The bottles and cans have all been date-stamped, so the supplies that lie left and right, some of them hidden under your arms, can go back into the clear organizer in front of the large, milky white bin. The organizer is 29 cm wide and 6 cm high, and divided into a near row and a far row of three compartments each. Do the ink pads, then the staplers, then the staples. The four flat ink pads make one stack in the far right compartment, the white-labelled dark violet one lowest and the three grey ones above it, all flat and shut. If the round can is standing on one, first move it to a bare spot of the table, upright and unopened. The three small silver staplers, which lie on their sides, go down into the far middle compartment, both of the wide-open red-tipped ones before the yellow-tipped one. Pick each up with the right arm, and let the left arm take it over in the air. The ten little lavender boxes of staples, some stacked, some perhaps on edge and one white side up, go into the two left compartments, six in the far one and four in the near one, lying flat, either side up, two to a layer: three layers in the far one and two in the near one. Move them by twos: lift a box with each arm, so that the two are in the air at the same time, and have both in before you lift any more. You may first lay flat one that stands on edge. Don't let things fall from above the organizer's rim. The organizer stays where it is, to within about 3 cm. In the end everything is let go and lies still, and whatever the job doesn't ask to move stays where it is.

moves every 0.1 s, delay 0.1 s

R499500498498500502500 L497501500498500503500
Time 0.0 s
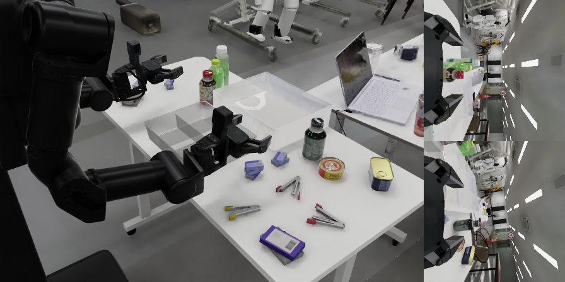C535 R534656496576495565565513425107e423637416 L470649589582489556556502417107e354639513

R498501495496500504500 L494502500496500505500
R495501489492499508500e502493465 L487502500493500510500e471493511
R493502484488499511500e506490454 L482503500491499514500e463491518
R490499484486498511500 L482500496491501515500
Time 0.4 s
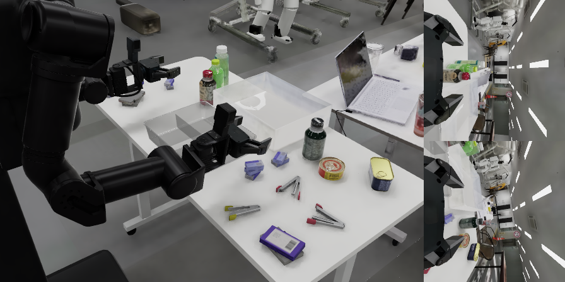C535 R534657493576508565564513424107e423636409 L467651590582503557557501418107e348638515

R489499485487498512500 L482502495490501515500
R491498483487499513500e514488466 L480501499490500515500e479491519
R493497482487500512500e521489468 L479500501490499515500e484492525
R492497483486498511500 L481500500491500516500
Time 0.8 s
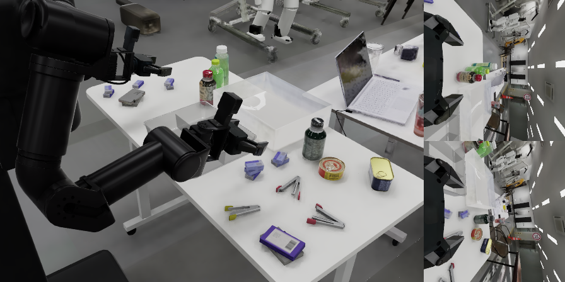C535 R530658487571534562563511423107e426632396 L459653588578530554557500418107e339635520

R492498484487499512500 L481499500491500516500
R495496483487500512500 L482497502491500515500
R496495484488500512500 L482497504491499514500
R498493484488500511500e528506513 L482497504490499514500e529508518
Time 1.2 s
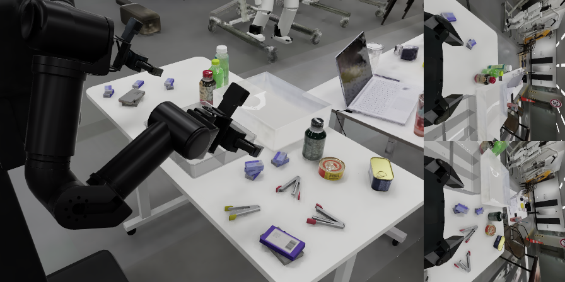C535 R525659480560559554562508422107e434631394 L451656587568557547556501417107e341635527

R498494484488501511500e531508521 L483497504490499514500e538509519
R499494483488501511500 L483496507492499514500
R499494485489501512500 L484497505491498514500
R500494485490502512500 L477502507489499518500e500479565
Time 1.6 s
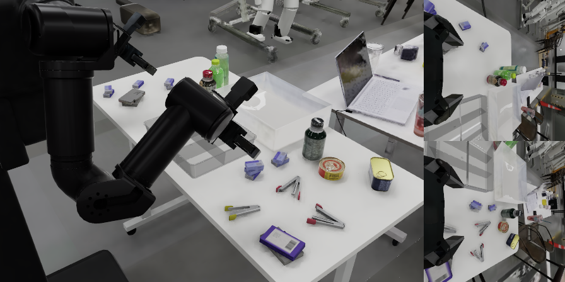C535 R522659473548577541561505421107e445633400 L445656586556574538556500417107e351636536

R497500477486502515500e559471470 L472502507487499520500e488466576
R495500474484501517500e563458458 L468502507485499523500e480453582
R495501472483502518500e562450456 L466503508485498524500e478446579
R497504474484502514500e548455465 L470505509489498521500e482451562
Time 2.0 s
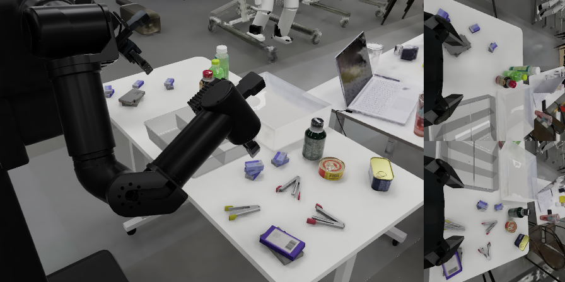C535 R519657469535588532559505420107e461626394 L440657585543587526556498417107e349628555

R499505480488500509500e533463477 L476506509493498516500e488459543
R497502489493499507500 L486504503495500510500
R498501491494500506500 L491502501496500508500
R498501492494501505500 L492502501496500507500e497474521
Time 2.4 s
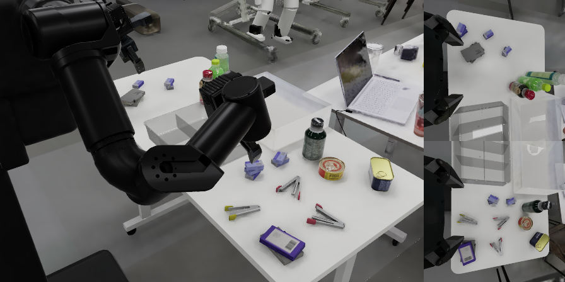C535 R518658463522596518558502419107e475612385 L431658586524596516557500418107e344613572

R498501494496501504500e517473489 L494501501497500505500e495473520
R499500495496500504500e519469488 L492501503498500505500
R500499491494499503500 L493501500496500506500
R499500495497500502500 L495501501498500504500e501486510
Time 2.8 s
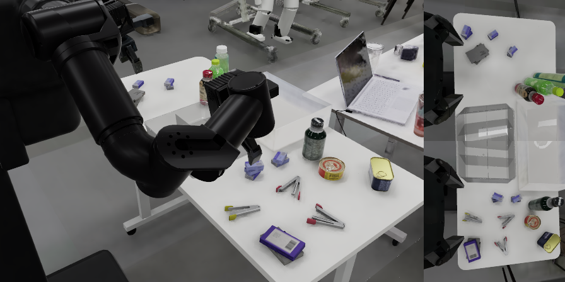C535 R517659460516598512558501418107e481604382 L429659586516598511557499418107e343606578

Re504493498 L499500502e499489507
Re503495499
hold
hold
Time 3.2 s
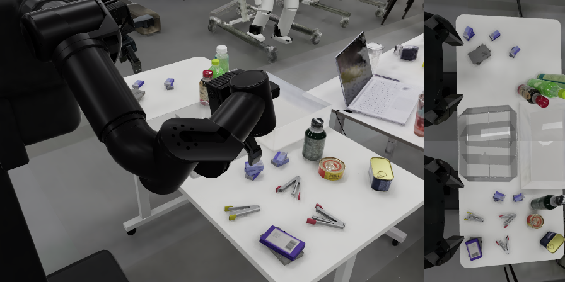C535 R517659459515598510557500418107e483601381 L428659586514599510557500418107e343603580

hold
R502502498500503500472 L499503502501497498476
R503504495500506500472 L497507503502495497476
R506508488500511500478e498484486 L491516504504490495481e475492493
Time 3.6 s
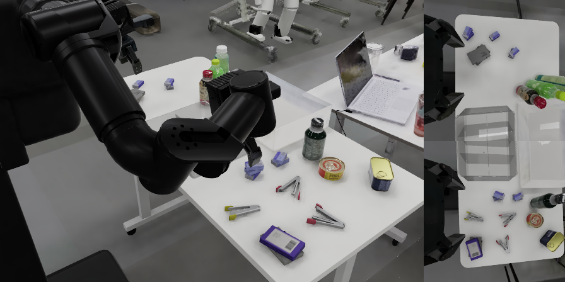C535 R518659459515598510555500416092e482601381 L428659587516598512559500419095e341603579

R508510483500516500495e497479482 L488522505506487493495e468492488
R510512477498517499500 L483525506507486494500
R507513479499518500500 L483527504506485494500
R507513480500518500500e492489487 L483528504507485493500
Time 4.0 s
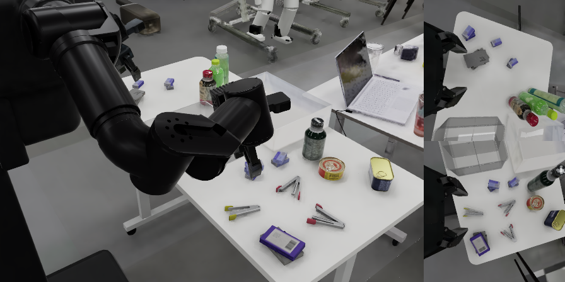C535 R522662453518598506535500406079e480596376 L425667591522594525573501432083e331603573

R508513479500518499500e493488487 L483527503507485493500
R509513478499518499500 L483527502507485494500
R508513479500519500500 L485526503507485495500
R508513479500519500500 L489521501505489497500
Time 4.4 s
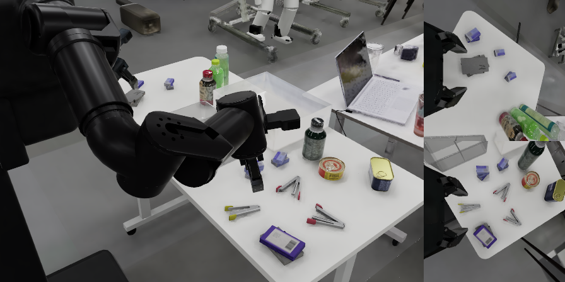C535 R526667445521598502509500400079e477594371 L419677595525587542586500449083e324610560

R509513479500519500500e493499495 L492516499503492498500
R509514480500519499500e495498496 L495508500501496499500
R509513479499518499500 L497504498e498499500
R507514480499518500500 L499501499
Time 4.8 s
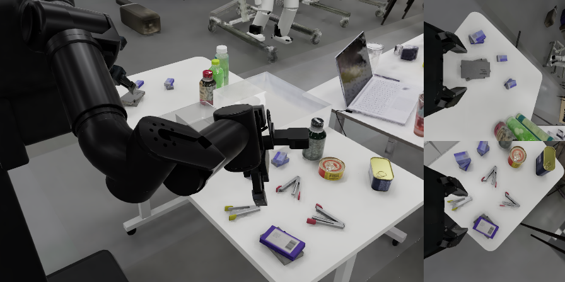C535 R531671438522597496482500402079e474595370 L417681595523585548590500457083e322614553

R508513480499519500500 L499501499
R509512481500518500500e497504501 L499502499
R508511483500516499500e500500500
R505508487499511499500
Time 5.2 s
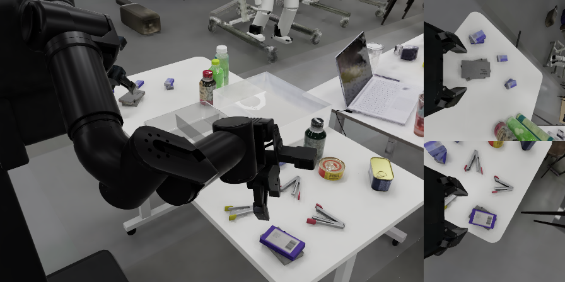C535 R534676430521597490457500410079e471599370 L417681595523585548590500457083e322614554

R503507490500509500500
R504506491500509500500
R505505492500508500500e504498501
R504504494500506500500e507494501
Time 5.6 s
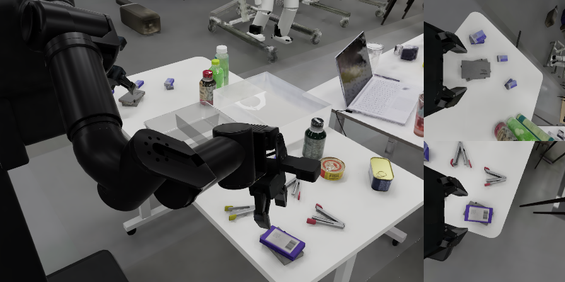C535 R536679426520597487446500416079e471600370 L417682595523585548590500457083e322614554

R504503493499505500500
R504504494499506500500
R503504494500506500500
R502503496500505500500e504495500
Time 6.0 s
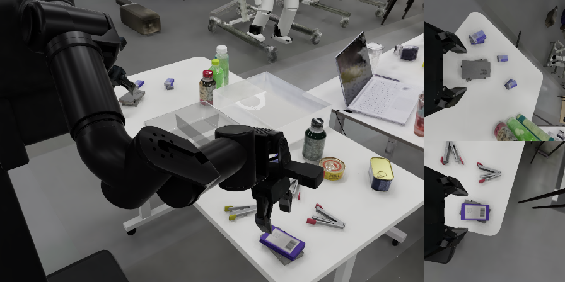C535 R537680424519597485439500421079e472599371 L416682595523585548590500457083e322614554

R502502497e505494499
R502500499
hold
hold
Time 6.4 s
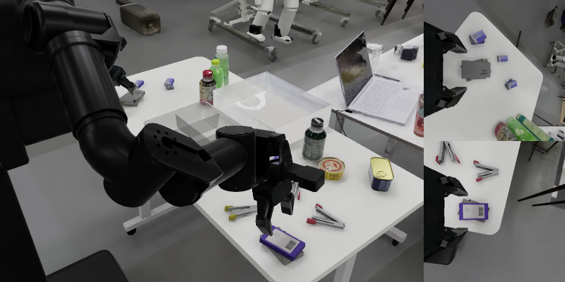C535 R538681423518597484436499423079e473598371 L416682595523585548590500457083e322614554

hold
R501506499 L501505503
R502512498 L503510505
R503517498 L504513508
R503517498 L505512508
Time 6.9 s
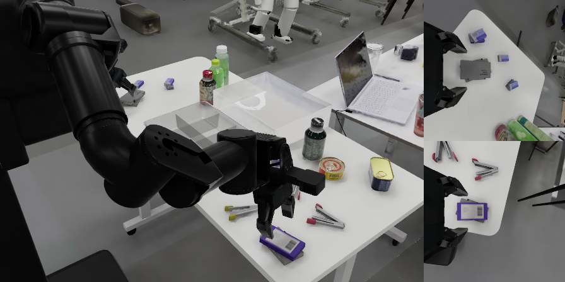C535 R539684422518597484436499423079e473599372 L417685596522585548590500457083e323615554

R503515499 L504511508
R502512499e503501503 L504509506
R501509500501501499500e503499502 L503507505
R502506498 L503505504
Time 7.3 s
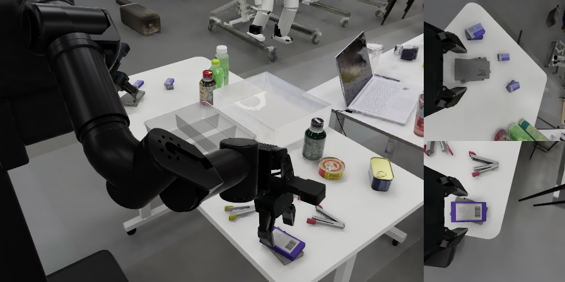C535 R540689422518597485436500423079e473602374 L418689599522585548591500458083e326616554

R501507498 L502505504
R502508499 L502505504
R501508500 L502505504
R501505500 L502503503
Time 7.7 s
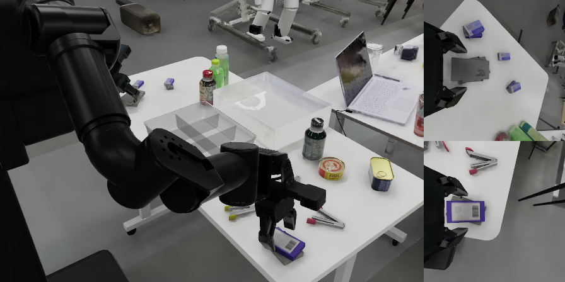C535 R540692421519597485436500424079e474602374 L419691600522585548591500458083e327617554

R500502500500500500464 L502501501500500500464
R500500501500500500464 L501499500500500500464
R500500501500500500474 L501499500501501500473
R500500500500500500487 L500500501501501500487
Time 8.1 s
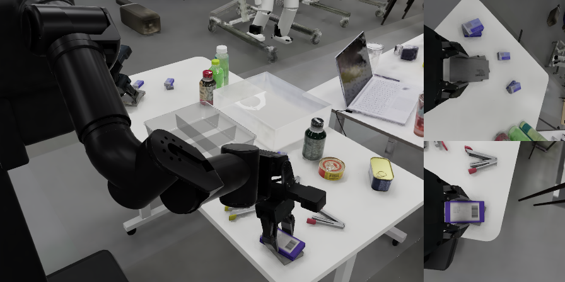C535 R540693421519597485435500424057e474603375 L419692600523585548591500458060e327618554

R500500500500500500487 L500499500500500500487
R500500500500500500487 L500499500500500500487
hold
hold
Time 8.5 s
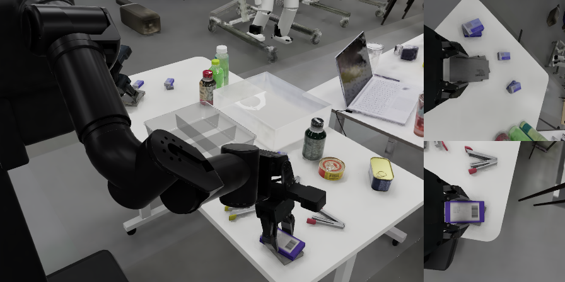C535 R540693421519597485435500424057e474603375 L419692600523585548591500458060e327618554

hold
R500493500 L500493501
R500485500 L500485501
R497477511500495500490 L506472497500501500490
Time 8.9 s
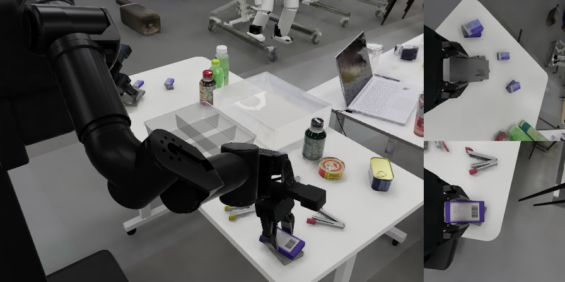C535 R540691421519597485436500424057e474602374 L419690600523585548590500457060e327617555

R494474522500491500490 L511464493500503500490
R491480532500488500490 L522470488501505499490
R492487535500487500490 L528479485501507499490
R495494523500492500490 L520491488500505499490
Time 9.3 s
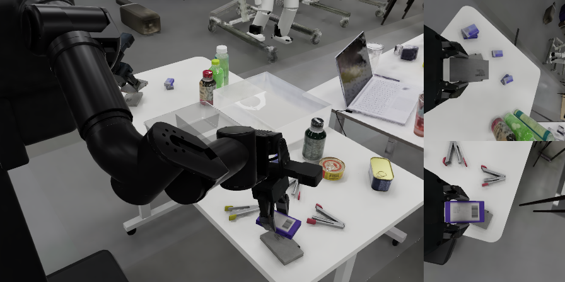C535 R538683430520597486446500416057e476599374 L424679597524585547588501453060e328616558

R495496523501492500490e508499506 L521494489500504499490
R492496529500489500490e509501508 L525496484500505500490
R491495536501486500490 L531496479499507499490
R491495537501486500490 L532497480499507499490
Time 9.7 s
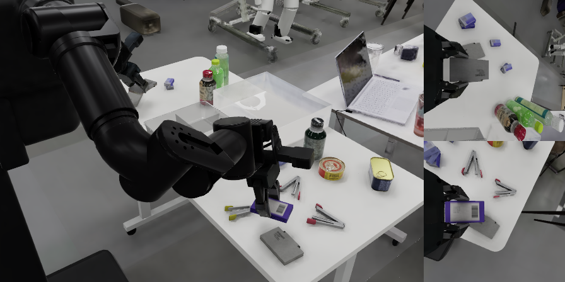C535 R535681440522597489458499409057e478601377 L433677591528585545584500446060e334619559

R491495537500486500490 L531498481500507500490
R491495538501487500490 L532497481500507500490
R491495538501487500490 L532497481500507499490
R491496537501487500490 L532497481500507499490
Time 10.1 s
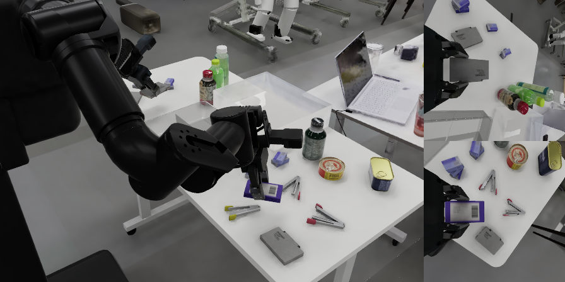C535 R531680454523597494477499403057e481605383 L445676583532585542579500438060e343624559

R491496537501487500490e512504518 L531497480500507500490
R491496536500487500490e514502519 L532497480500507500490
R491495536500486500490 L532497481500507499490
R491495537500486500490 L532497481500507499490
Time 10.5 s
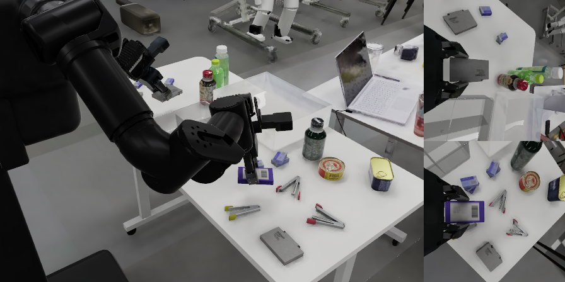C535 R526679468524597498495499400057e484607390 L457676575536585538572500431060e354627559

R492495536501487499490 L531497480500507499490
R492495537501487499490 L532497480500507500490
R491495536500487500490 L531497481500507500490
R491495537500487500490e514498526 L531496481500507499490
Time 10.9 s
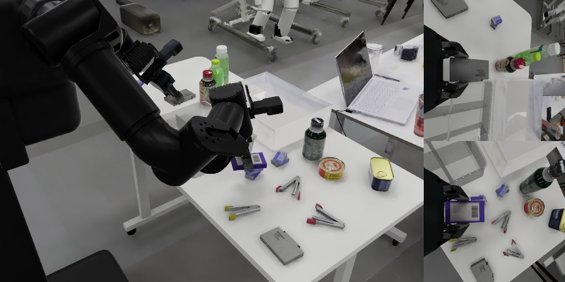C535 R523677482524597503514499401057e487610399 L468675568540585534565500424060e364630558

R491495537501487500490e515496526 L523497485500505499490
R492495537501486500490 L516498489500503500490
R491495537501486500490 L508499496
R490495537500487500490 L504499498
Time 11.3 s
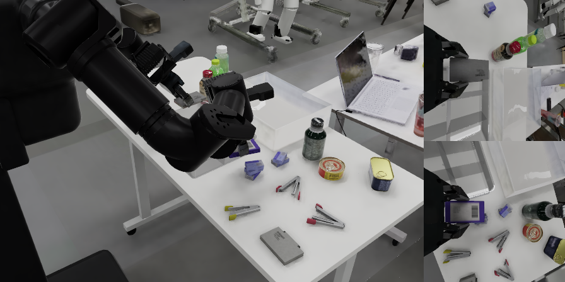C535 R519676496523597508533500406057e492610409 L476674563542585532560500420060e372630557

R491496536500487500490
R492496532501489500490e511492527
R495497523501492500490e510490518
R497499518500494499490
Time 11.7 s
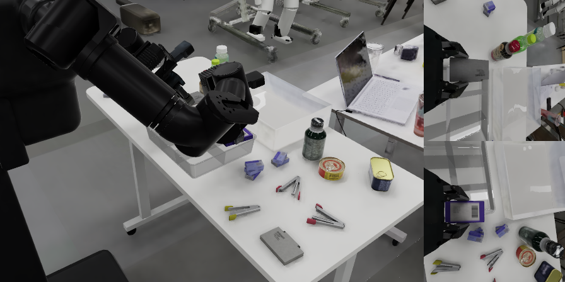C535 R515675509521597512548500412057e495610420 L477674563542585532560500420060e372630557

R496501517500494500490
R495501516500494500490
R497500512500495500490
R498500510500496500490
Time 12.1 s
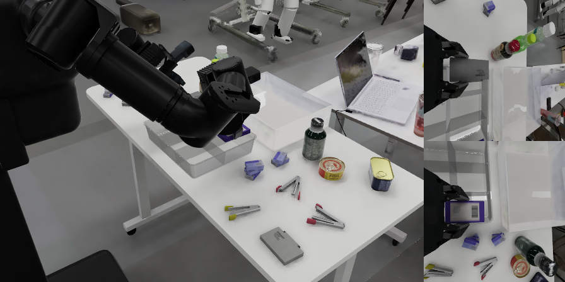C535 R513675515520597513555500416057e496608426 L477674562542585532560500420060e372630557

R499500507e506492506
R498502507501498500490e506492505
R499504505
R500505504500498500490
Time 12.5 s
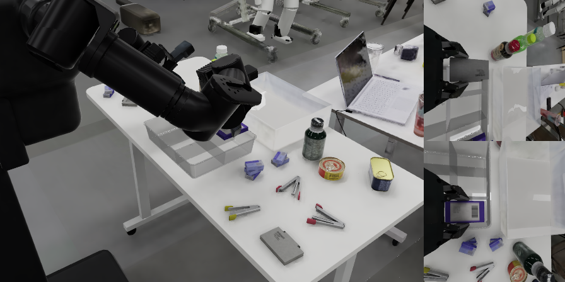C535 R512675518520597514558500419057e497606429 L477674562542585532560500420060e372630557

R499504505
R500501503
hold
hold
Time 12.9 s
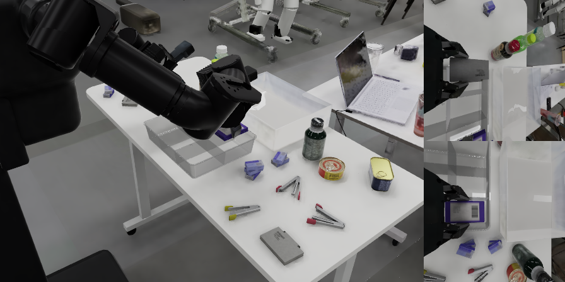C535 R512677519520597514559500419057e497606430 L477674562542585532560500420060e372630557

hold
R500505500
R500511500
R499517499
R498522498
R498522497
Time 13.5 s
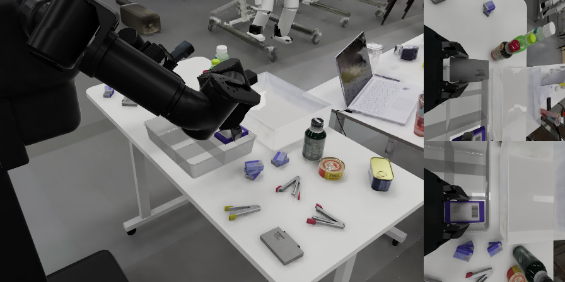C535 R513681519520597515560500420057e497607431 L477674562542585532560500420060e372630557

R497520497
R497515498
R497512499
R498506500500500500514
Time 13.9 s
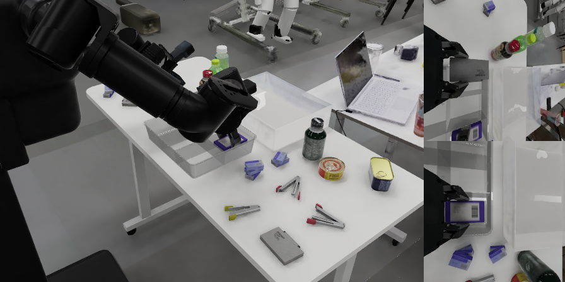C535 R512688519520597515560500420057e495609431 L477674562542585532560500420060e372630557

R498502500500500500507
R499501500500500500505
hold
R499493500
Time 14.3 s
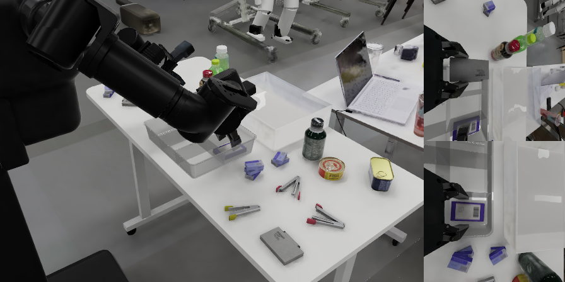C535 R512689519520597515560500420064e495609431 L477674562542585532560500420060e373630557

R499486500
R502474495500503500500 L503500496
R505466490500505500500 L506501492
R505472492501504500500 L506500493
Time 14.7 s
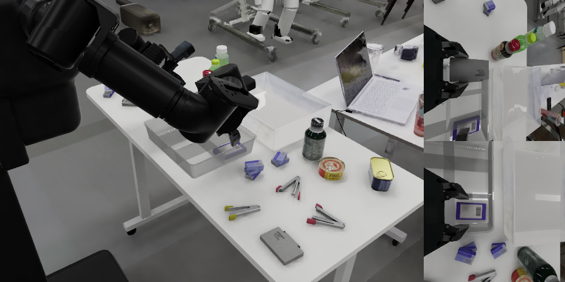C535 R512682517520597513558499418064e496608429 L478674561542585532560500420060e373631556

R507483483501508500500 L511500486
R509489471500514500500 L518501477
R510497463499517500500 L522501468
R508501464500516500500 L522501470
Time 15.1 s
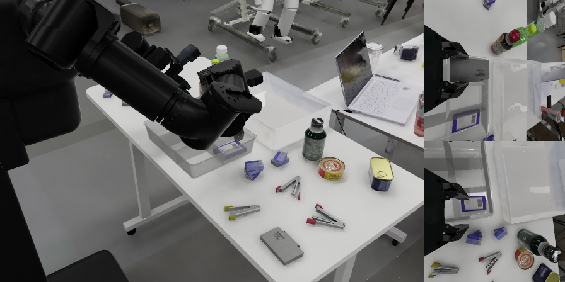C535 R515675509522597511545500411064e497607420 L483675554542585532560501420060e379632552

R507504464500516501519 L522501471
R508505463500516501519e498493471 L522501470
R508506463499516501513e498491472 L522501470
R509506463499516500500 L522501470e523496490
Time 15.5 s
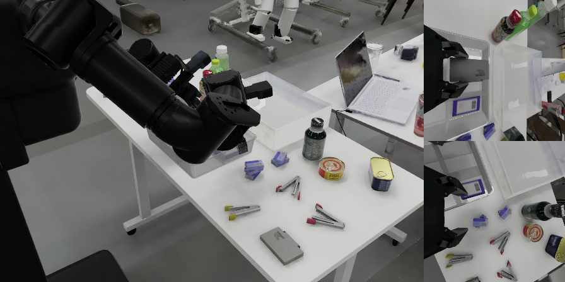C535 R519676496524597506523501403081e495606408 L491675543542585532560500420060e388633545

R508505464499516500500 L522501470e524494492
R508505463499516500500 L522500471
R508505463500516501500 L522500470
R508506463500516501500 L522501471
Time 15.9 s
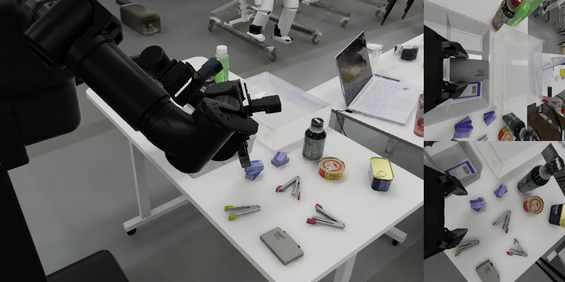C535 R523677482525597500501500400082e493604399 L500676531542585532560500420060e397631541

R509505464500516500500 L522501471e525490490
R508505465499516500500e497488482 L522501471e528484502
R508505464499516501500e498487483 L517499479
R508505464500516500500 L512498487
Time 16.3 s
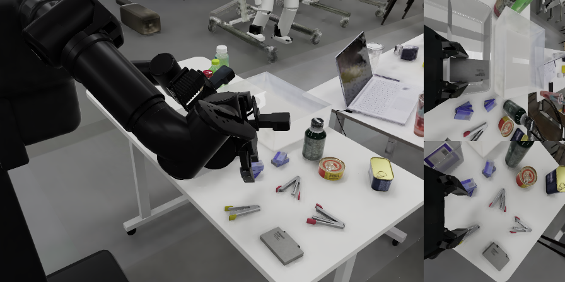C535 R527679468524597495477500403082e491600391 L508677519542585531560499420060e407628537

R509505464500516500500 L506499495
R507505464499516501500 L503499500
R509504465499516500500 L500500501
R509505465500516500500 Le503494510
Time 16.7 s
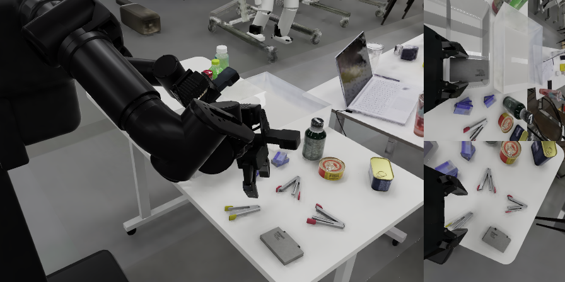C535 R531681454522597489456500410082e489597385 L511676517542585532560500420060e411624539

R508505464500516500500 Le504493512
R509505463499516500500 L501499503
R509505464499516500500
R509504468500514500500
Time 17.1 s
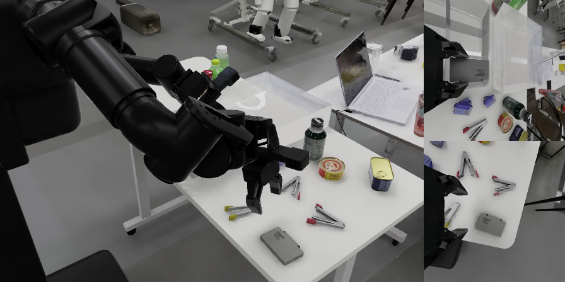C535 R534683440519597485437500423082e487594381 L511676517542585532560501420060e412623541

R506502477500510500500 Le504493510
R505502481499508500500 Le505491511
R504502484500508500500 L501499503
R504502484500507500500
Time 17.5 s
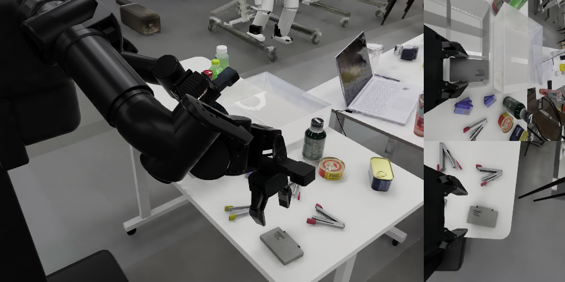C535 R537684432516597482426500432082e487592379 L511676517542585532560500420060e413621543

R504501487500506500500
R503501489500505500500
R502500492500503500500 Le505492509
R502501492499503500500 Le505491510
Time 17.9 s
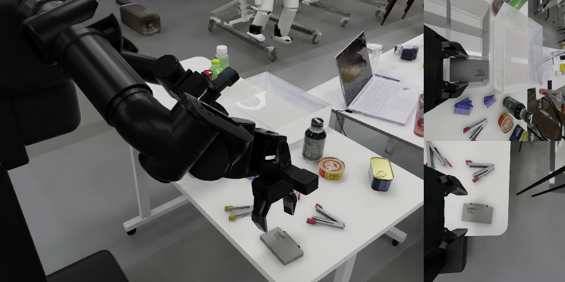C535 R538685427515597482422500438082e486591378 L510676517542585532560500420060e414621543

R502501492499504500500 L501499502
R502501492500504500500
R501501493500503500500
R501500495
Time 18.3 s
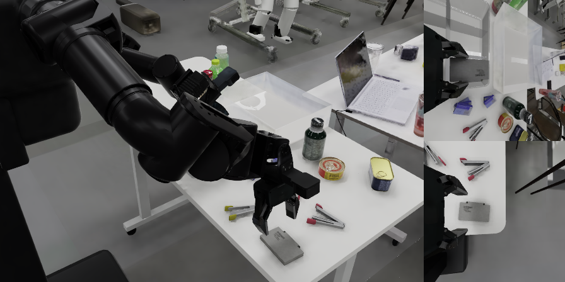C535 R539685425514597481419500441082e486590378 L511676517542585532560500420060e415619545

R500500497 Le503495506
Le502495505
hold
hold
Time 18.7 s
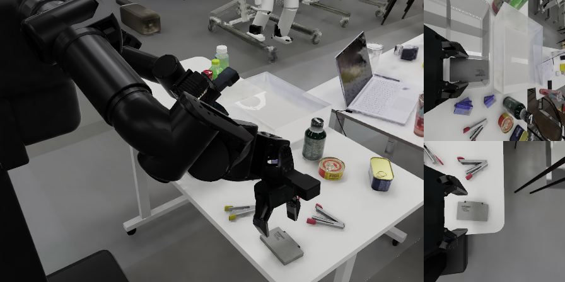C535 R539685424514597480418500442082e486590378 L511676517542585532560500420060e415618546

hold
hold
L499504500
L499508500
L498515500
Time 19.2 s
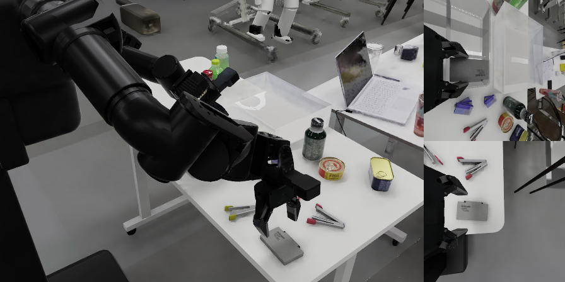C535 R539685424514597480418500442082e486590378 L511677517543585532560500420060e415618546

L497521500
L497520498
L497518497e501500498
L498512497e502498500
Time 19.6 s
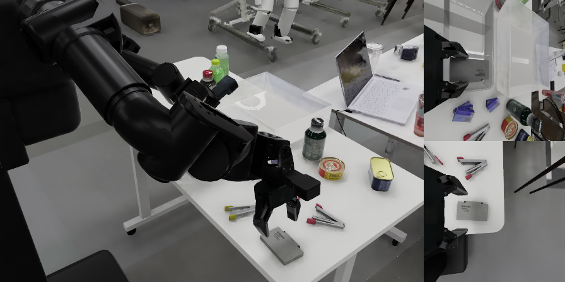C535 R539685424514597480418500442082e486590378 L510684517542585532560500420060e415619545

L498508498
L500503499500500500514
L500501499500500500507
L500501499500500500505
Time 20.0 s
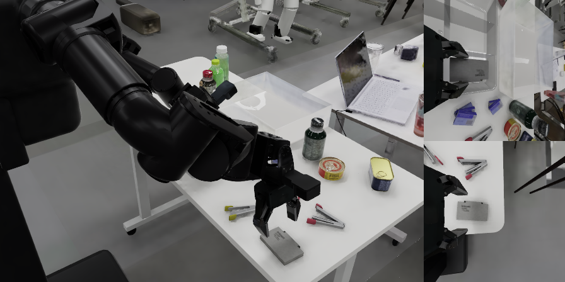C535 R539685424514597480418500442082e486590378 L509687517542585532560500420065e415619545

hold
L500493499
L500485499
L495473505499499500500
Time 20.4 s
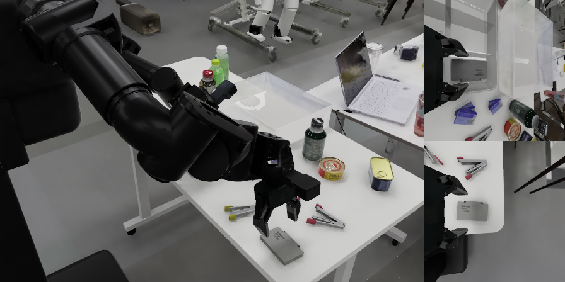C535 R539685424514597480418500442082e486590378 L509685516542585532560500420068e415619545

L489465511500497500500
L482473518500495499500
L477484520499494499500e483498526
L472496524500493500500e480499525
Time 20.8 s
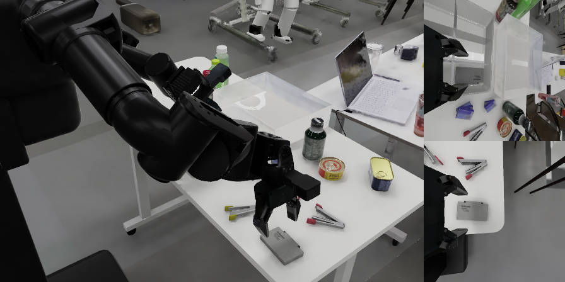C535 R539685424514597480418500442082e486590378 L504674521541585534564500423068e411618552

L472498524501493500500
L472500523500493500515
L472503522499493501515
L472503523500493500511
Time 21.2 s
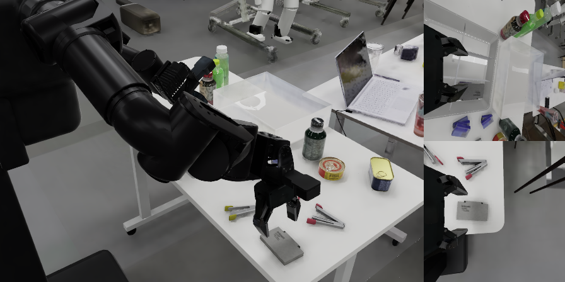C535 R539685424514597480418500442082e486590378 L493673530537585538572500430075e403618561

L472502523500493500500
L472502524500493501500
L473500525501493500500
L472501525501494500500
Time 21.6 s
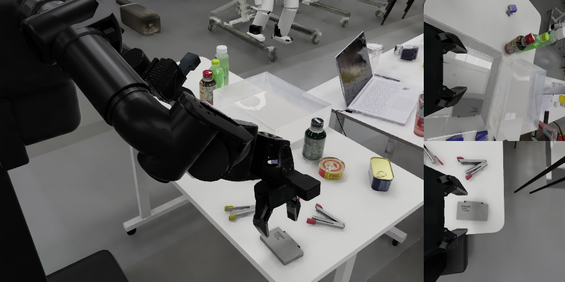C535 R539685424514597480418500442082e486590378 L482674540533585541579499439081e397613570

L472502524501494501500
L472502524501493501500e489483518
L473501524501493500500
L472501524500493500500
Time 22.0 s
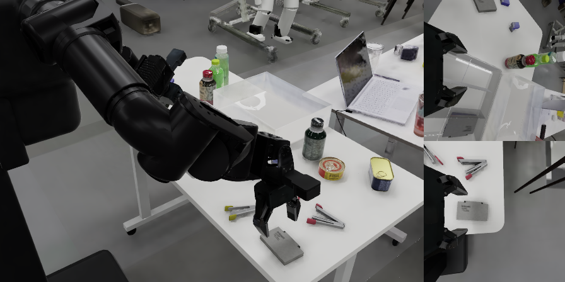C535 R539685424514597480418500442082e486590378 L471675549528585544585500447081e392607577

L471502524500493500500
L471503523500493501500e481491512
L470503522500493501500e482490511
L472501523500493500500
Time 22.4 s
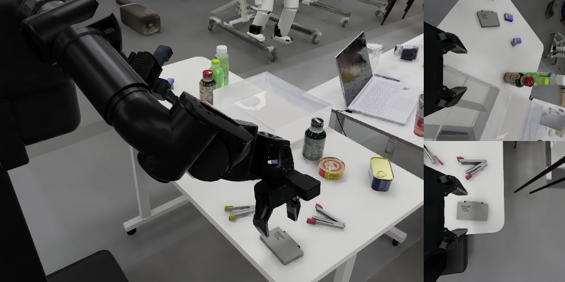C535 R539685424514597480418500442082e486590378 L459675558524585547590500456081e383604582

L472502524500492500500
L471503523500492501500
L471503523500493501500
L471502523500493500500
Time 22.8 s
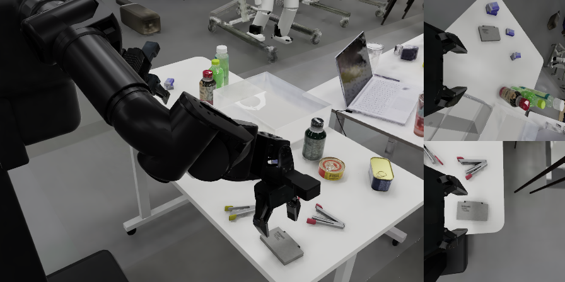C535 R539685424514597480418500442082e486590378 L449676567519585549594500465081e374601585

L471502523500493500500
L471503522500493501500
L471503523500492501500
L471503523500492501500
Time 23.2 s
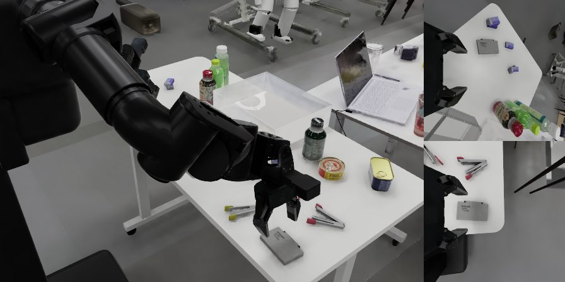C535 R539685424514597480418500442082e486590378 L438676577514585551597499475081e364598587

L470504523500493501500
L472506523500493500500
L475507521500493500500
L482506514500495501500
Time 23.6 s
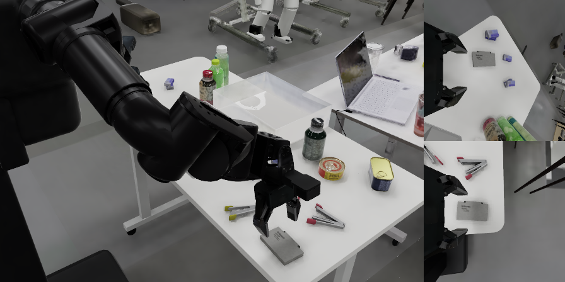C535 R539685424514597480418500442082e486590378 L427678586509585552599499484081e356594588

L487507512500497501500
L490509511500498501500
L490509511500497501500
L492507508
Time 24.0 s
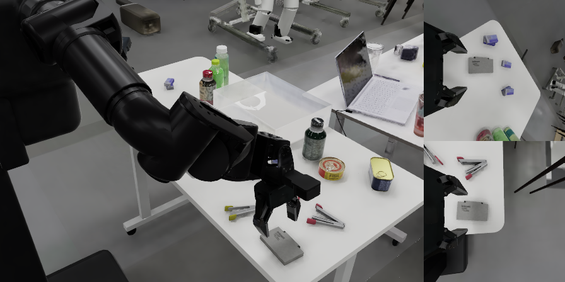C535 R539685424514597480418500442082e486590378 L422681590506585552599500489081e353593588

L493506507
L494504506500498500500
L496505504e504498502
L498506504e506498502
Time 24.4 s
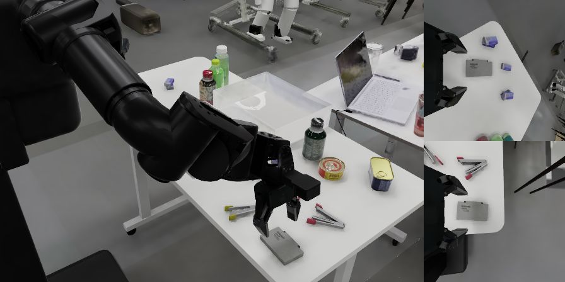C535 R539685424514597480418500442082e486590378 L420683593505585552600500491082e352593587

L500507504
L500506503
L499504501
L499502500
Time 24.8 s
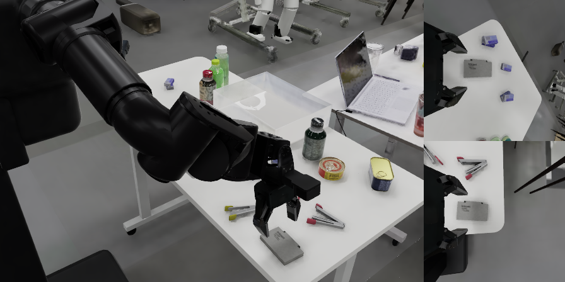C535 R539685424514597480418500442082e486590378 L420685594505585553600499491082e353593588

hold
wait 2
R501506500500501500500 L498506504
R502511499500502500500 L497510509500501500500
R502516499500503500500 L496514511
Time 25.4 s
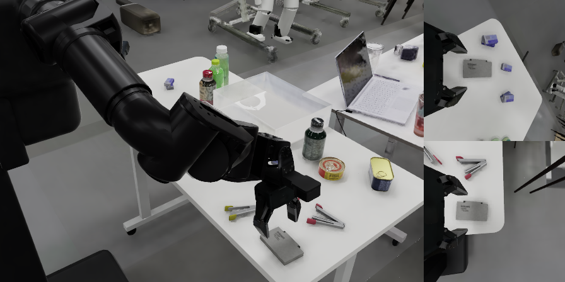C535 R539686423514597480418500443082e486591378 L420686595506585552600499491082e353593588

R503516498500503500500 L496514511
R502514499 L498512509
R502511500500502500500 L500510506
R502508500 L500507505
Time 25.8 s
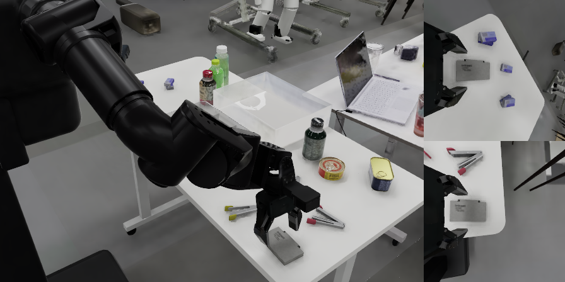C535 R540692422513597479416500446082e486595380 L419691599506585553600499490082e354594588

R502506500 L500506504
R502506500500501500500 L500506504
R501507501 L501507503
R502507501501501500500 L500507503
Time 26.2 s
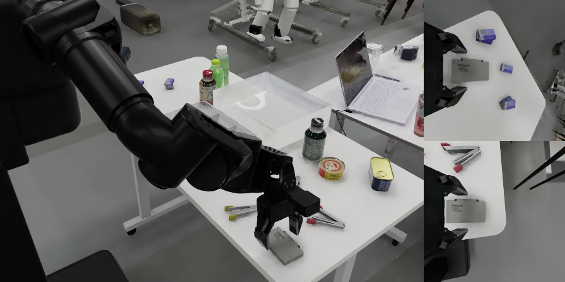C535 R540695422512597479415499448082e485597381 L419694601505585553600499490082e354594587

R502505501 L500505502
R501502501500501500464 L500502501500501501465
R500500501500500500464 L501501500500501501465
R500500501500500500474 L501500501500500500474
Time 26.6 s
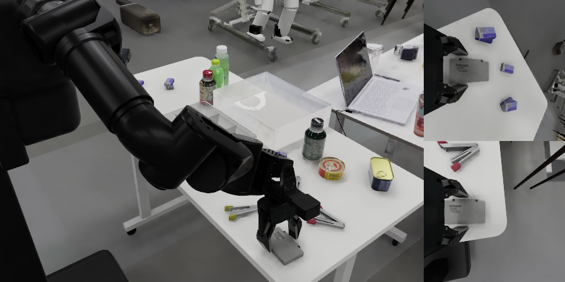C535 R541696422512597479414500449067e485598382 L419695601505585553599500490067e355595587

R500500500500500500487 L501499501500500500487
R500500501500500500487 L500500500500500500487
R500500501500500500487 L500500500500500500487
R500493500 L500492500
R500485500 L500484500
R502473505500495500490 L502469500
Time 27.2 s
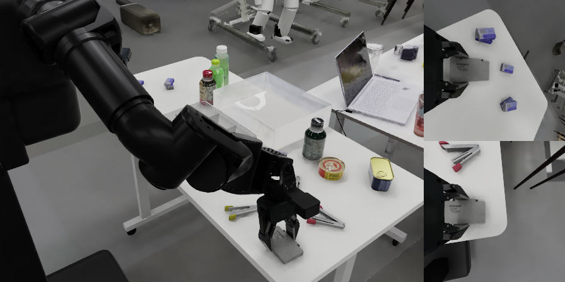C535 R540695422512597479414500449060e486597381 L419694601505585552599501490060e354594588

R502465511500490500490 L503458500
R504471516500486499490 L511458494500502499490
R503481518500485499490 L517465488500504499490
R500491514500488500490 L516476488500504499490
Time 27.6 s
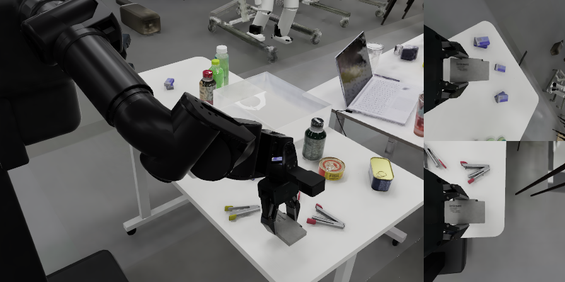C535 R541684427515597481423500437060e487591379 L421680599505585552599501489060e351588589

R502493515500487500490 L519484486501505499490
R502493519500483500490 L523488480501506499490
R502494522500481500490 L529493474499508499490
R502495522500481500490 L528497474499508499490
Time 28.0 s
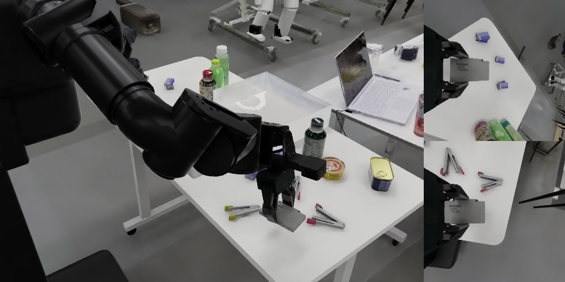C535 R541681434519597485439500421060e488589379 L429674593509585552598501481060e354588590

R503496522500481500490 L528499475500507499490
R503496523501481499490 L527500475500507500490
R503496523501481499490 L527501475500507500490
R502496523500481500490 L527501476500507500490
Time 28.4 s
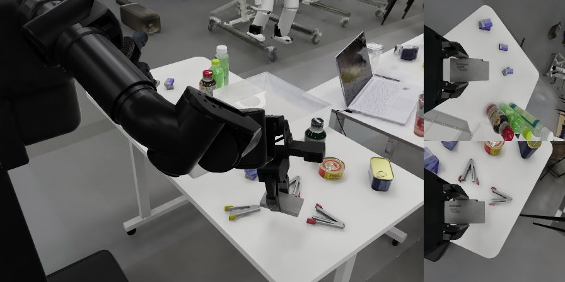C535 R542680443522597491463500407060e489589381 L439673583515585550596500472060e363592589

R503496524500481500490 L527501475500507500490
R504496525501481500490 L527501475500507500490
R503496524501481500490 L528500475500507499490
R503495523501482499490 L527500476501507499490
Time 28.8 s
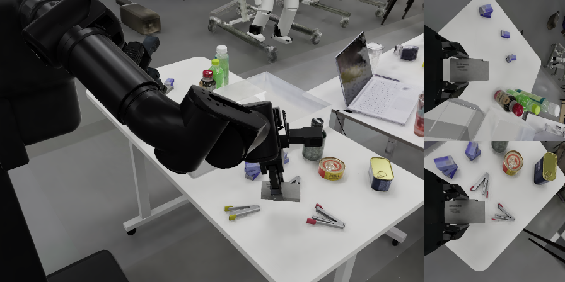C535 R542679452523597497490500400060e491591384 L450674573519585548593500463060e374596588

R503495524500482499490 L527500476501507500490
R503496524500481500490 L527501475500507500490
R503496525501481500490 L527501475500507500490
R504495524501481500490 L527500475500507500490
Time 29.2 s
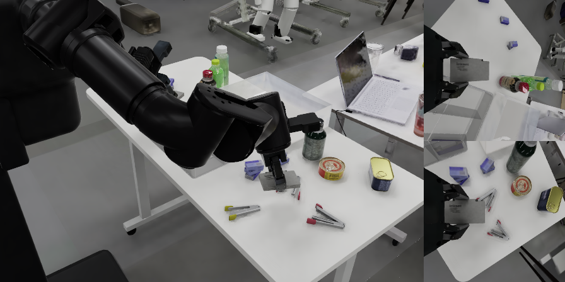C535 R542678461523597504518500402060e494592389 L461675563524585547589500454060e384599585

R503495525501481500490 L528500475500507500490
R504495525500481499490e507507520 L528500476500507499490
R503495524500482499490e507506521 L527500476500507499490
R502495525501482500490 L526500476500507500490e530495488
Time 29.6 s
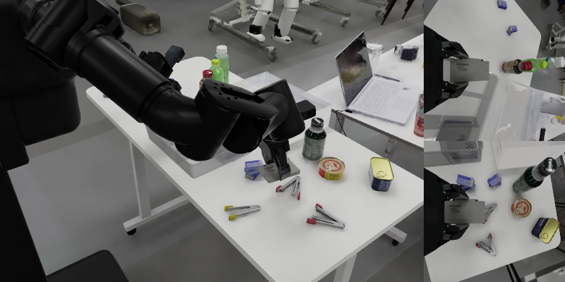C535 R543676470522597510544499410060e497593396 L471675553529585544584500445060e394601581

R503495519501486500490 L528500475500507500490e532493487
R502496514501491500490 L528499477501507499490
R501498506500496500490 L527500476501507500490
R500499503 L526501475500507500490
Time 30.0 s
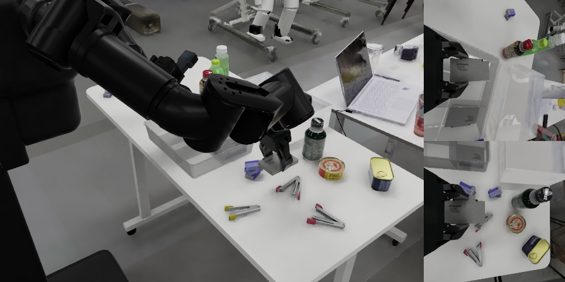C535 R543675477520597514559500419060e500594402 L482675544533585541578500438060e405600575

L528499475500507499490
L527499476500506500490
L527500475500506500490
L528500476500507499490
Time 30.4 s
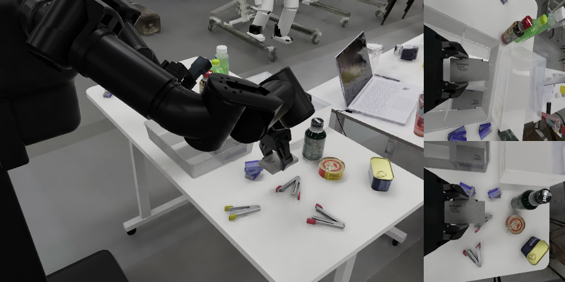C535 R544675477520597514559500420060e500594402 L492676534536585538572500431060e414600569

L526500476500507499490e521495481
L524499479500506500490e519495482
L517499485501504500490
L513500489501503500490
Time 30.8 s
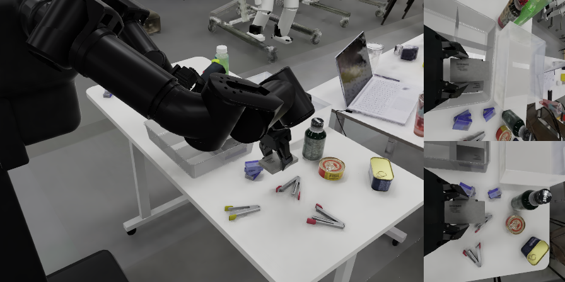C535 R543675477519597514559500420060e500594403 L502676525540585534566500424060e421599561

L512500489500503500490
L512500489500503500490
L510499492
L508499493500502500490
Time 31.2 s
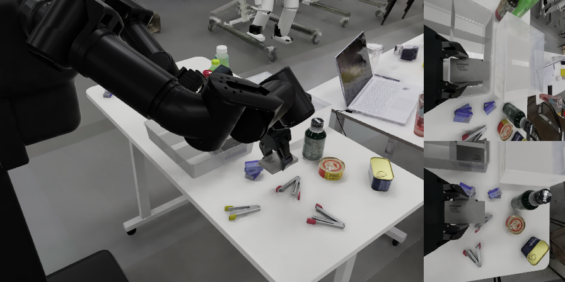C535 R543675477519597514559500420060e500594403 L506676521541585533563500422060e425598557

L506499495
L505499496
L505500495500501500490e500505496
L506500494500502500490e500505495
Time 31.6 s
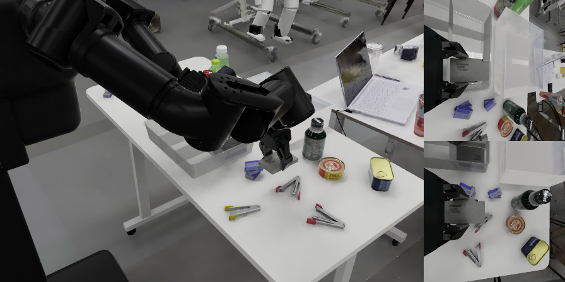C535 R543675477519597514559500420060e500594403 L509676519541585533561500421060e426598555

L505501494
L503500496
L501500498
hold
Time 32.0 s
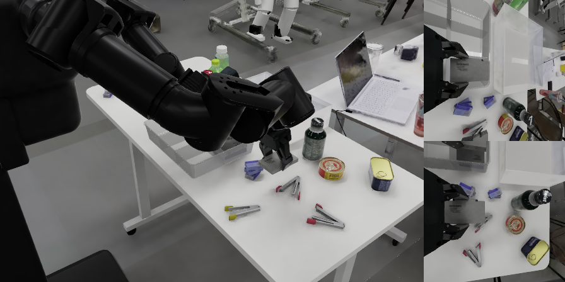C535 R543675477519597514559500420060e500594403 L510676518542585532560501420060e426599554

hold
L500504498
L499507498500501499490
L498514498
L497520499
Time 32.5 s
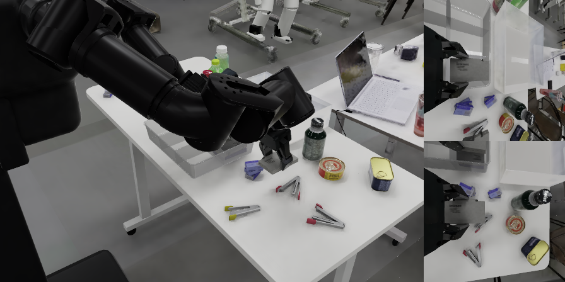C535 R543675477519597514559500420060e500594403 L511678517543585532560500420060e426601553

L497520499
L497517497e494515493
L497512498e493513495
L496510498
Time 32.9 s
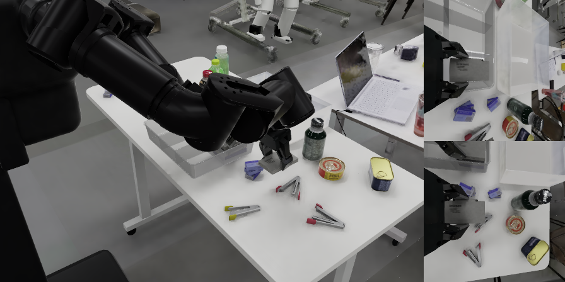C535 R543675477519597514559500420060e500594403 L510685516543584532559500420060e425604551

L498504500499500501514
L500501500500500500507
L500500500500500500505
hold
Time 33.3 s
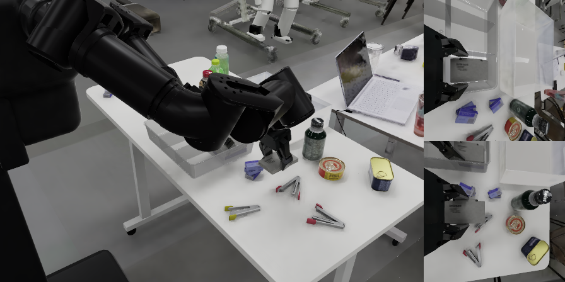C535 R543675477519597514559500420060e500594403 L509686516543585531559500420068e424606550

R497500504 L500493500
R494500508 L500486501
R488499517 L497475505498500499500e492497517
R484499522 L493468509497500499500e487496525
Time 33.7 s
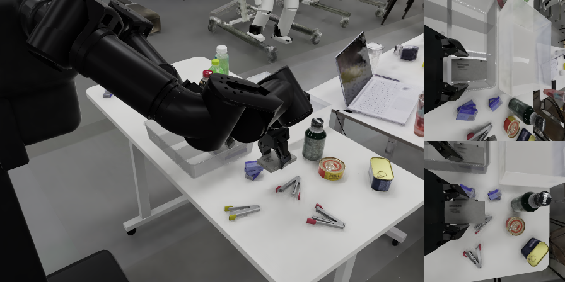C535 R542675479520597514559499419060e500595404 L509683516543585531559500419068e424605552

R486500519 L494475507497500499500
R485500519 L489480511495500498500
R483500522 L480482518492500497500
R485500519 L485488517494500498500
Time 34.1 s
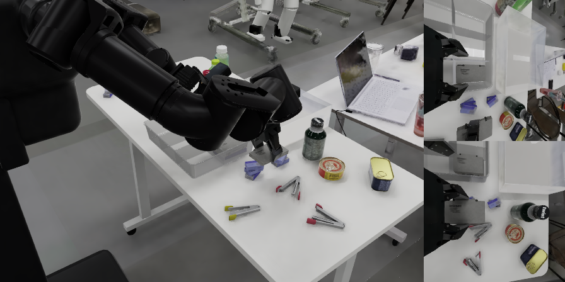C535 R537674487520597514559499419060e500597407 L504673520544586526559493419068e418604561

R485500519 L485491516494500498500
R483499523 L480490518491501497500
R476499530 L474491526490500497492
R477500529 L474492525491501498492
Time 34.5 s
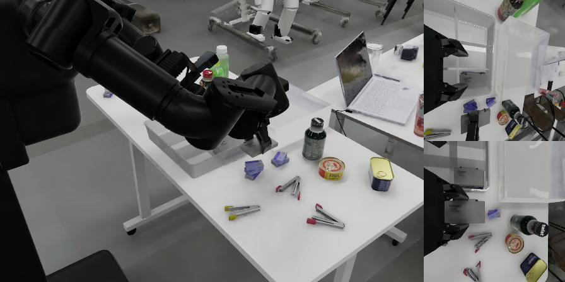C535 R530674495520597514559499419060e500600412 L497669527548586516558482420067e406602573

R478500529 L474493523491501498494
R477500529 L475493524490501497500
R477500530 L474493524490501497500
R478500530 L473493526491501498500
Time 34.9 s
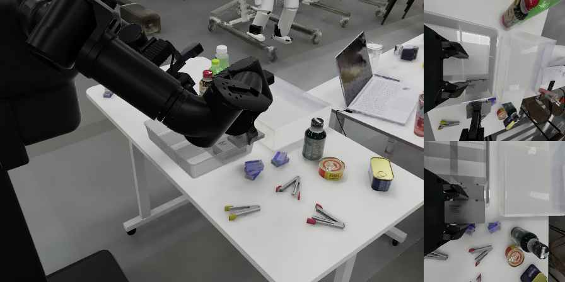C535 R522673507520597514559499419060e499604420 L487666536552585502555468423060e390598583

R479503529 L474493525491501497500
R480506528 L474493526491501497500e455489511
R487508518 L474493524491501498500e457488508
R493508509 L477494522492501498500
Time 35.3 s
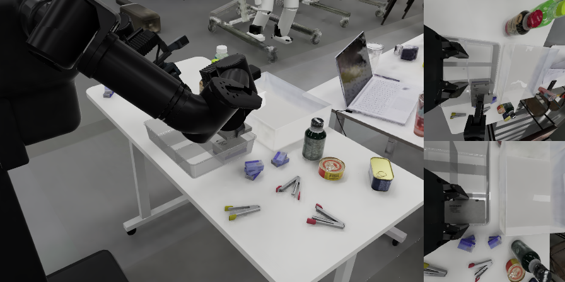C535 R514675517519597514560500420060e497607428 L477663545555583489551456426060e373593589

R499507503 L484495516495500498500
R498505502 L487497513496500499500
R499502501 L488497510496501499500
L489497512497501499500
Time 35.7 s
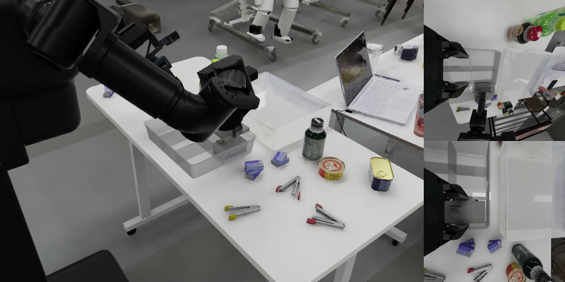C535 R513677519519597514560500420060e496608430 L470662550557580481549448430060e363589591

L492497510497500499500
Re504494498 L494498508497500499500
Re505494498 L495499507
L495498507
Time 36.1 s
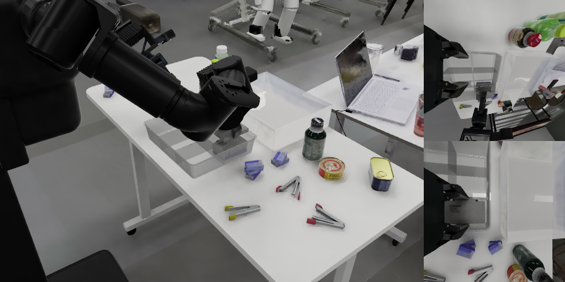C535 R512677519519597514559500420060e496608430 L467661553558578477548445432060e358586591

L496498506498500499500
L495497505
L495499506
L498499503
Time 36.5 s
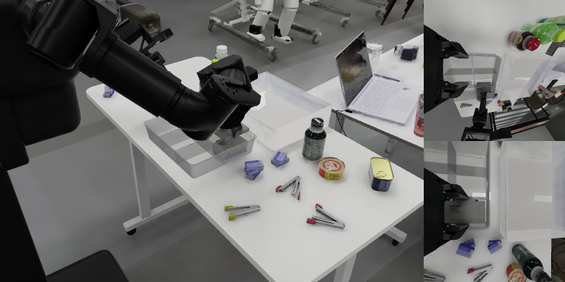C535 R513677519519597514560500420060e497607430 L465660555559577476547443433060e356585591

hold
hold
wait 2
R500504500
R500508500
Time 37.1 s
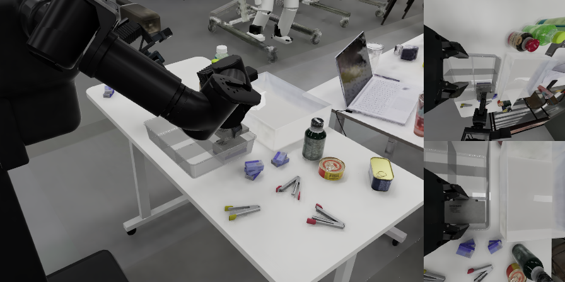C535 R512677519519597514560500420060e497607430 L465660556559577476547443433060e356585591

R500516499
R499521498
R497517497
R496511497
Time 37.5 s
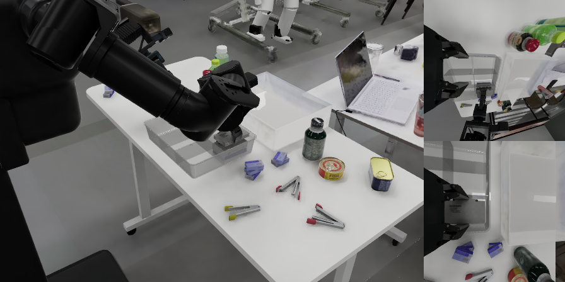C535 R513682519520597514560500420060e496608431 L465660556559577476547443433060e356585591

R497505499500500500514
R498503499500500500507
R499501500500500500505
hold
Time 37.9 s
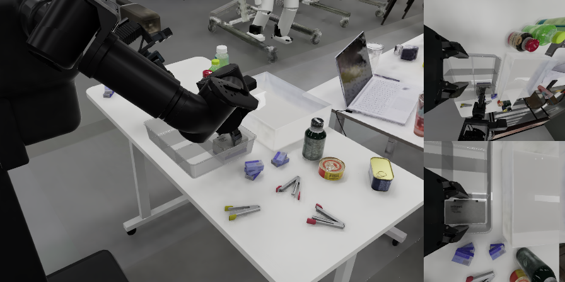C535 R512684518519597514559500420068e496609430 L465660556559577476547443433060e356585591

R500493500
R500485499
R507477491501497499500
R514473482501495499500
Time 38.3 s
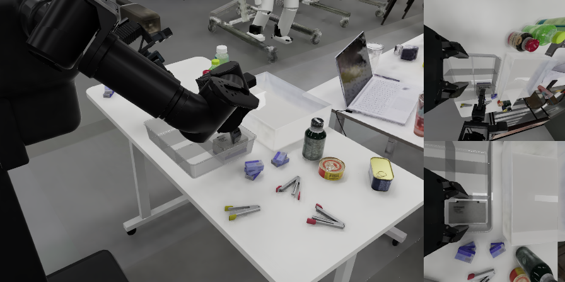C535 R512681518519597515560500420068e496608429 L465660556559577476547443433060e356585591

R521483474501495498500
R523493473501494498500
R523502469500493498500
R524503469501493498500
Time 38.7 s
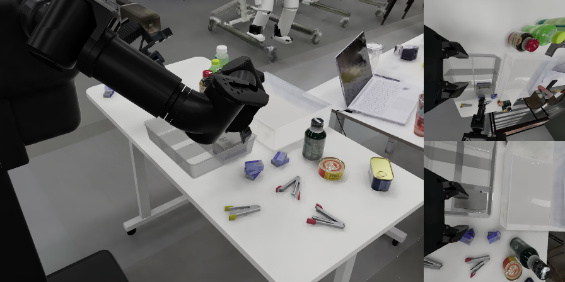C535 R519676508519597518567501426068e500602420 L465660556559577476547443433060e356585591

R523505469501494498520
R523506469500494498520
R522506469500494499515
R522506469500494499500
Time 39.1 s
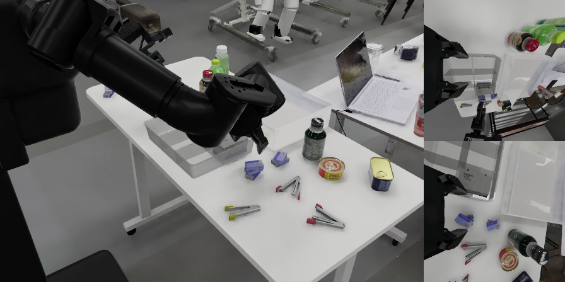C535 R527678497519596522574501433085e501598411 L465660556559577476547443433060e356585591

R523506468500494498500
R522507468501493499500
R522507468501493499500
R522507468500494498500
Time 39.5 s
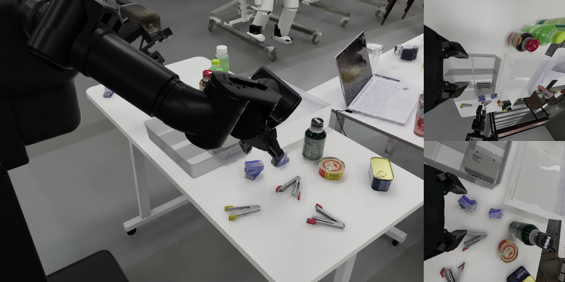C535 R536680485518595526581501441087e501593404 L465660556559577476547443433060e356585591

R521506469500494499500
R519506472500495499500
R515504480500497499500
R510504484500497499500
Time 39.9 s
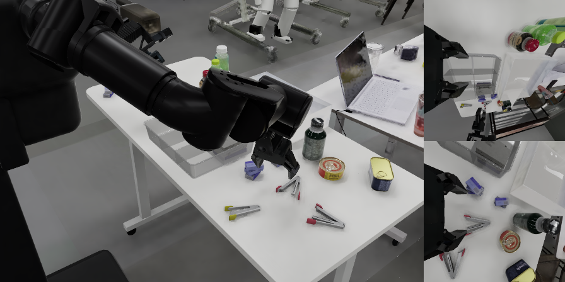C535 R544683475517594528585501448087e500590398 L465660556559577476547443433060e356585591

R510503486500497499500
R510503485
R509502488500498500500
R507502490
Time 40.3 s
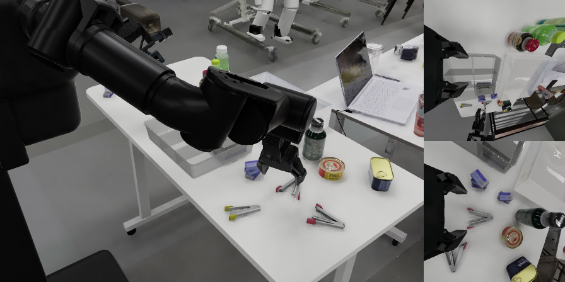C535 R547684470516594529587501451087e500589396 L465660556559577476547443433060e356585591

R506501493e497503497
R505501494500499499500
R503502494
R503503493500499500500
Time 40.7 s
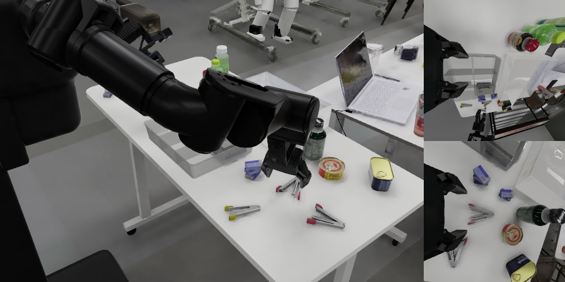C535 R549684467516594530588500453087e499589395 L465660556559577476547443433060e356585591

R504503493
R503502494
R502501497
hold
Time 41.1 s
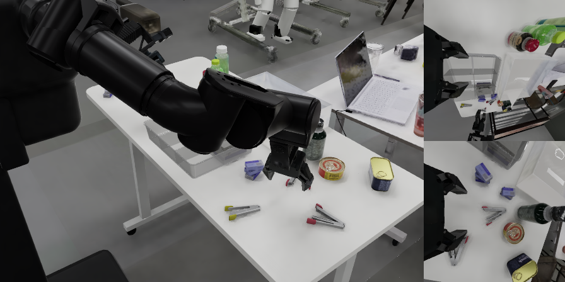C535 R550684465516594530589500453087e499589394 L465660556559577476547443433060e356585591

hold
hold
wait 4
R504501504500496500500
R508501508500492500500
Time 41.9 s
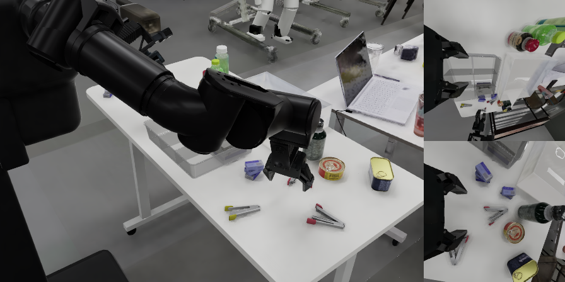C535 R551685465515594530589500454087e499589395 L465660556559577476547443433060e356585591

R515501516501488499500
R520501520501485499500
R521505521500485500500
R519508520500488500500
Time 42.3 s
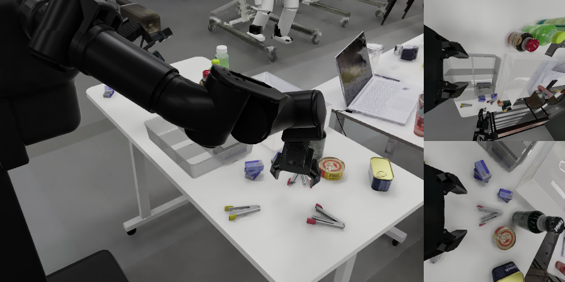C535 R556686471509594533596500472087e501590402 L465660556559577476547443433060e356585591

R512506513500493500500
R506509508500497499500
R504511506
R501513506500499500500
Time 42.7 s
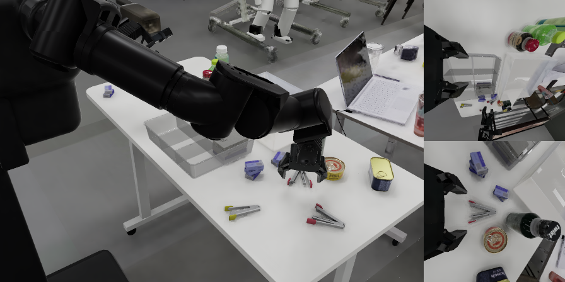C535 R561689476507594534598500481087e503592410 L465660556559577476547443433060e356585591

R501512504
R500509503
R500508503
R500508502
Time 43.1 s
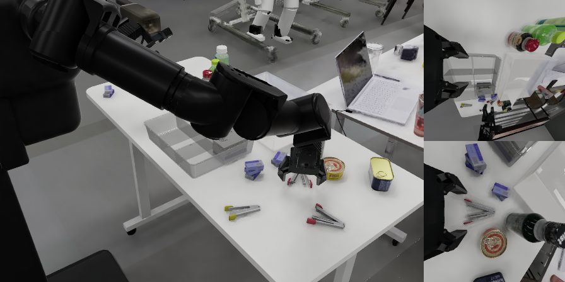C535 R562693478507594534598500481087e503595414 L465660556559577476547443433060e356585591

R499508502
R499508502
R499505502
R499503500500499500460
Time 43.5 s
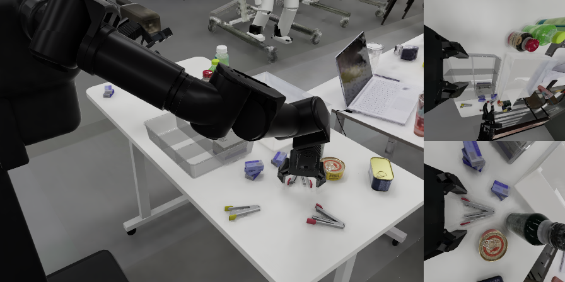C535 R562695479507594534598500482087e503596416 L465660556559577476547443433060e356585591

R500501499500499500460
R500501499500500500463
R500501500500500500483
R499500500500500500483
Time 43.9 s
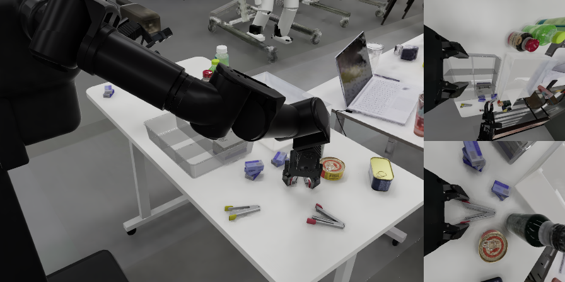C535 R562696479506594534598500482059e502596417 L465660556559577476547443433060e356585591

R499500500500500500483
hold
hold
hold
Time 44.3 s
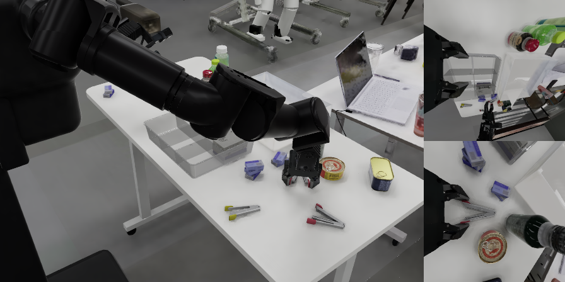C535 R561696479506594534598500483059e502596416 L465660556559577476547443433060e355585591

R501492499 L502499497496500498511
R500484500 L505498493493501496511
R496472505501502504490 L508499489491500495508
R491465509502504507490 L512498485489500493500
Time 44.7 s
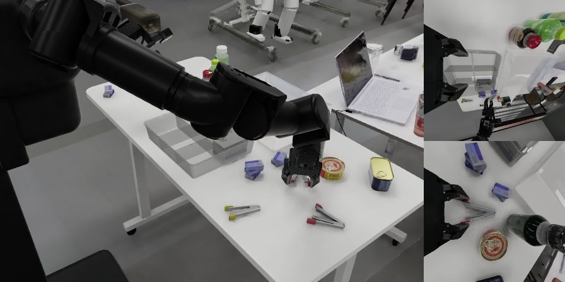C535 R560693478505594533598501481059e503595415 L467659554562573470544437436069e356585591

R493469509502503506490 L510499486490500494500
R486474512503504509490 L511499486489500494500
R477477515505507514490 L515497482486500491500
R484483513504505509490 L510499487490500494500
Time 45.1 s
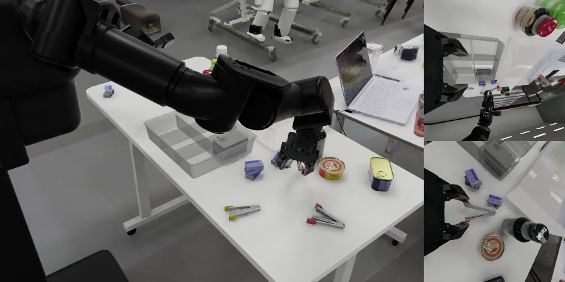C535 R554682481495593536596515475059e504590413 L472657547569560459536423448070e357588590

R484485512504505510490 L509500487490500494500
R476485515505507514490 L514496482486500491500
R473484518507509516490 L516498478484501491500
R472486518507509516490 L517498479484501490500
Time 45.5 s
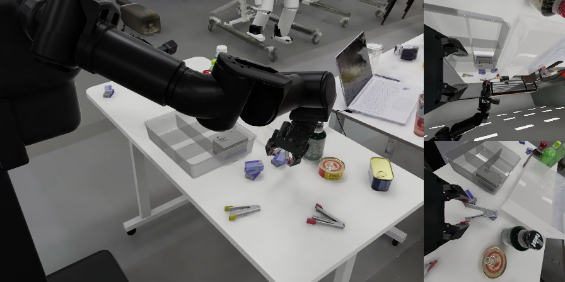C535 R545676486482589543588534467059e505590412 L477655541575542449525411463070e361593589

R471487517508509516490 L517497479484500490500
R472487517508509516490 L516498478483500490500
R472487515509508516490 L516498478484501490500e516527486
R473487515509509515490 L516499479485501491500e517528483
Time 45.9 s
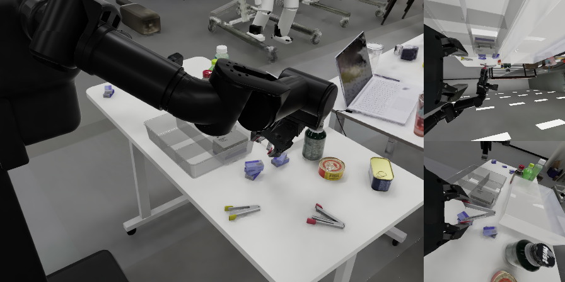C535 R533671493468577555572557462059e503592411 L484652532579517441510402485070e367600586

R472488514509509515490e489517488 L512499484488500493500
R471488514510509515490e487518488 L508501488492500495500
R470488516511509515490 L504502494496500498500
R470489514511509514490 L501502497
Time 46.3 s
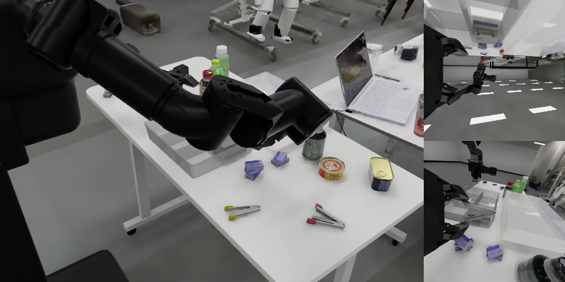C535 R521665500461561569553577463059e499598406 L489651527580500440500400500070e372608581

R471488514511509514490
R470489513511508514490
R471489514512508513490
R470489514513509513490
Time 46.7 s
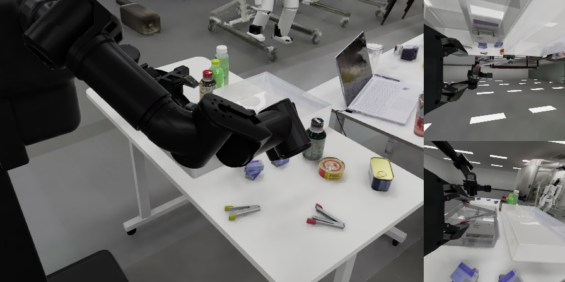C535 R510660506460540583532591471059e494603400 L489651527580500440500400500070e373608581

R470490513513509513490
R472491511512508511490
R480493508508505508490
R483493508507504506490
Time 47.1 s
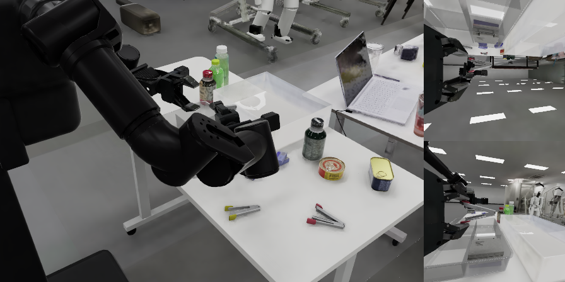C535 R499656511466520592514598484059e487608394 L489651527580500440500400500070e373608581

R487491508507504505490
R486493507507503505490
R489494506506503504490e488511499
R491495506505503504490e489510499
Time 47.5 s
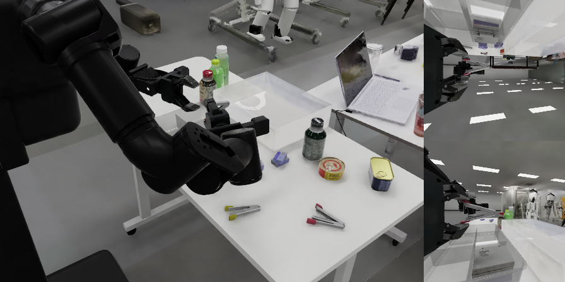C535 R494654513470509595506599492059e483611393 L489651526580500440500400500070e373608581

R494496504503502502490
R496496503503502502490
R496494504504502502490
R494495505504502503490
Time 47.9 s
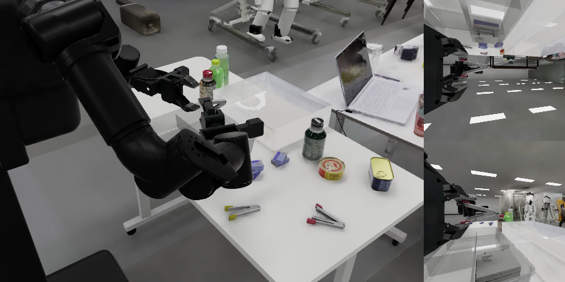C535 R491653515472505596503600496059e480613392 L489651526580500440500400500070e373608581

R494495505504502502490
R497496503503501501490
R499497501
R500498501
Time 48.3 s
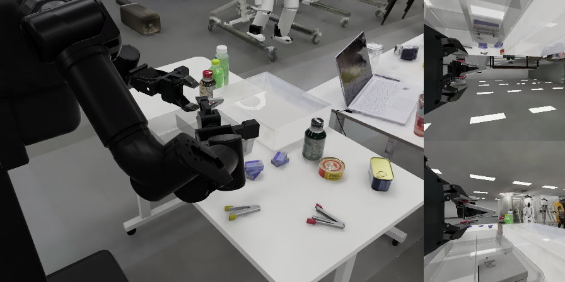C535 R490652516474500597500600499059e479615392 L489651526580500440500400500070e373609581

R500498501
R500498501
R501498501
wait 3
L507501497
L513503494
L516502491
L516501491
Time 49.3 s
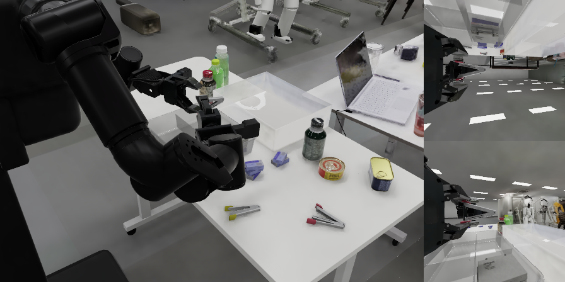C535 R490651516474500597500600500059e479615392 L492652525580500440500400501070e376610580

L514500492
L512500494
L508501497
L507500497
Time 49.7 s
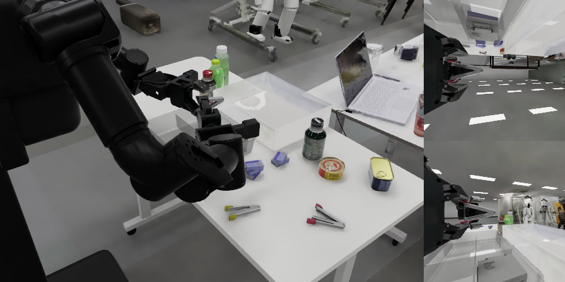C535 R490651516474500597500600500059e479615392 L497653521580500439500400501070e380612578

L506500497
L507499496
L507500497
L506500497
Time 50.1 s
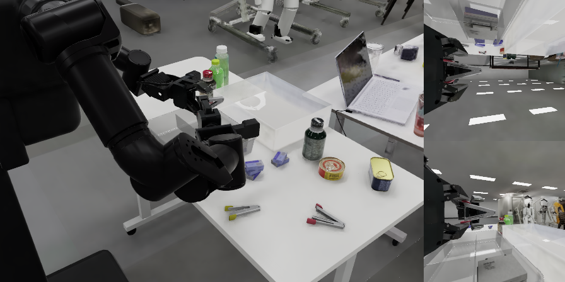C535 R490651516474500597500600500059e479615392 L499653520580500439500400501070e382612577

L503500499501500500460
L501500500501500500460
L501499501500500500461
L500500500500500500481
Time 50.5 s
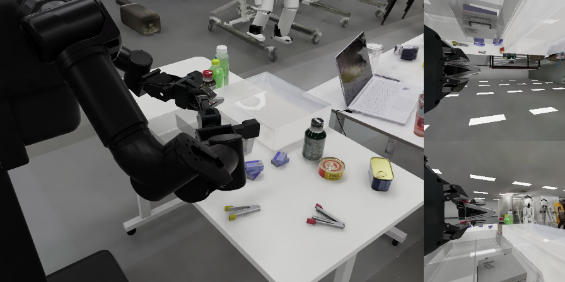C535 R490652516474500597500600500059e479615392 L500653519580500439500400500040e383612576

L500500500500500500483
L500500501500500500483
R499499500500500500529 L500500500500500500483
R499499500500500500529
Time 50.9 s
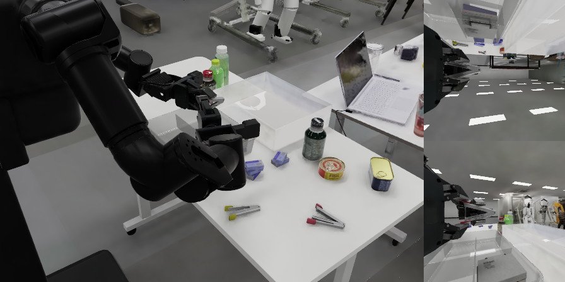C535 R490652516474500597500600500061e479615392 L500653519580500439500400501039e383612576

R500500500500500500524
R501502499499501500507
R502502494
R503502488
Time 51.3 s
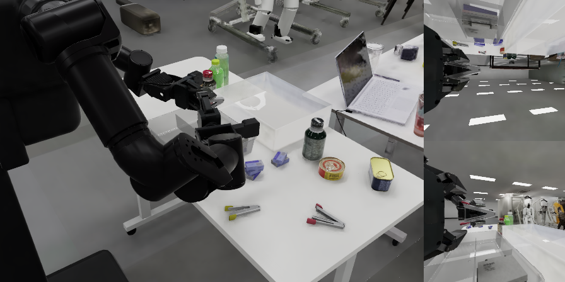C535 R490651516474500597500600500087e479614392 L500653519579500439500400501039e383612576

R506501478 L501502502503499501490
R508501470 L501504503506499503490
R512504467497502498500 L500506505511500507490
R514506467495504497500 L500508508515500510490
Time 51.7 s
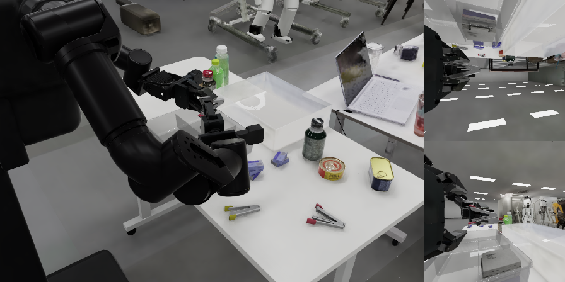C535 R493651507475500597501600500087e479610386 L500655520580507440505400494039e383611577

R519508472491507495500 L501507509516500510490
R522512477487510493500 L501507508516500510490
R523512480486511493500 L501508508516500510490
R521513480486510494500 L501507508516500510490
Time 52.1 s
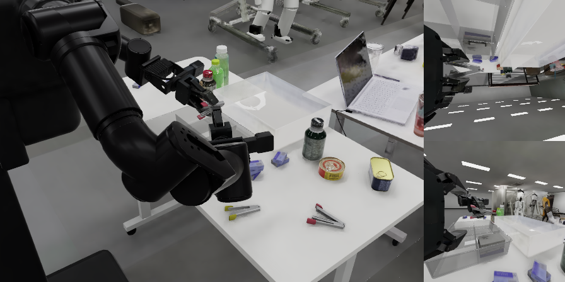C535 R502655497487515598508599486087e479601378 L501659524577534446521406472039e383607581

R522513481485510494500 L501507508516500511490
R523512481485511494500 L502507508516500511490
R522512481485511495500 L503507507516501510490e511497499
R522513481485511496500e498487492 L502507506516501510490e513498497
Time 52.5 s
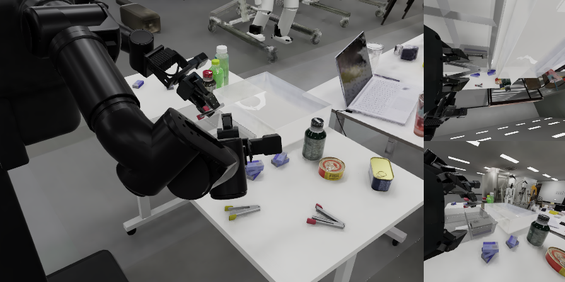C535 R512660489505536593512592464087e479593373 L500664528569558457536421451039e386603582

R522512481485511496500e498490494 L502507507516500510490
R522511481485511497500 L502507507516500510490
R522511481485511498500 L503507506516501511490
R523511482485511498500 L503508507516500511490
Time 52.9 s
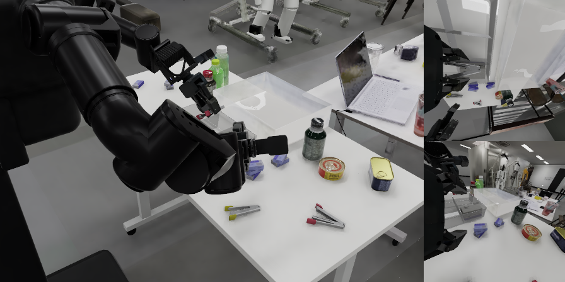C535 R522665482521555581509581442087e479589371 L500668532558577473548441435039e392602581

R523511482484511499500 L503508507516500511490
R524510483485511499500 L502509507516500511490
R525508484486511499500 L502508508516501511490
R524509484485511500500 L502508507516501511490
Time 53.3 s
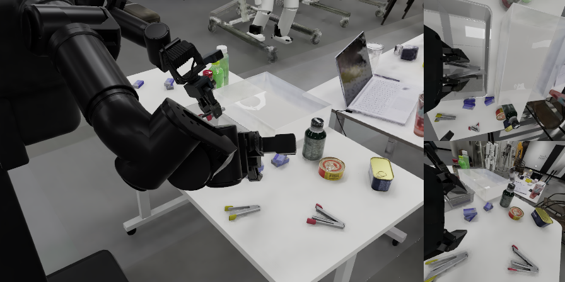C535 R531670473534571561499566424087e480589371 L501672535543590493557467424039e402599577

R525510484485511501500 L502509508516500511490e525500482
R525509485486511501500 L502509507515500511490e525501480
R526509484485512502500 L502507504511500508490
R525509484485512503500 L502505502508501506490
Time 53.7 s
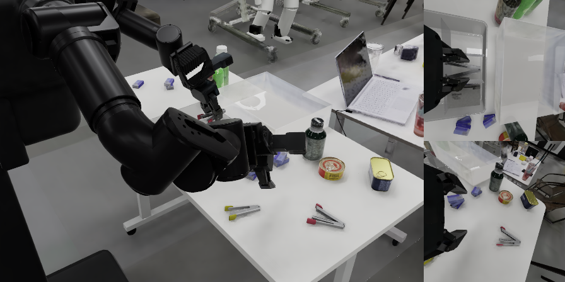C535 R541675465540584537485546413087e480595375 L501676539529595513560493420039e412599571

R526509485486511503500 L500502502504501503490
R526509485486511503500
R525509485487511504500
R522508488489510504500
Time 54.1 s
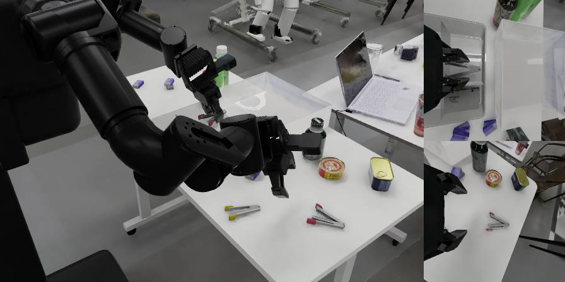C535 R551680458540591511468525409087e483602383 L501677539525595518560499420039e415598569

R516505492492507503500
R513504494493505503500
R512504493493505503500
R511503494494504502500
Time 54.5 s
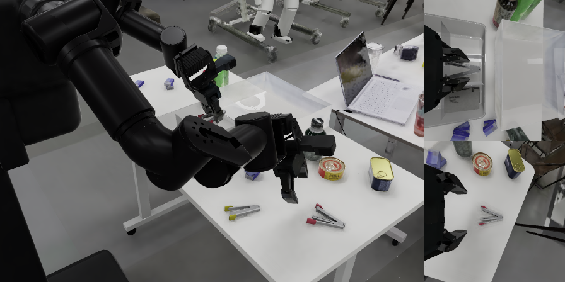C535 R557682453535593496458512410087e486606390 L501677539525595518560499420039e415598569

R509503496496503502500
R507503496496503502500
R505502497497503501500 Le503495500
R504502498497502501500 Le503494500
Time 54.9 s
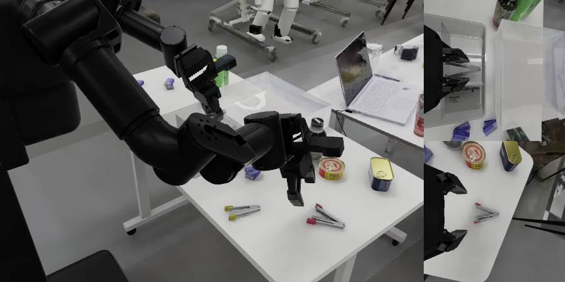C535 R560684451532594488453505412087e488607395 L501677539525595518559500420039e415598569

R505502496497502502500
R506502496497502502500
R504501497498502501500
hold
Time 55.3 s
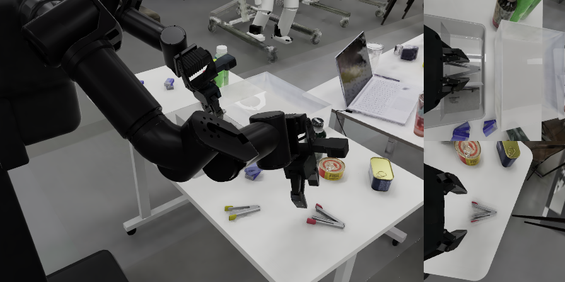C535 R562684450530594484451501413087e489608397 L501677540525595518559500420039e415597569

hold
hold
hold
L501505499
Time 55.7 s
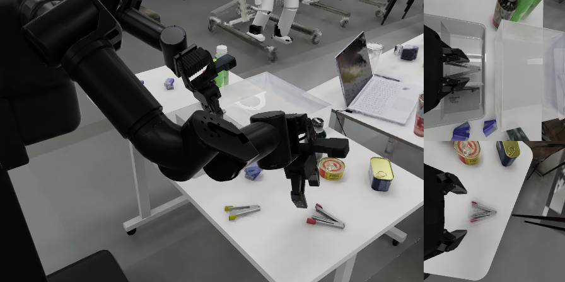C535 R562685450530594484450500413087e489608398 L501677540525595518560500420039e416597569

L501510499
R503506499 L500520501
R504511498 L499526501
R502509499 L497520500
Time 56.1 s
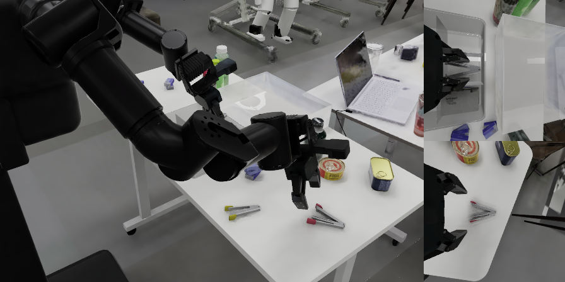C535 R563686449530594483450500413087e489608399 L502681539526595518559499419039e416598568

R503510499500501500500 L497516500
R505512498 L499515500
R504513498 L498516500
R504510498 L498514500
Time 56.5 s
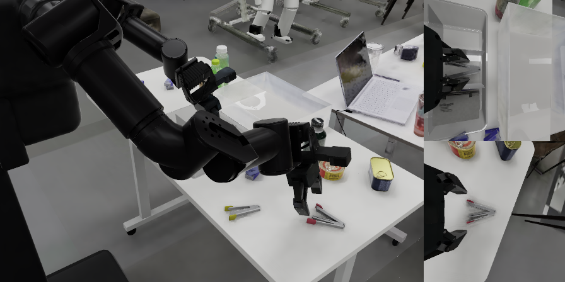C535 R564690448529594483449500414087e489609401 L501688539525595518559499420039e417601565

R503508499 L498511501
R503507500 L498509501
R503507500 L499508500
R502507500 L499509500e498509495
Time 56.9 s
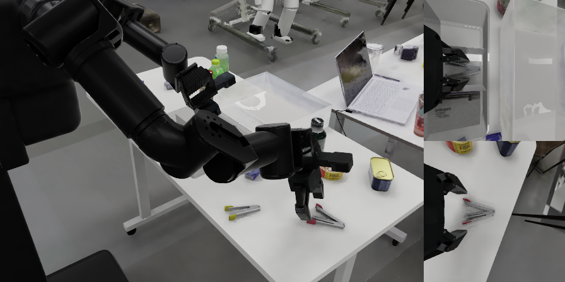C535 R566694447529594482449500414087e489610403 L501692539525595518559499420039e417602564

R502507499 L499509500e498509495
R501505500 L498506499
R501502501500500500460 L499502500500500501515
R501500501500500500460 L500501501500500500515
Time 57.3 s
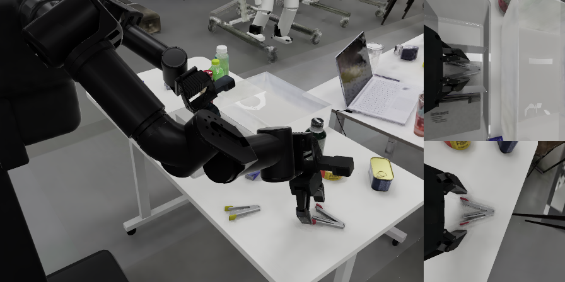C535 R566696447529594482449500414083e490611404 L501694539525595518560500420040e416604563

R500500501500500500463 L500500501500500500512
R500500500500500500482 L499500501
R499500500500500500482
R500500500500500500482
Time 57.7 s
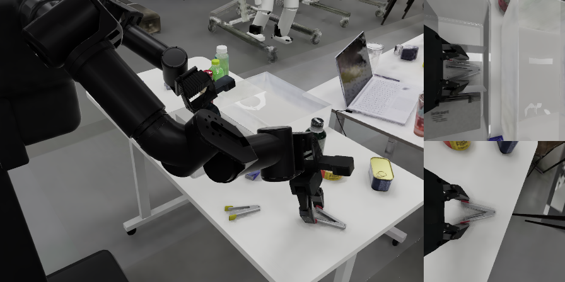C535 R566696447529594482449500414060e490611404 L501694539525595518559499420052e416604563

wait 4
R500492500 L500493500
R500485500 L500485500
R495471506503497498490 L502469500
R489463510506495497490 L502457500
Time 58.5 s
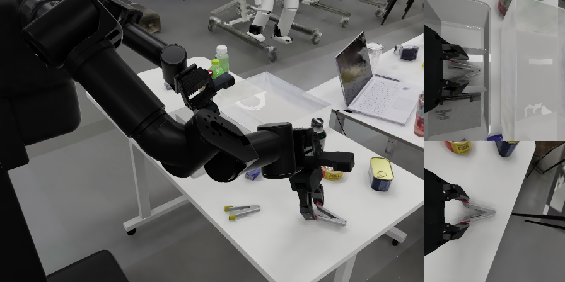C535 R566691448530594483449500414060e490609402 L500690539524595518560500420052e415603565

R483468516510492495490 L502456498495500496500
R478478519512490494490 L500461496490500492500
R481489513508493497490 L499475498492500494500
R480492514509492497490 L498482497491500493500
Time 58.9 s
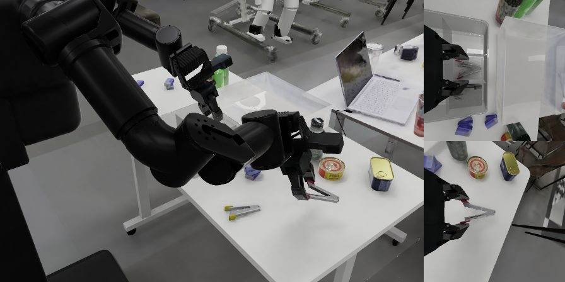C535 R560680454537593499459515410060e487605390 L500675538530595511559491420052e410599572

R478489521513490495490 L496484494487500490500e472507515
R481494512508493497490 L496491499491500493500e478508510
R481495512508493498490 L495493497490500494500
R478491520513491496490 L496490492486501491500
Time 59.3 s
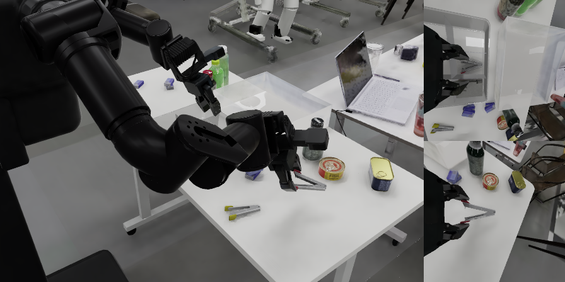C535 R553677461541590516471530409060e484602383 L499670537540591498557473422052e401600577

R472490523515489496490 L493491496484500489518
R470492522514489498490 L493492495484500489518
R482496512508493499490 L495496498491499494513
R482494512509493499490e493498492 L496496498491500494500
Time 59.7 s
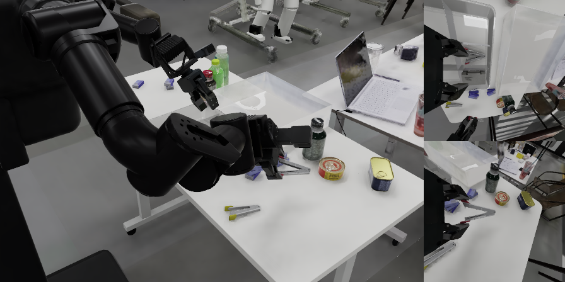C535 R543673470541582539485548414060e481598377 L497666534553582480551450430068e391602581

R477490520513490498490e492497491 L496492494487500490500
R471491523515489499490 L492493497485500490500
R471491522515489500490 L492493495484500490500
R471491522515489501490 L493493496484500490500
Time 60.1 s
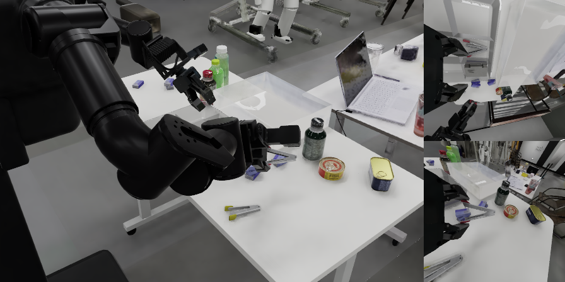C535 R534669478537572559497564423060e478597374 L496663532564569465542431441070e383603583

R472490523515488501490 L493493495484500490500
R483495513508493501490 L495497497491500494500e487508497
R484495513508494501490 L495498498491500494500e487508496
R477491520513491502490 L495493496486500491500
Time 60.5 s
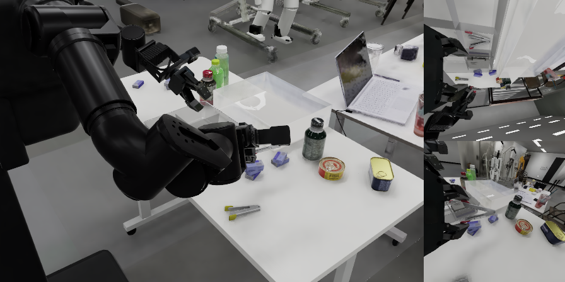C535 R525665486527561575506576436060e477596373 L494659530571553454532417455070e376605583

R471491524515488503490 L493494497485500491500
R472491523515489503490 L493494497485500490500
R474489524515489504490 L493493496484500490500
R473489524515489504490 L493495496484500490500
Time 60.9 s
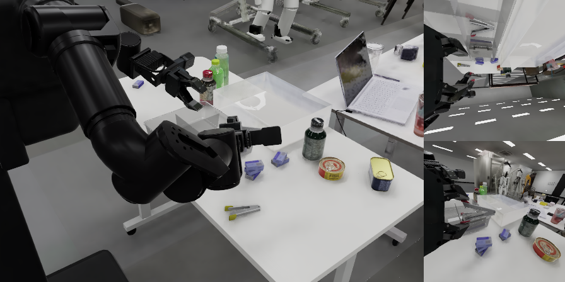C535 R514662495512544589512588454060e476600375 L492655528578530444517405474070e371608581

R475488525515489505490 L494494496484500490500
R473488525515489506490 L494495495485500491500
R475487525515489506490 L496496496489500493500
R477489522513490506490 L497498497493500496500
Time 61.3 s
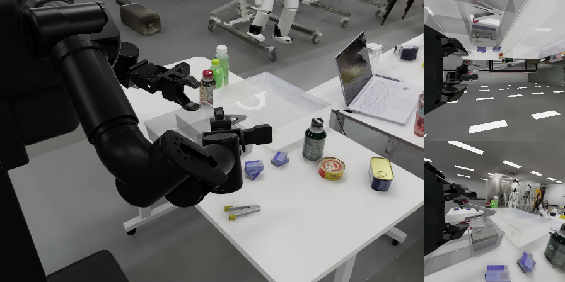C535 R503657504494525597510596476060e476607380 L489652527580506440503400495070e370611579

R486492516509494504490e498516515 L499499498496500498500
R488493513507495503490e497513513
R489493512507495503490
R490493511506495503490
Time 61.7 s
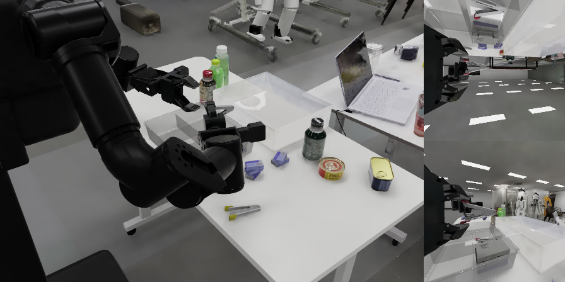C535 R496654510483512598506599489060e475613386 L489652527580501440501400499070e370613578

R491494509505496503490
R493495508504497502490
R495497506503498502490
R495497505503498502490
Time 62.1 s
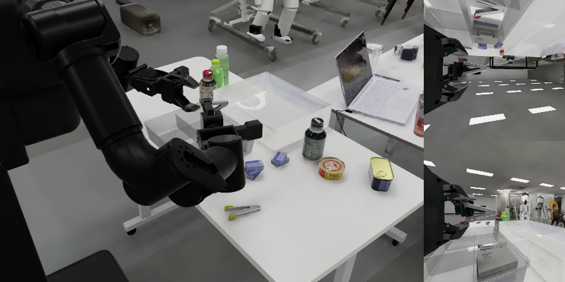C535 R492653514478506597503600495060e476615389 L489652526580501440500400500070e370613578

R494497505503498502490
R494496505503498502490
R494496505503497502490
R496497504
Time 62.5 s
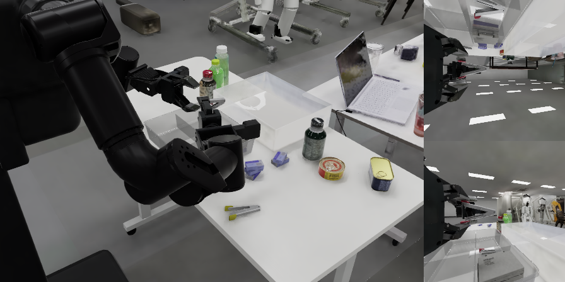C535 R490652515475502597500600498060e476617391 L489652526580500440500400500070e370613578

R499498502
hold
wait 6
L506500497
L512501493
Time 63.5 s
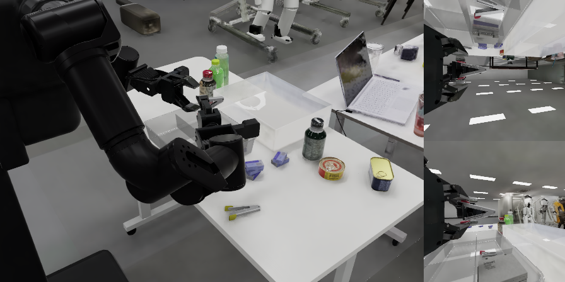C535 R490651516474500597500600500060e476617393 L489652526580500440501400500070e371613578

L516500490
L516500491
L513501493
L511501494
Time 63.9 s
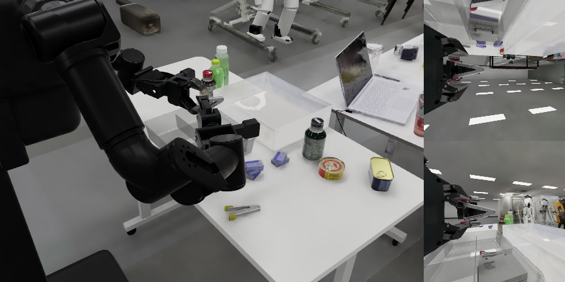C535 R490651516474500596500600500060e476617393 L495652523580500440500400500070e375615576

L508501496
L507501497
L507501497
L507501496
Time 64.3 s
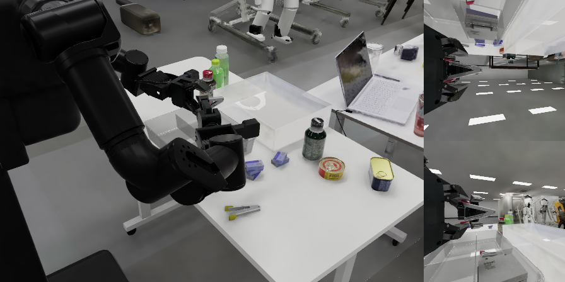C535 R490651516474500596500600500060e476617393 L498652521580500440500400500070e378616574

L507501496
L506501498
L503500499500500500460
L501500500500500500460
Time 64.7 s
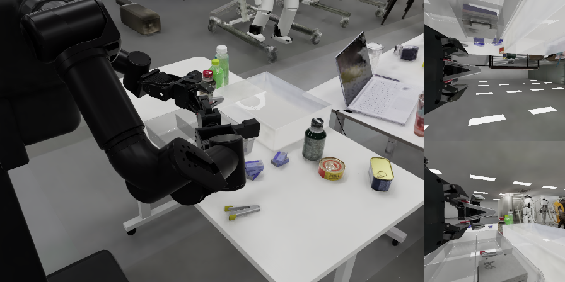C535 R490651516474500596500600500060e476617393 L500652519580500440500400500065e380617573

L501501500500500500462
L500500500501501500481
L500500500501500500483
L500500500500500500484
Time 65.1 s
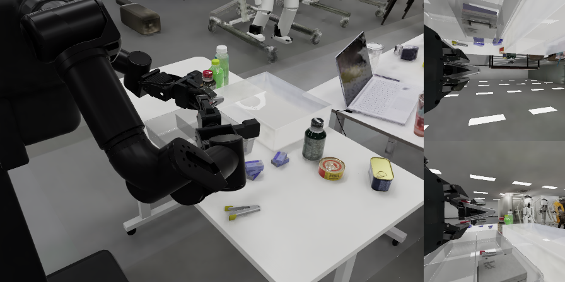C535 R490651516474500597500600500060e476617393 L500652519580500440500400500039e380617573

L500501500500500500484
hold
hold
R500500500500500500529
R500500500500500500529
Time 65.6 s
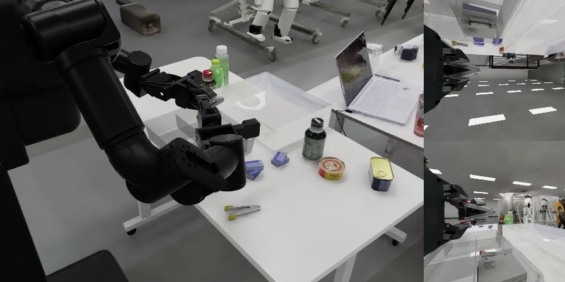C535 R490651516474500597500600500061e476617393 L500652519580500440500400500039e380617573

R500500500500500500524
R500500500500501500507
R502500494
R504501488
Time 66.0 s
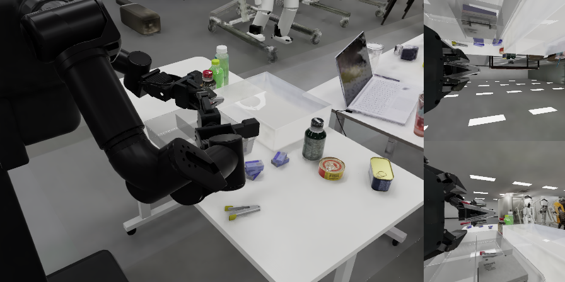C535 R489651516474500597500600500087e476616392 L500653520580500440500400500039e380616573

R508501476 L500501501503500501490
R509501468499500499500 L500503503506500503490
R510505464496501497500 L501506507511500507490
R510507464493502495500 L502509510515499510490
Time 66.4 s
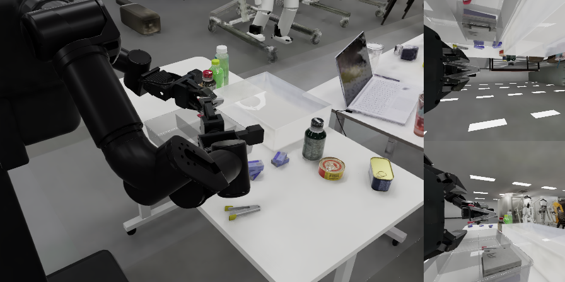C535 R492651506474501597501600499087e477612386 L500654520579508440505400494039e380616574

R508512468488503492472 L502507511516499510490
R507515472484504490472 L501507510515500510490
R505514475483504490480 L501507510516500510490
R505514474483504490495 L502507510516499511490
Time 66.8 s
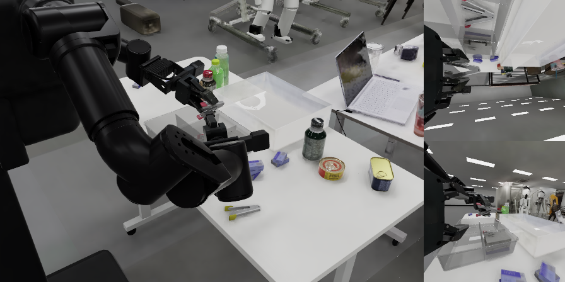C535 R496656495480521596512598481062e477601377 L500659523576534445521406472039e380611578

R505514474483504490500 L502507509516499510490
R504515474482504490500 L502507509516500510490
R503515475482503491500 L502508508516500511490
R503514475482503491500 L503507508516500511490e514498497
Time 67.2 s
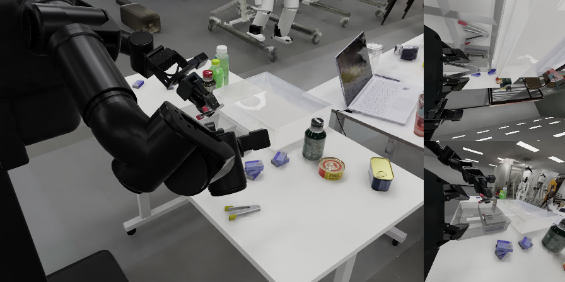C535 R499662485491546588524587457060e479588370 L500664528569558457536421451039e384608579

R505514475482504491500 L503507508516500510490e515499496
R504514475482504492500 L503506508516500510490
R504514475482504492500 L503508509516500511490
R504514475482503492500 L503508508516500510490
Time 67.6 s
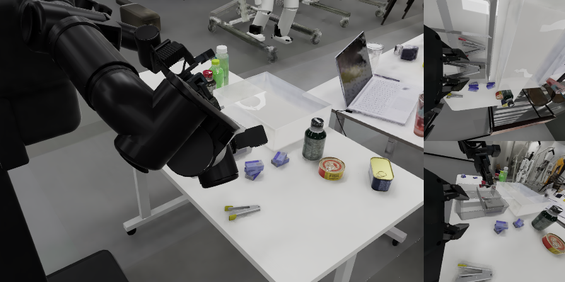C535 R502668475503568573531569435060e482577369 L501668531557577473548442434039e391607578

R503514475482503493500 L502509509516500511490
R504514476482504493500 L502509508516500511490
R504513476482504492500 L503508509516500511490
R504513477483504493500 L502508508516500511490
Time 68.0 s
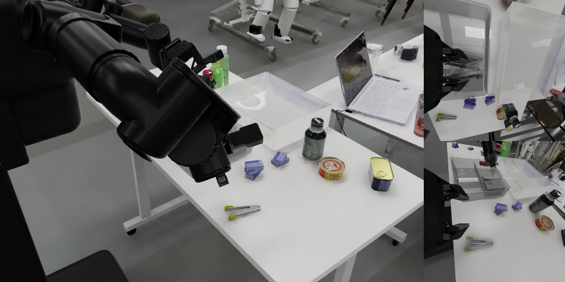C535 R504674464516584552533545417060e483574369 L501672535543590493556467424039e400605575

R504513478483504494500 L502508509515499511490
R504511481484503495500 L502508507514500510490e523499483
R503506489490502496500 L502505505509500507490e516500488
R504505492493502497500 L502503502505500503490
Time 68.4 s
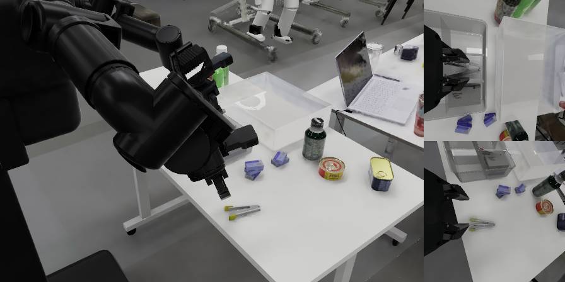C535 R506679455525592530532521408060e481578368 L501676538529595512559492420039e410603570

R503506490492502497500 L501502503504500502490
R503505491492502497500e492515499 L500502502503500502490
R503504493494502498500e493513499 L500501502502500502490
R503504494496502498500 L500501502502500502490
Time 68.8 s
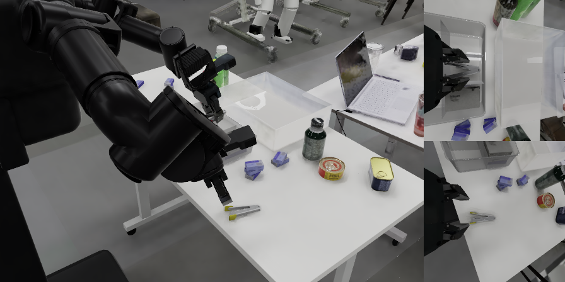C535 R507681451529594519530510405060e479583368 L501677539526595517559498419039e412603568

R502503495497501499500
R501503495496501499500 Le504493502
R503503494495501498500 Le503492503
R502503495496501498500 L501499502
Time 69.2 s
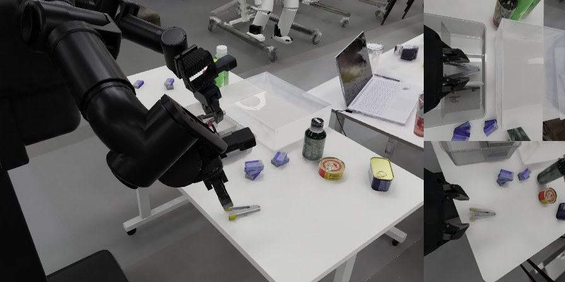C535 R507683449532594513529503404060e478586368 L501677539525595518559500419039e414602567

R502502497
hold
hold
hold
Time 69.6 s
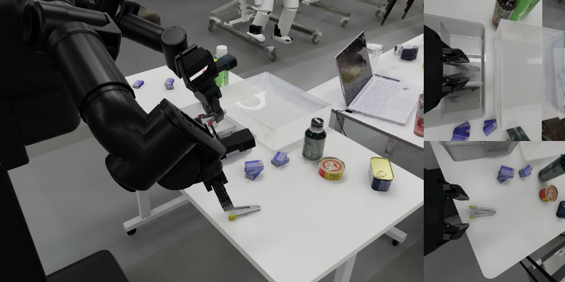C535 R507683448533594510528501404060e477587369 L501677539525595518559500419039e414601568

hold
hold
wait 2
R502505500 L500506500
R504511501 L500513500
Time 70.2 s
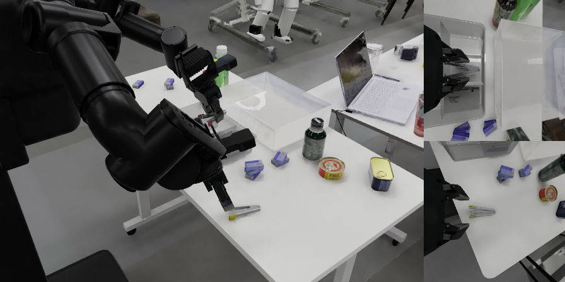C535 R508684448533594510528500404060e477588369 L501677540525595518559500419039e414601568

R505516502500501500500 L498519499
R505515503 L497520497
R504513503 L497518497
R504511502 L498515497
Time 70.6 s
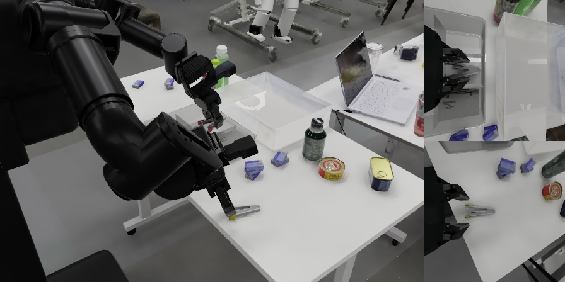C535 R510689448533594509527500404060e475593370 L501683540525595518559500420039e414603566

R502508502 L499510497
R501506501500501501500 L499508497
R501505501 L500508497
R502505501 L499509498
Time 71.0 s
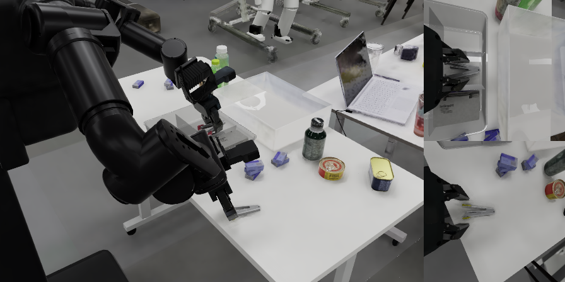C535 R511692448533594509527500404060e474597371 L501687540525595518559500420039e414604565

R502505501 L499508498
R502505502 L499508498
R501504501 L500506497
R500501501500500500460 L500503498500500500516
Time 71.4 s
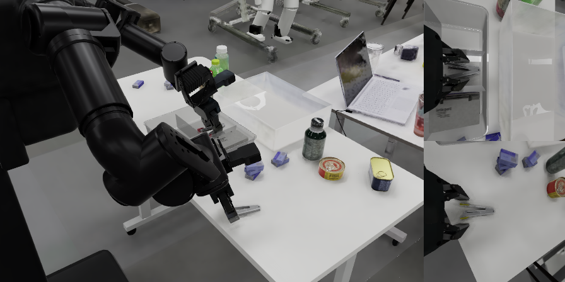C535 R512694448533594509526500403060e474598372 L500690540525595518560500420039e414605564

R500500501500500500460 L500500498500500500516
R500500501500500500460 L500500498500500500513
R499500501500500500479 L500500498
R499500500500500500483 L500500498
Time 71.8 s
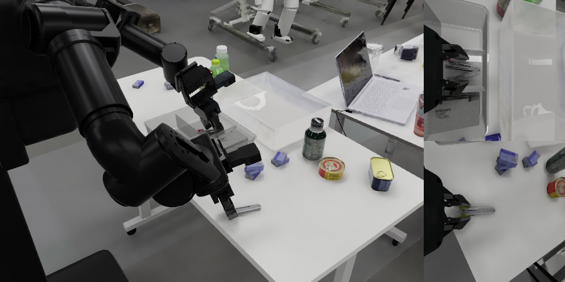C535 R512694449533594509526500403027e474598372 L500691540525595518560500420053e414605564

R499500500500500500483
R500500500500500500483
R500492500 L500492499
R500484500 L500484499
R499471508506499501490 L500467500498500498500
R496463516511498502490 L500455501496500497500
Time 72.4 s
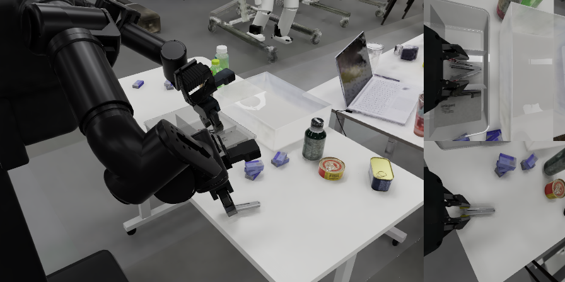C535 R511690449532594510526501404027e475595371 L500686538525595518559500420053e413605565

R494467523515496503490 L499458499490500492500
R492475527518495505490 L497467497486500488500
R491482527518496506490 L493480498484500488500
R492484527517496506490 L493485495483500489500
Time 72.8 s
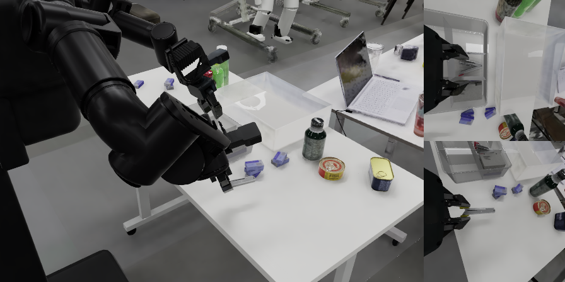C535 R508678460525591533530525408027e479584368 L500671537537593503558480421053e405602574

R491485527518496506490 L492489496483500489500
R493486527518496506490 L492490496484500489500
R493487527517496507490 L491492498484499489500e466510507
R493487528518496507490 L492492497484500489500e467510505
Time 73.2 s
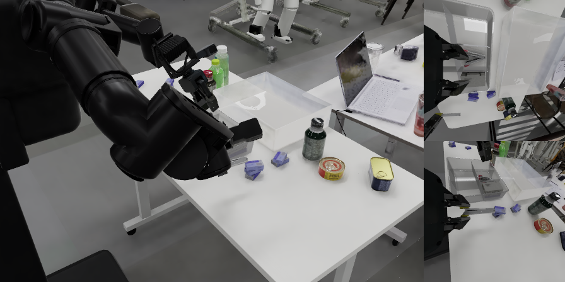C535 R504673471514581557532551420027e479582368 L498666534552583482551452429053e392603580

R494485530518496507490 L491494496483500489500
R494486529517497508490 L492493496484500489500
R494485530518497508490 L491494497484500490500
R494485530518496508490 L492493497484500490500
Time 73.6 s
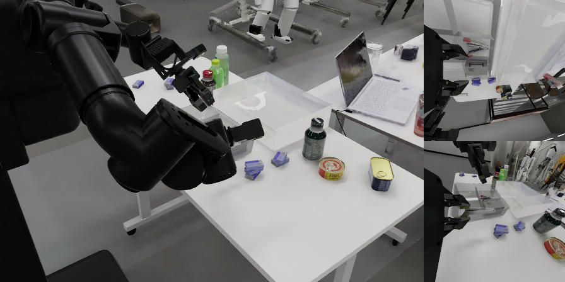C535 R500667483501565576530572438027e477589369 L495662532565566463540429443053e380606581

R494485530518496509490 L492493497484500490500
R495484531518497509490 L492494497484500489500
R494485531518497509490 L491495497483500489500
R493485531518496509490 L491496498484500490500
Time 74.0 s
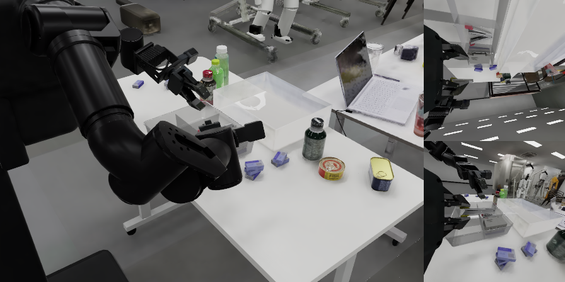C535 R496661495489543590522589460027e475600374 L493657529574543449526411462053e373608581

R494485529517496509490 L492495498484500491500
R495486527515497509490 L493495498486500492500
R497490519510498506490 L494498499490500494500e493509493
R498492516508498505490 L496498499492500495500e495509493
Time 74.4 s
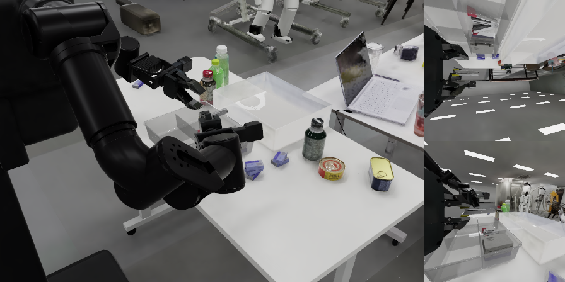C535 R493656505480521596512597481027e474610382 L491654528579521442512403481053e369611579

R498492514508498505490 L497497498492499495500
R497493513508499504490e497514514 L497498498493500496500
R498494511506499503490e497512512 L497499499494500497500
R499494509505499503490 L498499500496500497500
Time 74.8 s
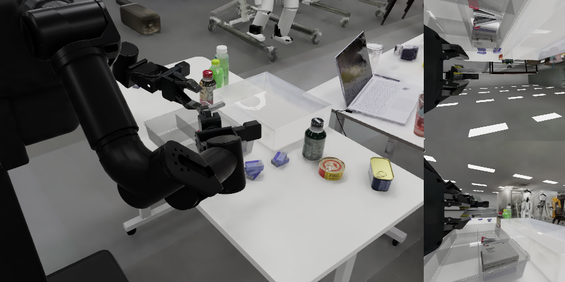C535 R491654510476510597506599491027e474615387 L489653527580509440505400492053e368613577

R501495506504499502490 L498499499497500498500
R500496506503499502490 L498499499497500499500
R499496507504499502490 L498499499496500498500
R499495507505499503490 L499499499496500497500
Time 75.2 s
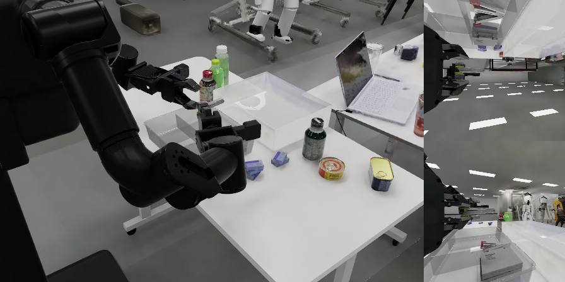C535 R490652513475504597502600496027e474617390 L489652527580504440502400497053e368614577

R499497506503500502490 L499500499497500498500
R500498504
R501498502
hold
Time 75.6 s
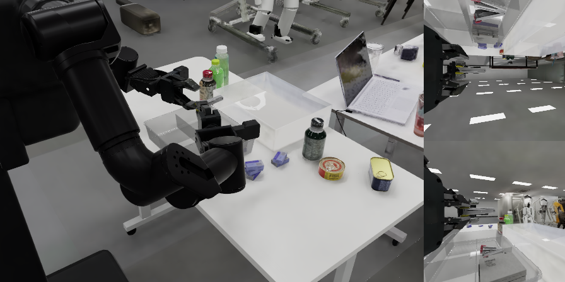C535 R490652514474500597500600500027e474619392 L489652527580500440500400500053e368615576

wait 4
L505500496
L511499492
L516498490
L516499491
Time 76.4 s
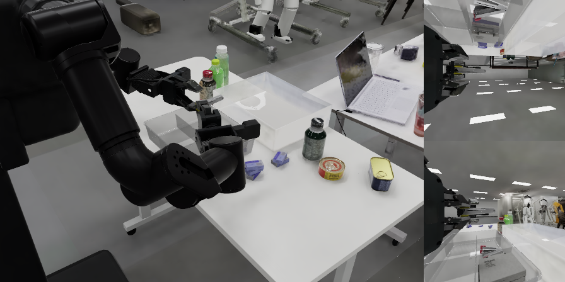C535 R490651515474500597500600500027e474619392 L491652524580500440500400500053e370616575

L513500492
L510500494
L508500496
L507500497
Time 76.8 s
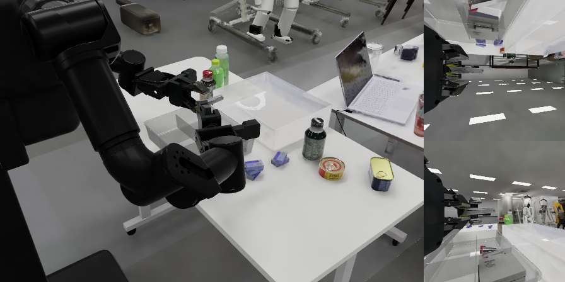C535 R490651515474500597500600500027e474619392 L496651521580499440500400501053e375618573

L507500497
L507500497
L507500496
L506500497
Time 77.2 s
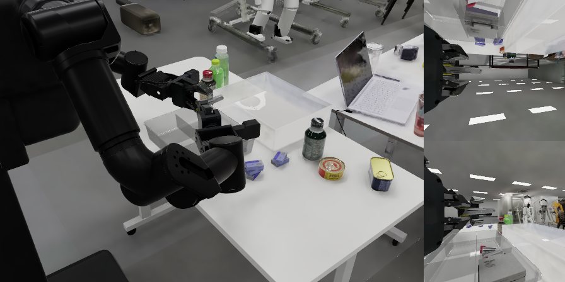C535 R490651515474500597500600500027e474619392 L498651520580499440500400501053e377619572

L504500499500501500460
L502500501500500500460
L501499501501500500463
L500499500501500500482
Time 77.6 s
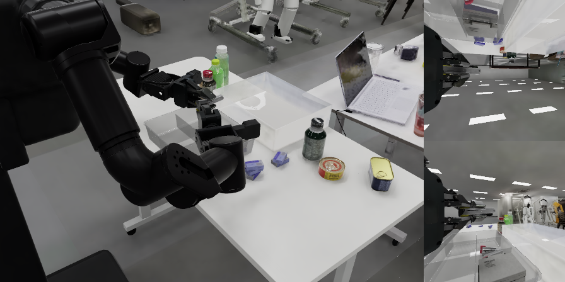C535 R490651515474500597500600500027e474619392 L499651519580499440500400501021e378619571

L500500500500500500488
L500500500500500500488
L500500500500500500488
R500500499500500500534
R500500499500500500534
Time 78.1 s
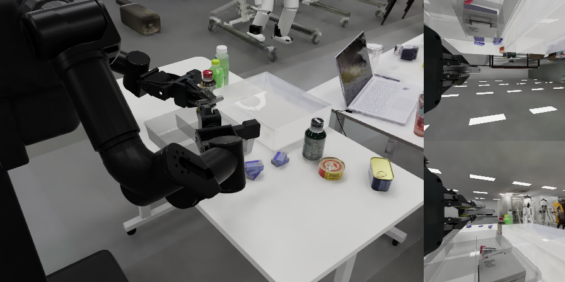C535 R490651515474500597500600500029e474619392 L499651519580500440500400500018e378619572

R500500500500500500528
R500501499500500500509
R501501494
R503501488
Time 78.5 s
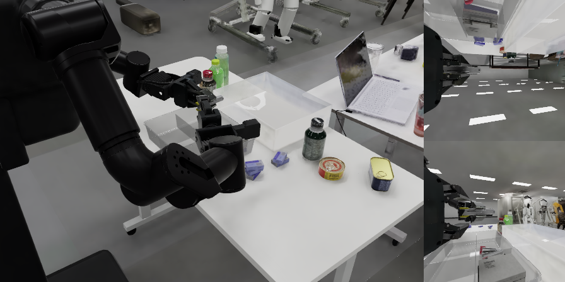C535 R490651514474500597500600500059e474618391 L499651519580500440500400500018e378619572

R506501476 L500502502503500502490
R508502468 L500504503506500504490
R512506468494501497500 L501506506511499507490
R514510471489503494500 L502508508514499510490
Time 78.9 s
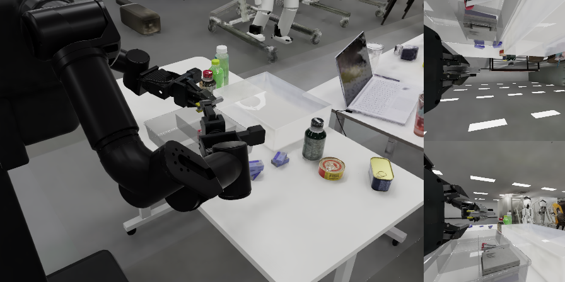C535 R493651505475501597501600499059e474614386 L499653520580508440505400494018e378618573

R514509482486505491487 L502508509515500510490
R513512491484505490487 L502508510516500510490
R511510495484505490490 L502508510517500511490
R513510495484505491500 L502508509517500510490
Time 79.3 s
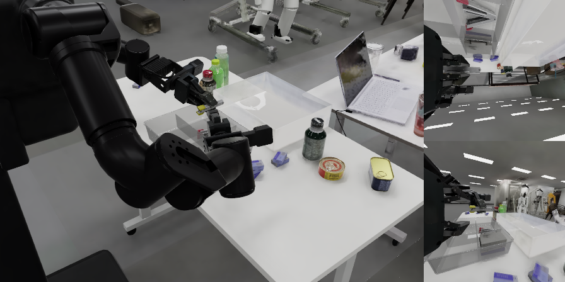C535 R500656499483524596513597478048e475607379 L500658523576534445521406472018e378614576

R512510496484505491500 L502507509516500510490
R513510496483505491500 L502509509516500511490
R512509496483505491500 L503507508516500510490e513498499
R513509496483505491500 L503507507516500510490e514499497
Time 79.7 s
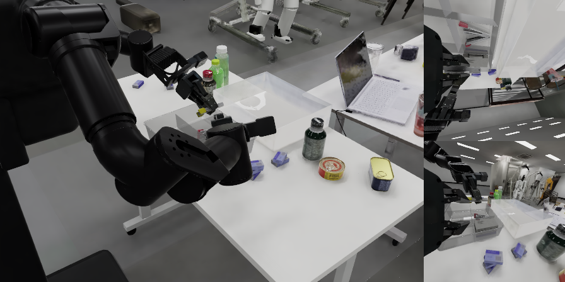C535 R505661497495548588523586454046e476603377 L500663528569558457536421451018e382611578

R513508497483505492500 L503507506515500510490
R514508497483505492500e501507506 L503507507516500510490
R513508498484505492500e501511510 L503509508516500511490
R513507499484505493500 L503509508516500511490
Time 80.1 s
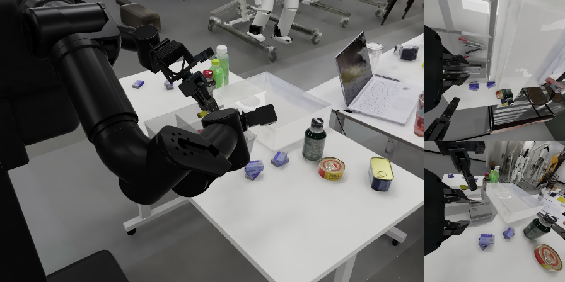C535 R511665495509569572528568432046e477604379 L500667531558577473548441435018e389610577

R513508499483505493500 L503509508516500511490
R514507500483505493500 L503509507516500511490
R513507500483505494500 L503509508516500511490
R515508499483505494500 L503509508516501511490
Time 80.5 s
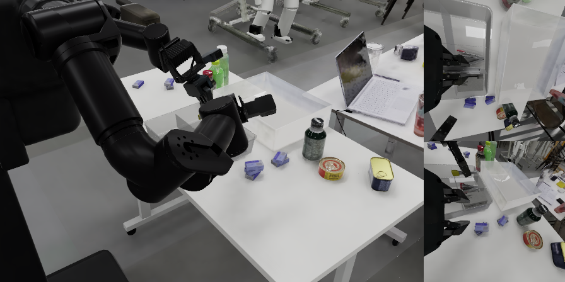C535 R517669493521584551527545415046e479608385 L500671535543590493557467425018e399608574

R514508500483505494500 L503509508516501511490
R512507500484504495500 L503508507515500510490
R507504502490502497500 L503505505510500506490
R507504501492502497500 L502503503506500503490
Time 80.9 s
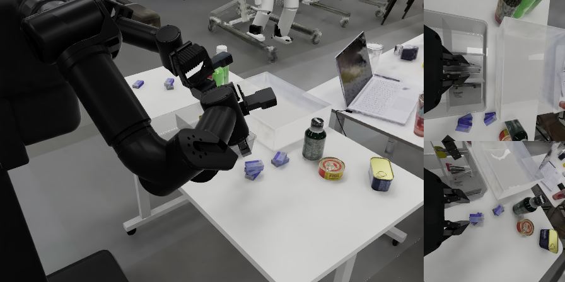C535 R522673492531591529523522405046e482613394 L501675538529595512559491420018e409606569

R507505499491502498500 L500502503504500503490
R506505500492502498500 L500502501503500503490
R506504500492502498500 L501502502503500502490
R503503500494501499500 L501502501
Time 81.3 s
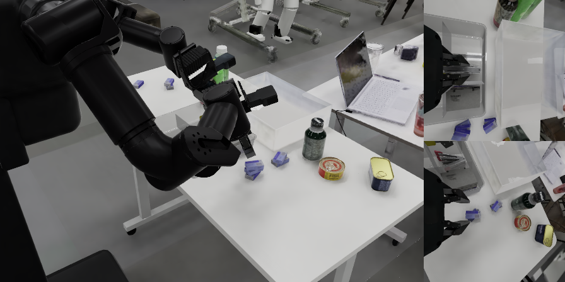C535 R525674491535592516521510403046e483615400 L501676539525595517560498420018e412605567

R504502501495501499500
R506503498493502498500 Le503493503
R503503500495501499500 Le503493503
Re505496503 L501499502
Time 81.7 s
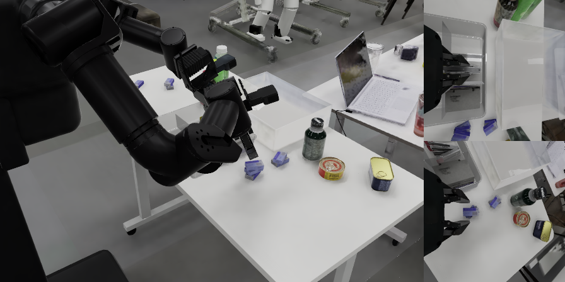C535 R527676490536593508518501402046e484616404 L501676539525595518560500420018e413604567

Re504496499
hold
hold
hold
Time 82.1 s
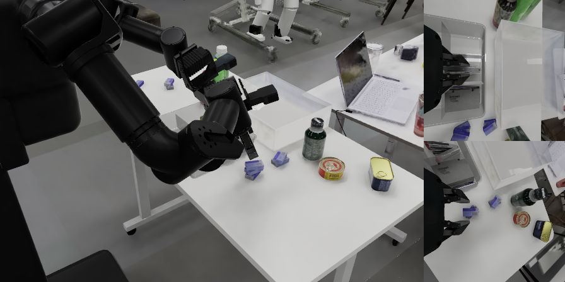C535 R527676491536593507518500402046e485616404 L501676539525595518559500420018e413603567

hold
hold
hold
L500504500
L500507500
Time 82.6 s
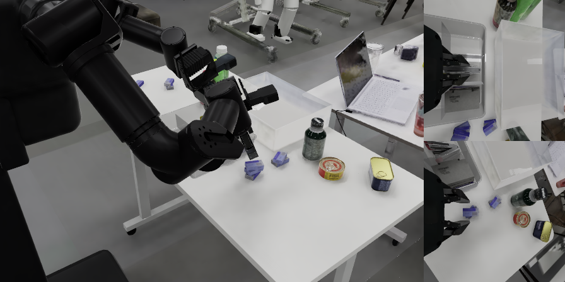C535 R527676491537593507518500402046e485616404 L501676540525595518560500420018e413603567

L499514500
L499519498
L497520497
L497517496
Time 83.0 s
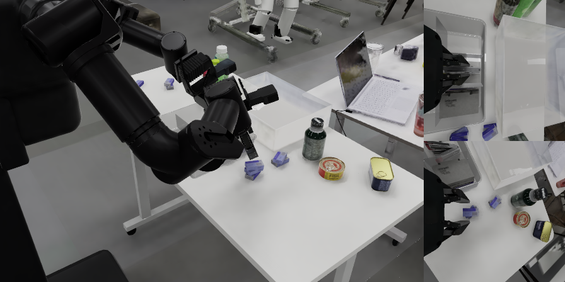C535 R527676491537593507518500402046e485616404 L501682540525595518560500420018e413604566

L497513496
L498509497
L499504497500500500518
L500501498500500500518
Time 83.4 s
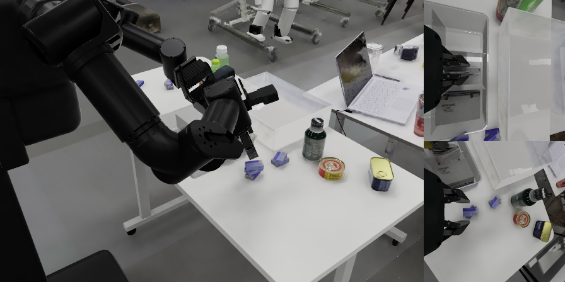C535 R527676491537593507518500402046e485616404 L500686540525595518560500420018e413606565

L500501498500501500515
L500500497500501500505
L500492498
L500484498
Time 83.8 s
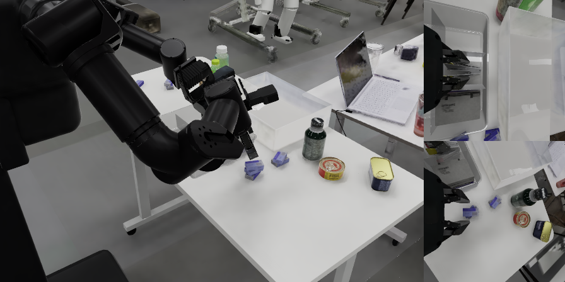C535 R527676491537593507518500402046e485616404 L500686539525595518560500420034e413606565

L495472507500499500500
L489465515500497500500e488485523
L484474524500496499500e481487526
L480485528501496498500
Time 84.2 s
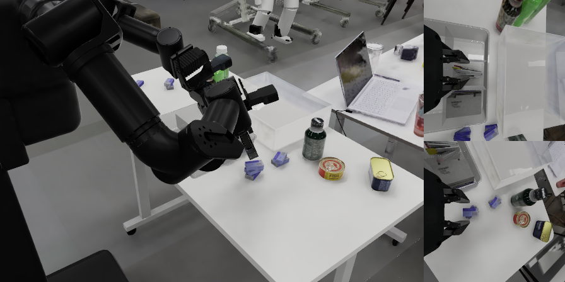C535 R527676491537593507518500402046e485616404 L497676542524595519562500421034e409603570

L485495518500497500500
L485498517500497500500
L481499522500496499500
L475502530501494500511
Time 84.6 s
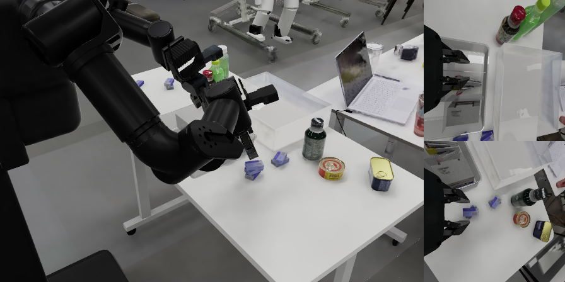C535 R527676491536593507518500402046e485616404 L490673551524595521565500424035e402601577

L475502528500494500511
L475501528500495499508e474491516
L476501529500495499500e474490515
L475501529501495500500
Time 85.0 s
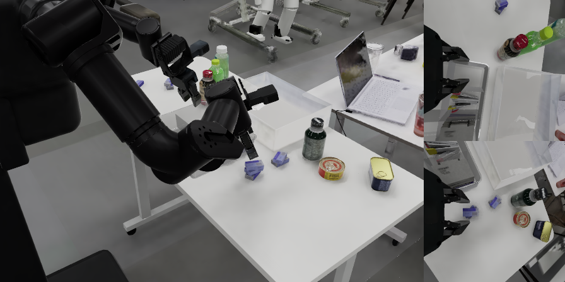C535 R527676491536593507518500402046e485616404 L480674562523595523571500430045e391599583

L476501528501495500500
L475502528500495500500
L476501529500494499500
L475501529501494499500
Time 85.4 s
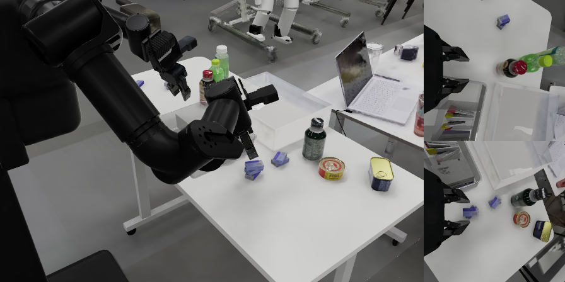C535 R527676491536593507518500402046e485616404 L471674573522594525576500435045e381596587

L475502528501495500500
L475502528500495500500
L476501529500495500500
L475501529500495500500
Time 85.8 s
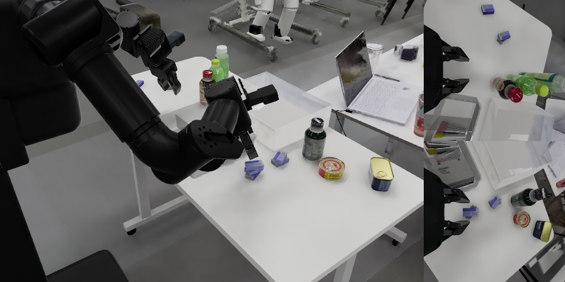C535 R527676491536593507518500402046e485616404 L461675585520594527581500441045e371593589

L475501528500495500500
L474502528501495500500
L475502527501495500500
L475502528501494500500
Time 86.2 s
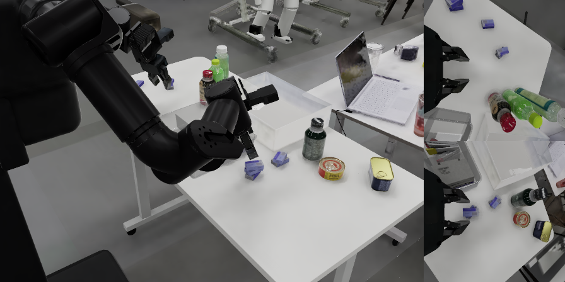C535 R527676491536593507518500402046e485616404 L451676596519594529584500447045e362590590

L475501529500494500500
L475501530500494500500
L475501530501495500500
L475502528501495500500
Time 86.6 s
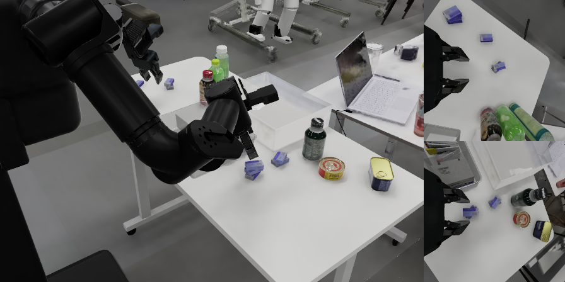C535 R527676491536593507518500402046e485616404 L442676607517593531588500453045e355586590

L474502529501495500500
L474502529500495500500
L474502529500494500500e485497497
L475503529501494500500e487498497
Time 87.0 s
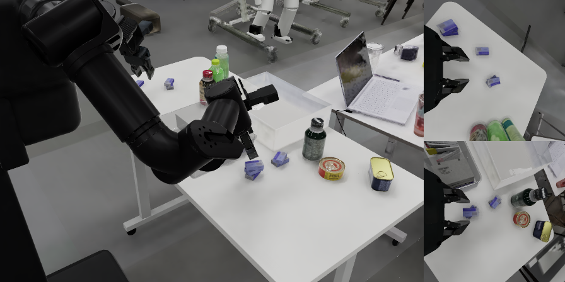C535 R527676491536593507518500402046e485616404 L432677619515593533591500459045e349583590

L477504526501495500500
L483504518500497501500
L488505514500498500500
L490506512500498500500
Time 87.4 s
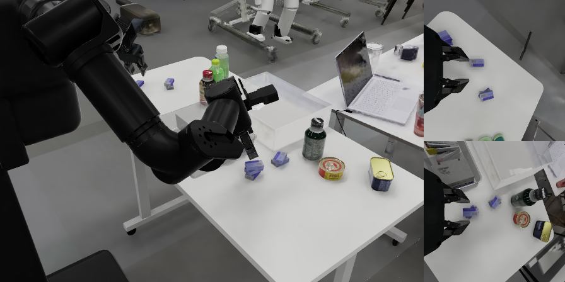C535 R527676491536593507518500402046e485616404 L425678627513593534594500465045e345582589

L489506513
L491505510500498500500
L493504508
L495503505
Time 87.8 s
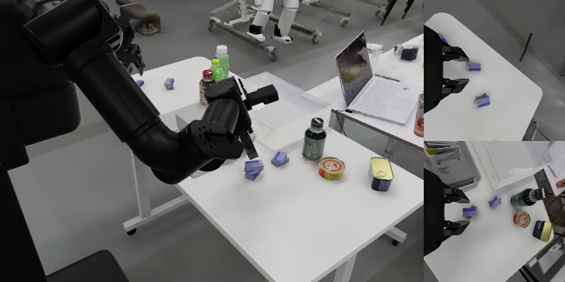C535 R527676491536593507518500402046e485616404 L422680632513593535594500467045e345582589

L496505504
L497507503
L498508503
L498507502
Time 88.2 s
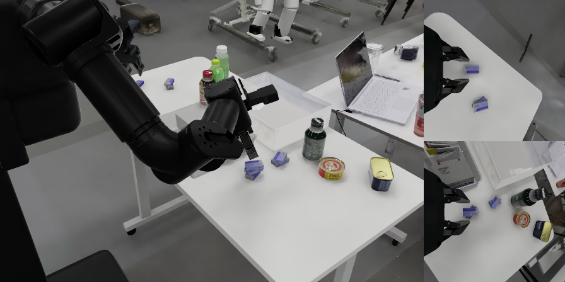C535 R527676491536593507518500402046e485616404 L420682634513593535595499468045e345583589

L499505501
L499503500
hold
hold
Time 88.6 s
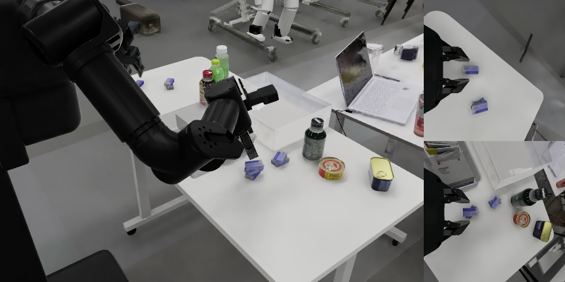C535 R527676491536593507518500402046e485616405 L420683634512593535595500468045e346584589

hold
R502505500 L500506501500499501500
R504511500 L501512504
R506516500500499499500 L502516505
R506515501 L501515506
R504513501 L501514505
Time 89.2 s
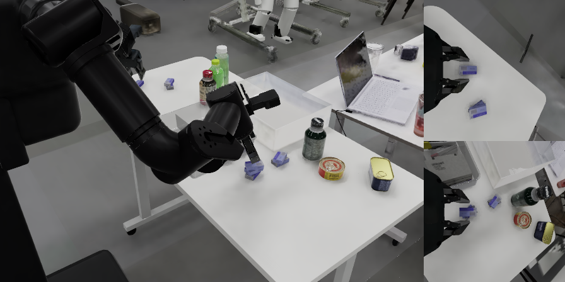C535 R529680491537593508519501402046e485616405 L421688636512593535595500469045e349586589

R504510501 L501511504
R503509501500499500500e504497503 L500509502
R503507501e505496503 L500507502
R503507500 L500507502
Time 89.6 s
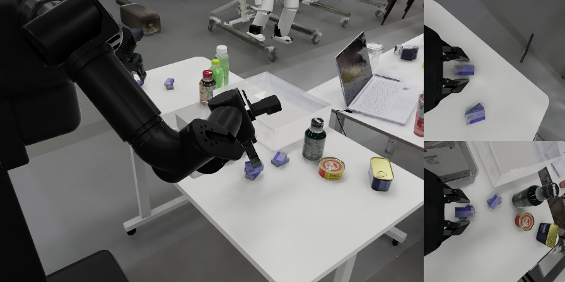C535 R530684491537593508520501402046e486616406 L421692637511593535595500469045e352588589

R503507500 L501508502
R503507500499500500500 L501508502
R502504501 L500505501
R501501502500499500468 L499502500500500500468
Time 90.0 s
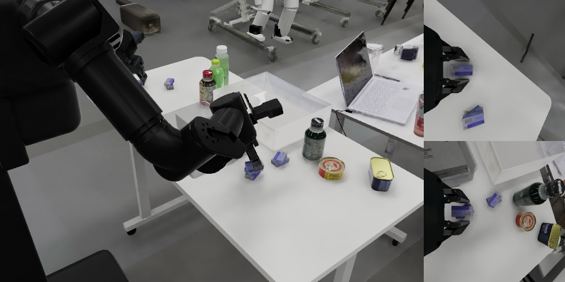C535 R531687491537593507520500402046e486616407 L421694638511593535595500469045e353590589

R500500501501499500468 L500500500500500500468
R500500500500500500477 L500500500500500500477
R500500499500500500487 L500500500500500500487
R500500500500500500487 L500500500500500500487
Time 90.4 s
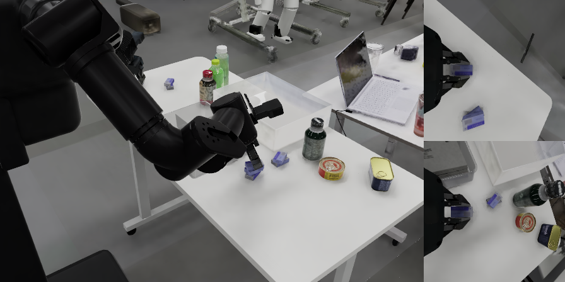C535 R531687491537593508521500402028e486616407 L421695638511593535595500469028e353590589

R500500500500500500487 L500500500500500500487
hold
R500492500 L500492500
R500485500 L500485500
R494472503500498500490 L506473494500501499490
R488463507500496500490 L512466487500503499490
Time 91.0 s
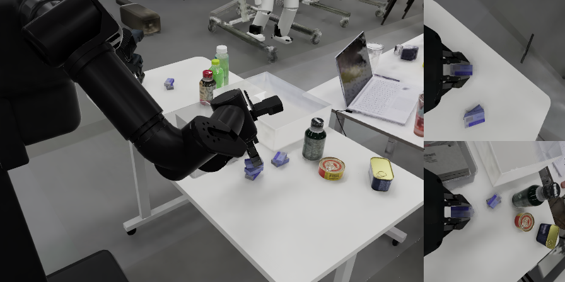C535 R530683491536593508521500402028e487615407 L421691638511593535595501468028e352588589

R479470513501493499490 L520471478500505499490
R473482515501491499490 L522480475500506499490
R480494509500493500490 L515491482500504499490
R478498509500493500490 L514493484500503499490
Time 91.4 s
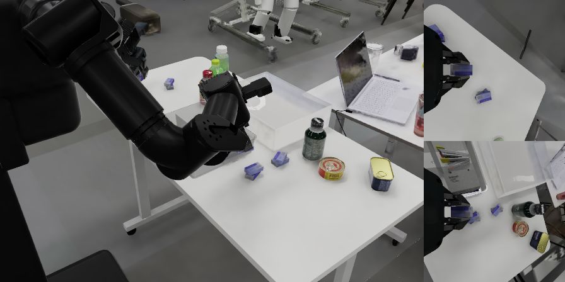C535 R523673495536593512530500405028e488614406 L427682629514593534593500462028e350585590

R472499512500491500490e503498502 L517493479501504499490
R465500515500489500490e503498505 L524492471500506499490
R467499515500490500490 L524493470500506499490
R467499515500490500490 L524493471500506499490
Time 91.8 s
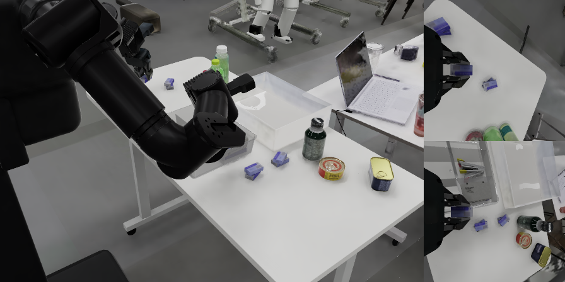C535 R511673500534593516542500409028e488614407 L434680620516593534590500457028e351586590

R466500516500489500490 L523493471500506500490
R467500516500490500490 L524493471500506500490
R467500516500490500490 L524493471500507499490e510512498
R475499512500492500490e504499510 L523494471500507499490e510512497
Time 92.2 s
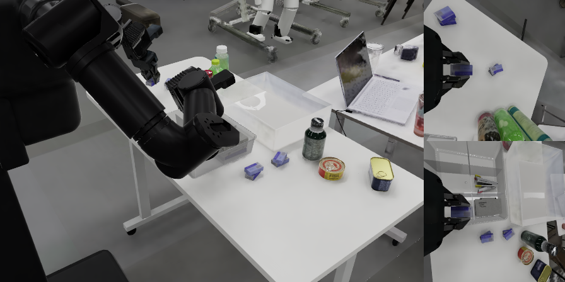C535 R498673506531593520554500416028e487616410 L443677609518593533586501449028e355588590

R483499508500494500490e506496507 L522495470499506499490
R493499504 L522495469499506500490
R497500502 L523494471500506500490
L523493471500506499490
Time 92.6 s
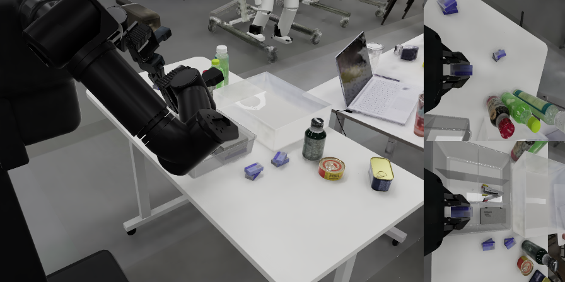C535 R492673508530593522560500420028e488616412 L451676598521593531582501442028e360592589

L522494470500506499490
Re507493501 L522494470500506500490
Re508492501 L523494470500507500490
R502499499 L523493471500507499490
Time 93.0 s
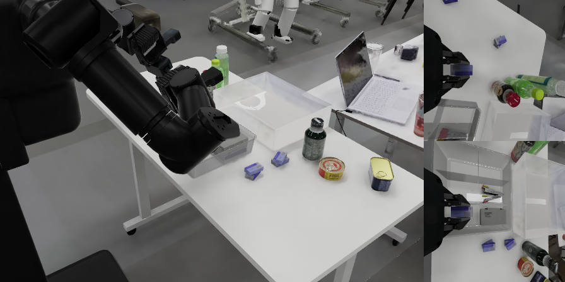C535 R492673509530593523560500420028e489615413 L460674586523593529577501436028e367596588

L522494471500506499490
L522494471500506500490
L522494470500506500490
L522494471499506500490
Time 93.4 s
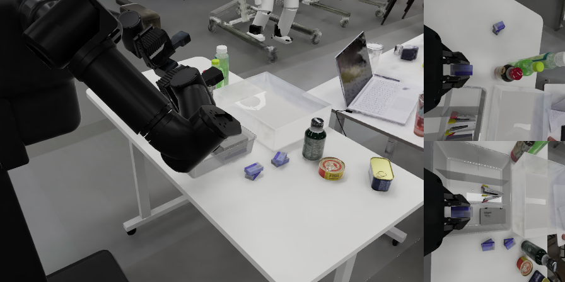C535 R492673509530593522560500420028e490614413 L468671575526593527571500429028e375599587

Re508492502 L522495471499506500490
Re508491502 L522496473500506500490
L519498475500506500490
L513499482500504500490
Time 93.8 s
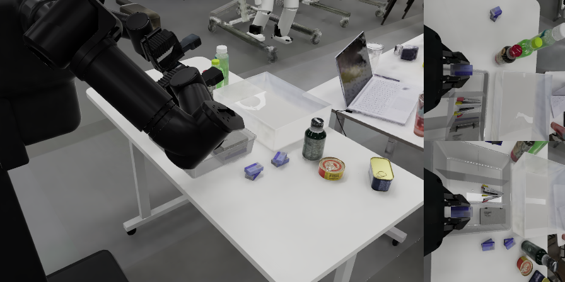C535 R492673509530593522560500420028e491612413 L477670563528593524565500424028e384601584

L510503487500503500490
L509506489
Re507493502 L508506490500502500490
Re507492502 L507504491
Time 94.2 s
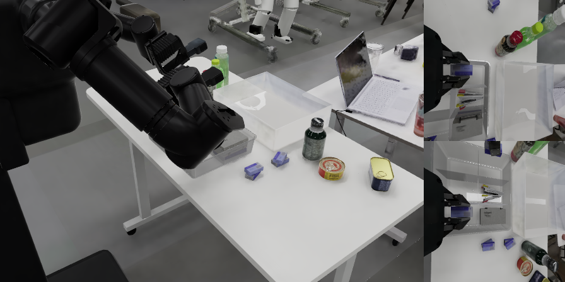C535 R492673509530593522560500420028e492612413 L481671558529593523562500421028e389602582

L505504493500502500490
L504503495
L502504498
L502505498
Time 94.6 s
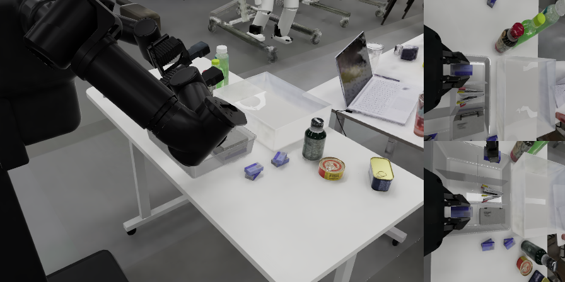C535 R492673509530593522560500420028e493610413 L483673555529593522560500420028e391603580

L501507498e504496501
Re507492502 L501507498e504496501
Re506493502 L501503500
hold
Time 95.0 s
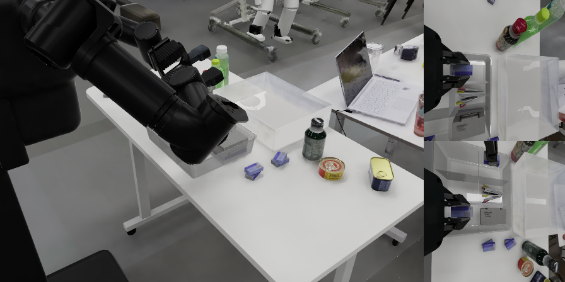C535 R492673509530593523560501420028e494609413 L483675555529593522560500420028e392603580

hold
hold
hold
hold
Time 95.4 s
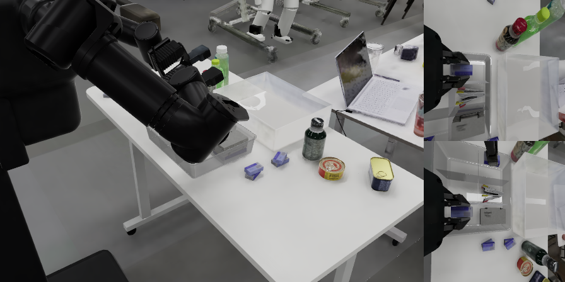C535 R492673509530593522560500420028e494609413 L483675555529593522560500420028e393603580

hold
hold
hold
L500506500
L499512500
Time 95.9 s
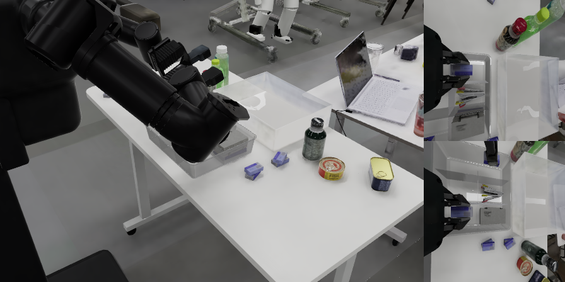C535 R492673509530593522560500420028e495608414 L484675555530593522560500420028e393603580

L496524498
L494532497
L491535495
Re505494502 L491533495
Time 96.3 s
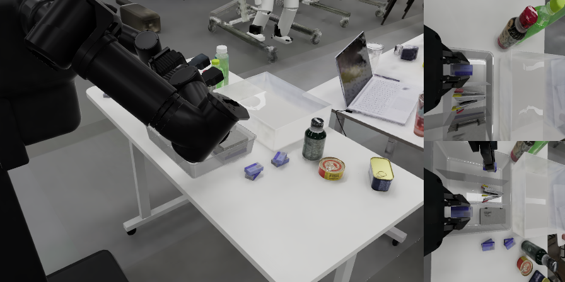C535 R492673509530593522560500420028e495608414 L483684555530593522560500420028e393606578

Re505493503 L493524495
L495516497
L498507499500500500514
L498503499500500500507
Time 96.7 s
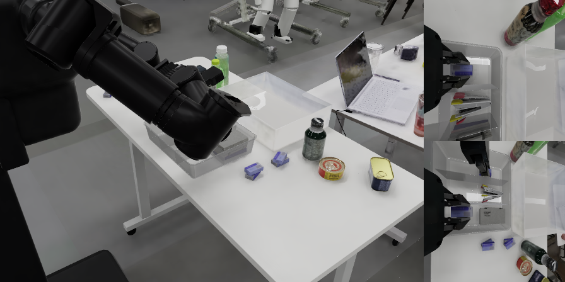C535 R492673509530593523560500420028e496607414 L481692553530593522560500420028e392609576

L499501499500500500505
hold
L498493499
L498485499
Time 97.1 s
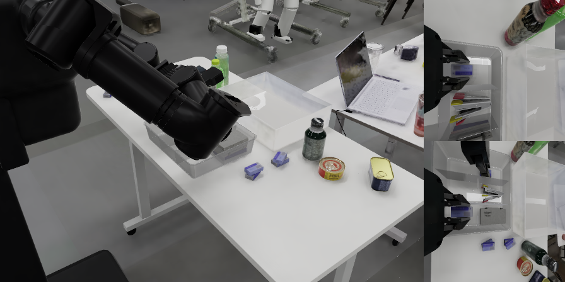C535 R492673509530593522560500420028e496606414 L481692553530593522560500420035e392609576

Re505494503 L500472501
Re505493503 L501464503
L501467503
R496500506 L497474513500497499500
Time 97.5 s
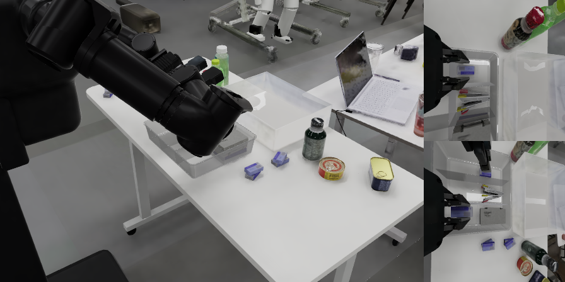C535 R492673509530593522560500420028e497605415 L481682553530593522560500420035e391605579

R491500511 L492478524500494500500
R492500510 L494484522500495500500
R488501516 L494490524500494499500
R483501523e500504529 L490495529500492500500
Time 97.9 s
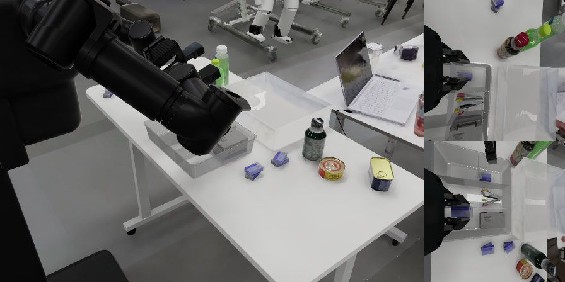C535 R490673512530593523560500420028e496607419 L478675560529593524565500424035e387602583

R477500530e499504535 L487499536500490500500
R479499529 L487502535500491500500
R479499529 L486504536500491500511
R478499529 L487503536500491501511
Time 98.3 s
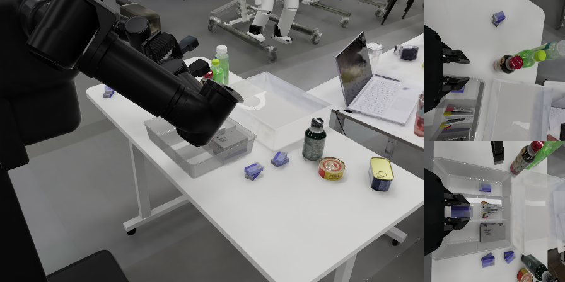C535 R481673523530593522560500420028e495610430 L474674573526593527573499432036e381600585

R478500530 L486503536500490501508
R479500530e494498537 L487503536500490500500
R480502529e494495537 L487503536500491500500
R481503529 L487503535500491500500
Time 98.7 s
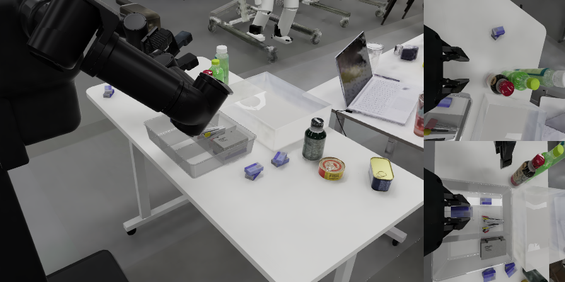C535 R473673535529593522559501420028e491612443 L469676587522593530582500442045e376598587

R485513522 L487503536500490500500
R489522515 L486504536500490500500
R497530507 L486503536500491500500
R501534503e495501509 L486503535500491501500
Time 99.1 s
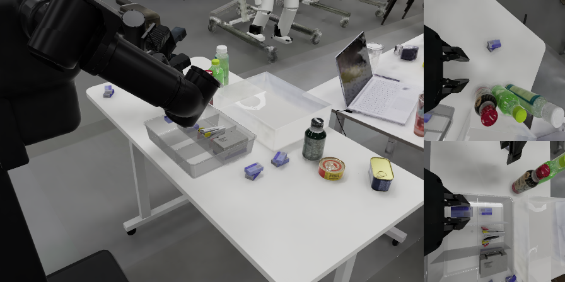C535 R467678543529593523560501420028e486613452 L464677601518593533588499453045e373596588

R506533501e496500508 L486503536500491501500
R508531502 L487503536500491500500
R507521502 L487502537500490500500e496502499
R504514500 L487502536500490500500e498503499
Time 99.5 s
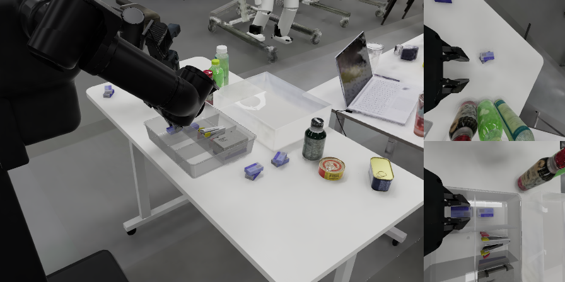C535 R468690544529593523559501420028e484614455 L459678615514593535593500464045e371595588

R502506501500500499514 L487503534500491500500
R502503500500500499507 L488504532500492500500
R502501500500500499505 L491502525500493500500
R502500500 L494500517499495500500
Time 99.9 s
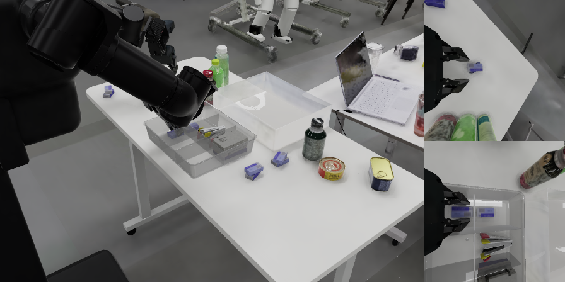C535 R469693545529593522559501419035e483615455 L454680628509593537597500476045e371596588

R502492500 L498500507
R502484500 L500499503
R503473500
R504465499
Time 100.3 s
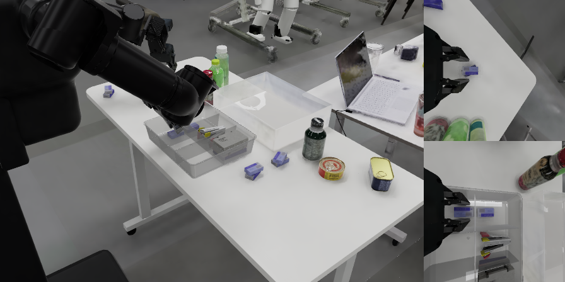C535 R468689544529593522559500420035e484614455 L453680632508593537598500479045e372596588

R504467500
R512473492e519483493
R519476484e523480486
R521483485
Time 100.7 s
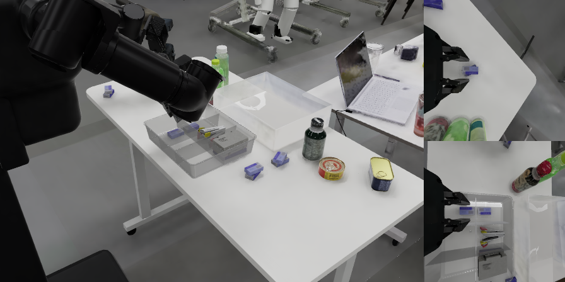C535 R470677542529593522560501420035e489609452 L453680631508593536598500479045e372595588

R521489483
R524493477
R530496473
R529498473e517483474
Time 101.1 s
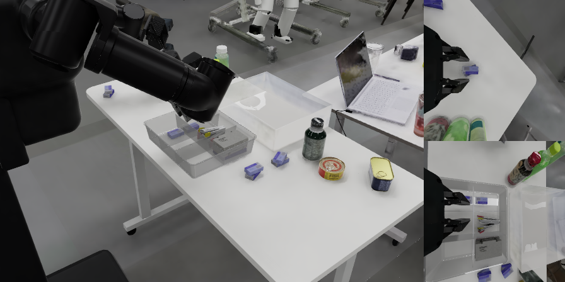C535 R479673534529593523560501420035e496605444 L453680631508593536598500479045e372595588

R528499473500501499511e516482475
R529498473500501499511
R528499473499501499508
R529500472
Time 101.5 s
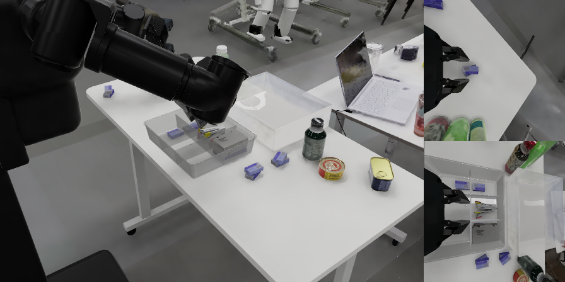C535 R489672524530593523559501419044e501599433 L453680631508593536598500479045e372595588

R528500473
R528500472
R528500472
R528500472500501500500
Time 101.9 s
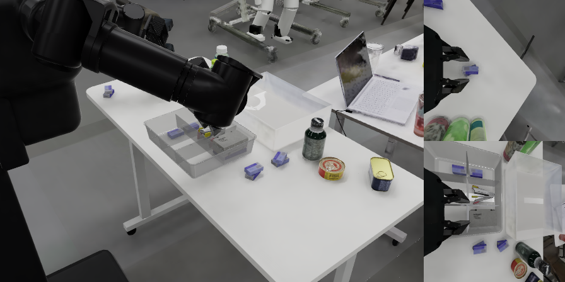C535 R500673514530593522559500419045e504595422 L453680631508593536598500479045e372595588

R528499472
R528499472
R529499473
R529500473499502499500
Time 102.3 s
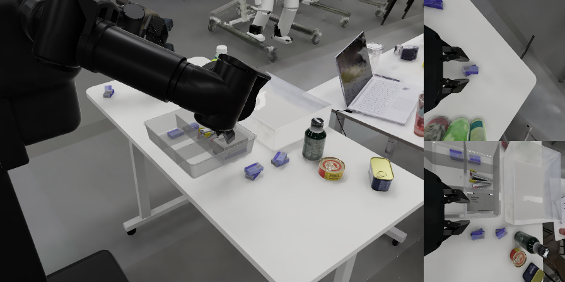C535 R510673504530593522559501419045e504590412 L453680631508593536598500479045e372595588

R529502473
R526503476
R519502483
R515504488e497501491
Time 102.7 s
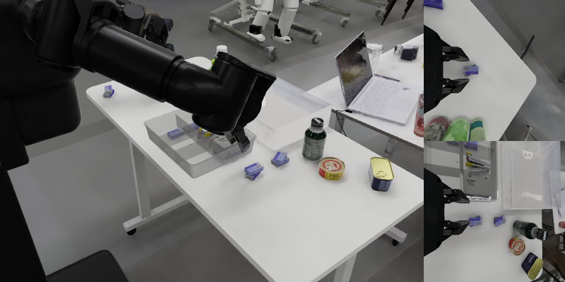C535 R520673494530593521558500418045e504586405 L453680631508593536598500479045e372595588

R513507490e497502493
R512508489
R510506491
R508506493
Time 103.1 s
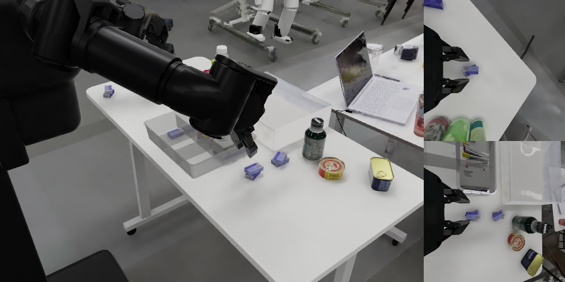C535 R524675491531593522558500418045e503586403 L453680631508593536598500479045e372595588

R506504495
R504505496
R504507497
R503508498
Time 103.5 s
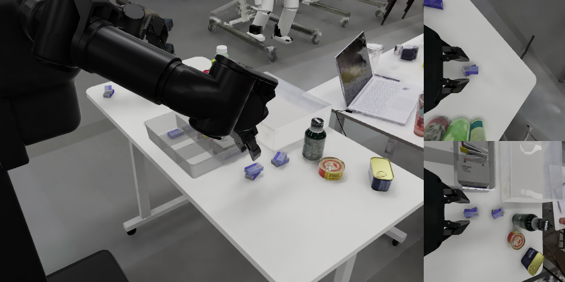C535 R526677490531593521558500418045e503586402 L453680631508593536598500479045e372595588

R502508499
R501505500
R501502499
hold
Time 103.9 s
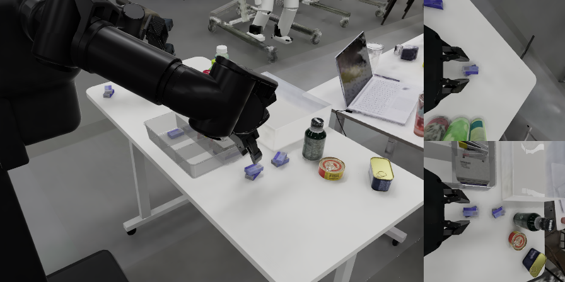C535 R527679489531593521558499418045e503587403 L453680631508593536598500479045e372596588

hold
R503506501 L501506502
R505512502 L501512505
R505516503 L500516506
R504516503 L500516506501501501500
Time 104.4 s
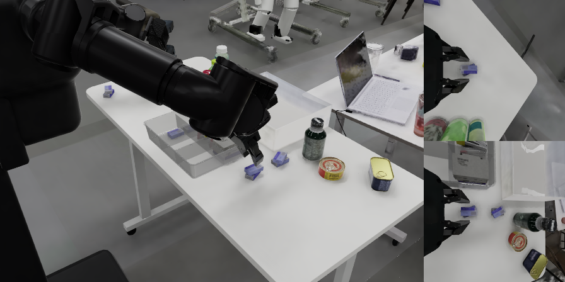C535 R528682490531593521558500418045e503588404 L454682633509593536598499479045e373596588

R504514503 L500514505
R503511502 L499512504
R503508501 L499509504
R502507501 L500508503
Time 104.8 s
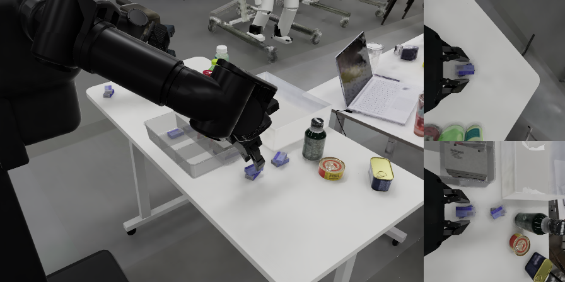C535 R530687491531593521558500418045e503590407 L454687635508593537598500478045e377598587

R502507502 L500508502
R502508502 L500507503
R503508501 L499507503
R502505500 L499505502
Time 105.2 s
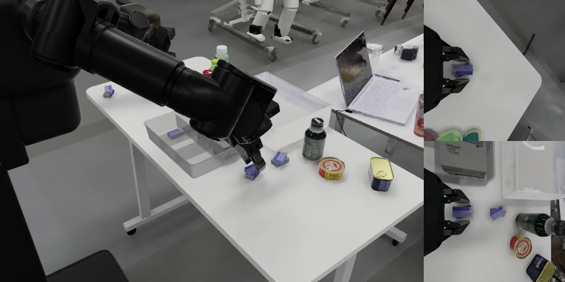C535 R531690492531593521558500418045e503592409 L454690636508593537598500479045e378599586

R501502500501500500468 L499502501500501500468
R500500500501500500468 L500501500500501500468
R500500499500501500477 L499500501500500500477
R500500499500501500487 L498501501500500501487
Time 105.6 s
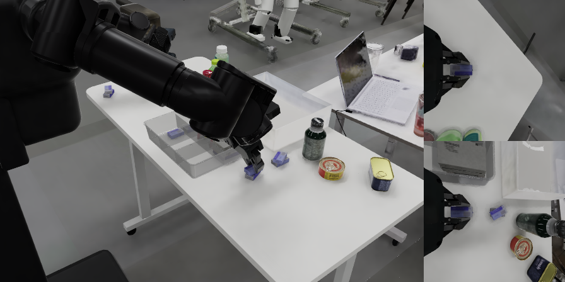C535 R531691492531593522558500418028e503592409 L454691636509593536598499478028e379599586

R501500500500500500487 L499501500500500501487
R500500500500500500487 L499500500500500500487
hold
hold
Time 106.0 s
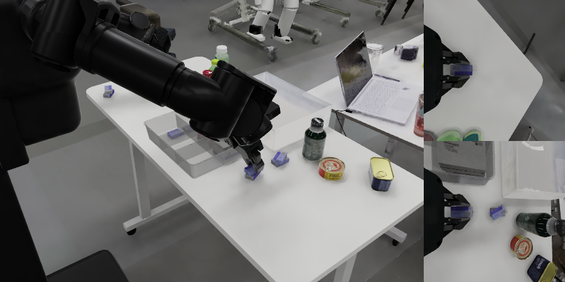C535 R531691492531593522557500418028e503592409 L454691636509593536597500478028e379599586

hold
hold
R500492500 L500493500
R500484500 L500486500
R498472501 L506480492501503500490
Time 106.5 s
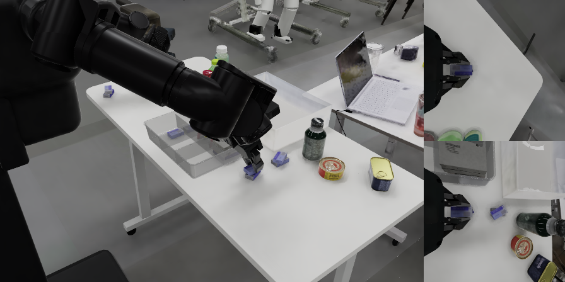C535 R530689492530593521557500418028e503591408 L454689636508593536598500478028e378599586

R496464503 L511479483501505499490
R496468504 L512483482500505499490
R486475506 L512487481500506500490
R474480506 L514489476500507500490
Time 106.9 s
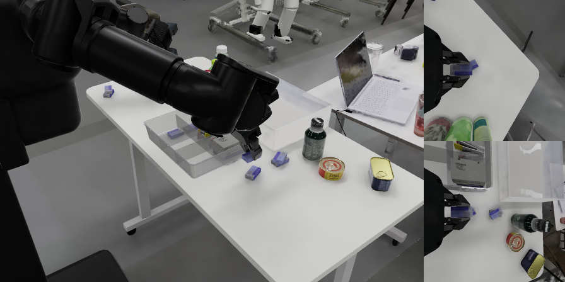C535 R528678492531593521557500418028e504587405 L457683630510593536596500472028e375597587

R478487507 L512492480500506499490
R477493506500499500490 L511494479500506499490
R471495506 L513493475500507500490
R461498509 L517493468500509500490
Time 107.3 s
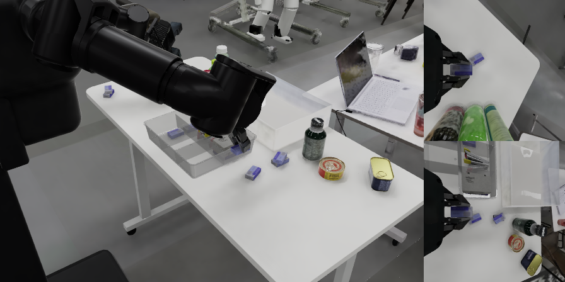C535 R519673494532593521557499418028e503587404 L461680621514593535593500464028e375597588

R461501509501498501490 L518493467500509500490
R461502509e495517504 L517493467500509500490e505507496
R462501508e494518506 L518493467500509500490e506508495
R461501509 L518493466499509499490
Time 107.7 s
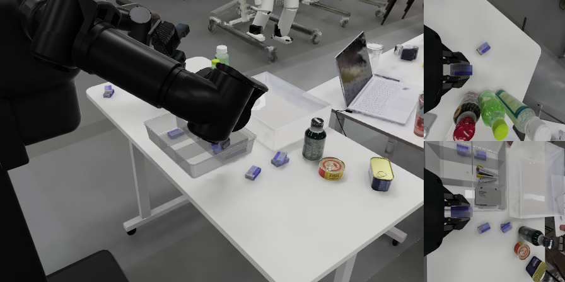C535 R504673497531593521558499419028e502592406 L468677609517593534589501454028e377598587

R462501509 L518493466500509499490
R462501509 L517493468500509500490
R462501509500498501490 L517493467500509500490
R470501507 L518492468500509500490
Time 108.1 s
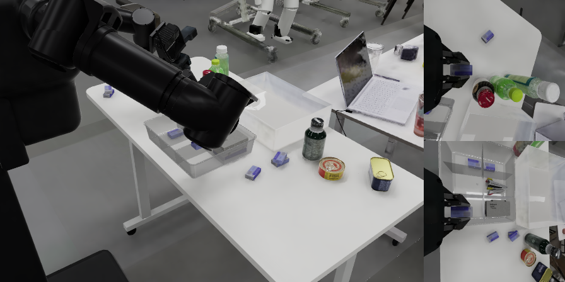C535 R490673500531593522558500419028e500598409 L474675596521593531583500444028e380600585

R479501505 L518492467500509500490
R490500503 L518492467500509500490
R496500502 L518492467500510499490
L517493467500510499490
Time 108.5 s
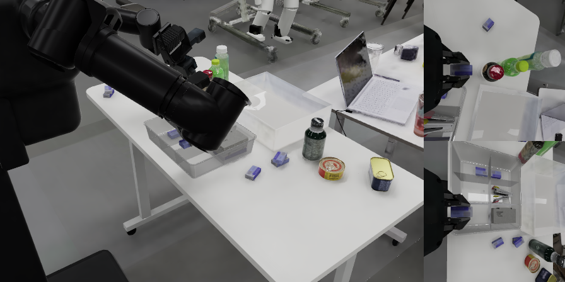C535 R483673502530593522559500419028e499601412 L481672584524593528575500434028e386600584

L517493468500509500490
L517495468500508500490
Re504494504 L516496472500508500490
Re505493504 L510498481500506500490
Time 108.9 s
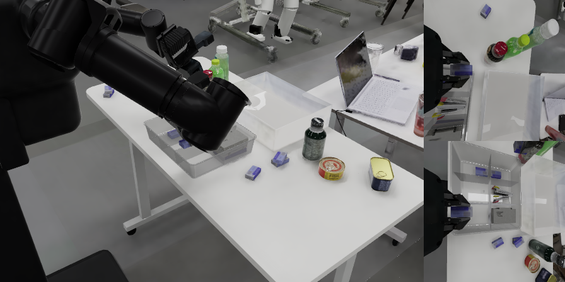C535 R483673502530593522559500419028e499601412 L487670571528593525567500426028e392601581

L508501486501504500490
L507505487501504500490
L507505486500504500490
L505504490
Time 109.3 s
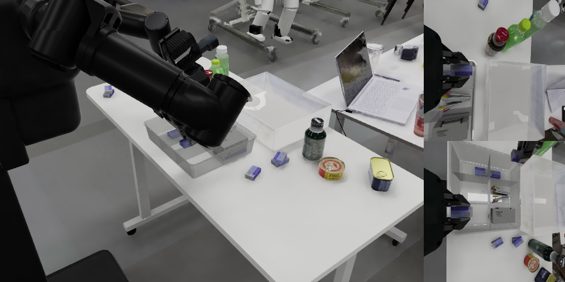C535 R483673502530593522559500419028e500599413 L490672565529593523562500422028e395602579

L505503492500502500490
L504502494
Re504493504 L502504496
Re505493505 L502505498
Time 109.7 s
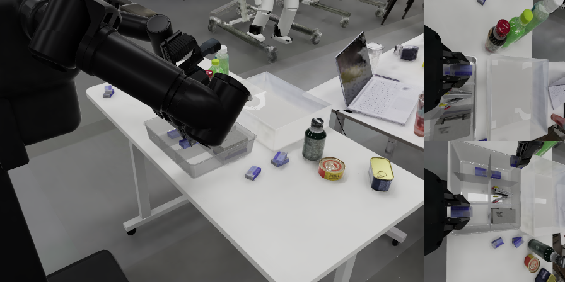C535 R483673502530593522559500419028e501599413 L492673563530593523561500421028e397603578

L501507497500501500490
L501506498
L500504498
hold
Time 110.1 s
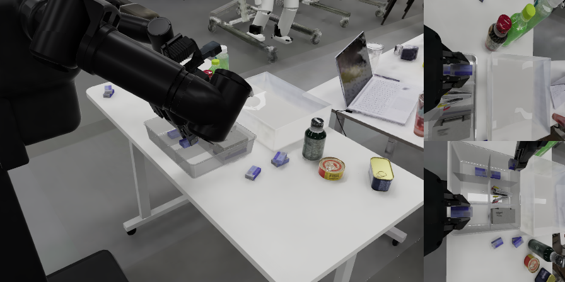C535 R483673502530593522559500419028e501598414 L492675562530593522560500420028e398603578

hold
hold
hold
hold
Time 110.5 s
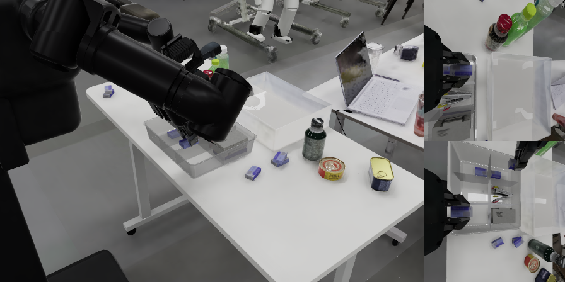C535 R483673502530593522559500419028e502597414 L492675562530593522560500420028e398603577

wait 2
L501505500
L501510500
L500519501
L500526501
L499528501
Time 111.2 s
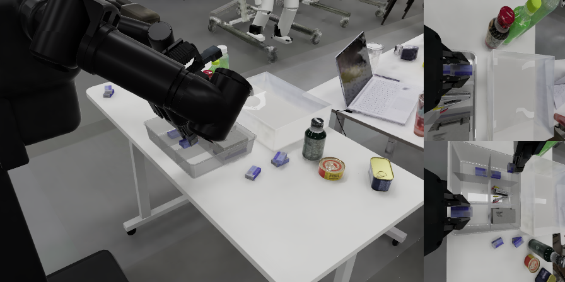C535 R483673502530593522559500419028e502597415 L493680562531593522560499420028e399605576

L499526500
Re504494504 L499521500
Re504493504 L498518500
L498513501
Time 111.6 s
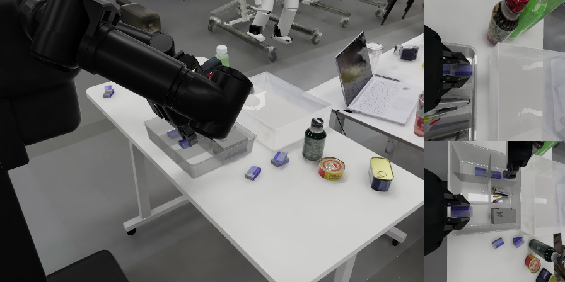C535 R483673502530593522559500419028e502597415 L493690562530593522560500420028e400608573

L498510501
L500505500500500500514
L500502500500501500507
hold
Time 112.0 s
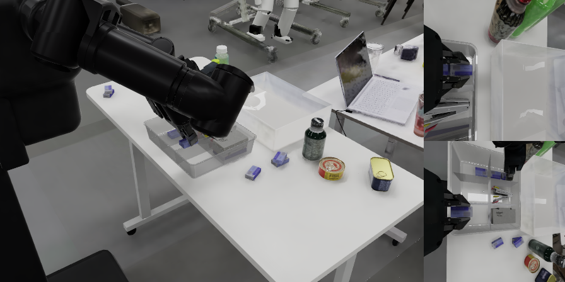C535 R483673502530593522559500419028e502596415 L493693562530593522560500420032e400609572

hold
L499492502
L499484502
Re503494504 L500472502
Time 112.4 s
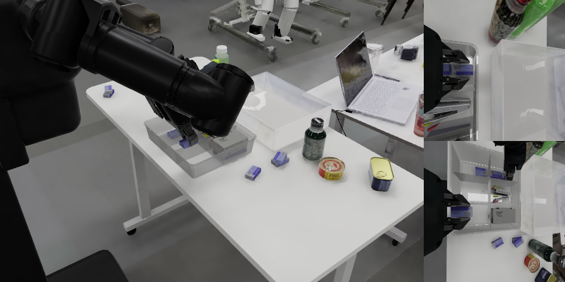C535 R483673502530593522559500419028e503596416 L492691561530593522559500419034e400608573

Re504493505 L501464502500499499500
L501467503e494496506
R496500505 L493474511500494499500e487499507
R491500511 L484478519500489500500
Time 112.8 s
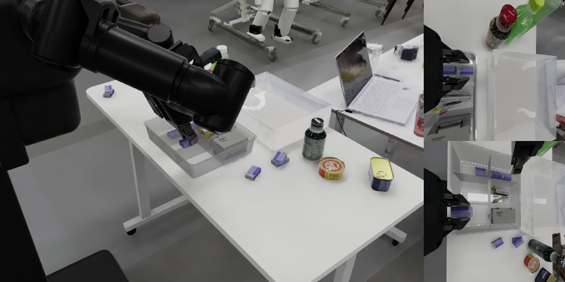C535 R483673502530593522559500420028e503595417 L492679562530593523561500421034e397606576

R492500510 L486485516500492500500
R488500516 L485492517499491500500
R483501523 L479496523499487500500
R476500530 L475499529500484500500
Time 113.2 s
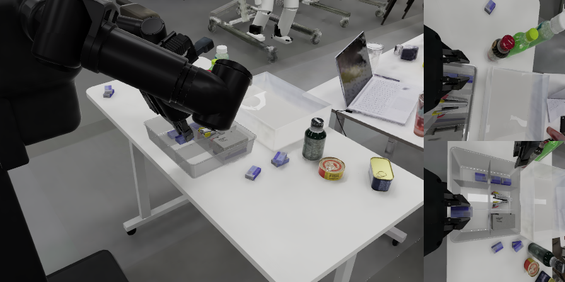C535 R478673508530593522559500419028e503597424 L486674570527593527572500430034e391605579

R476500530e495505541 L475501527500484500500
R477500530e494502542 L475503527499485500511
R479499529 L476503528499485500511
R479500529 L477503530500484501508
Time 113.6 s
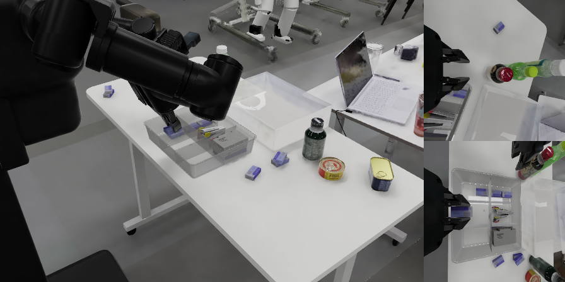C535 R469672520529593522559501419028e500601439 L476674581520593532585499448040e382606581

R479500530 L479503530500484501500
R479504529e486500539 L480503531500485500500e489494506
R479508529e485499538 L481503533500484500500e490492506
R487518519 L482502535500484500500
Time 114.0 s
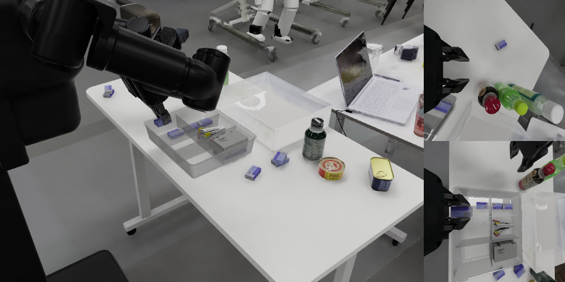C535 R460673532529593522559501419028e494603452 L468675593513593535595499468044e377605583

R494528509 L484501534500484500500
R500535500 L485502536500484500500
R501534499 L487503535500485500500
R502529498 L488502536500484501500
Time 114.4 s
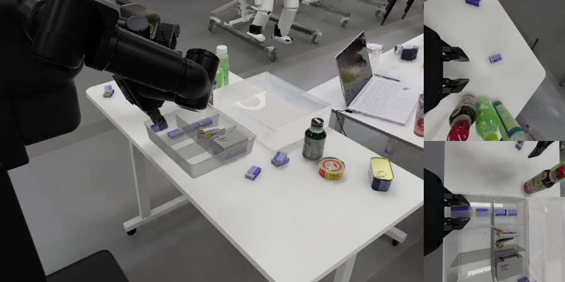C535 R457683536529593523559501419028e489606458 L462676606505593537599499489044e376604584

R502524498 L489502536500484500500
R502517499 L491503535500485500500
R503513499 L490504535500485500500
R502507500500500499514 L492508533500486499500e512496501
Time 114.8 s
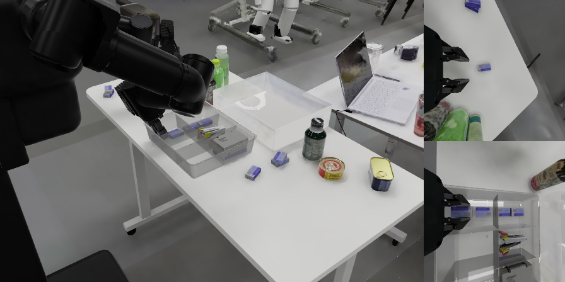C535 R457692536529593522559501419028e487609458 L457678620496593537599500511044e378604583

R502503499500499499507 L492511532500487499500e514496500
R502501499500499499505 L494511522500492501500
R503501499 L497511512500496500500
R503492499 L500507504
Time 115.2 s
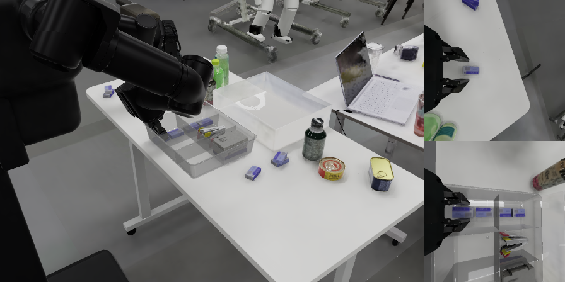C535 R456693536529593522559501419035e486609458 L454682631491593537597499525044e382603583

R503484499 L499503501
R504472500
R505465500
R505468501
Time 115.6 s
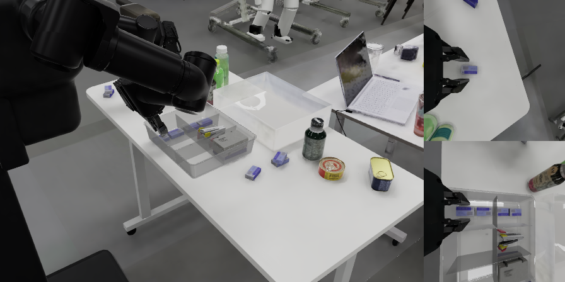C535 R457685535529593522560500420035e489607457 L454683632491593537597499526044e383604583

R513474494501498499500
R522477486500496499500 Le502494503
R522483487 Le502493503
R524488487500497499500 L499497503
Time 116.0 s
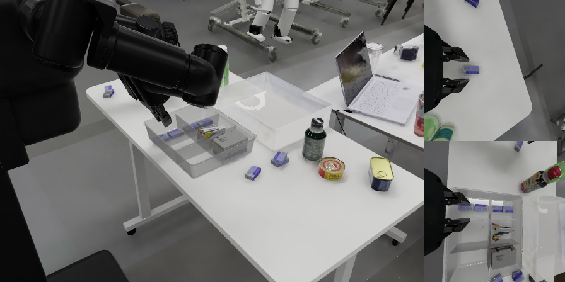C535 R461675532529593523562500422035e495601453 L454684631491593536597500526044e383603583

R527493481500494500500 L500498502
R523496486500497499500
R522498485500498499500e513480486
R524499482500495500500e515477480
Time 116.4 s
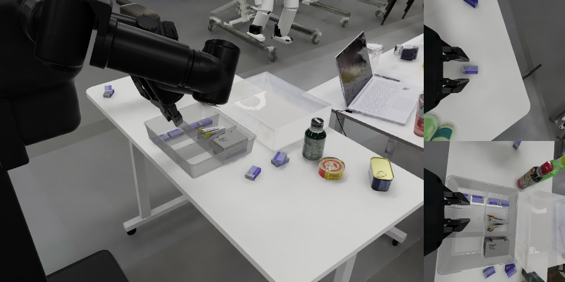C535 R469673527527593525567501425035e501595445 L454683631491593536597499526044e383602583

R535499477499495498511
R535500476499495499511
R533500476500494499508
R535499477500495499500 Le502494503
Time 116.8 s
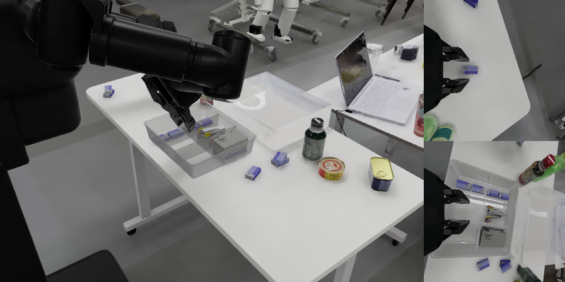C535 R480673519525593527573501432044e506587435 L454683631491593536597499526044e383602584

R534499477500495499500 Le503494503
R535499477500495499500
R534499476499495499500
R534499477500495499500e500489471 L500502498
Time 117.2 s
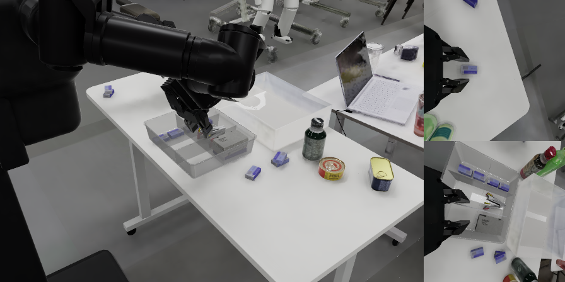C535 R492673510522593530579501438045e509581423 L454683632491593537597499526044e383601584

R535499478500496499500e499491472 L500501498
R534500477500496499500
R533499478500495499500
R534499477500496499500
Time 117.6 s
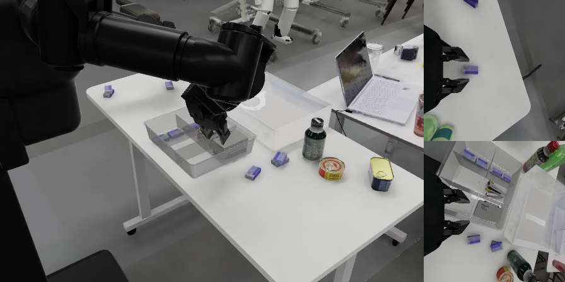C535 R504673502520593532584501445045e508577413 L454683631491593536597499526044e384600584

R535499477500496499500
R534500477500495499500 Le503494502
R533504479499495499500 Le503494503
R530507482499496500500
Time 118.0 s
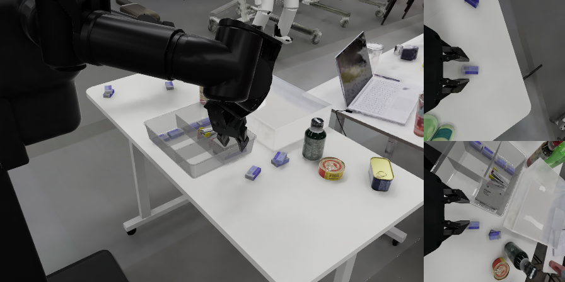C535 R516673493518593533588500453045e507573406 L454683631491593536597499526044e384600585

R521506488e498502493
R516508492500499499500e498505496
R510511496
R509512496500499500500
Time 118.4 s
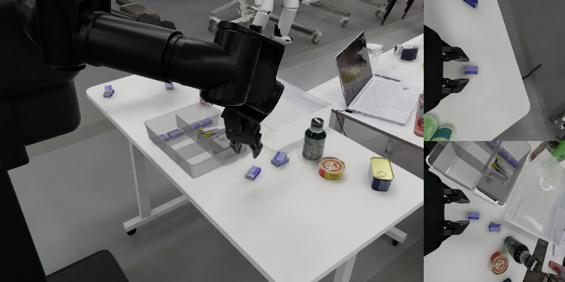C535 R524676489517593534590499456045e507574404 L454683631491593536597499526044e384599585

R507511497
R506509498
R504506498
R502505500
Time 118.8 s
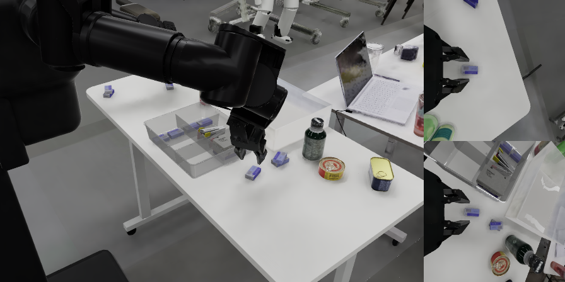C535 R527680488517593534590499457045e507575405 L454683631491593536597499526044e384599585

R502506501500499500500
R501508502 Le503494502
R502508502 Le503494502
R501505501 L500499502
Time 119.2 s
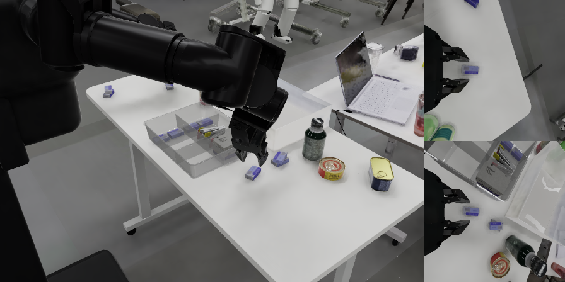C535 R528682488516593534591499458045e507576406 L454684631491593536597499526044e384598585

R500502500
L499502499
hold
hold
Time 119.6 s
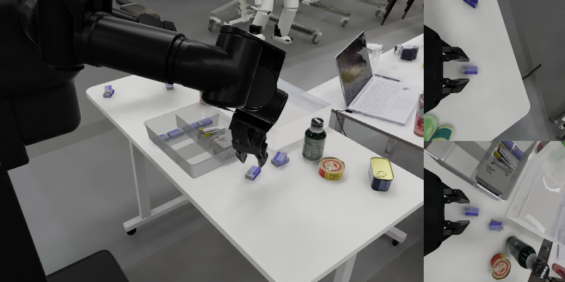C535 R528683489516593533591499458045e507576407 L454683631491593536597499526044e384598586

hold
hold
hold
hold
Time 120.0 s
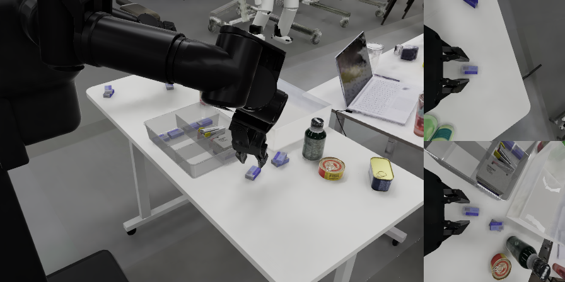C535 R528683488516593534591499458045e507576407 L454683631491593536597499526044e385598585

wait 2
R501505502500502500500 L500505502
R502511504501503501500 L499511504
R502516504500504501500 L498516505
R502517503500505500500 L497517504
R501514504500504500500 L497515503
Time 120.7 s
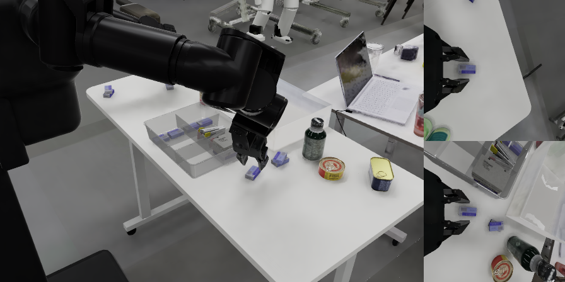C535 R529687490517592534589500454045e507579410 L454687633492593537597499526044e386599584

R500512502499503500500 L498512502500501501500
R502509502499503500500 L498510501
R501508502 L498509501
R502508501500503500500 L498509502
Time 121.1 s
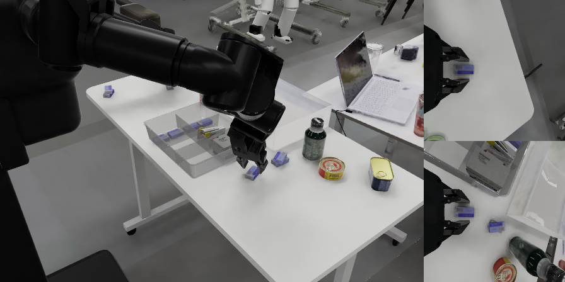C535 R529691492519593533587500451045e507581413 L454691635491593537597499525044e388600583

R501508501 L499509501
R501508501500503500500 L499508501
R501505501500502500468 L499505500499501501469
R500503500499501500468 L498503499499500501469
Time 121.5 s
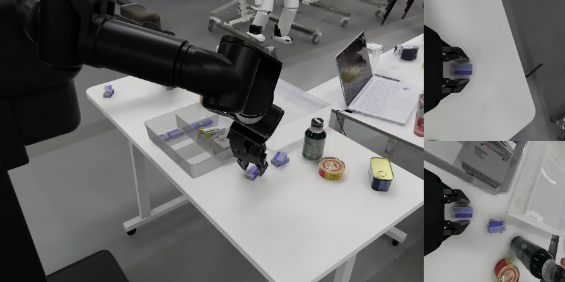C535 R530694493520592533585500448041e507583414 L454694636491593537597499525040e390601582

R501501499499500500478 L499501499500500500478
R500501498500500500487 L500501499500500500487
R500501498500500500487 L499501500500500500487
R500501498500500500487 L499501500500500500487
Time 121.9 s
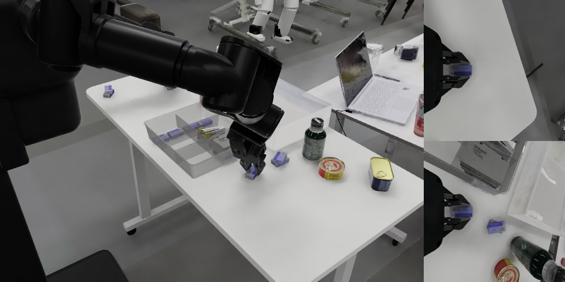C535 R530694493520592532585500448028e507583414 L453694635491593536597499525028e390601582

hold
hold
R500494499 L500493500
R500487499 L500485500
R501471501500501500490 L504472492500504500490
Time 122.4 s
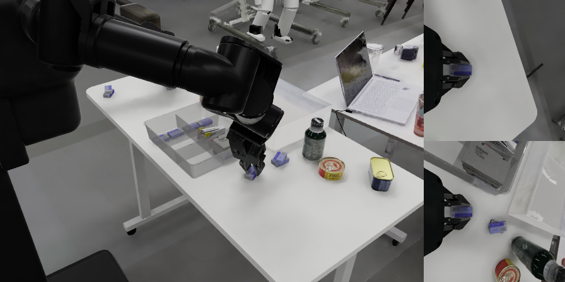C535 R529693492519593532585500448028e507582413 L453693635491593536597500525028e388601583

R501458503 L509464483500508500490
R494457508501503499490 L513472476500511499490
R487463511501505499490 L513482474501512499490
R485476510501503500490 L507490479500509500490
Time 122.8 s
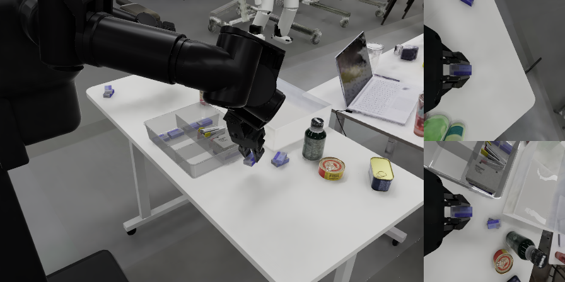C535 R527680493521593531583500445028e507577409 L456683627495593537599500513028e383596586

R483484511501505500490 L508492477500509500490
R476487512500508500490 L510491473501512500490
R468492516500508500490 L513492466500515500490
R467496516501507500490e498516506 L513492467500514500490
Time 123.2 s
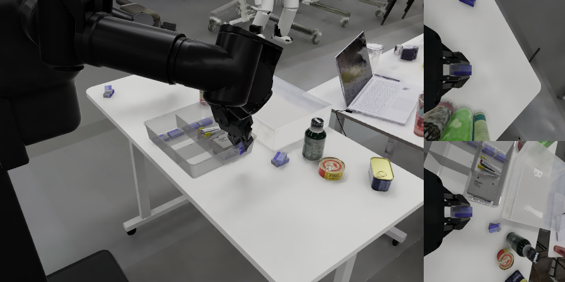C535 R519673497524593528578499437028e507577409 L460680616501593537600500498028e380595587

R466499515501507501490e497519507 L513492467500514500490
R466501515501508501490 L513492466500514500490
R465501516500508501490 L512492467500514500490
R465501515500508501490 L512492467500514500490
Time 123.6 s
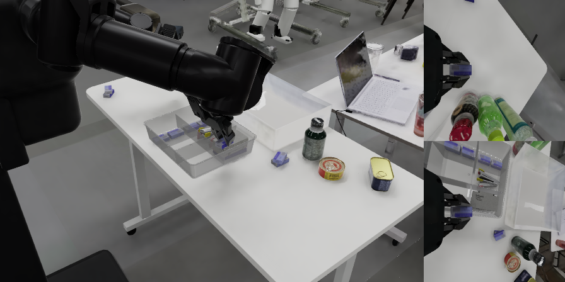C535 R507673502528593526569499428028e507583412 L465677603508593536598500478028e380594588

R467500515501507501490 L513493466500515500490
R466501514501507501490 L514493465500515499490
R474500511500506501490 L514492466500514499490
R481500508500503501490 L514492466500514500490
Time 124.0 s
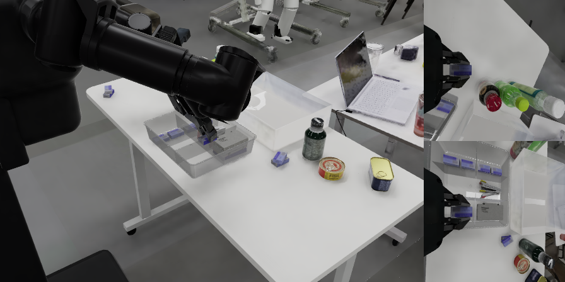C535 R495673507530593523561500421028e506589418 L470675589515593533591500459028e382594588

R492499504 L514492465501515500490
R497500502 L514492465501515499490
L513492465500515500490
L514492466500514500490
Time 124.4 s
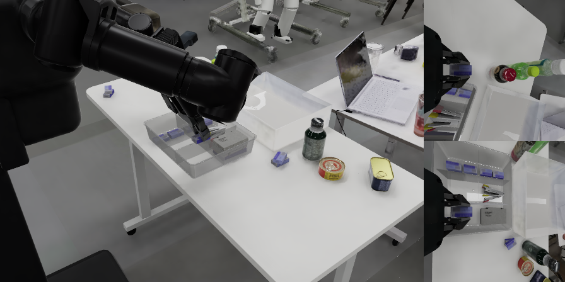C535 R492673508530593522560500420028e505591421 L475672575522593530581500441028e386594587

L514494467500514499490
L512497470500513499490
L508498479500509500490
L507501484501507500490
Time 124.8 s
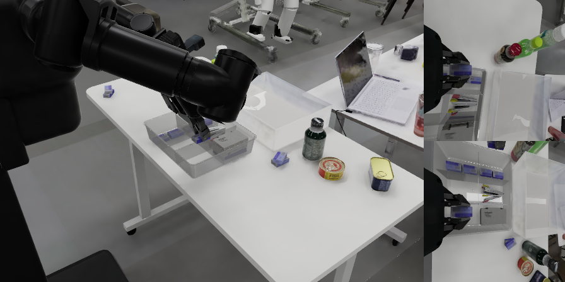C535 R492673509530593522560500420028e505591421 L480671563527593525569500427028e390593586

L507503486501506500490
L506505487500505500490
L505504490500504500490
L504503493500504500490
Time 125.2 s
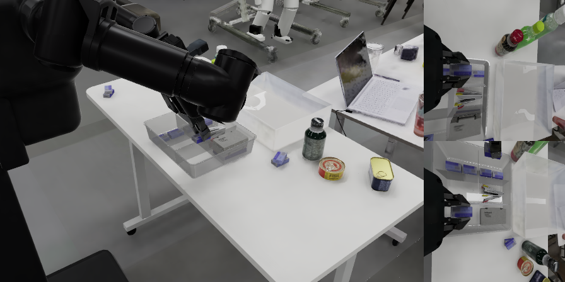C535 R492673509530593522559500420028e505591421 L482672557529593523563500422028e394594584

L503502495
L502503498
Re502495503 L502505498
Re502495503 L501507498501501500490
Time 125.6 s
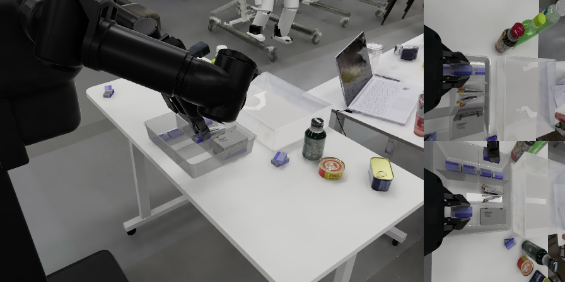C535 R492673509530593522559500419028e505591421 L483673555530593522561500420028e395594584

L501507498
L501504499
hold
hold
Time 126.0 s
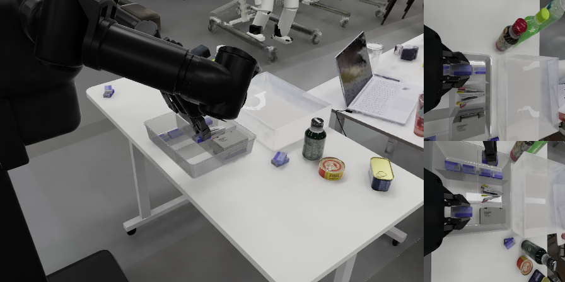C535 R492673509530593522559500419028e506590422 L483675555530593522560500420028e396595583

hold
hold
hold
L500505500
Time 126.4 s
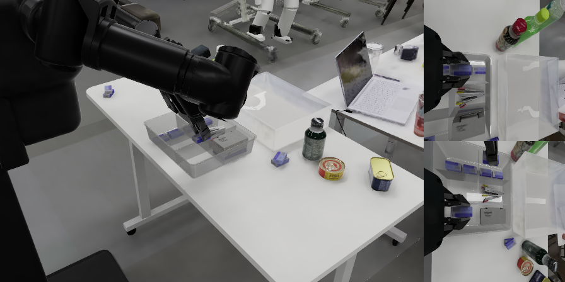C535 R492673509530593522559500420028e506590422 L483675555530593522560500420028e396596583

L500510500
L498519499
L497526498
L494528496
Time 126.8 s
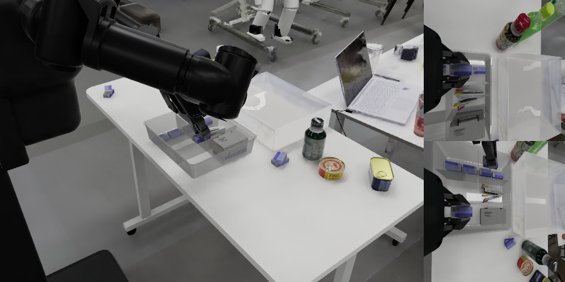C535 R492673509530593522559500420028e506590422 L484680555530593523560500420028e396597582

L492526495
L493518496
L495512498
L499505499499500500514
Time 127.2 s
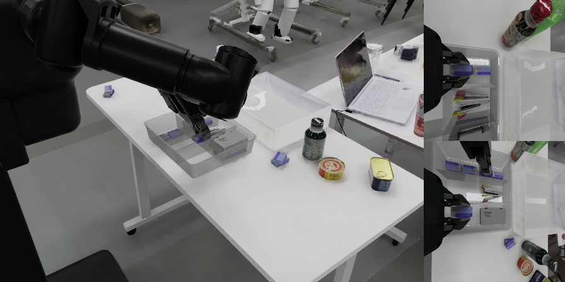C535 R492673509530593522559500420028e506590422 L481689553530593523560500420028e396601580

L499502499500500500507
L499500500500500500505
Re502496503
Re502495503 L499493499
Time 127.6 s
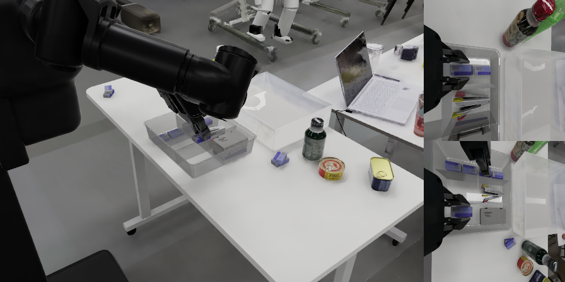C535 R492673509530593522559500419028e506590422 L481689553530593522560500420035e396601580

L499485500
L498473503
L496465506500498500500
L496470505e489494508
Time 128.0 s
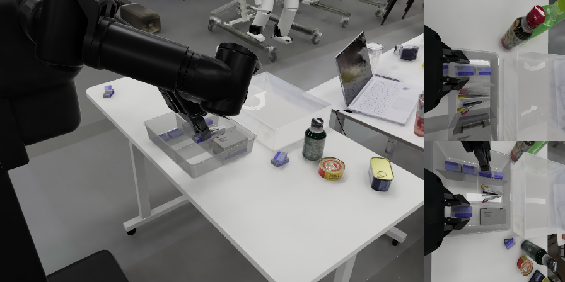C535 R492673509530593522559500420028e506589422 L480683554529593522560500420035e394599582

L488479511500494499500e481498508
L477486517500491499500
L481493513500493500500
R496499506 L481497512499493500500
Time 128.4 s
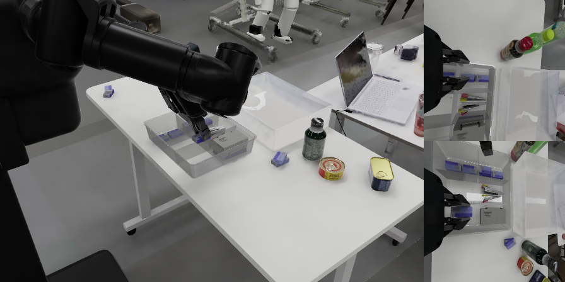C535 R492673509530593522559500420028e506589423 L475674558528593525567500426035e387597585

R492499511 L476498516499491500500
R486499520 L469501522500489501511
R482500525 L470502521500489501511
R479500528 L470503521500489500508
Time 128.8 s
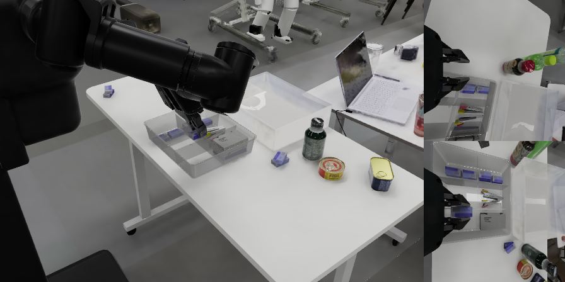C535 R488673514530593522559500420028e506591429 L465674565524593528576500435040e378596587

R480500527 L470502521500488500500
R480500528 L469503521500488500500
R480500528 L470503521500489500500
R480499528 L470503521500489501500
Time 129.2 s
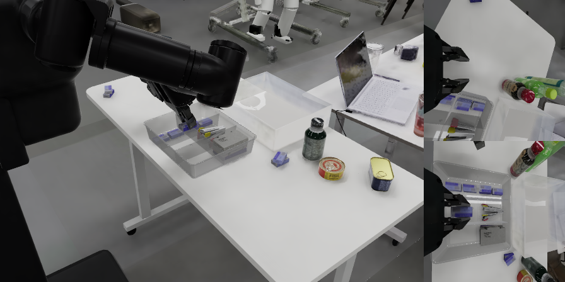C535 R480673525530593522560500420028e503594441 L453675574520593532586500448045e368595589

R480499528e490500534 L470502521500489500500
R480501528e488500534 L470502521500489500500
R481501528 L469503521500489501500
R483509524 L470502521500489500500
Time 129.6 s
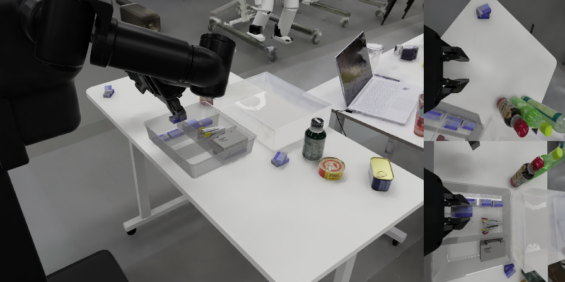C535 R472672536530593522559500420028e498596453 L442676582514593535593500462045e358592589

R485516521 L470502521500489500500
R492525511 L469503521499489501500
R498529504 L470503520499489500500
R505530501 L470502521500488500500
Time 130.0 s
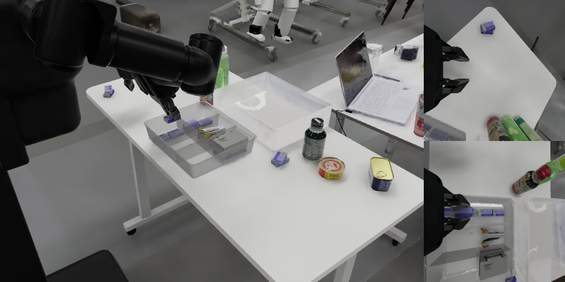C535 R467679544530593523560501420028e492599461 L430677591509593536597500477045e350588589

R506528503 L469502521500488501500
R505520502 L470502521500489500500
R503513500 L470502521500489500500
R501506500500500500514 L469502521500489501500
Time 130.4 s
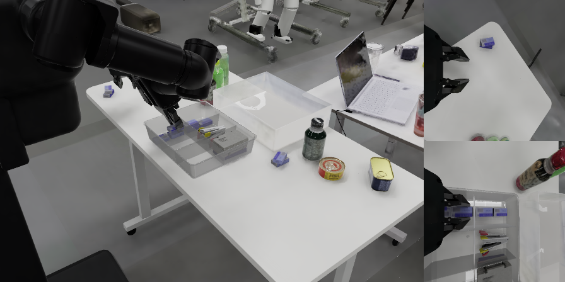C535 R469688545530593522559500419028e490602462 L418678599503593537600499493045e343584588

R500503499500500500507e497507497 L470502522500489501500
R500501499500500500505e498507496 L470502523501488500500
R501502498 L470502522501488500500
R502493499 L469502521500489501500
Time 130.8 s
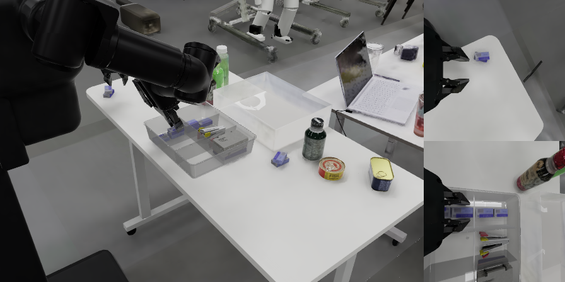C535 R469689545529593523559501420035e489604461 L407679607497593537600499509045e338580586

R501485499 L470502522500489501500
R504473499 L478501517501492500500
R508466497500499500500 L486500511501495500500
R510469498 L491500505500497500500
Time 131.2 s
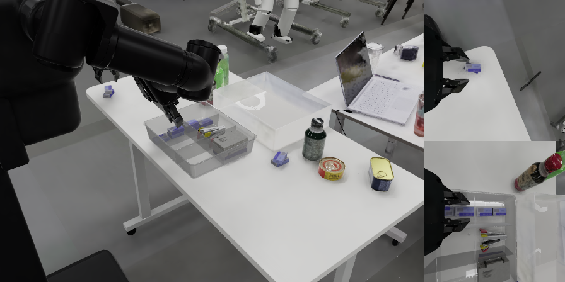C535 R469682544529593522560500420035e492601460 L397680614492593537598500521045e334577585

R519477493501497499500 L495500503
R526483486500495499500 L498500501
R523490488
R524493489500497500500
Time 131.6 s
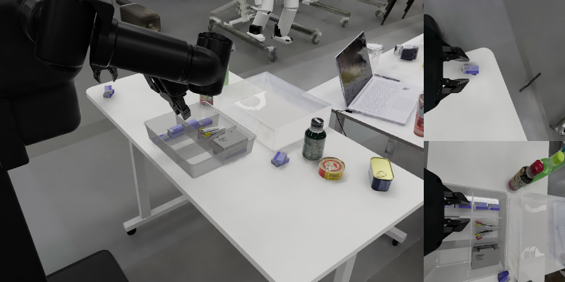C535 R476674540529593523563500422035e498595454 L396680615492593537597500523045e334577585

R527496486500495500500
R537496482500496499511
R535498482500496499511
R535499481500495499508
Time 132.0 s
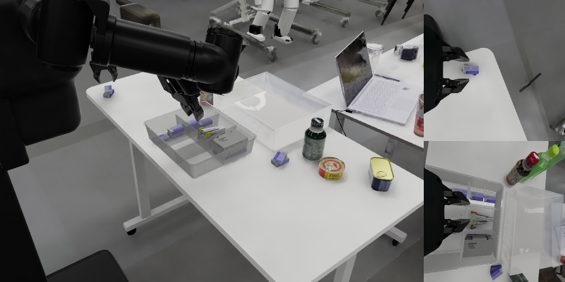C535 R487673535527593525568500427041e503590447 L395680615492593537597500523045e334577585

R535499481500495499500
R536499481500495499500
R537499481500495499500e506493476
R537499481500496499500e504494476
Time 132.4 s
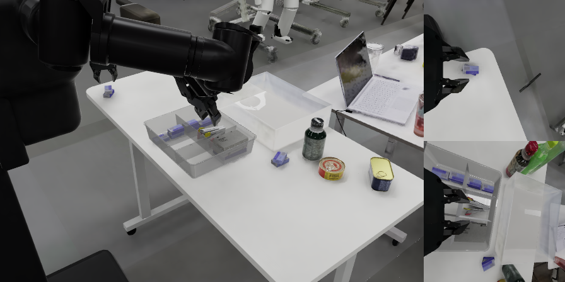C535 R499672528525593528574500433045e507584438 L395680615492593536597500523045e334577585

R536500482500497500500
R535500481500496500500
R537499481500495499500
R537499480499495499500
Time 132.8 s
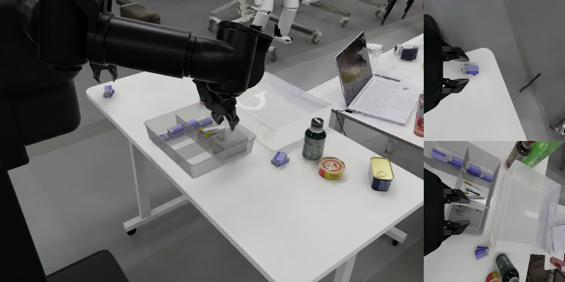C535 R512673521522593530579501438045e509581430 L395680615492593537597500523045e334577585

R537499480499496499500
R537499481500496499500
R536499480500495499500
R536500480499495499500e500498488
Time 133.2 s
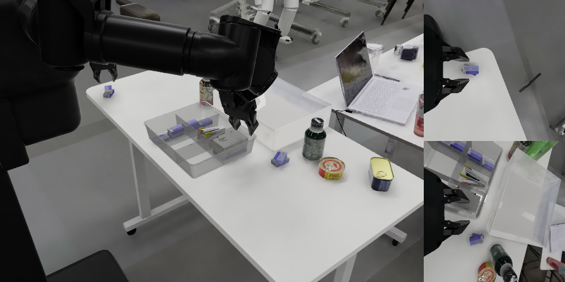C535 R525672514520593532583501445045e509577425 L395680615492593537597500523045e334577585

R536500480499496499500e500499490
R533502482500497499500
R530504482500497499500
R522503487499498499500
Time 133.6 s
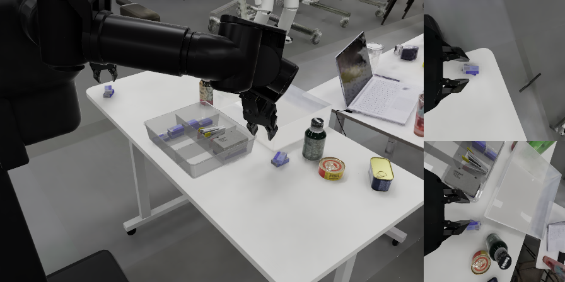C535 R538673508518593533587501451045e510576422 L395680615492593537597500523045e334577585

R518505490499498500500
R515507493
R515508492499498499500
R511507494
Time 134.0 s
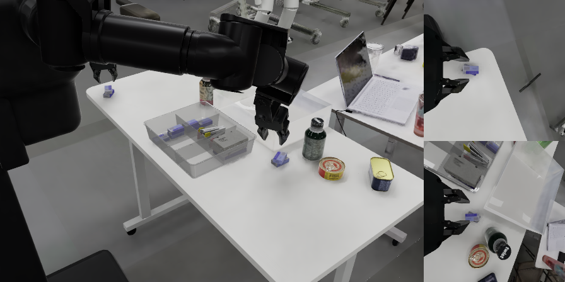C535 R545675504517593534588501453045e510576423 L395680615492593537597500523045e334577585

R509506495
R506505497
R504506498
R503508499500499500500
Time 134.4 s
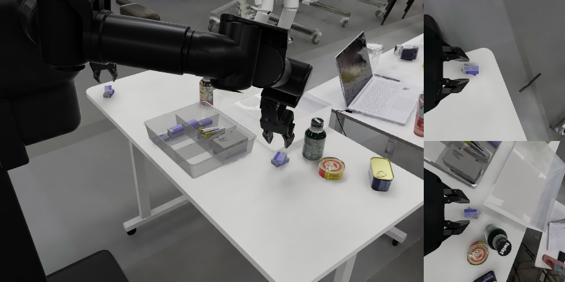C535 R548676503517593533589500454045e510576424 L395680615492593537597500523045e334577585

R503509499
R503509499
R501506499
R500503498
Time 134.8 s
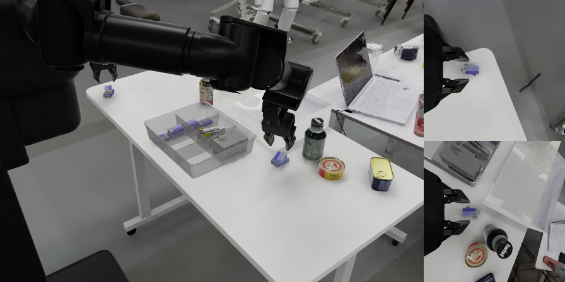C535 R549679503517593534589500455045e509578425 L395680615492593537597500523045e334577585

R500502498
R500501498
R501501498
R501501498
R501501498
hold
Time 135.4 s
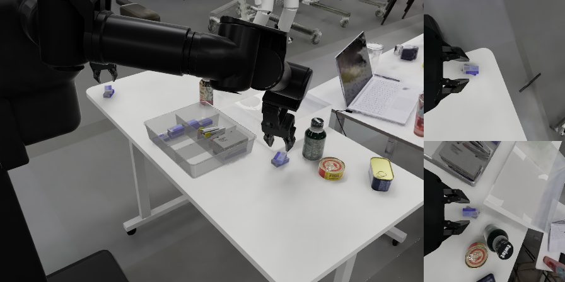C535 R549679503517593534589500455045e509578425 L395680615492593537597500523045e334577585

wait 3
R501506502 L499506503
R502511504 L498511505500499500500
R501516507 L499516505
R501516506 L499517504
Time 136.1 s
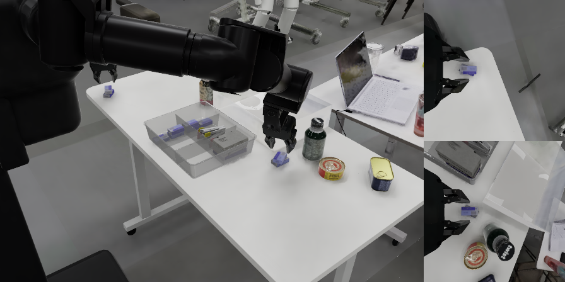C535 R550682504517593534589500455045e509579427 L395682617491593537597499524045e334578585

R501515505 L499515503499500501500
R501512504 L499512501
R500509504 L500509501
R500507503 L500508501500500500500
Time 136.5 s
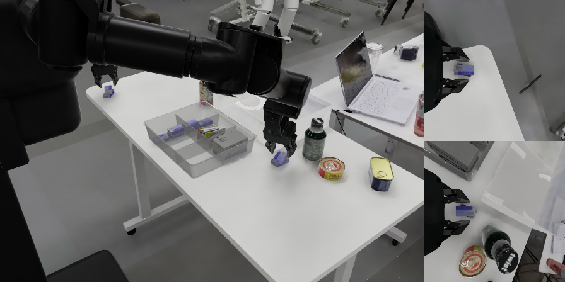C535 R551687505517593533589500455045e508583431 L394687619490593536597500525045e337580586

R500507504 L500508501
R500508503 L500508500
R500508504 L500508501
R499505502 L500506500
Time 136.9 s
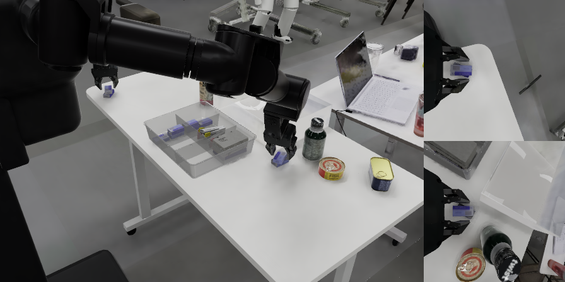C535 R552690506517593533589500455045e508584433 L394690620490592537597500525045e337582586

R499502502500499500468 L501503499499500500468
R499500501500499500468 L501502498499500500468
R499500502500500500478 L502501498499500500477
R499500502500500500487 L502501498500500499487
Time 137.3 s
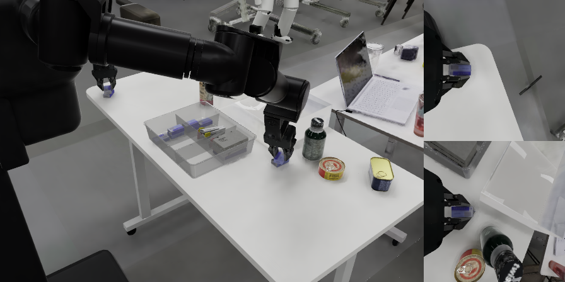C535 R552691506517593533589500455028e507585434 L393691620490593536597500526028e338582586

R499500502500500500487 L502501498500501499487
R500500501500500500487 L501501498500501500487
hold
hold
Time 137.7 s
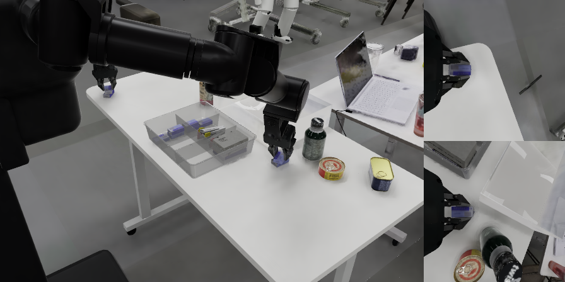C535 R551691507517593533589500455028e507585434 L394691620491593537597500526028e338582586

hold
R500492500 L500493499
R500484500 L501485499
R498472501 L510480497500503500490
R496464501 L520479493501506499490
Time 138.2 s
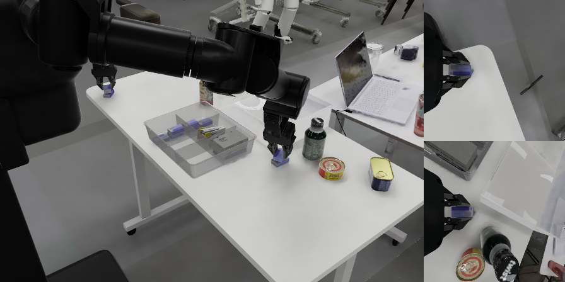C535 R551687506517593533589500455028e508583432 L394688618490593535597501524028e337581586

R496468502501501500490 L520483493501506499490
R487474501501504500490 L521487492501506499490
R474479499501505500490 L525489490501508499490
R478485500501503500490 L522492491500506499490
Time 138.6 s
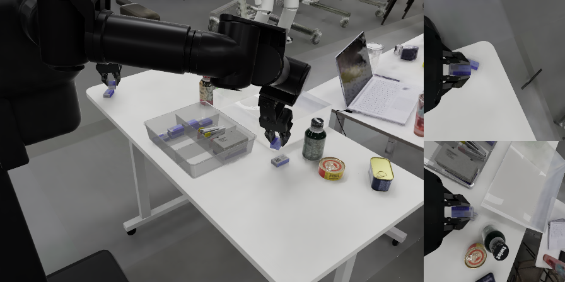C535 R546676506518593532587500451028e509577426 L402683614494593537599501515028e338580586

R477491499501504500490 L522493491500506499490
R471493499501506500490 L527492488501509499490
R463497498500506501490 L534492484501511499490
R463499498500506501490e495514483 L533493484500510499490
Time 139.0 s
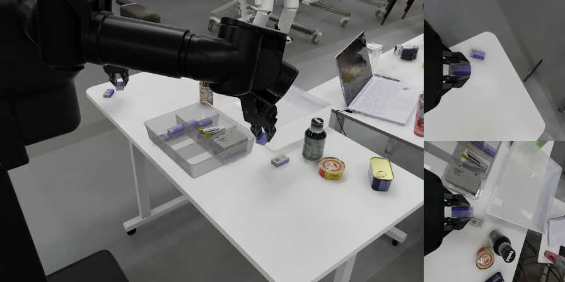C535 R536673505521593531583499445028e509577419 L411681608498593537600501504028e341582587

R463500499501506500490e494516484 L533493484500510499490
R462502498501507501490 L533492485501510499490
R461502497500506501490 L534492485501510499490
R462501498500506501490 L534492485501510499490
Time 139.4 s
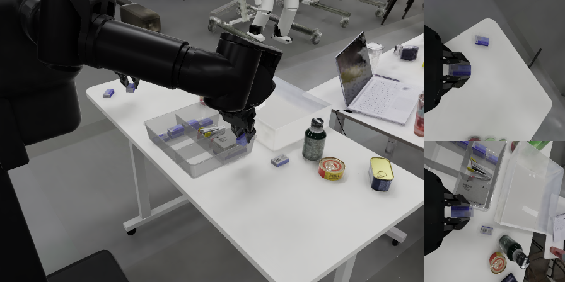C535 R522673505524593529578499437028e507582414 L424679601504593536599501489028e347586588

R462500498501506501490 L533492486501510499490
R462501498501506501490 L533492485501510499490e516512500
R462501497500506501490 L533492486501510499490e517512499
R461501498500506501490 L532494485500510499490
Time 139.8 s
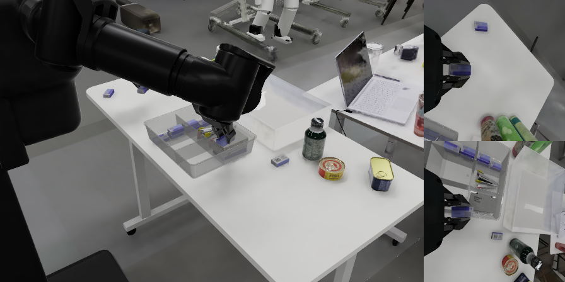C535 R508673503527593527571499430028e506586412 L437676594509593536596500474028e354590589

R460501499500506501490 L531494485500510499490
R460501498500506501490 L533492486501510499490
R461501498501506501490e491522501 L533492486501510499490
R461501498500506501490e490523503 L533492486501510499490
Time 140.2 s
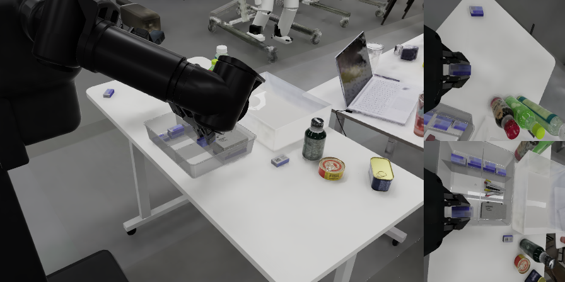C535 R493673503529593524564499423028e504592413 L449675586515593533591500459028e362593589

R469501499500504501490 L532492486501509499490
R478501500501502501490 L533493486501509499490
R490501499 L533493485501510500490
R495500500 L532493485501510500490
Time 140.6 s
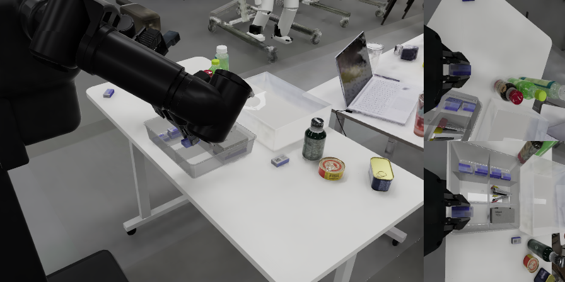C535 R483673502530593522560500420028e501598414 L461673579520593531584500446028e372595588

L532492485500510499490
L532493486500510499490
Re504495504 L532493486501509499490
Re504494505 L533493485501509499490
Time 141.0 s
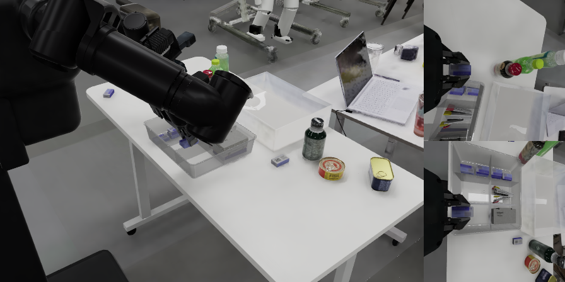C535 R483673502530593522559500420028e501598414 L474671572524593527575500434028e383595587

L532495485500510500490
L528497488500508500490
L520497493501505499490
L516501495501504499490
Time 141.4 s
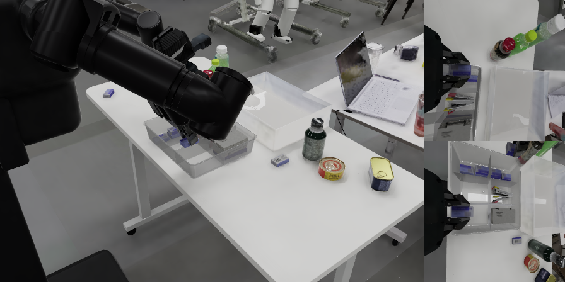C535 R483673502530593522560500420028e502597415 L485670565527593524566500425028e393595584

L514504496501504499490
L513504496500503500490
Re504494505 L510503498500503500490
Re504493505 L509502499
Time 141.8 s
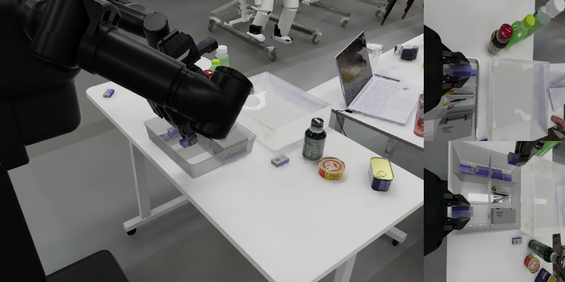C535 R482673502530593522559500420028e502596415 L490672562529593522562499421028e398595582

L506501501
L505502501501501499490
L504505502
L503506502
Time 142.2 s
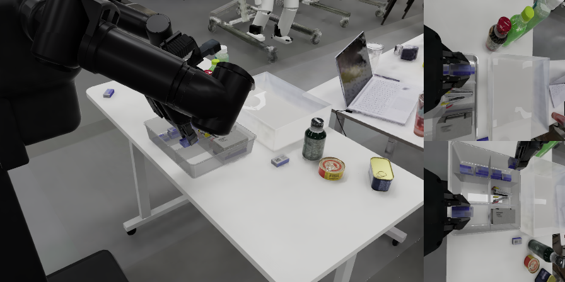C535 R483673502530593523560500420028e503595416 L492673561530593522560499420028e400596581

L502506501
L501503502
Re503496504 L501500503
Re502496504 L501499503
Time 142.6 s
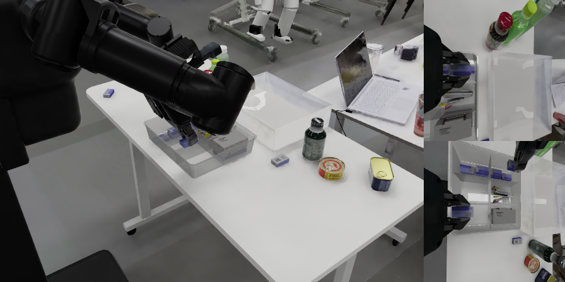C535 R483673502530593522559500420028e503595416 L492675561530593522559500420028e400596580

L501499503
L501499503
L501499503
L501499503
L501499502
L501499502
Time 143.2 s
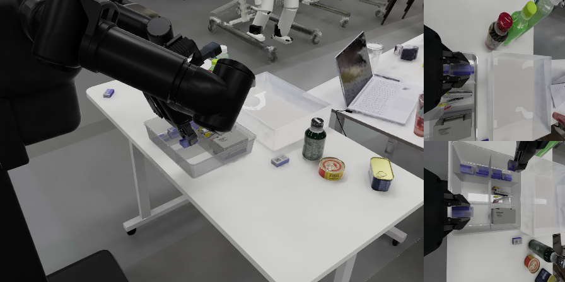C535 R483673502530593522560500420028e504594417 L492675561530593522560500420028e400596580

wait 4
L501506501
L501512502
L501522501
L501528500
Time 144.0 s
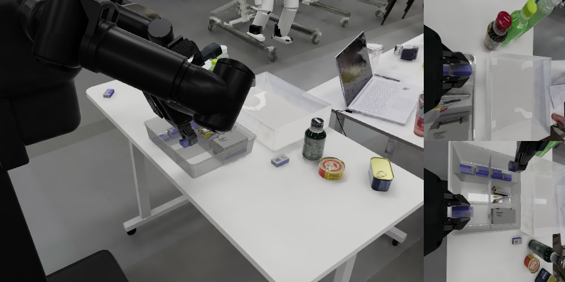C535 R483673502530593522560500420028e504594417 L493678563531592522560499420028e401597579

L499527499
L498523497
Re503495504 L498517497
Re503494505 L498513497
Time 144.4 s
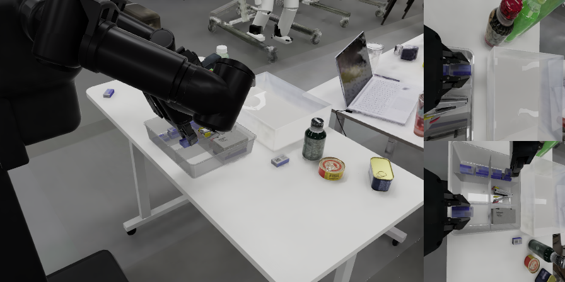C535 R482673502530593522559500420028e504594417 L494687563531592522560499420028e402600577

L499507498500500501514
L499503497500501501507
L499501497
L499501497
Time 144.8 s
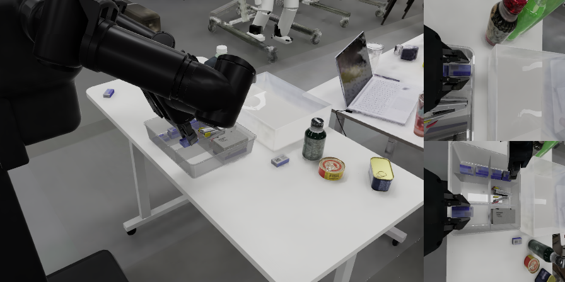C535 R483673502530593523560500420028e504593418 L493689563530593523560500420035e403601576

L499493497
L499486498
R497500505 L497474501499499500500
R493500509 L494466504
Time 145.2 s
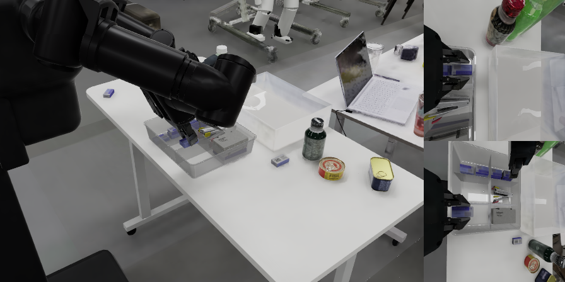C535 R482673502530593523560500420028e504592418 L493685563530593522560500420034e402600577

R493500509e502500516 L496471503e488496509
R488500515e500503524 L486481508500497499500e481500509
R484500523 L474488512500494500500
R488500517 L479495510500496501500
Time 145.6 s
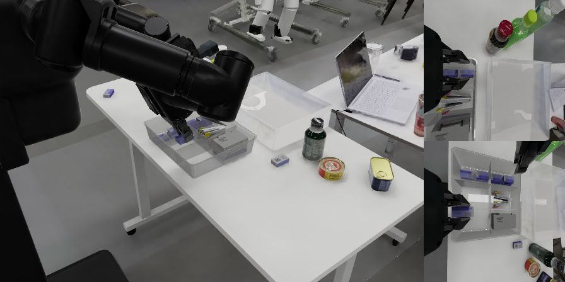C535 R478673507530593522559500420028e504594425 L488675566529593523563500422034e396598581

R487500517 L481498508499496500500
R484500522 L474500511499494500500
R477499529e493506539 L466503517500493500511
R478500528e492503540 L467504516500494500511
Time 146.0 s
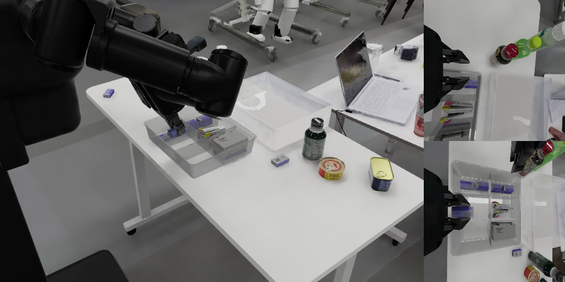C535 R472672516530593522559501420028e502597435 L479674571528593526569500427036e387597585

R479499528 L467505515500493501508
R480499528 L468504515500493501500
R479501529 L467504515499494500500
R479504528 L467504516499493500500
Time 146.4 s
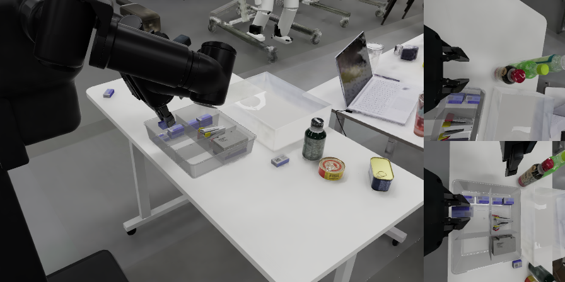C535 R463672527530593523560500420028e498598449 L466675577525593528575500434044e375596588

R482513522e484504529 L467505517500493500500
R487521516e485506523 L468505516500494500500
R495527507 L467505516500493501500
R498529502 L467504516500493501500
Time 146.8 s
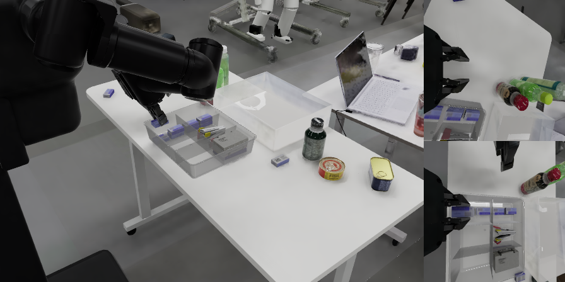C535 R457678535529593523560501420028e492601459 L454677584522593530581499442044e363593589

R500527498 L467504515500493500500
R500522499 L467504516500493500500
R501516499 L467505515500494501500
R501512500 L466505515500494501500
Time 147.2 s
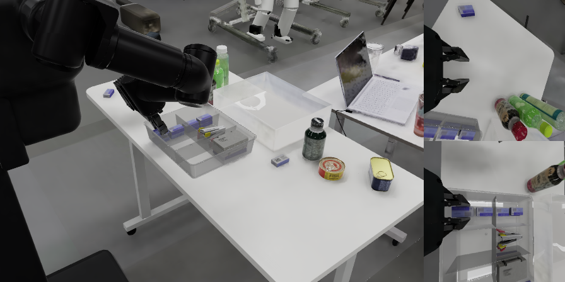C535 R457687536530593523560501420028e489604460 L441678591519593532587499450044e353590589

R500506500500500499514 L466505515499493501500
R500502500500500499507 L466505516499493501500
R500501499499500500505 L467505516500493500500e477491495
L466505515500493501500e478491495
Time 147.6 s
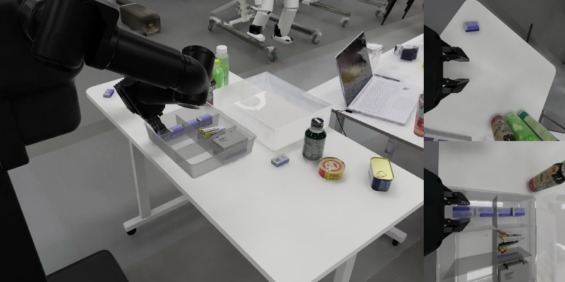C535 R457689536530593523560500420035e489605460 L429679598516593534591499458044e345585588

R501492499 L466506514500493501500
R500484500 L466505515500493500500
R504473499 L469504514499494501500
R509466498e514488491 L470504513499494501500
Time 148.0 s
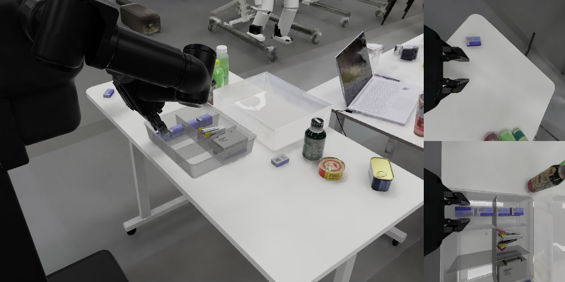C535 R457685535530593522560500420035e490604460 L416681604513593535594499467044e337581586

R510469498 L478504510500496501500
R519478495 L475505511500495501500
R528485490 L472504512500494500500
R525490492 L477503510500495501500
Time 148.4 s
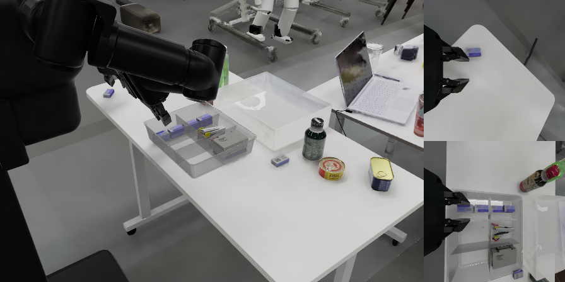C535 R462675533530593522560500420035e495599456 L407682609511593536596499474044e333577585

R524494492 L477504509499496501500
R528496489e515480486 L473504513499495500500
R538497487500502499511e517477482 L472504513500494501500
R539497487500501499511 L481503508500496501500
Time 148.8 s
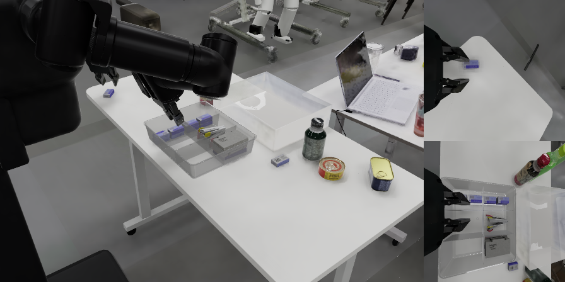C535 R472673530529593522559500420036e501593449 L398683614508593536598499480044e330573584

R537499486500500500508 L491502502
R537499485 L495501501
R537499485 L498502499
R537500485 L498502499
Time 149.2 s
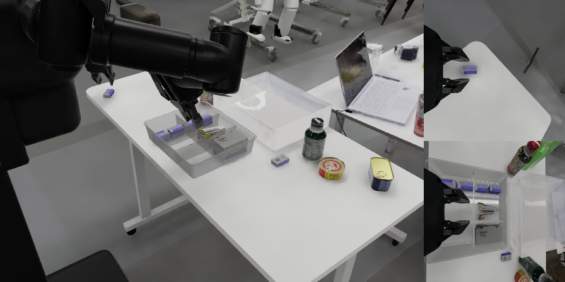C535 R486673524529593523560501420045e505587441 L394683616507593537598499483044e329571583

R538500486500502499500 L498502498
R537500486 L499501498
R537499485
R538499485
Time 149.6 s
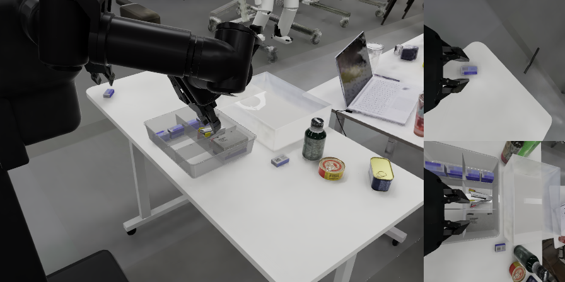C535 R500673519530593522559500419045e508583433 L394683615507593536598500483044e329571583

R538499485
R537499486
R537499486e501497484
R537499485e500498485
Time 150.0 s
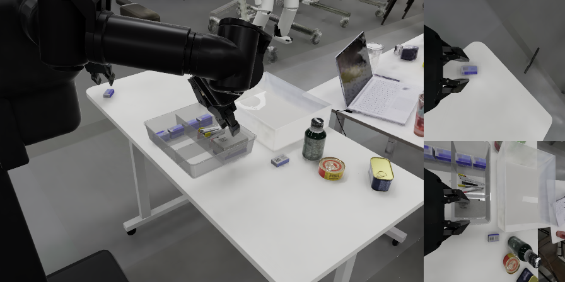C535 R514672514530593522559500419045e509579427 L394683615507593536598500483044e329571583

R537500485
R537500486
R538500486
R537501486500502499500
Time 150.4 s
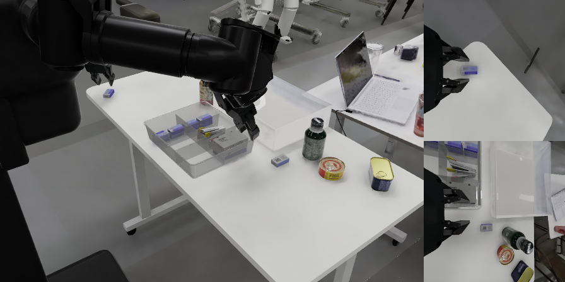C535 R528673509530593522559501419045e509578423 L394683615507593536598500483044e329571583

R536505487
R532507489
R522506492
R516508496
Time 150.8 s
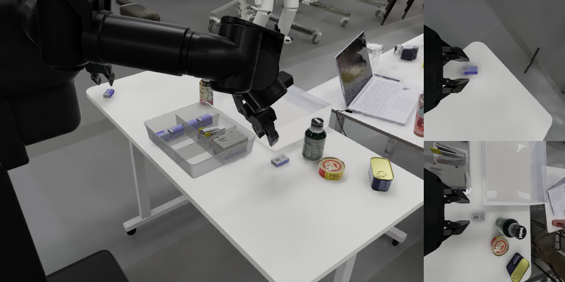C535 R541675504531592522557500418045e509577422 L394683615507593536598500483044e329571583

R512511498
R510512497
R507511497
R506509498
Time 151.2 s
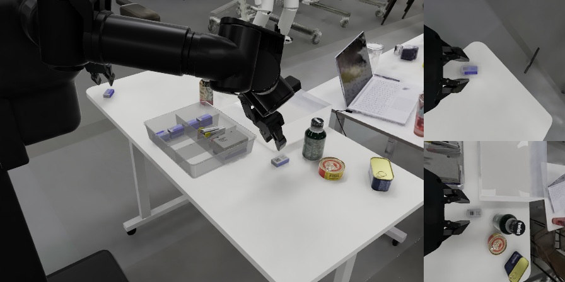C535 R546678504531592522557500418045e509578424 L394683615507593536598500483044e329571583

R504506499
R502506499
R502507500e498508502
R501509500e498509503
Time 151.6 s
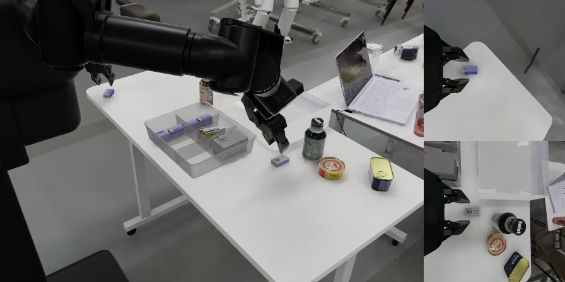C535 R548680504532592522557500418045e509579426 L394683615507593536598500483044e329571583

R501509500
R500505501
R500502500
hold
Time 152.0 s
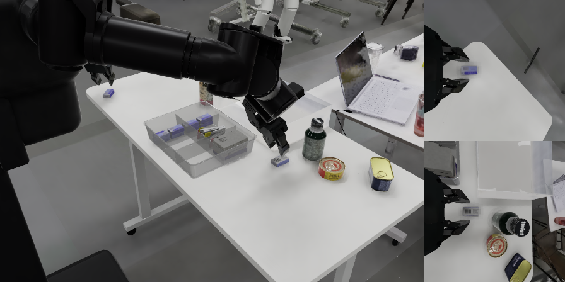C535 R548683504531592522557500418045e509581427 L394683615507593536598500483044e329572583

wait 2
R502506501 L501505502
R504512503499499501500 L501511504500499500500
R505516504 L502516505
R505516504 L502516505
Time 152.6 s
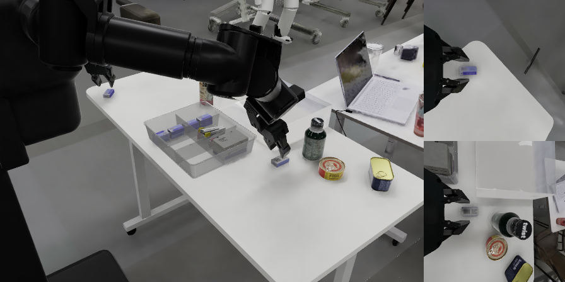C535 R550686505530593522558500418045e508583429 L394686616506593536599500483044e330573584

R503514502 L501514504501499500500
R502512502500499500500 L501511504
R502509502 L501508502
R502508501 L501507503
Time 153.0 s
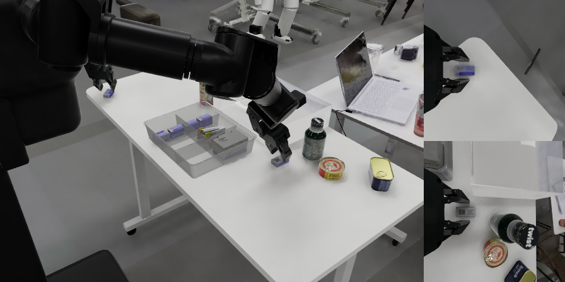C535 R551691506530593522559500419045e507586433 L394691618506593537599500484044e332577584

R502507501 L502507503
R502507501 L502507503500499500500
R502507502500499500500 L502507503
R502505501 L501505502
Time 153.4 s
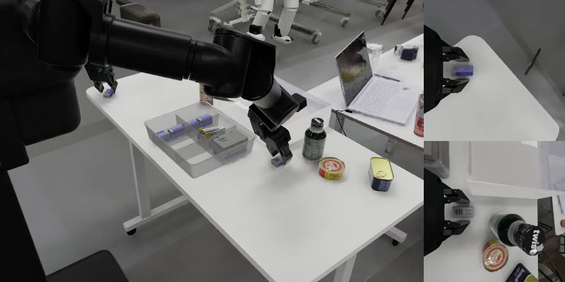C535 R552693507530593522559500419045e506587436 L394694619506593537599500485044e333579585

R500503500499499500468 L501502501500500500469
R499501499499500500468 L501500500500500500469
R499500500500500500477 L501500500500500500478
R500500499500500500487 L501500499500500500487
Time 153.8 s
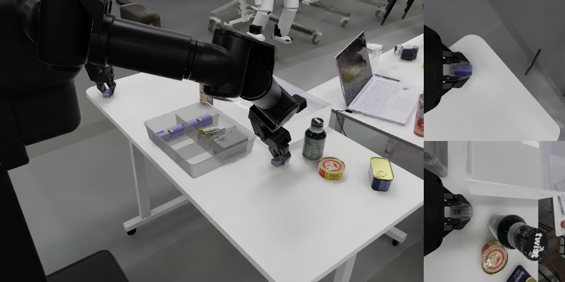C535 R552694507530593522559500420028e506588437 L394694619505593537599500485028e334579585

R500500499500500500487 L501500500500500500487
R500500500500500500487 L501500500500500500487
hold
R500493500 L501492500
R500485500 L501484500
R502468501 L510472496500504499490
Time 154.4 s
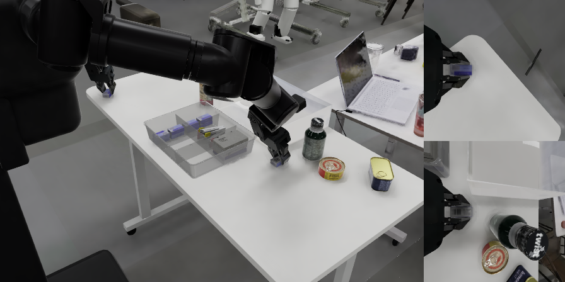C535 R552693507530593522560500420028e507587436 L394693618505593536599500485028e333579585

R502456502 L520466491501507499490
R503453503 L527473489501509499490
R502457502 L527483488501509499490
R502466502 L522490490501508499490
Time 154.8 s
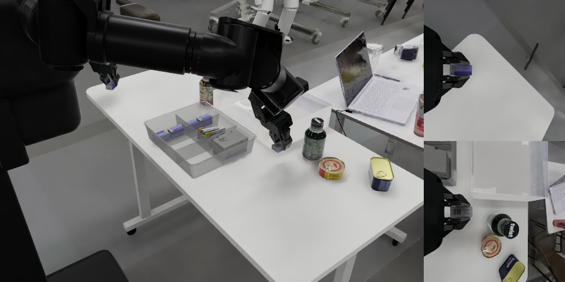C535 R552678506530593522559500420028e509579430 L402683614509593536597500476028e332575585

R496468506 L524493488500508499490
R488467511e501493491 L526494487500509500490
R488473511e500497493 L523494489500508499490
R483484515 L525494488500509499490
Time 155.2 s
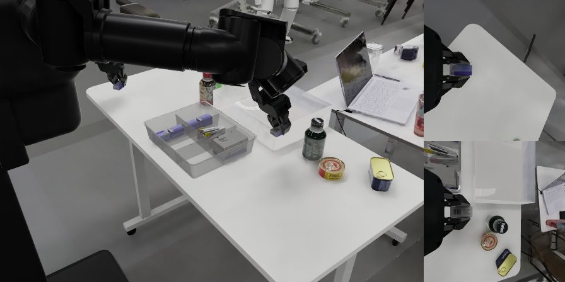C535 R549666509531593522559499420028e510575427 L411681609513593534594500465028e334577585

R475492517 L529493485501511500490
R481495514 L522494490501507499490
R481500514 L522495490500507499490
R477503516 L526495487500510500490
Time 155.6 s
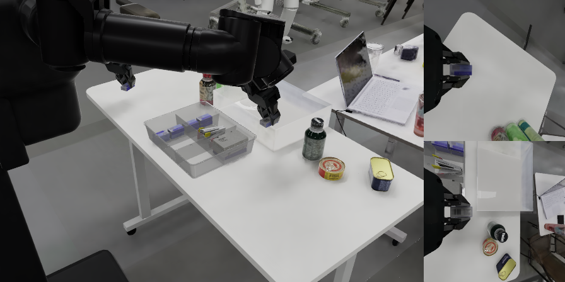C535 R542663514531593522559500419028e510575427 L419679604517593533589500454028e338580587

R479503514 L522495491501507499490
R480503514 L521494492501506499490
R478504517 L527494487501509500490
R479504514 L522495490500507499490
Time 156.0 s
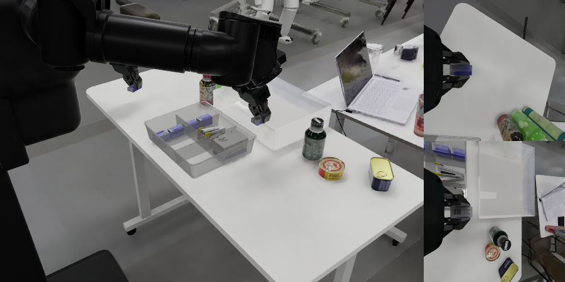C535 R535664519531593522559499419028e509577430 L428678599520593530583500444028e342583588

R480504513e497511508 L522495491500507499490
R478504516 L526495488501510500490
R479504515 L522494490501507499490
R479504514 L521494491501507499490e511511500
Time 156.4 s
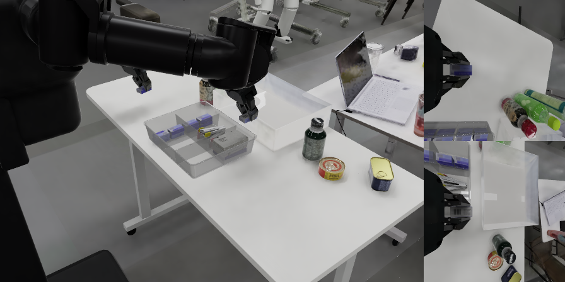C535 R526666525530593522559500420028e508581434 L437676593524593527575500434028e348586589

R477505516 L526494487500510500490e516513500
R479504514 L521496489500507499490
R480504513 L521496492500506499490
R478504516 L526495488501509500490
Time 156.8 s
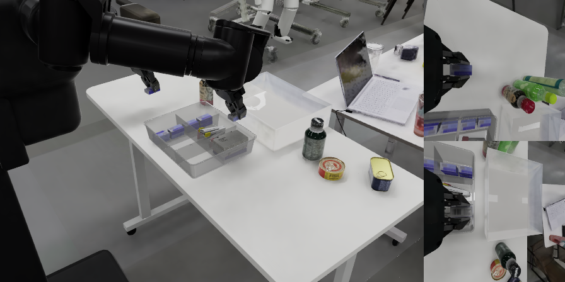C535 R519667530530593522559500420028e507583439 L446675588527593525568500426028e353590589

R469507521 L526494487500509499490
R468507521 L519495492500506499490
R469507521e489517519 L508497499
R470506521e488518519 L504498501
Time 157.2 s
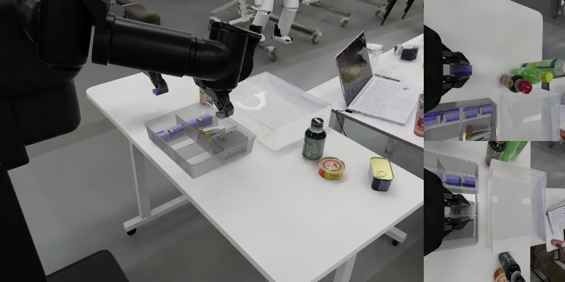C535 R508670537531593522559499420028e504587446 L454674584530593521560499420028e359592589

R470507521 L500500502
R470506521
R471506521
R474506518
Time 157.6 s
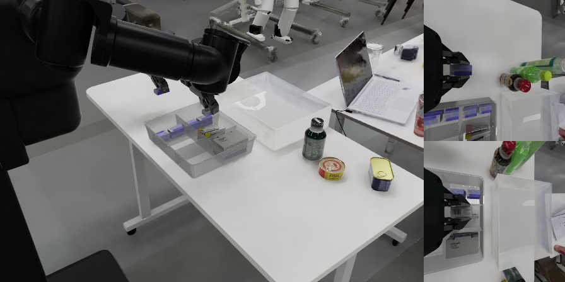C535 R497672545530593522559500419028e500593453 L454673584530593521560499420028e360592589

R481505512
R485504510
R488503509
R488503509
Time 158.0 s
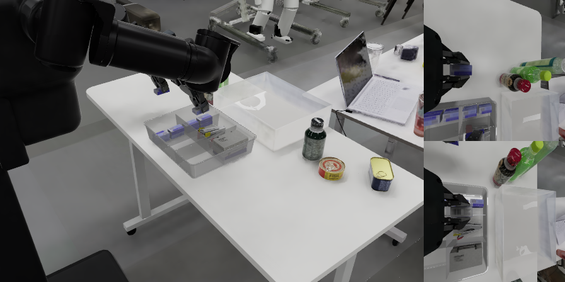C535 R489674550530593522559500420028e496595459 L454673584530593522560499420028e360592589

R490502506
R492502505
R495502504
R495501504
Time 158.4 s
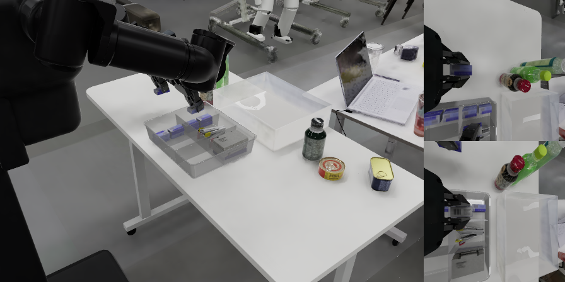C535 R486675553530593522560500420028e494596462 L454673584530593522560499420028e360592589

R495501504
R494501504
R495502503
R497501502
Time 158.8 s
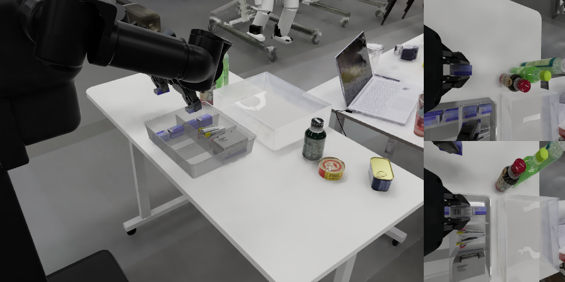C535 R484675554530593522560500420028e492597464 L454673584530593522560499420028e360592589

hold
hold
hold
R500504500
R500509500
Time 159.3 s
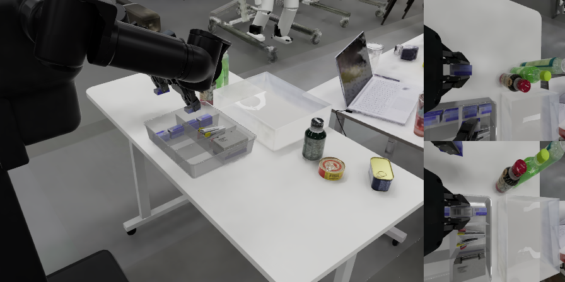C535 R483675555530593522559500420028e492597464 L454673584530593522560499420028e360592589

R498516499
R498520499
R495520497
R493516496
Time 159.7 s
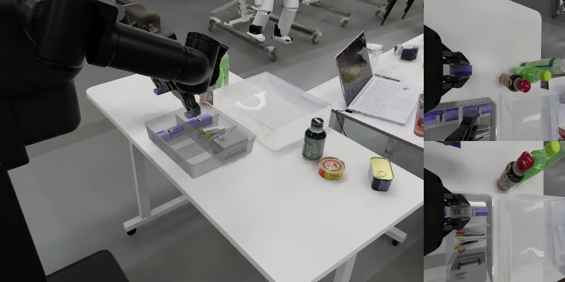C535 R483681554530593522559500420028e490599465 L454673584530593522560499420028e360592589

R493512496
R495509497
R498505499500500501514
R499501500500500501507e497506497
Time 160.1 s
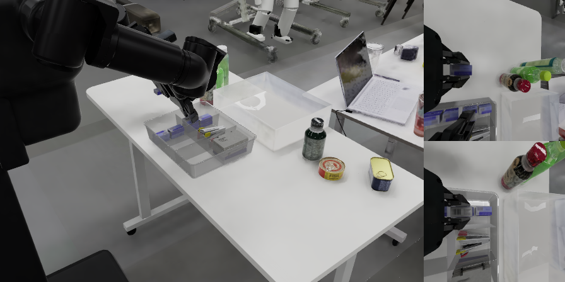C535 R481686553530593522559500419028e489602464 L454673584530593522560499420028e360592589

R499500501500500500505e498506497
hold
R500494499
R500486500
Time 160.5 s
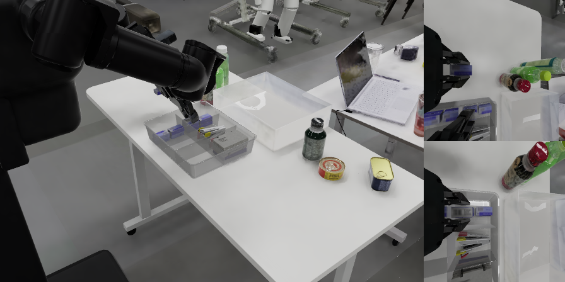C535 R481686553530593522559500420035e488603463 L454673584530593522560499420028e360592589

R503474495
R505467490
R506475492
R508482485500500502500 L506500497
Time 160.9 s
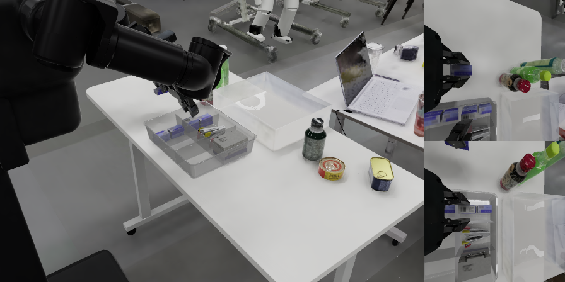C535 R481677550530593522559499420035e492600460 L454673584530593522560499420028e360593589

R510484474 L512499493
R515486469499500501500 L523499486
R513489468499500502500 L529499483
R513492468499500502525 L532498481
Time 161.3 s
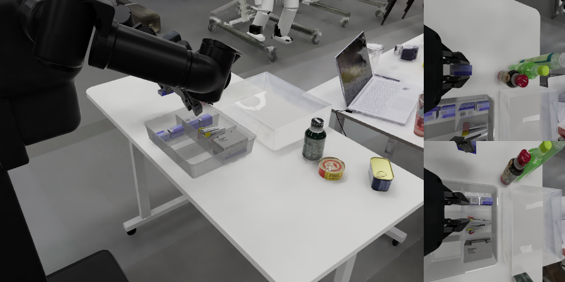C535 R485671540528594521560500420035e498597451 L460673581530593522560500420028e365595588

R514493468499501501525 L532498481
R513494468498500501517 L532498481
R512494468498500502500e511486471 L532499481
R513493469e510485470 L532499482
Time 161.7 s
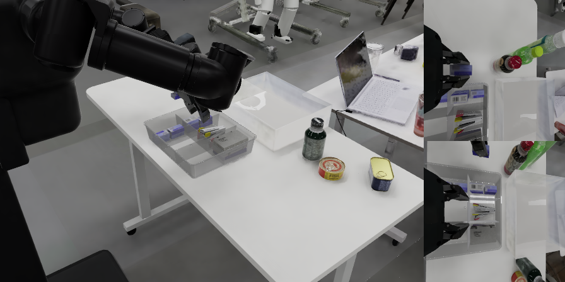C535 R490669528525595518559500420059e503594438 L472673574530593522560500420028e377599586

R514493468499500501500 L532499482
R513494467 L532499481
R513494468499500502500 L531499481
R512495469 L530504481
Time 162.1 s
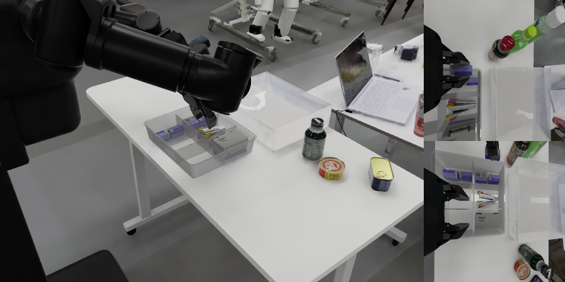C535 R494667515523596517559500419059e506589427 L484673568530593522560500420028e389602582

R513494470499500501500 L530508483
R510495477 L518517489
R507496484500500501500 L508524495
R503498493 L500526499
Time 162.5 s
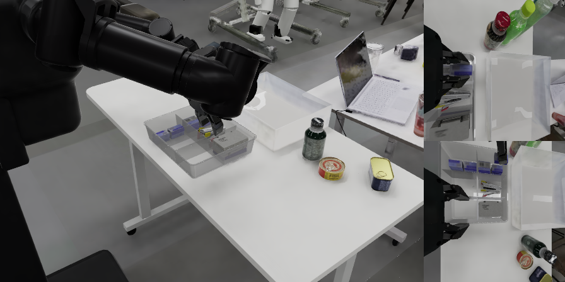C535 R499665504521597515559500419059e507586417 L494677563531593522560499420028e398604576

R502499498 L499522497e501512491
L499515498e500510493
L499512496
L500505497500500500514
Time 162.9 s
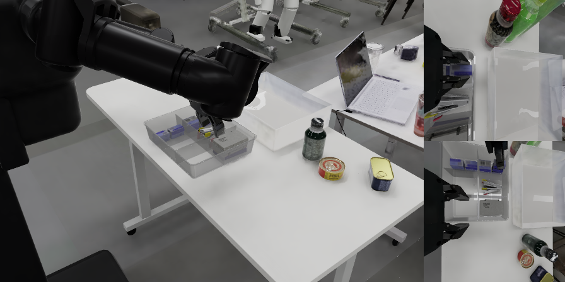C535 R499665503521597515559500419059e507585415 L493685563530593522560500420028e399608574

Re502495503 L500502498500500500507
Re502495503 L500500498500501500505
L501500498
L501493498
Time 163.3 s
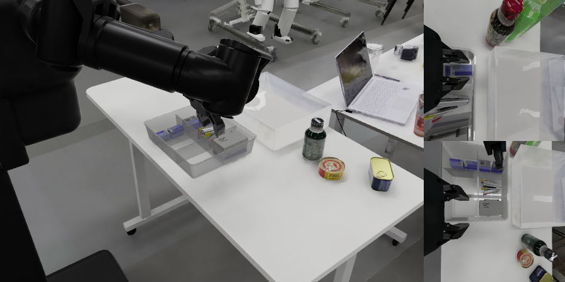C535 R499665503521597516559500420059e507584415 L493686563530593522560500420035e399608574

L501485498
L494474500
L488468503499500500500
L489474503
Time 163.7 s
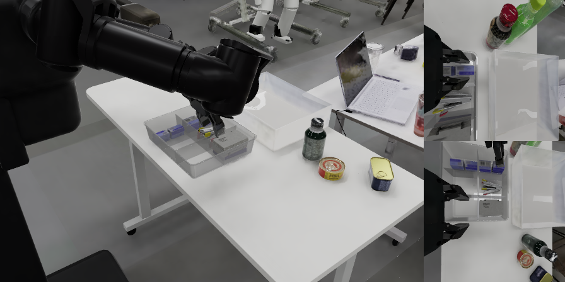C535 R499665503521597516559500420059e507584415 L491679562529593522560500420035e397607576

L483480503499500501500
L472484504498500502500
L479490504
L478493504499501501500
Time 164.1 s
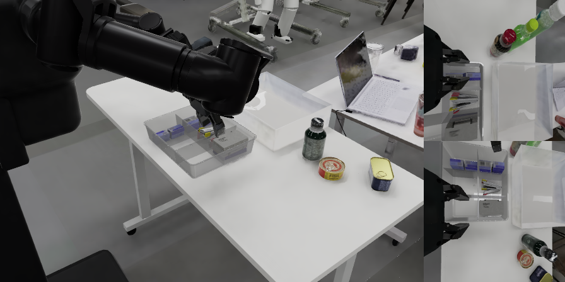C535 R499665503521597516559500420059e507584415 L483671564528594521560500420035e389604581

L471493502498501502500
L464493506498500503525
Re502495503 L464494505498500503525
Re502494503 L465494505498500502517
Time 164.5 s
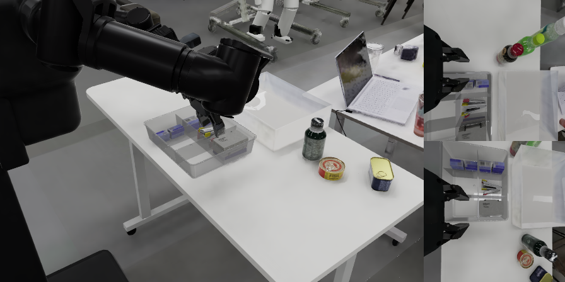C535 R499665503520597516559500419059e507584415 L472669566525595519560500420048e380601584

L469494505499500502500
L478496503e483487508
L483497502499500501500e487487507
L484497502
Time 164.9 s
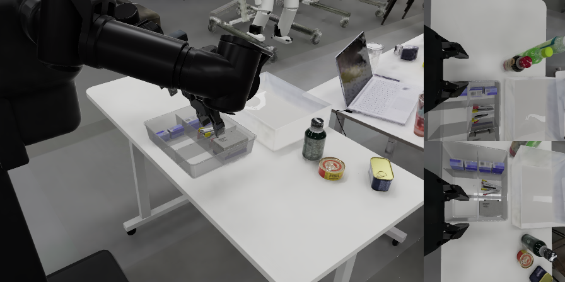C535 R499665503521597516559500420059e508582416 L461667567523596517560500420058e370597587

L485497503499500501500
L487498501
L490498501
L493498500
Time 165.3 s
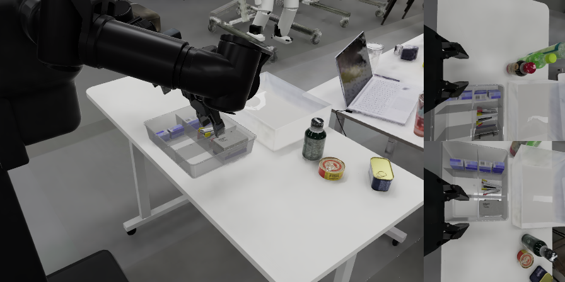C535 R499665503521597516559500420059e508582416 L455666568522596517560500420058e366594589

L494499500499501501500
L493499500
L493498501
L493498501
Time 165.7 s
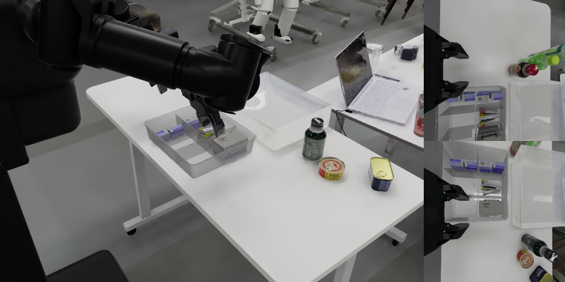C535 R499665503521597516559500420059e508582416 L453665569521596516560500420058e364593589

L496499499e498493503
Le501494502
hold
hold
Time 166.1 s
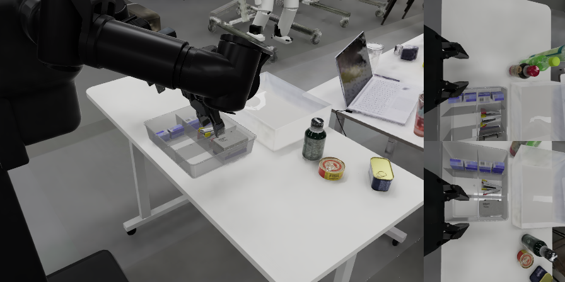C535 R499665503521597516559500420059e508582416 L451665569521596516559500420058e363591590

hold
hold
hold
hold
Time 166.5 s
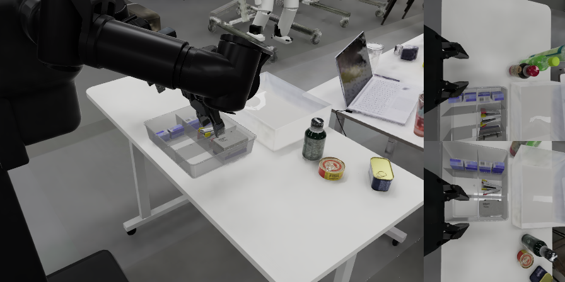C535 R499665503521597516559500420059e508582416 L451665569521596516559500420058e363591590

hold
hold
hold
hold
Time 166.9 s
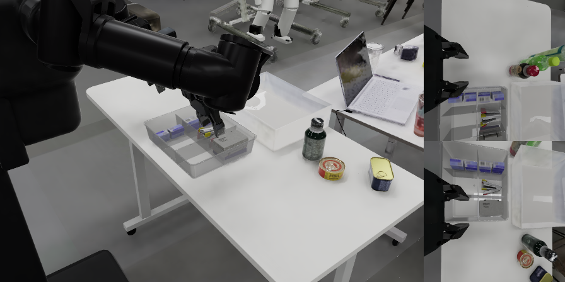C535 R499665503521597516559500420059e508582416 L451665569521596516559500420058e363591590

hold
hold
hold
hold
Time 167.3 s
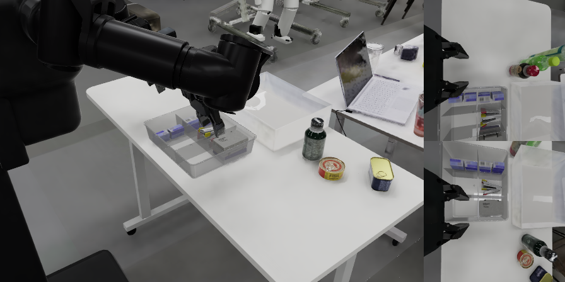C535 R499665503521597516559500420059e508582416 L451665569521596516559500420058e363591590

done
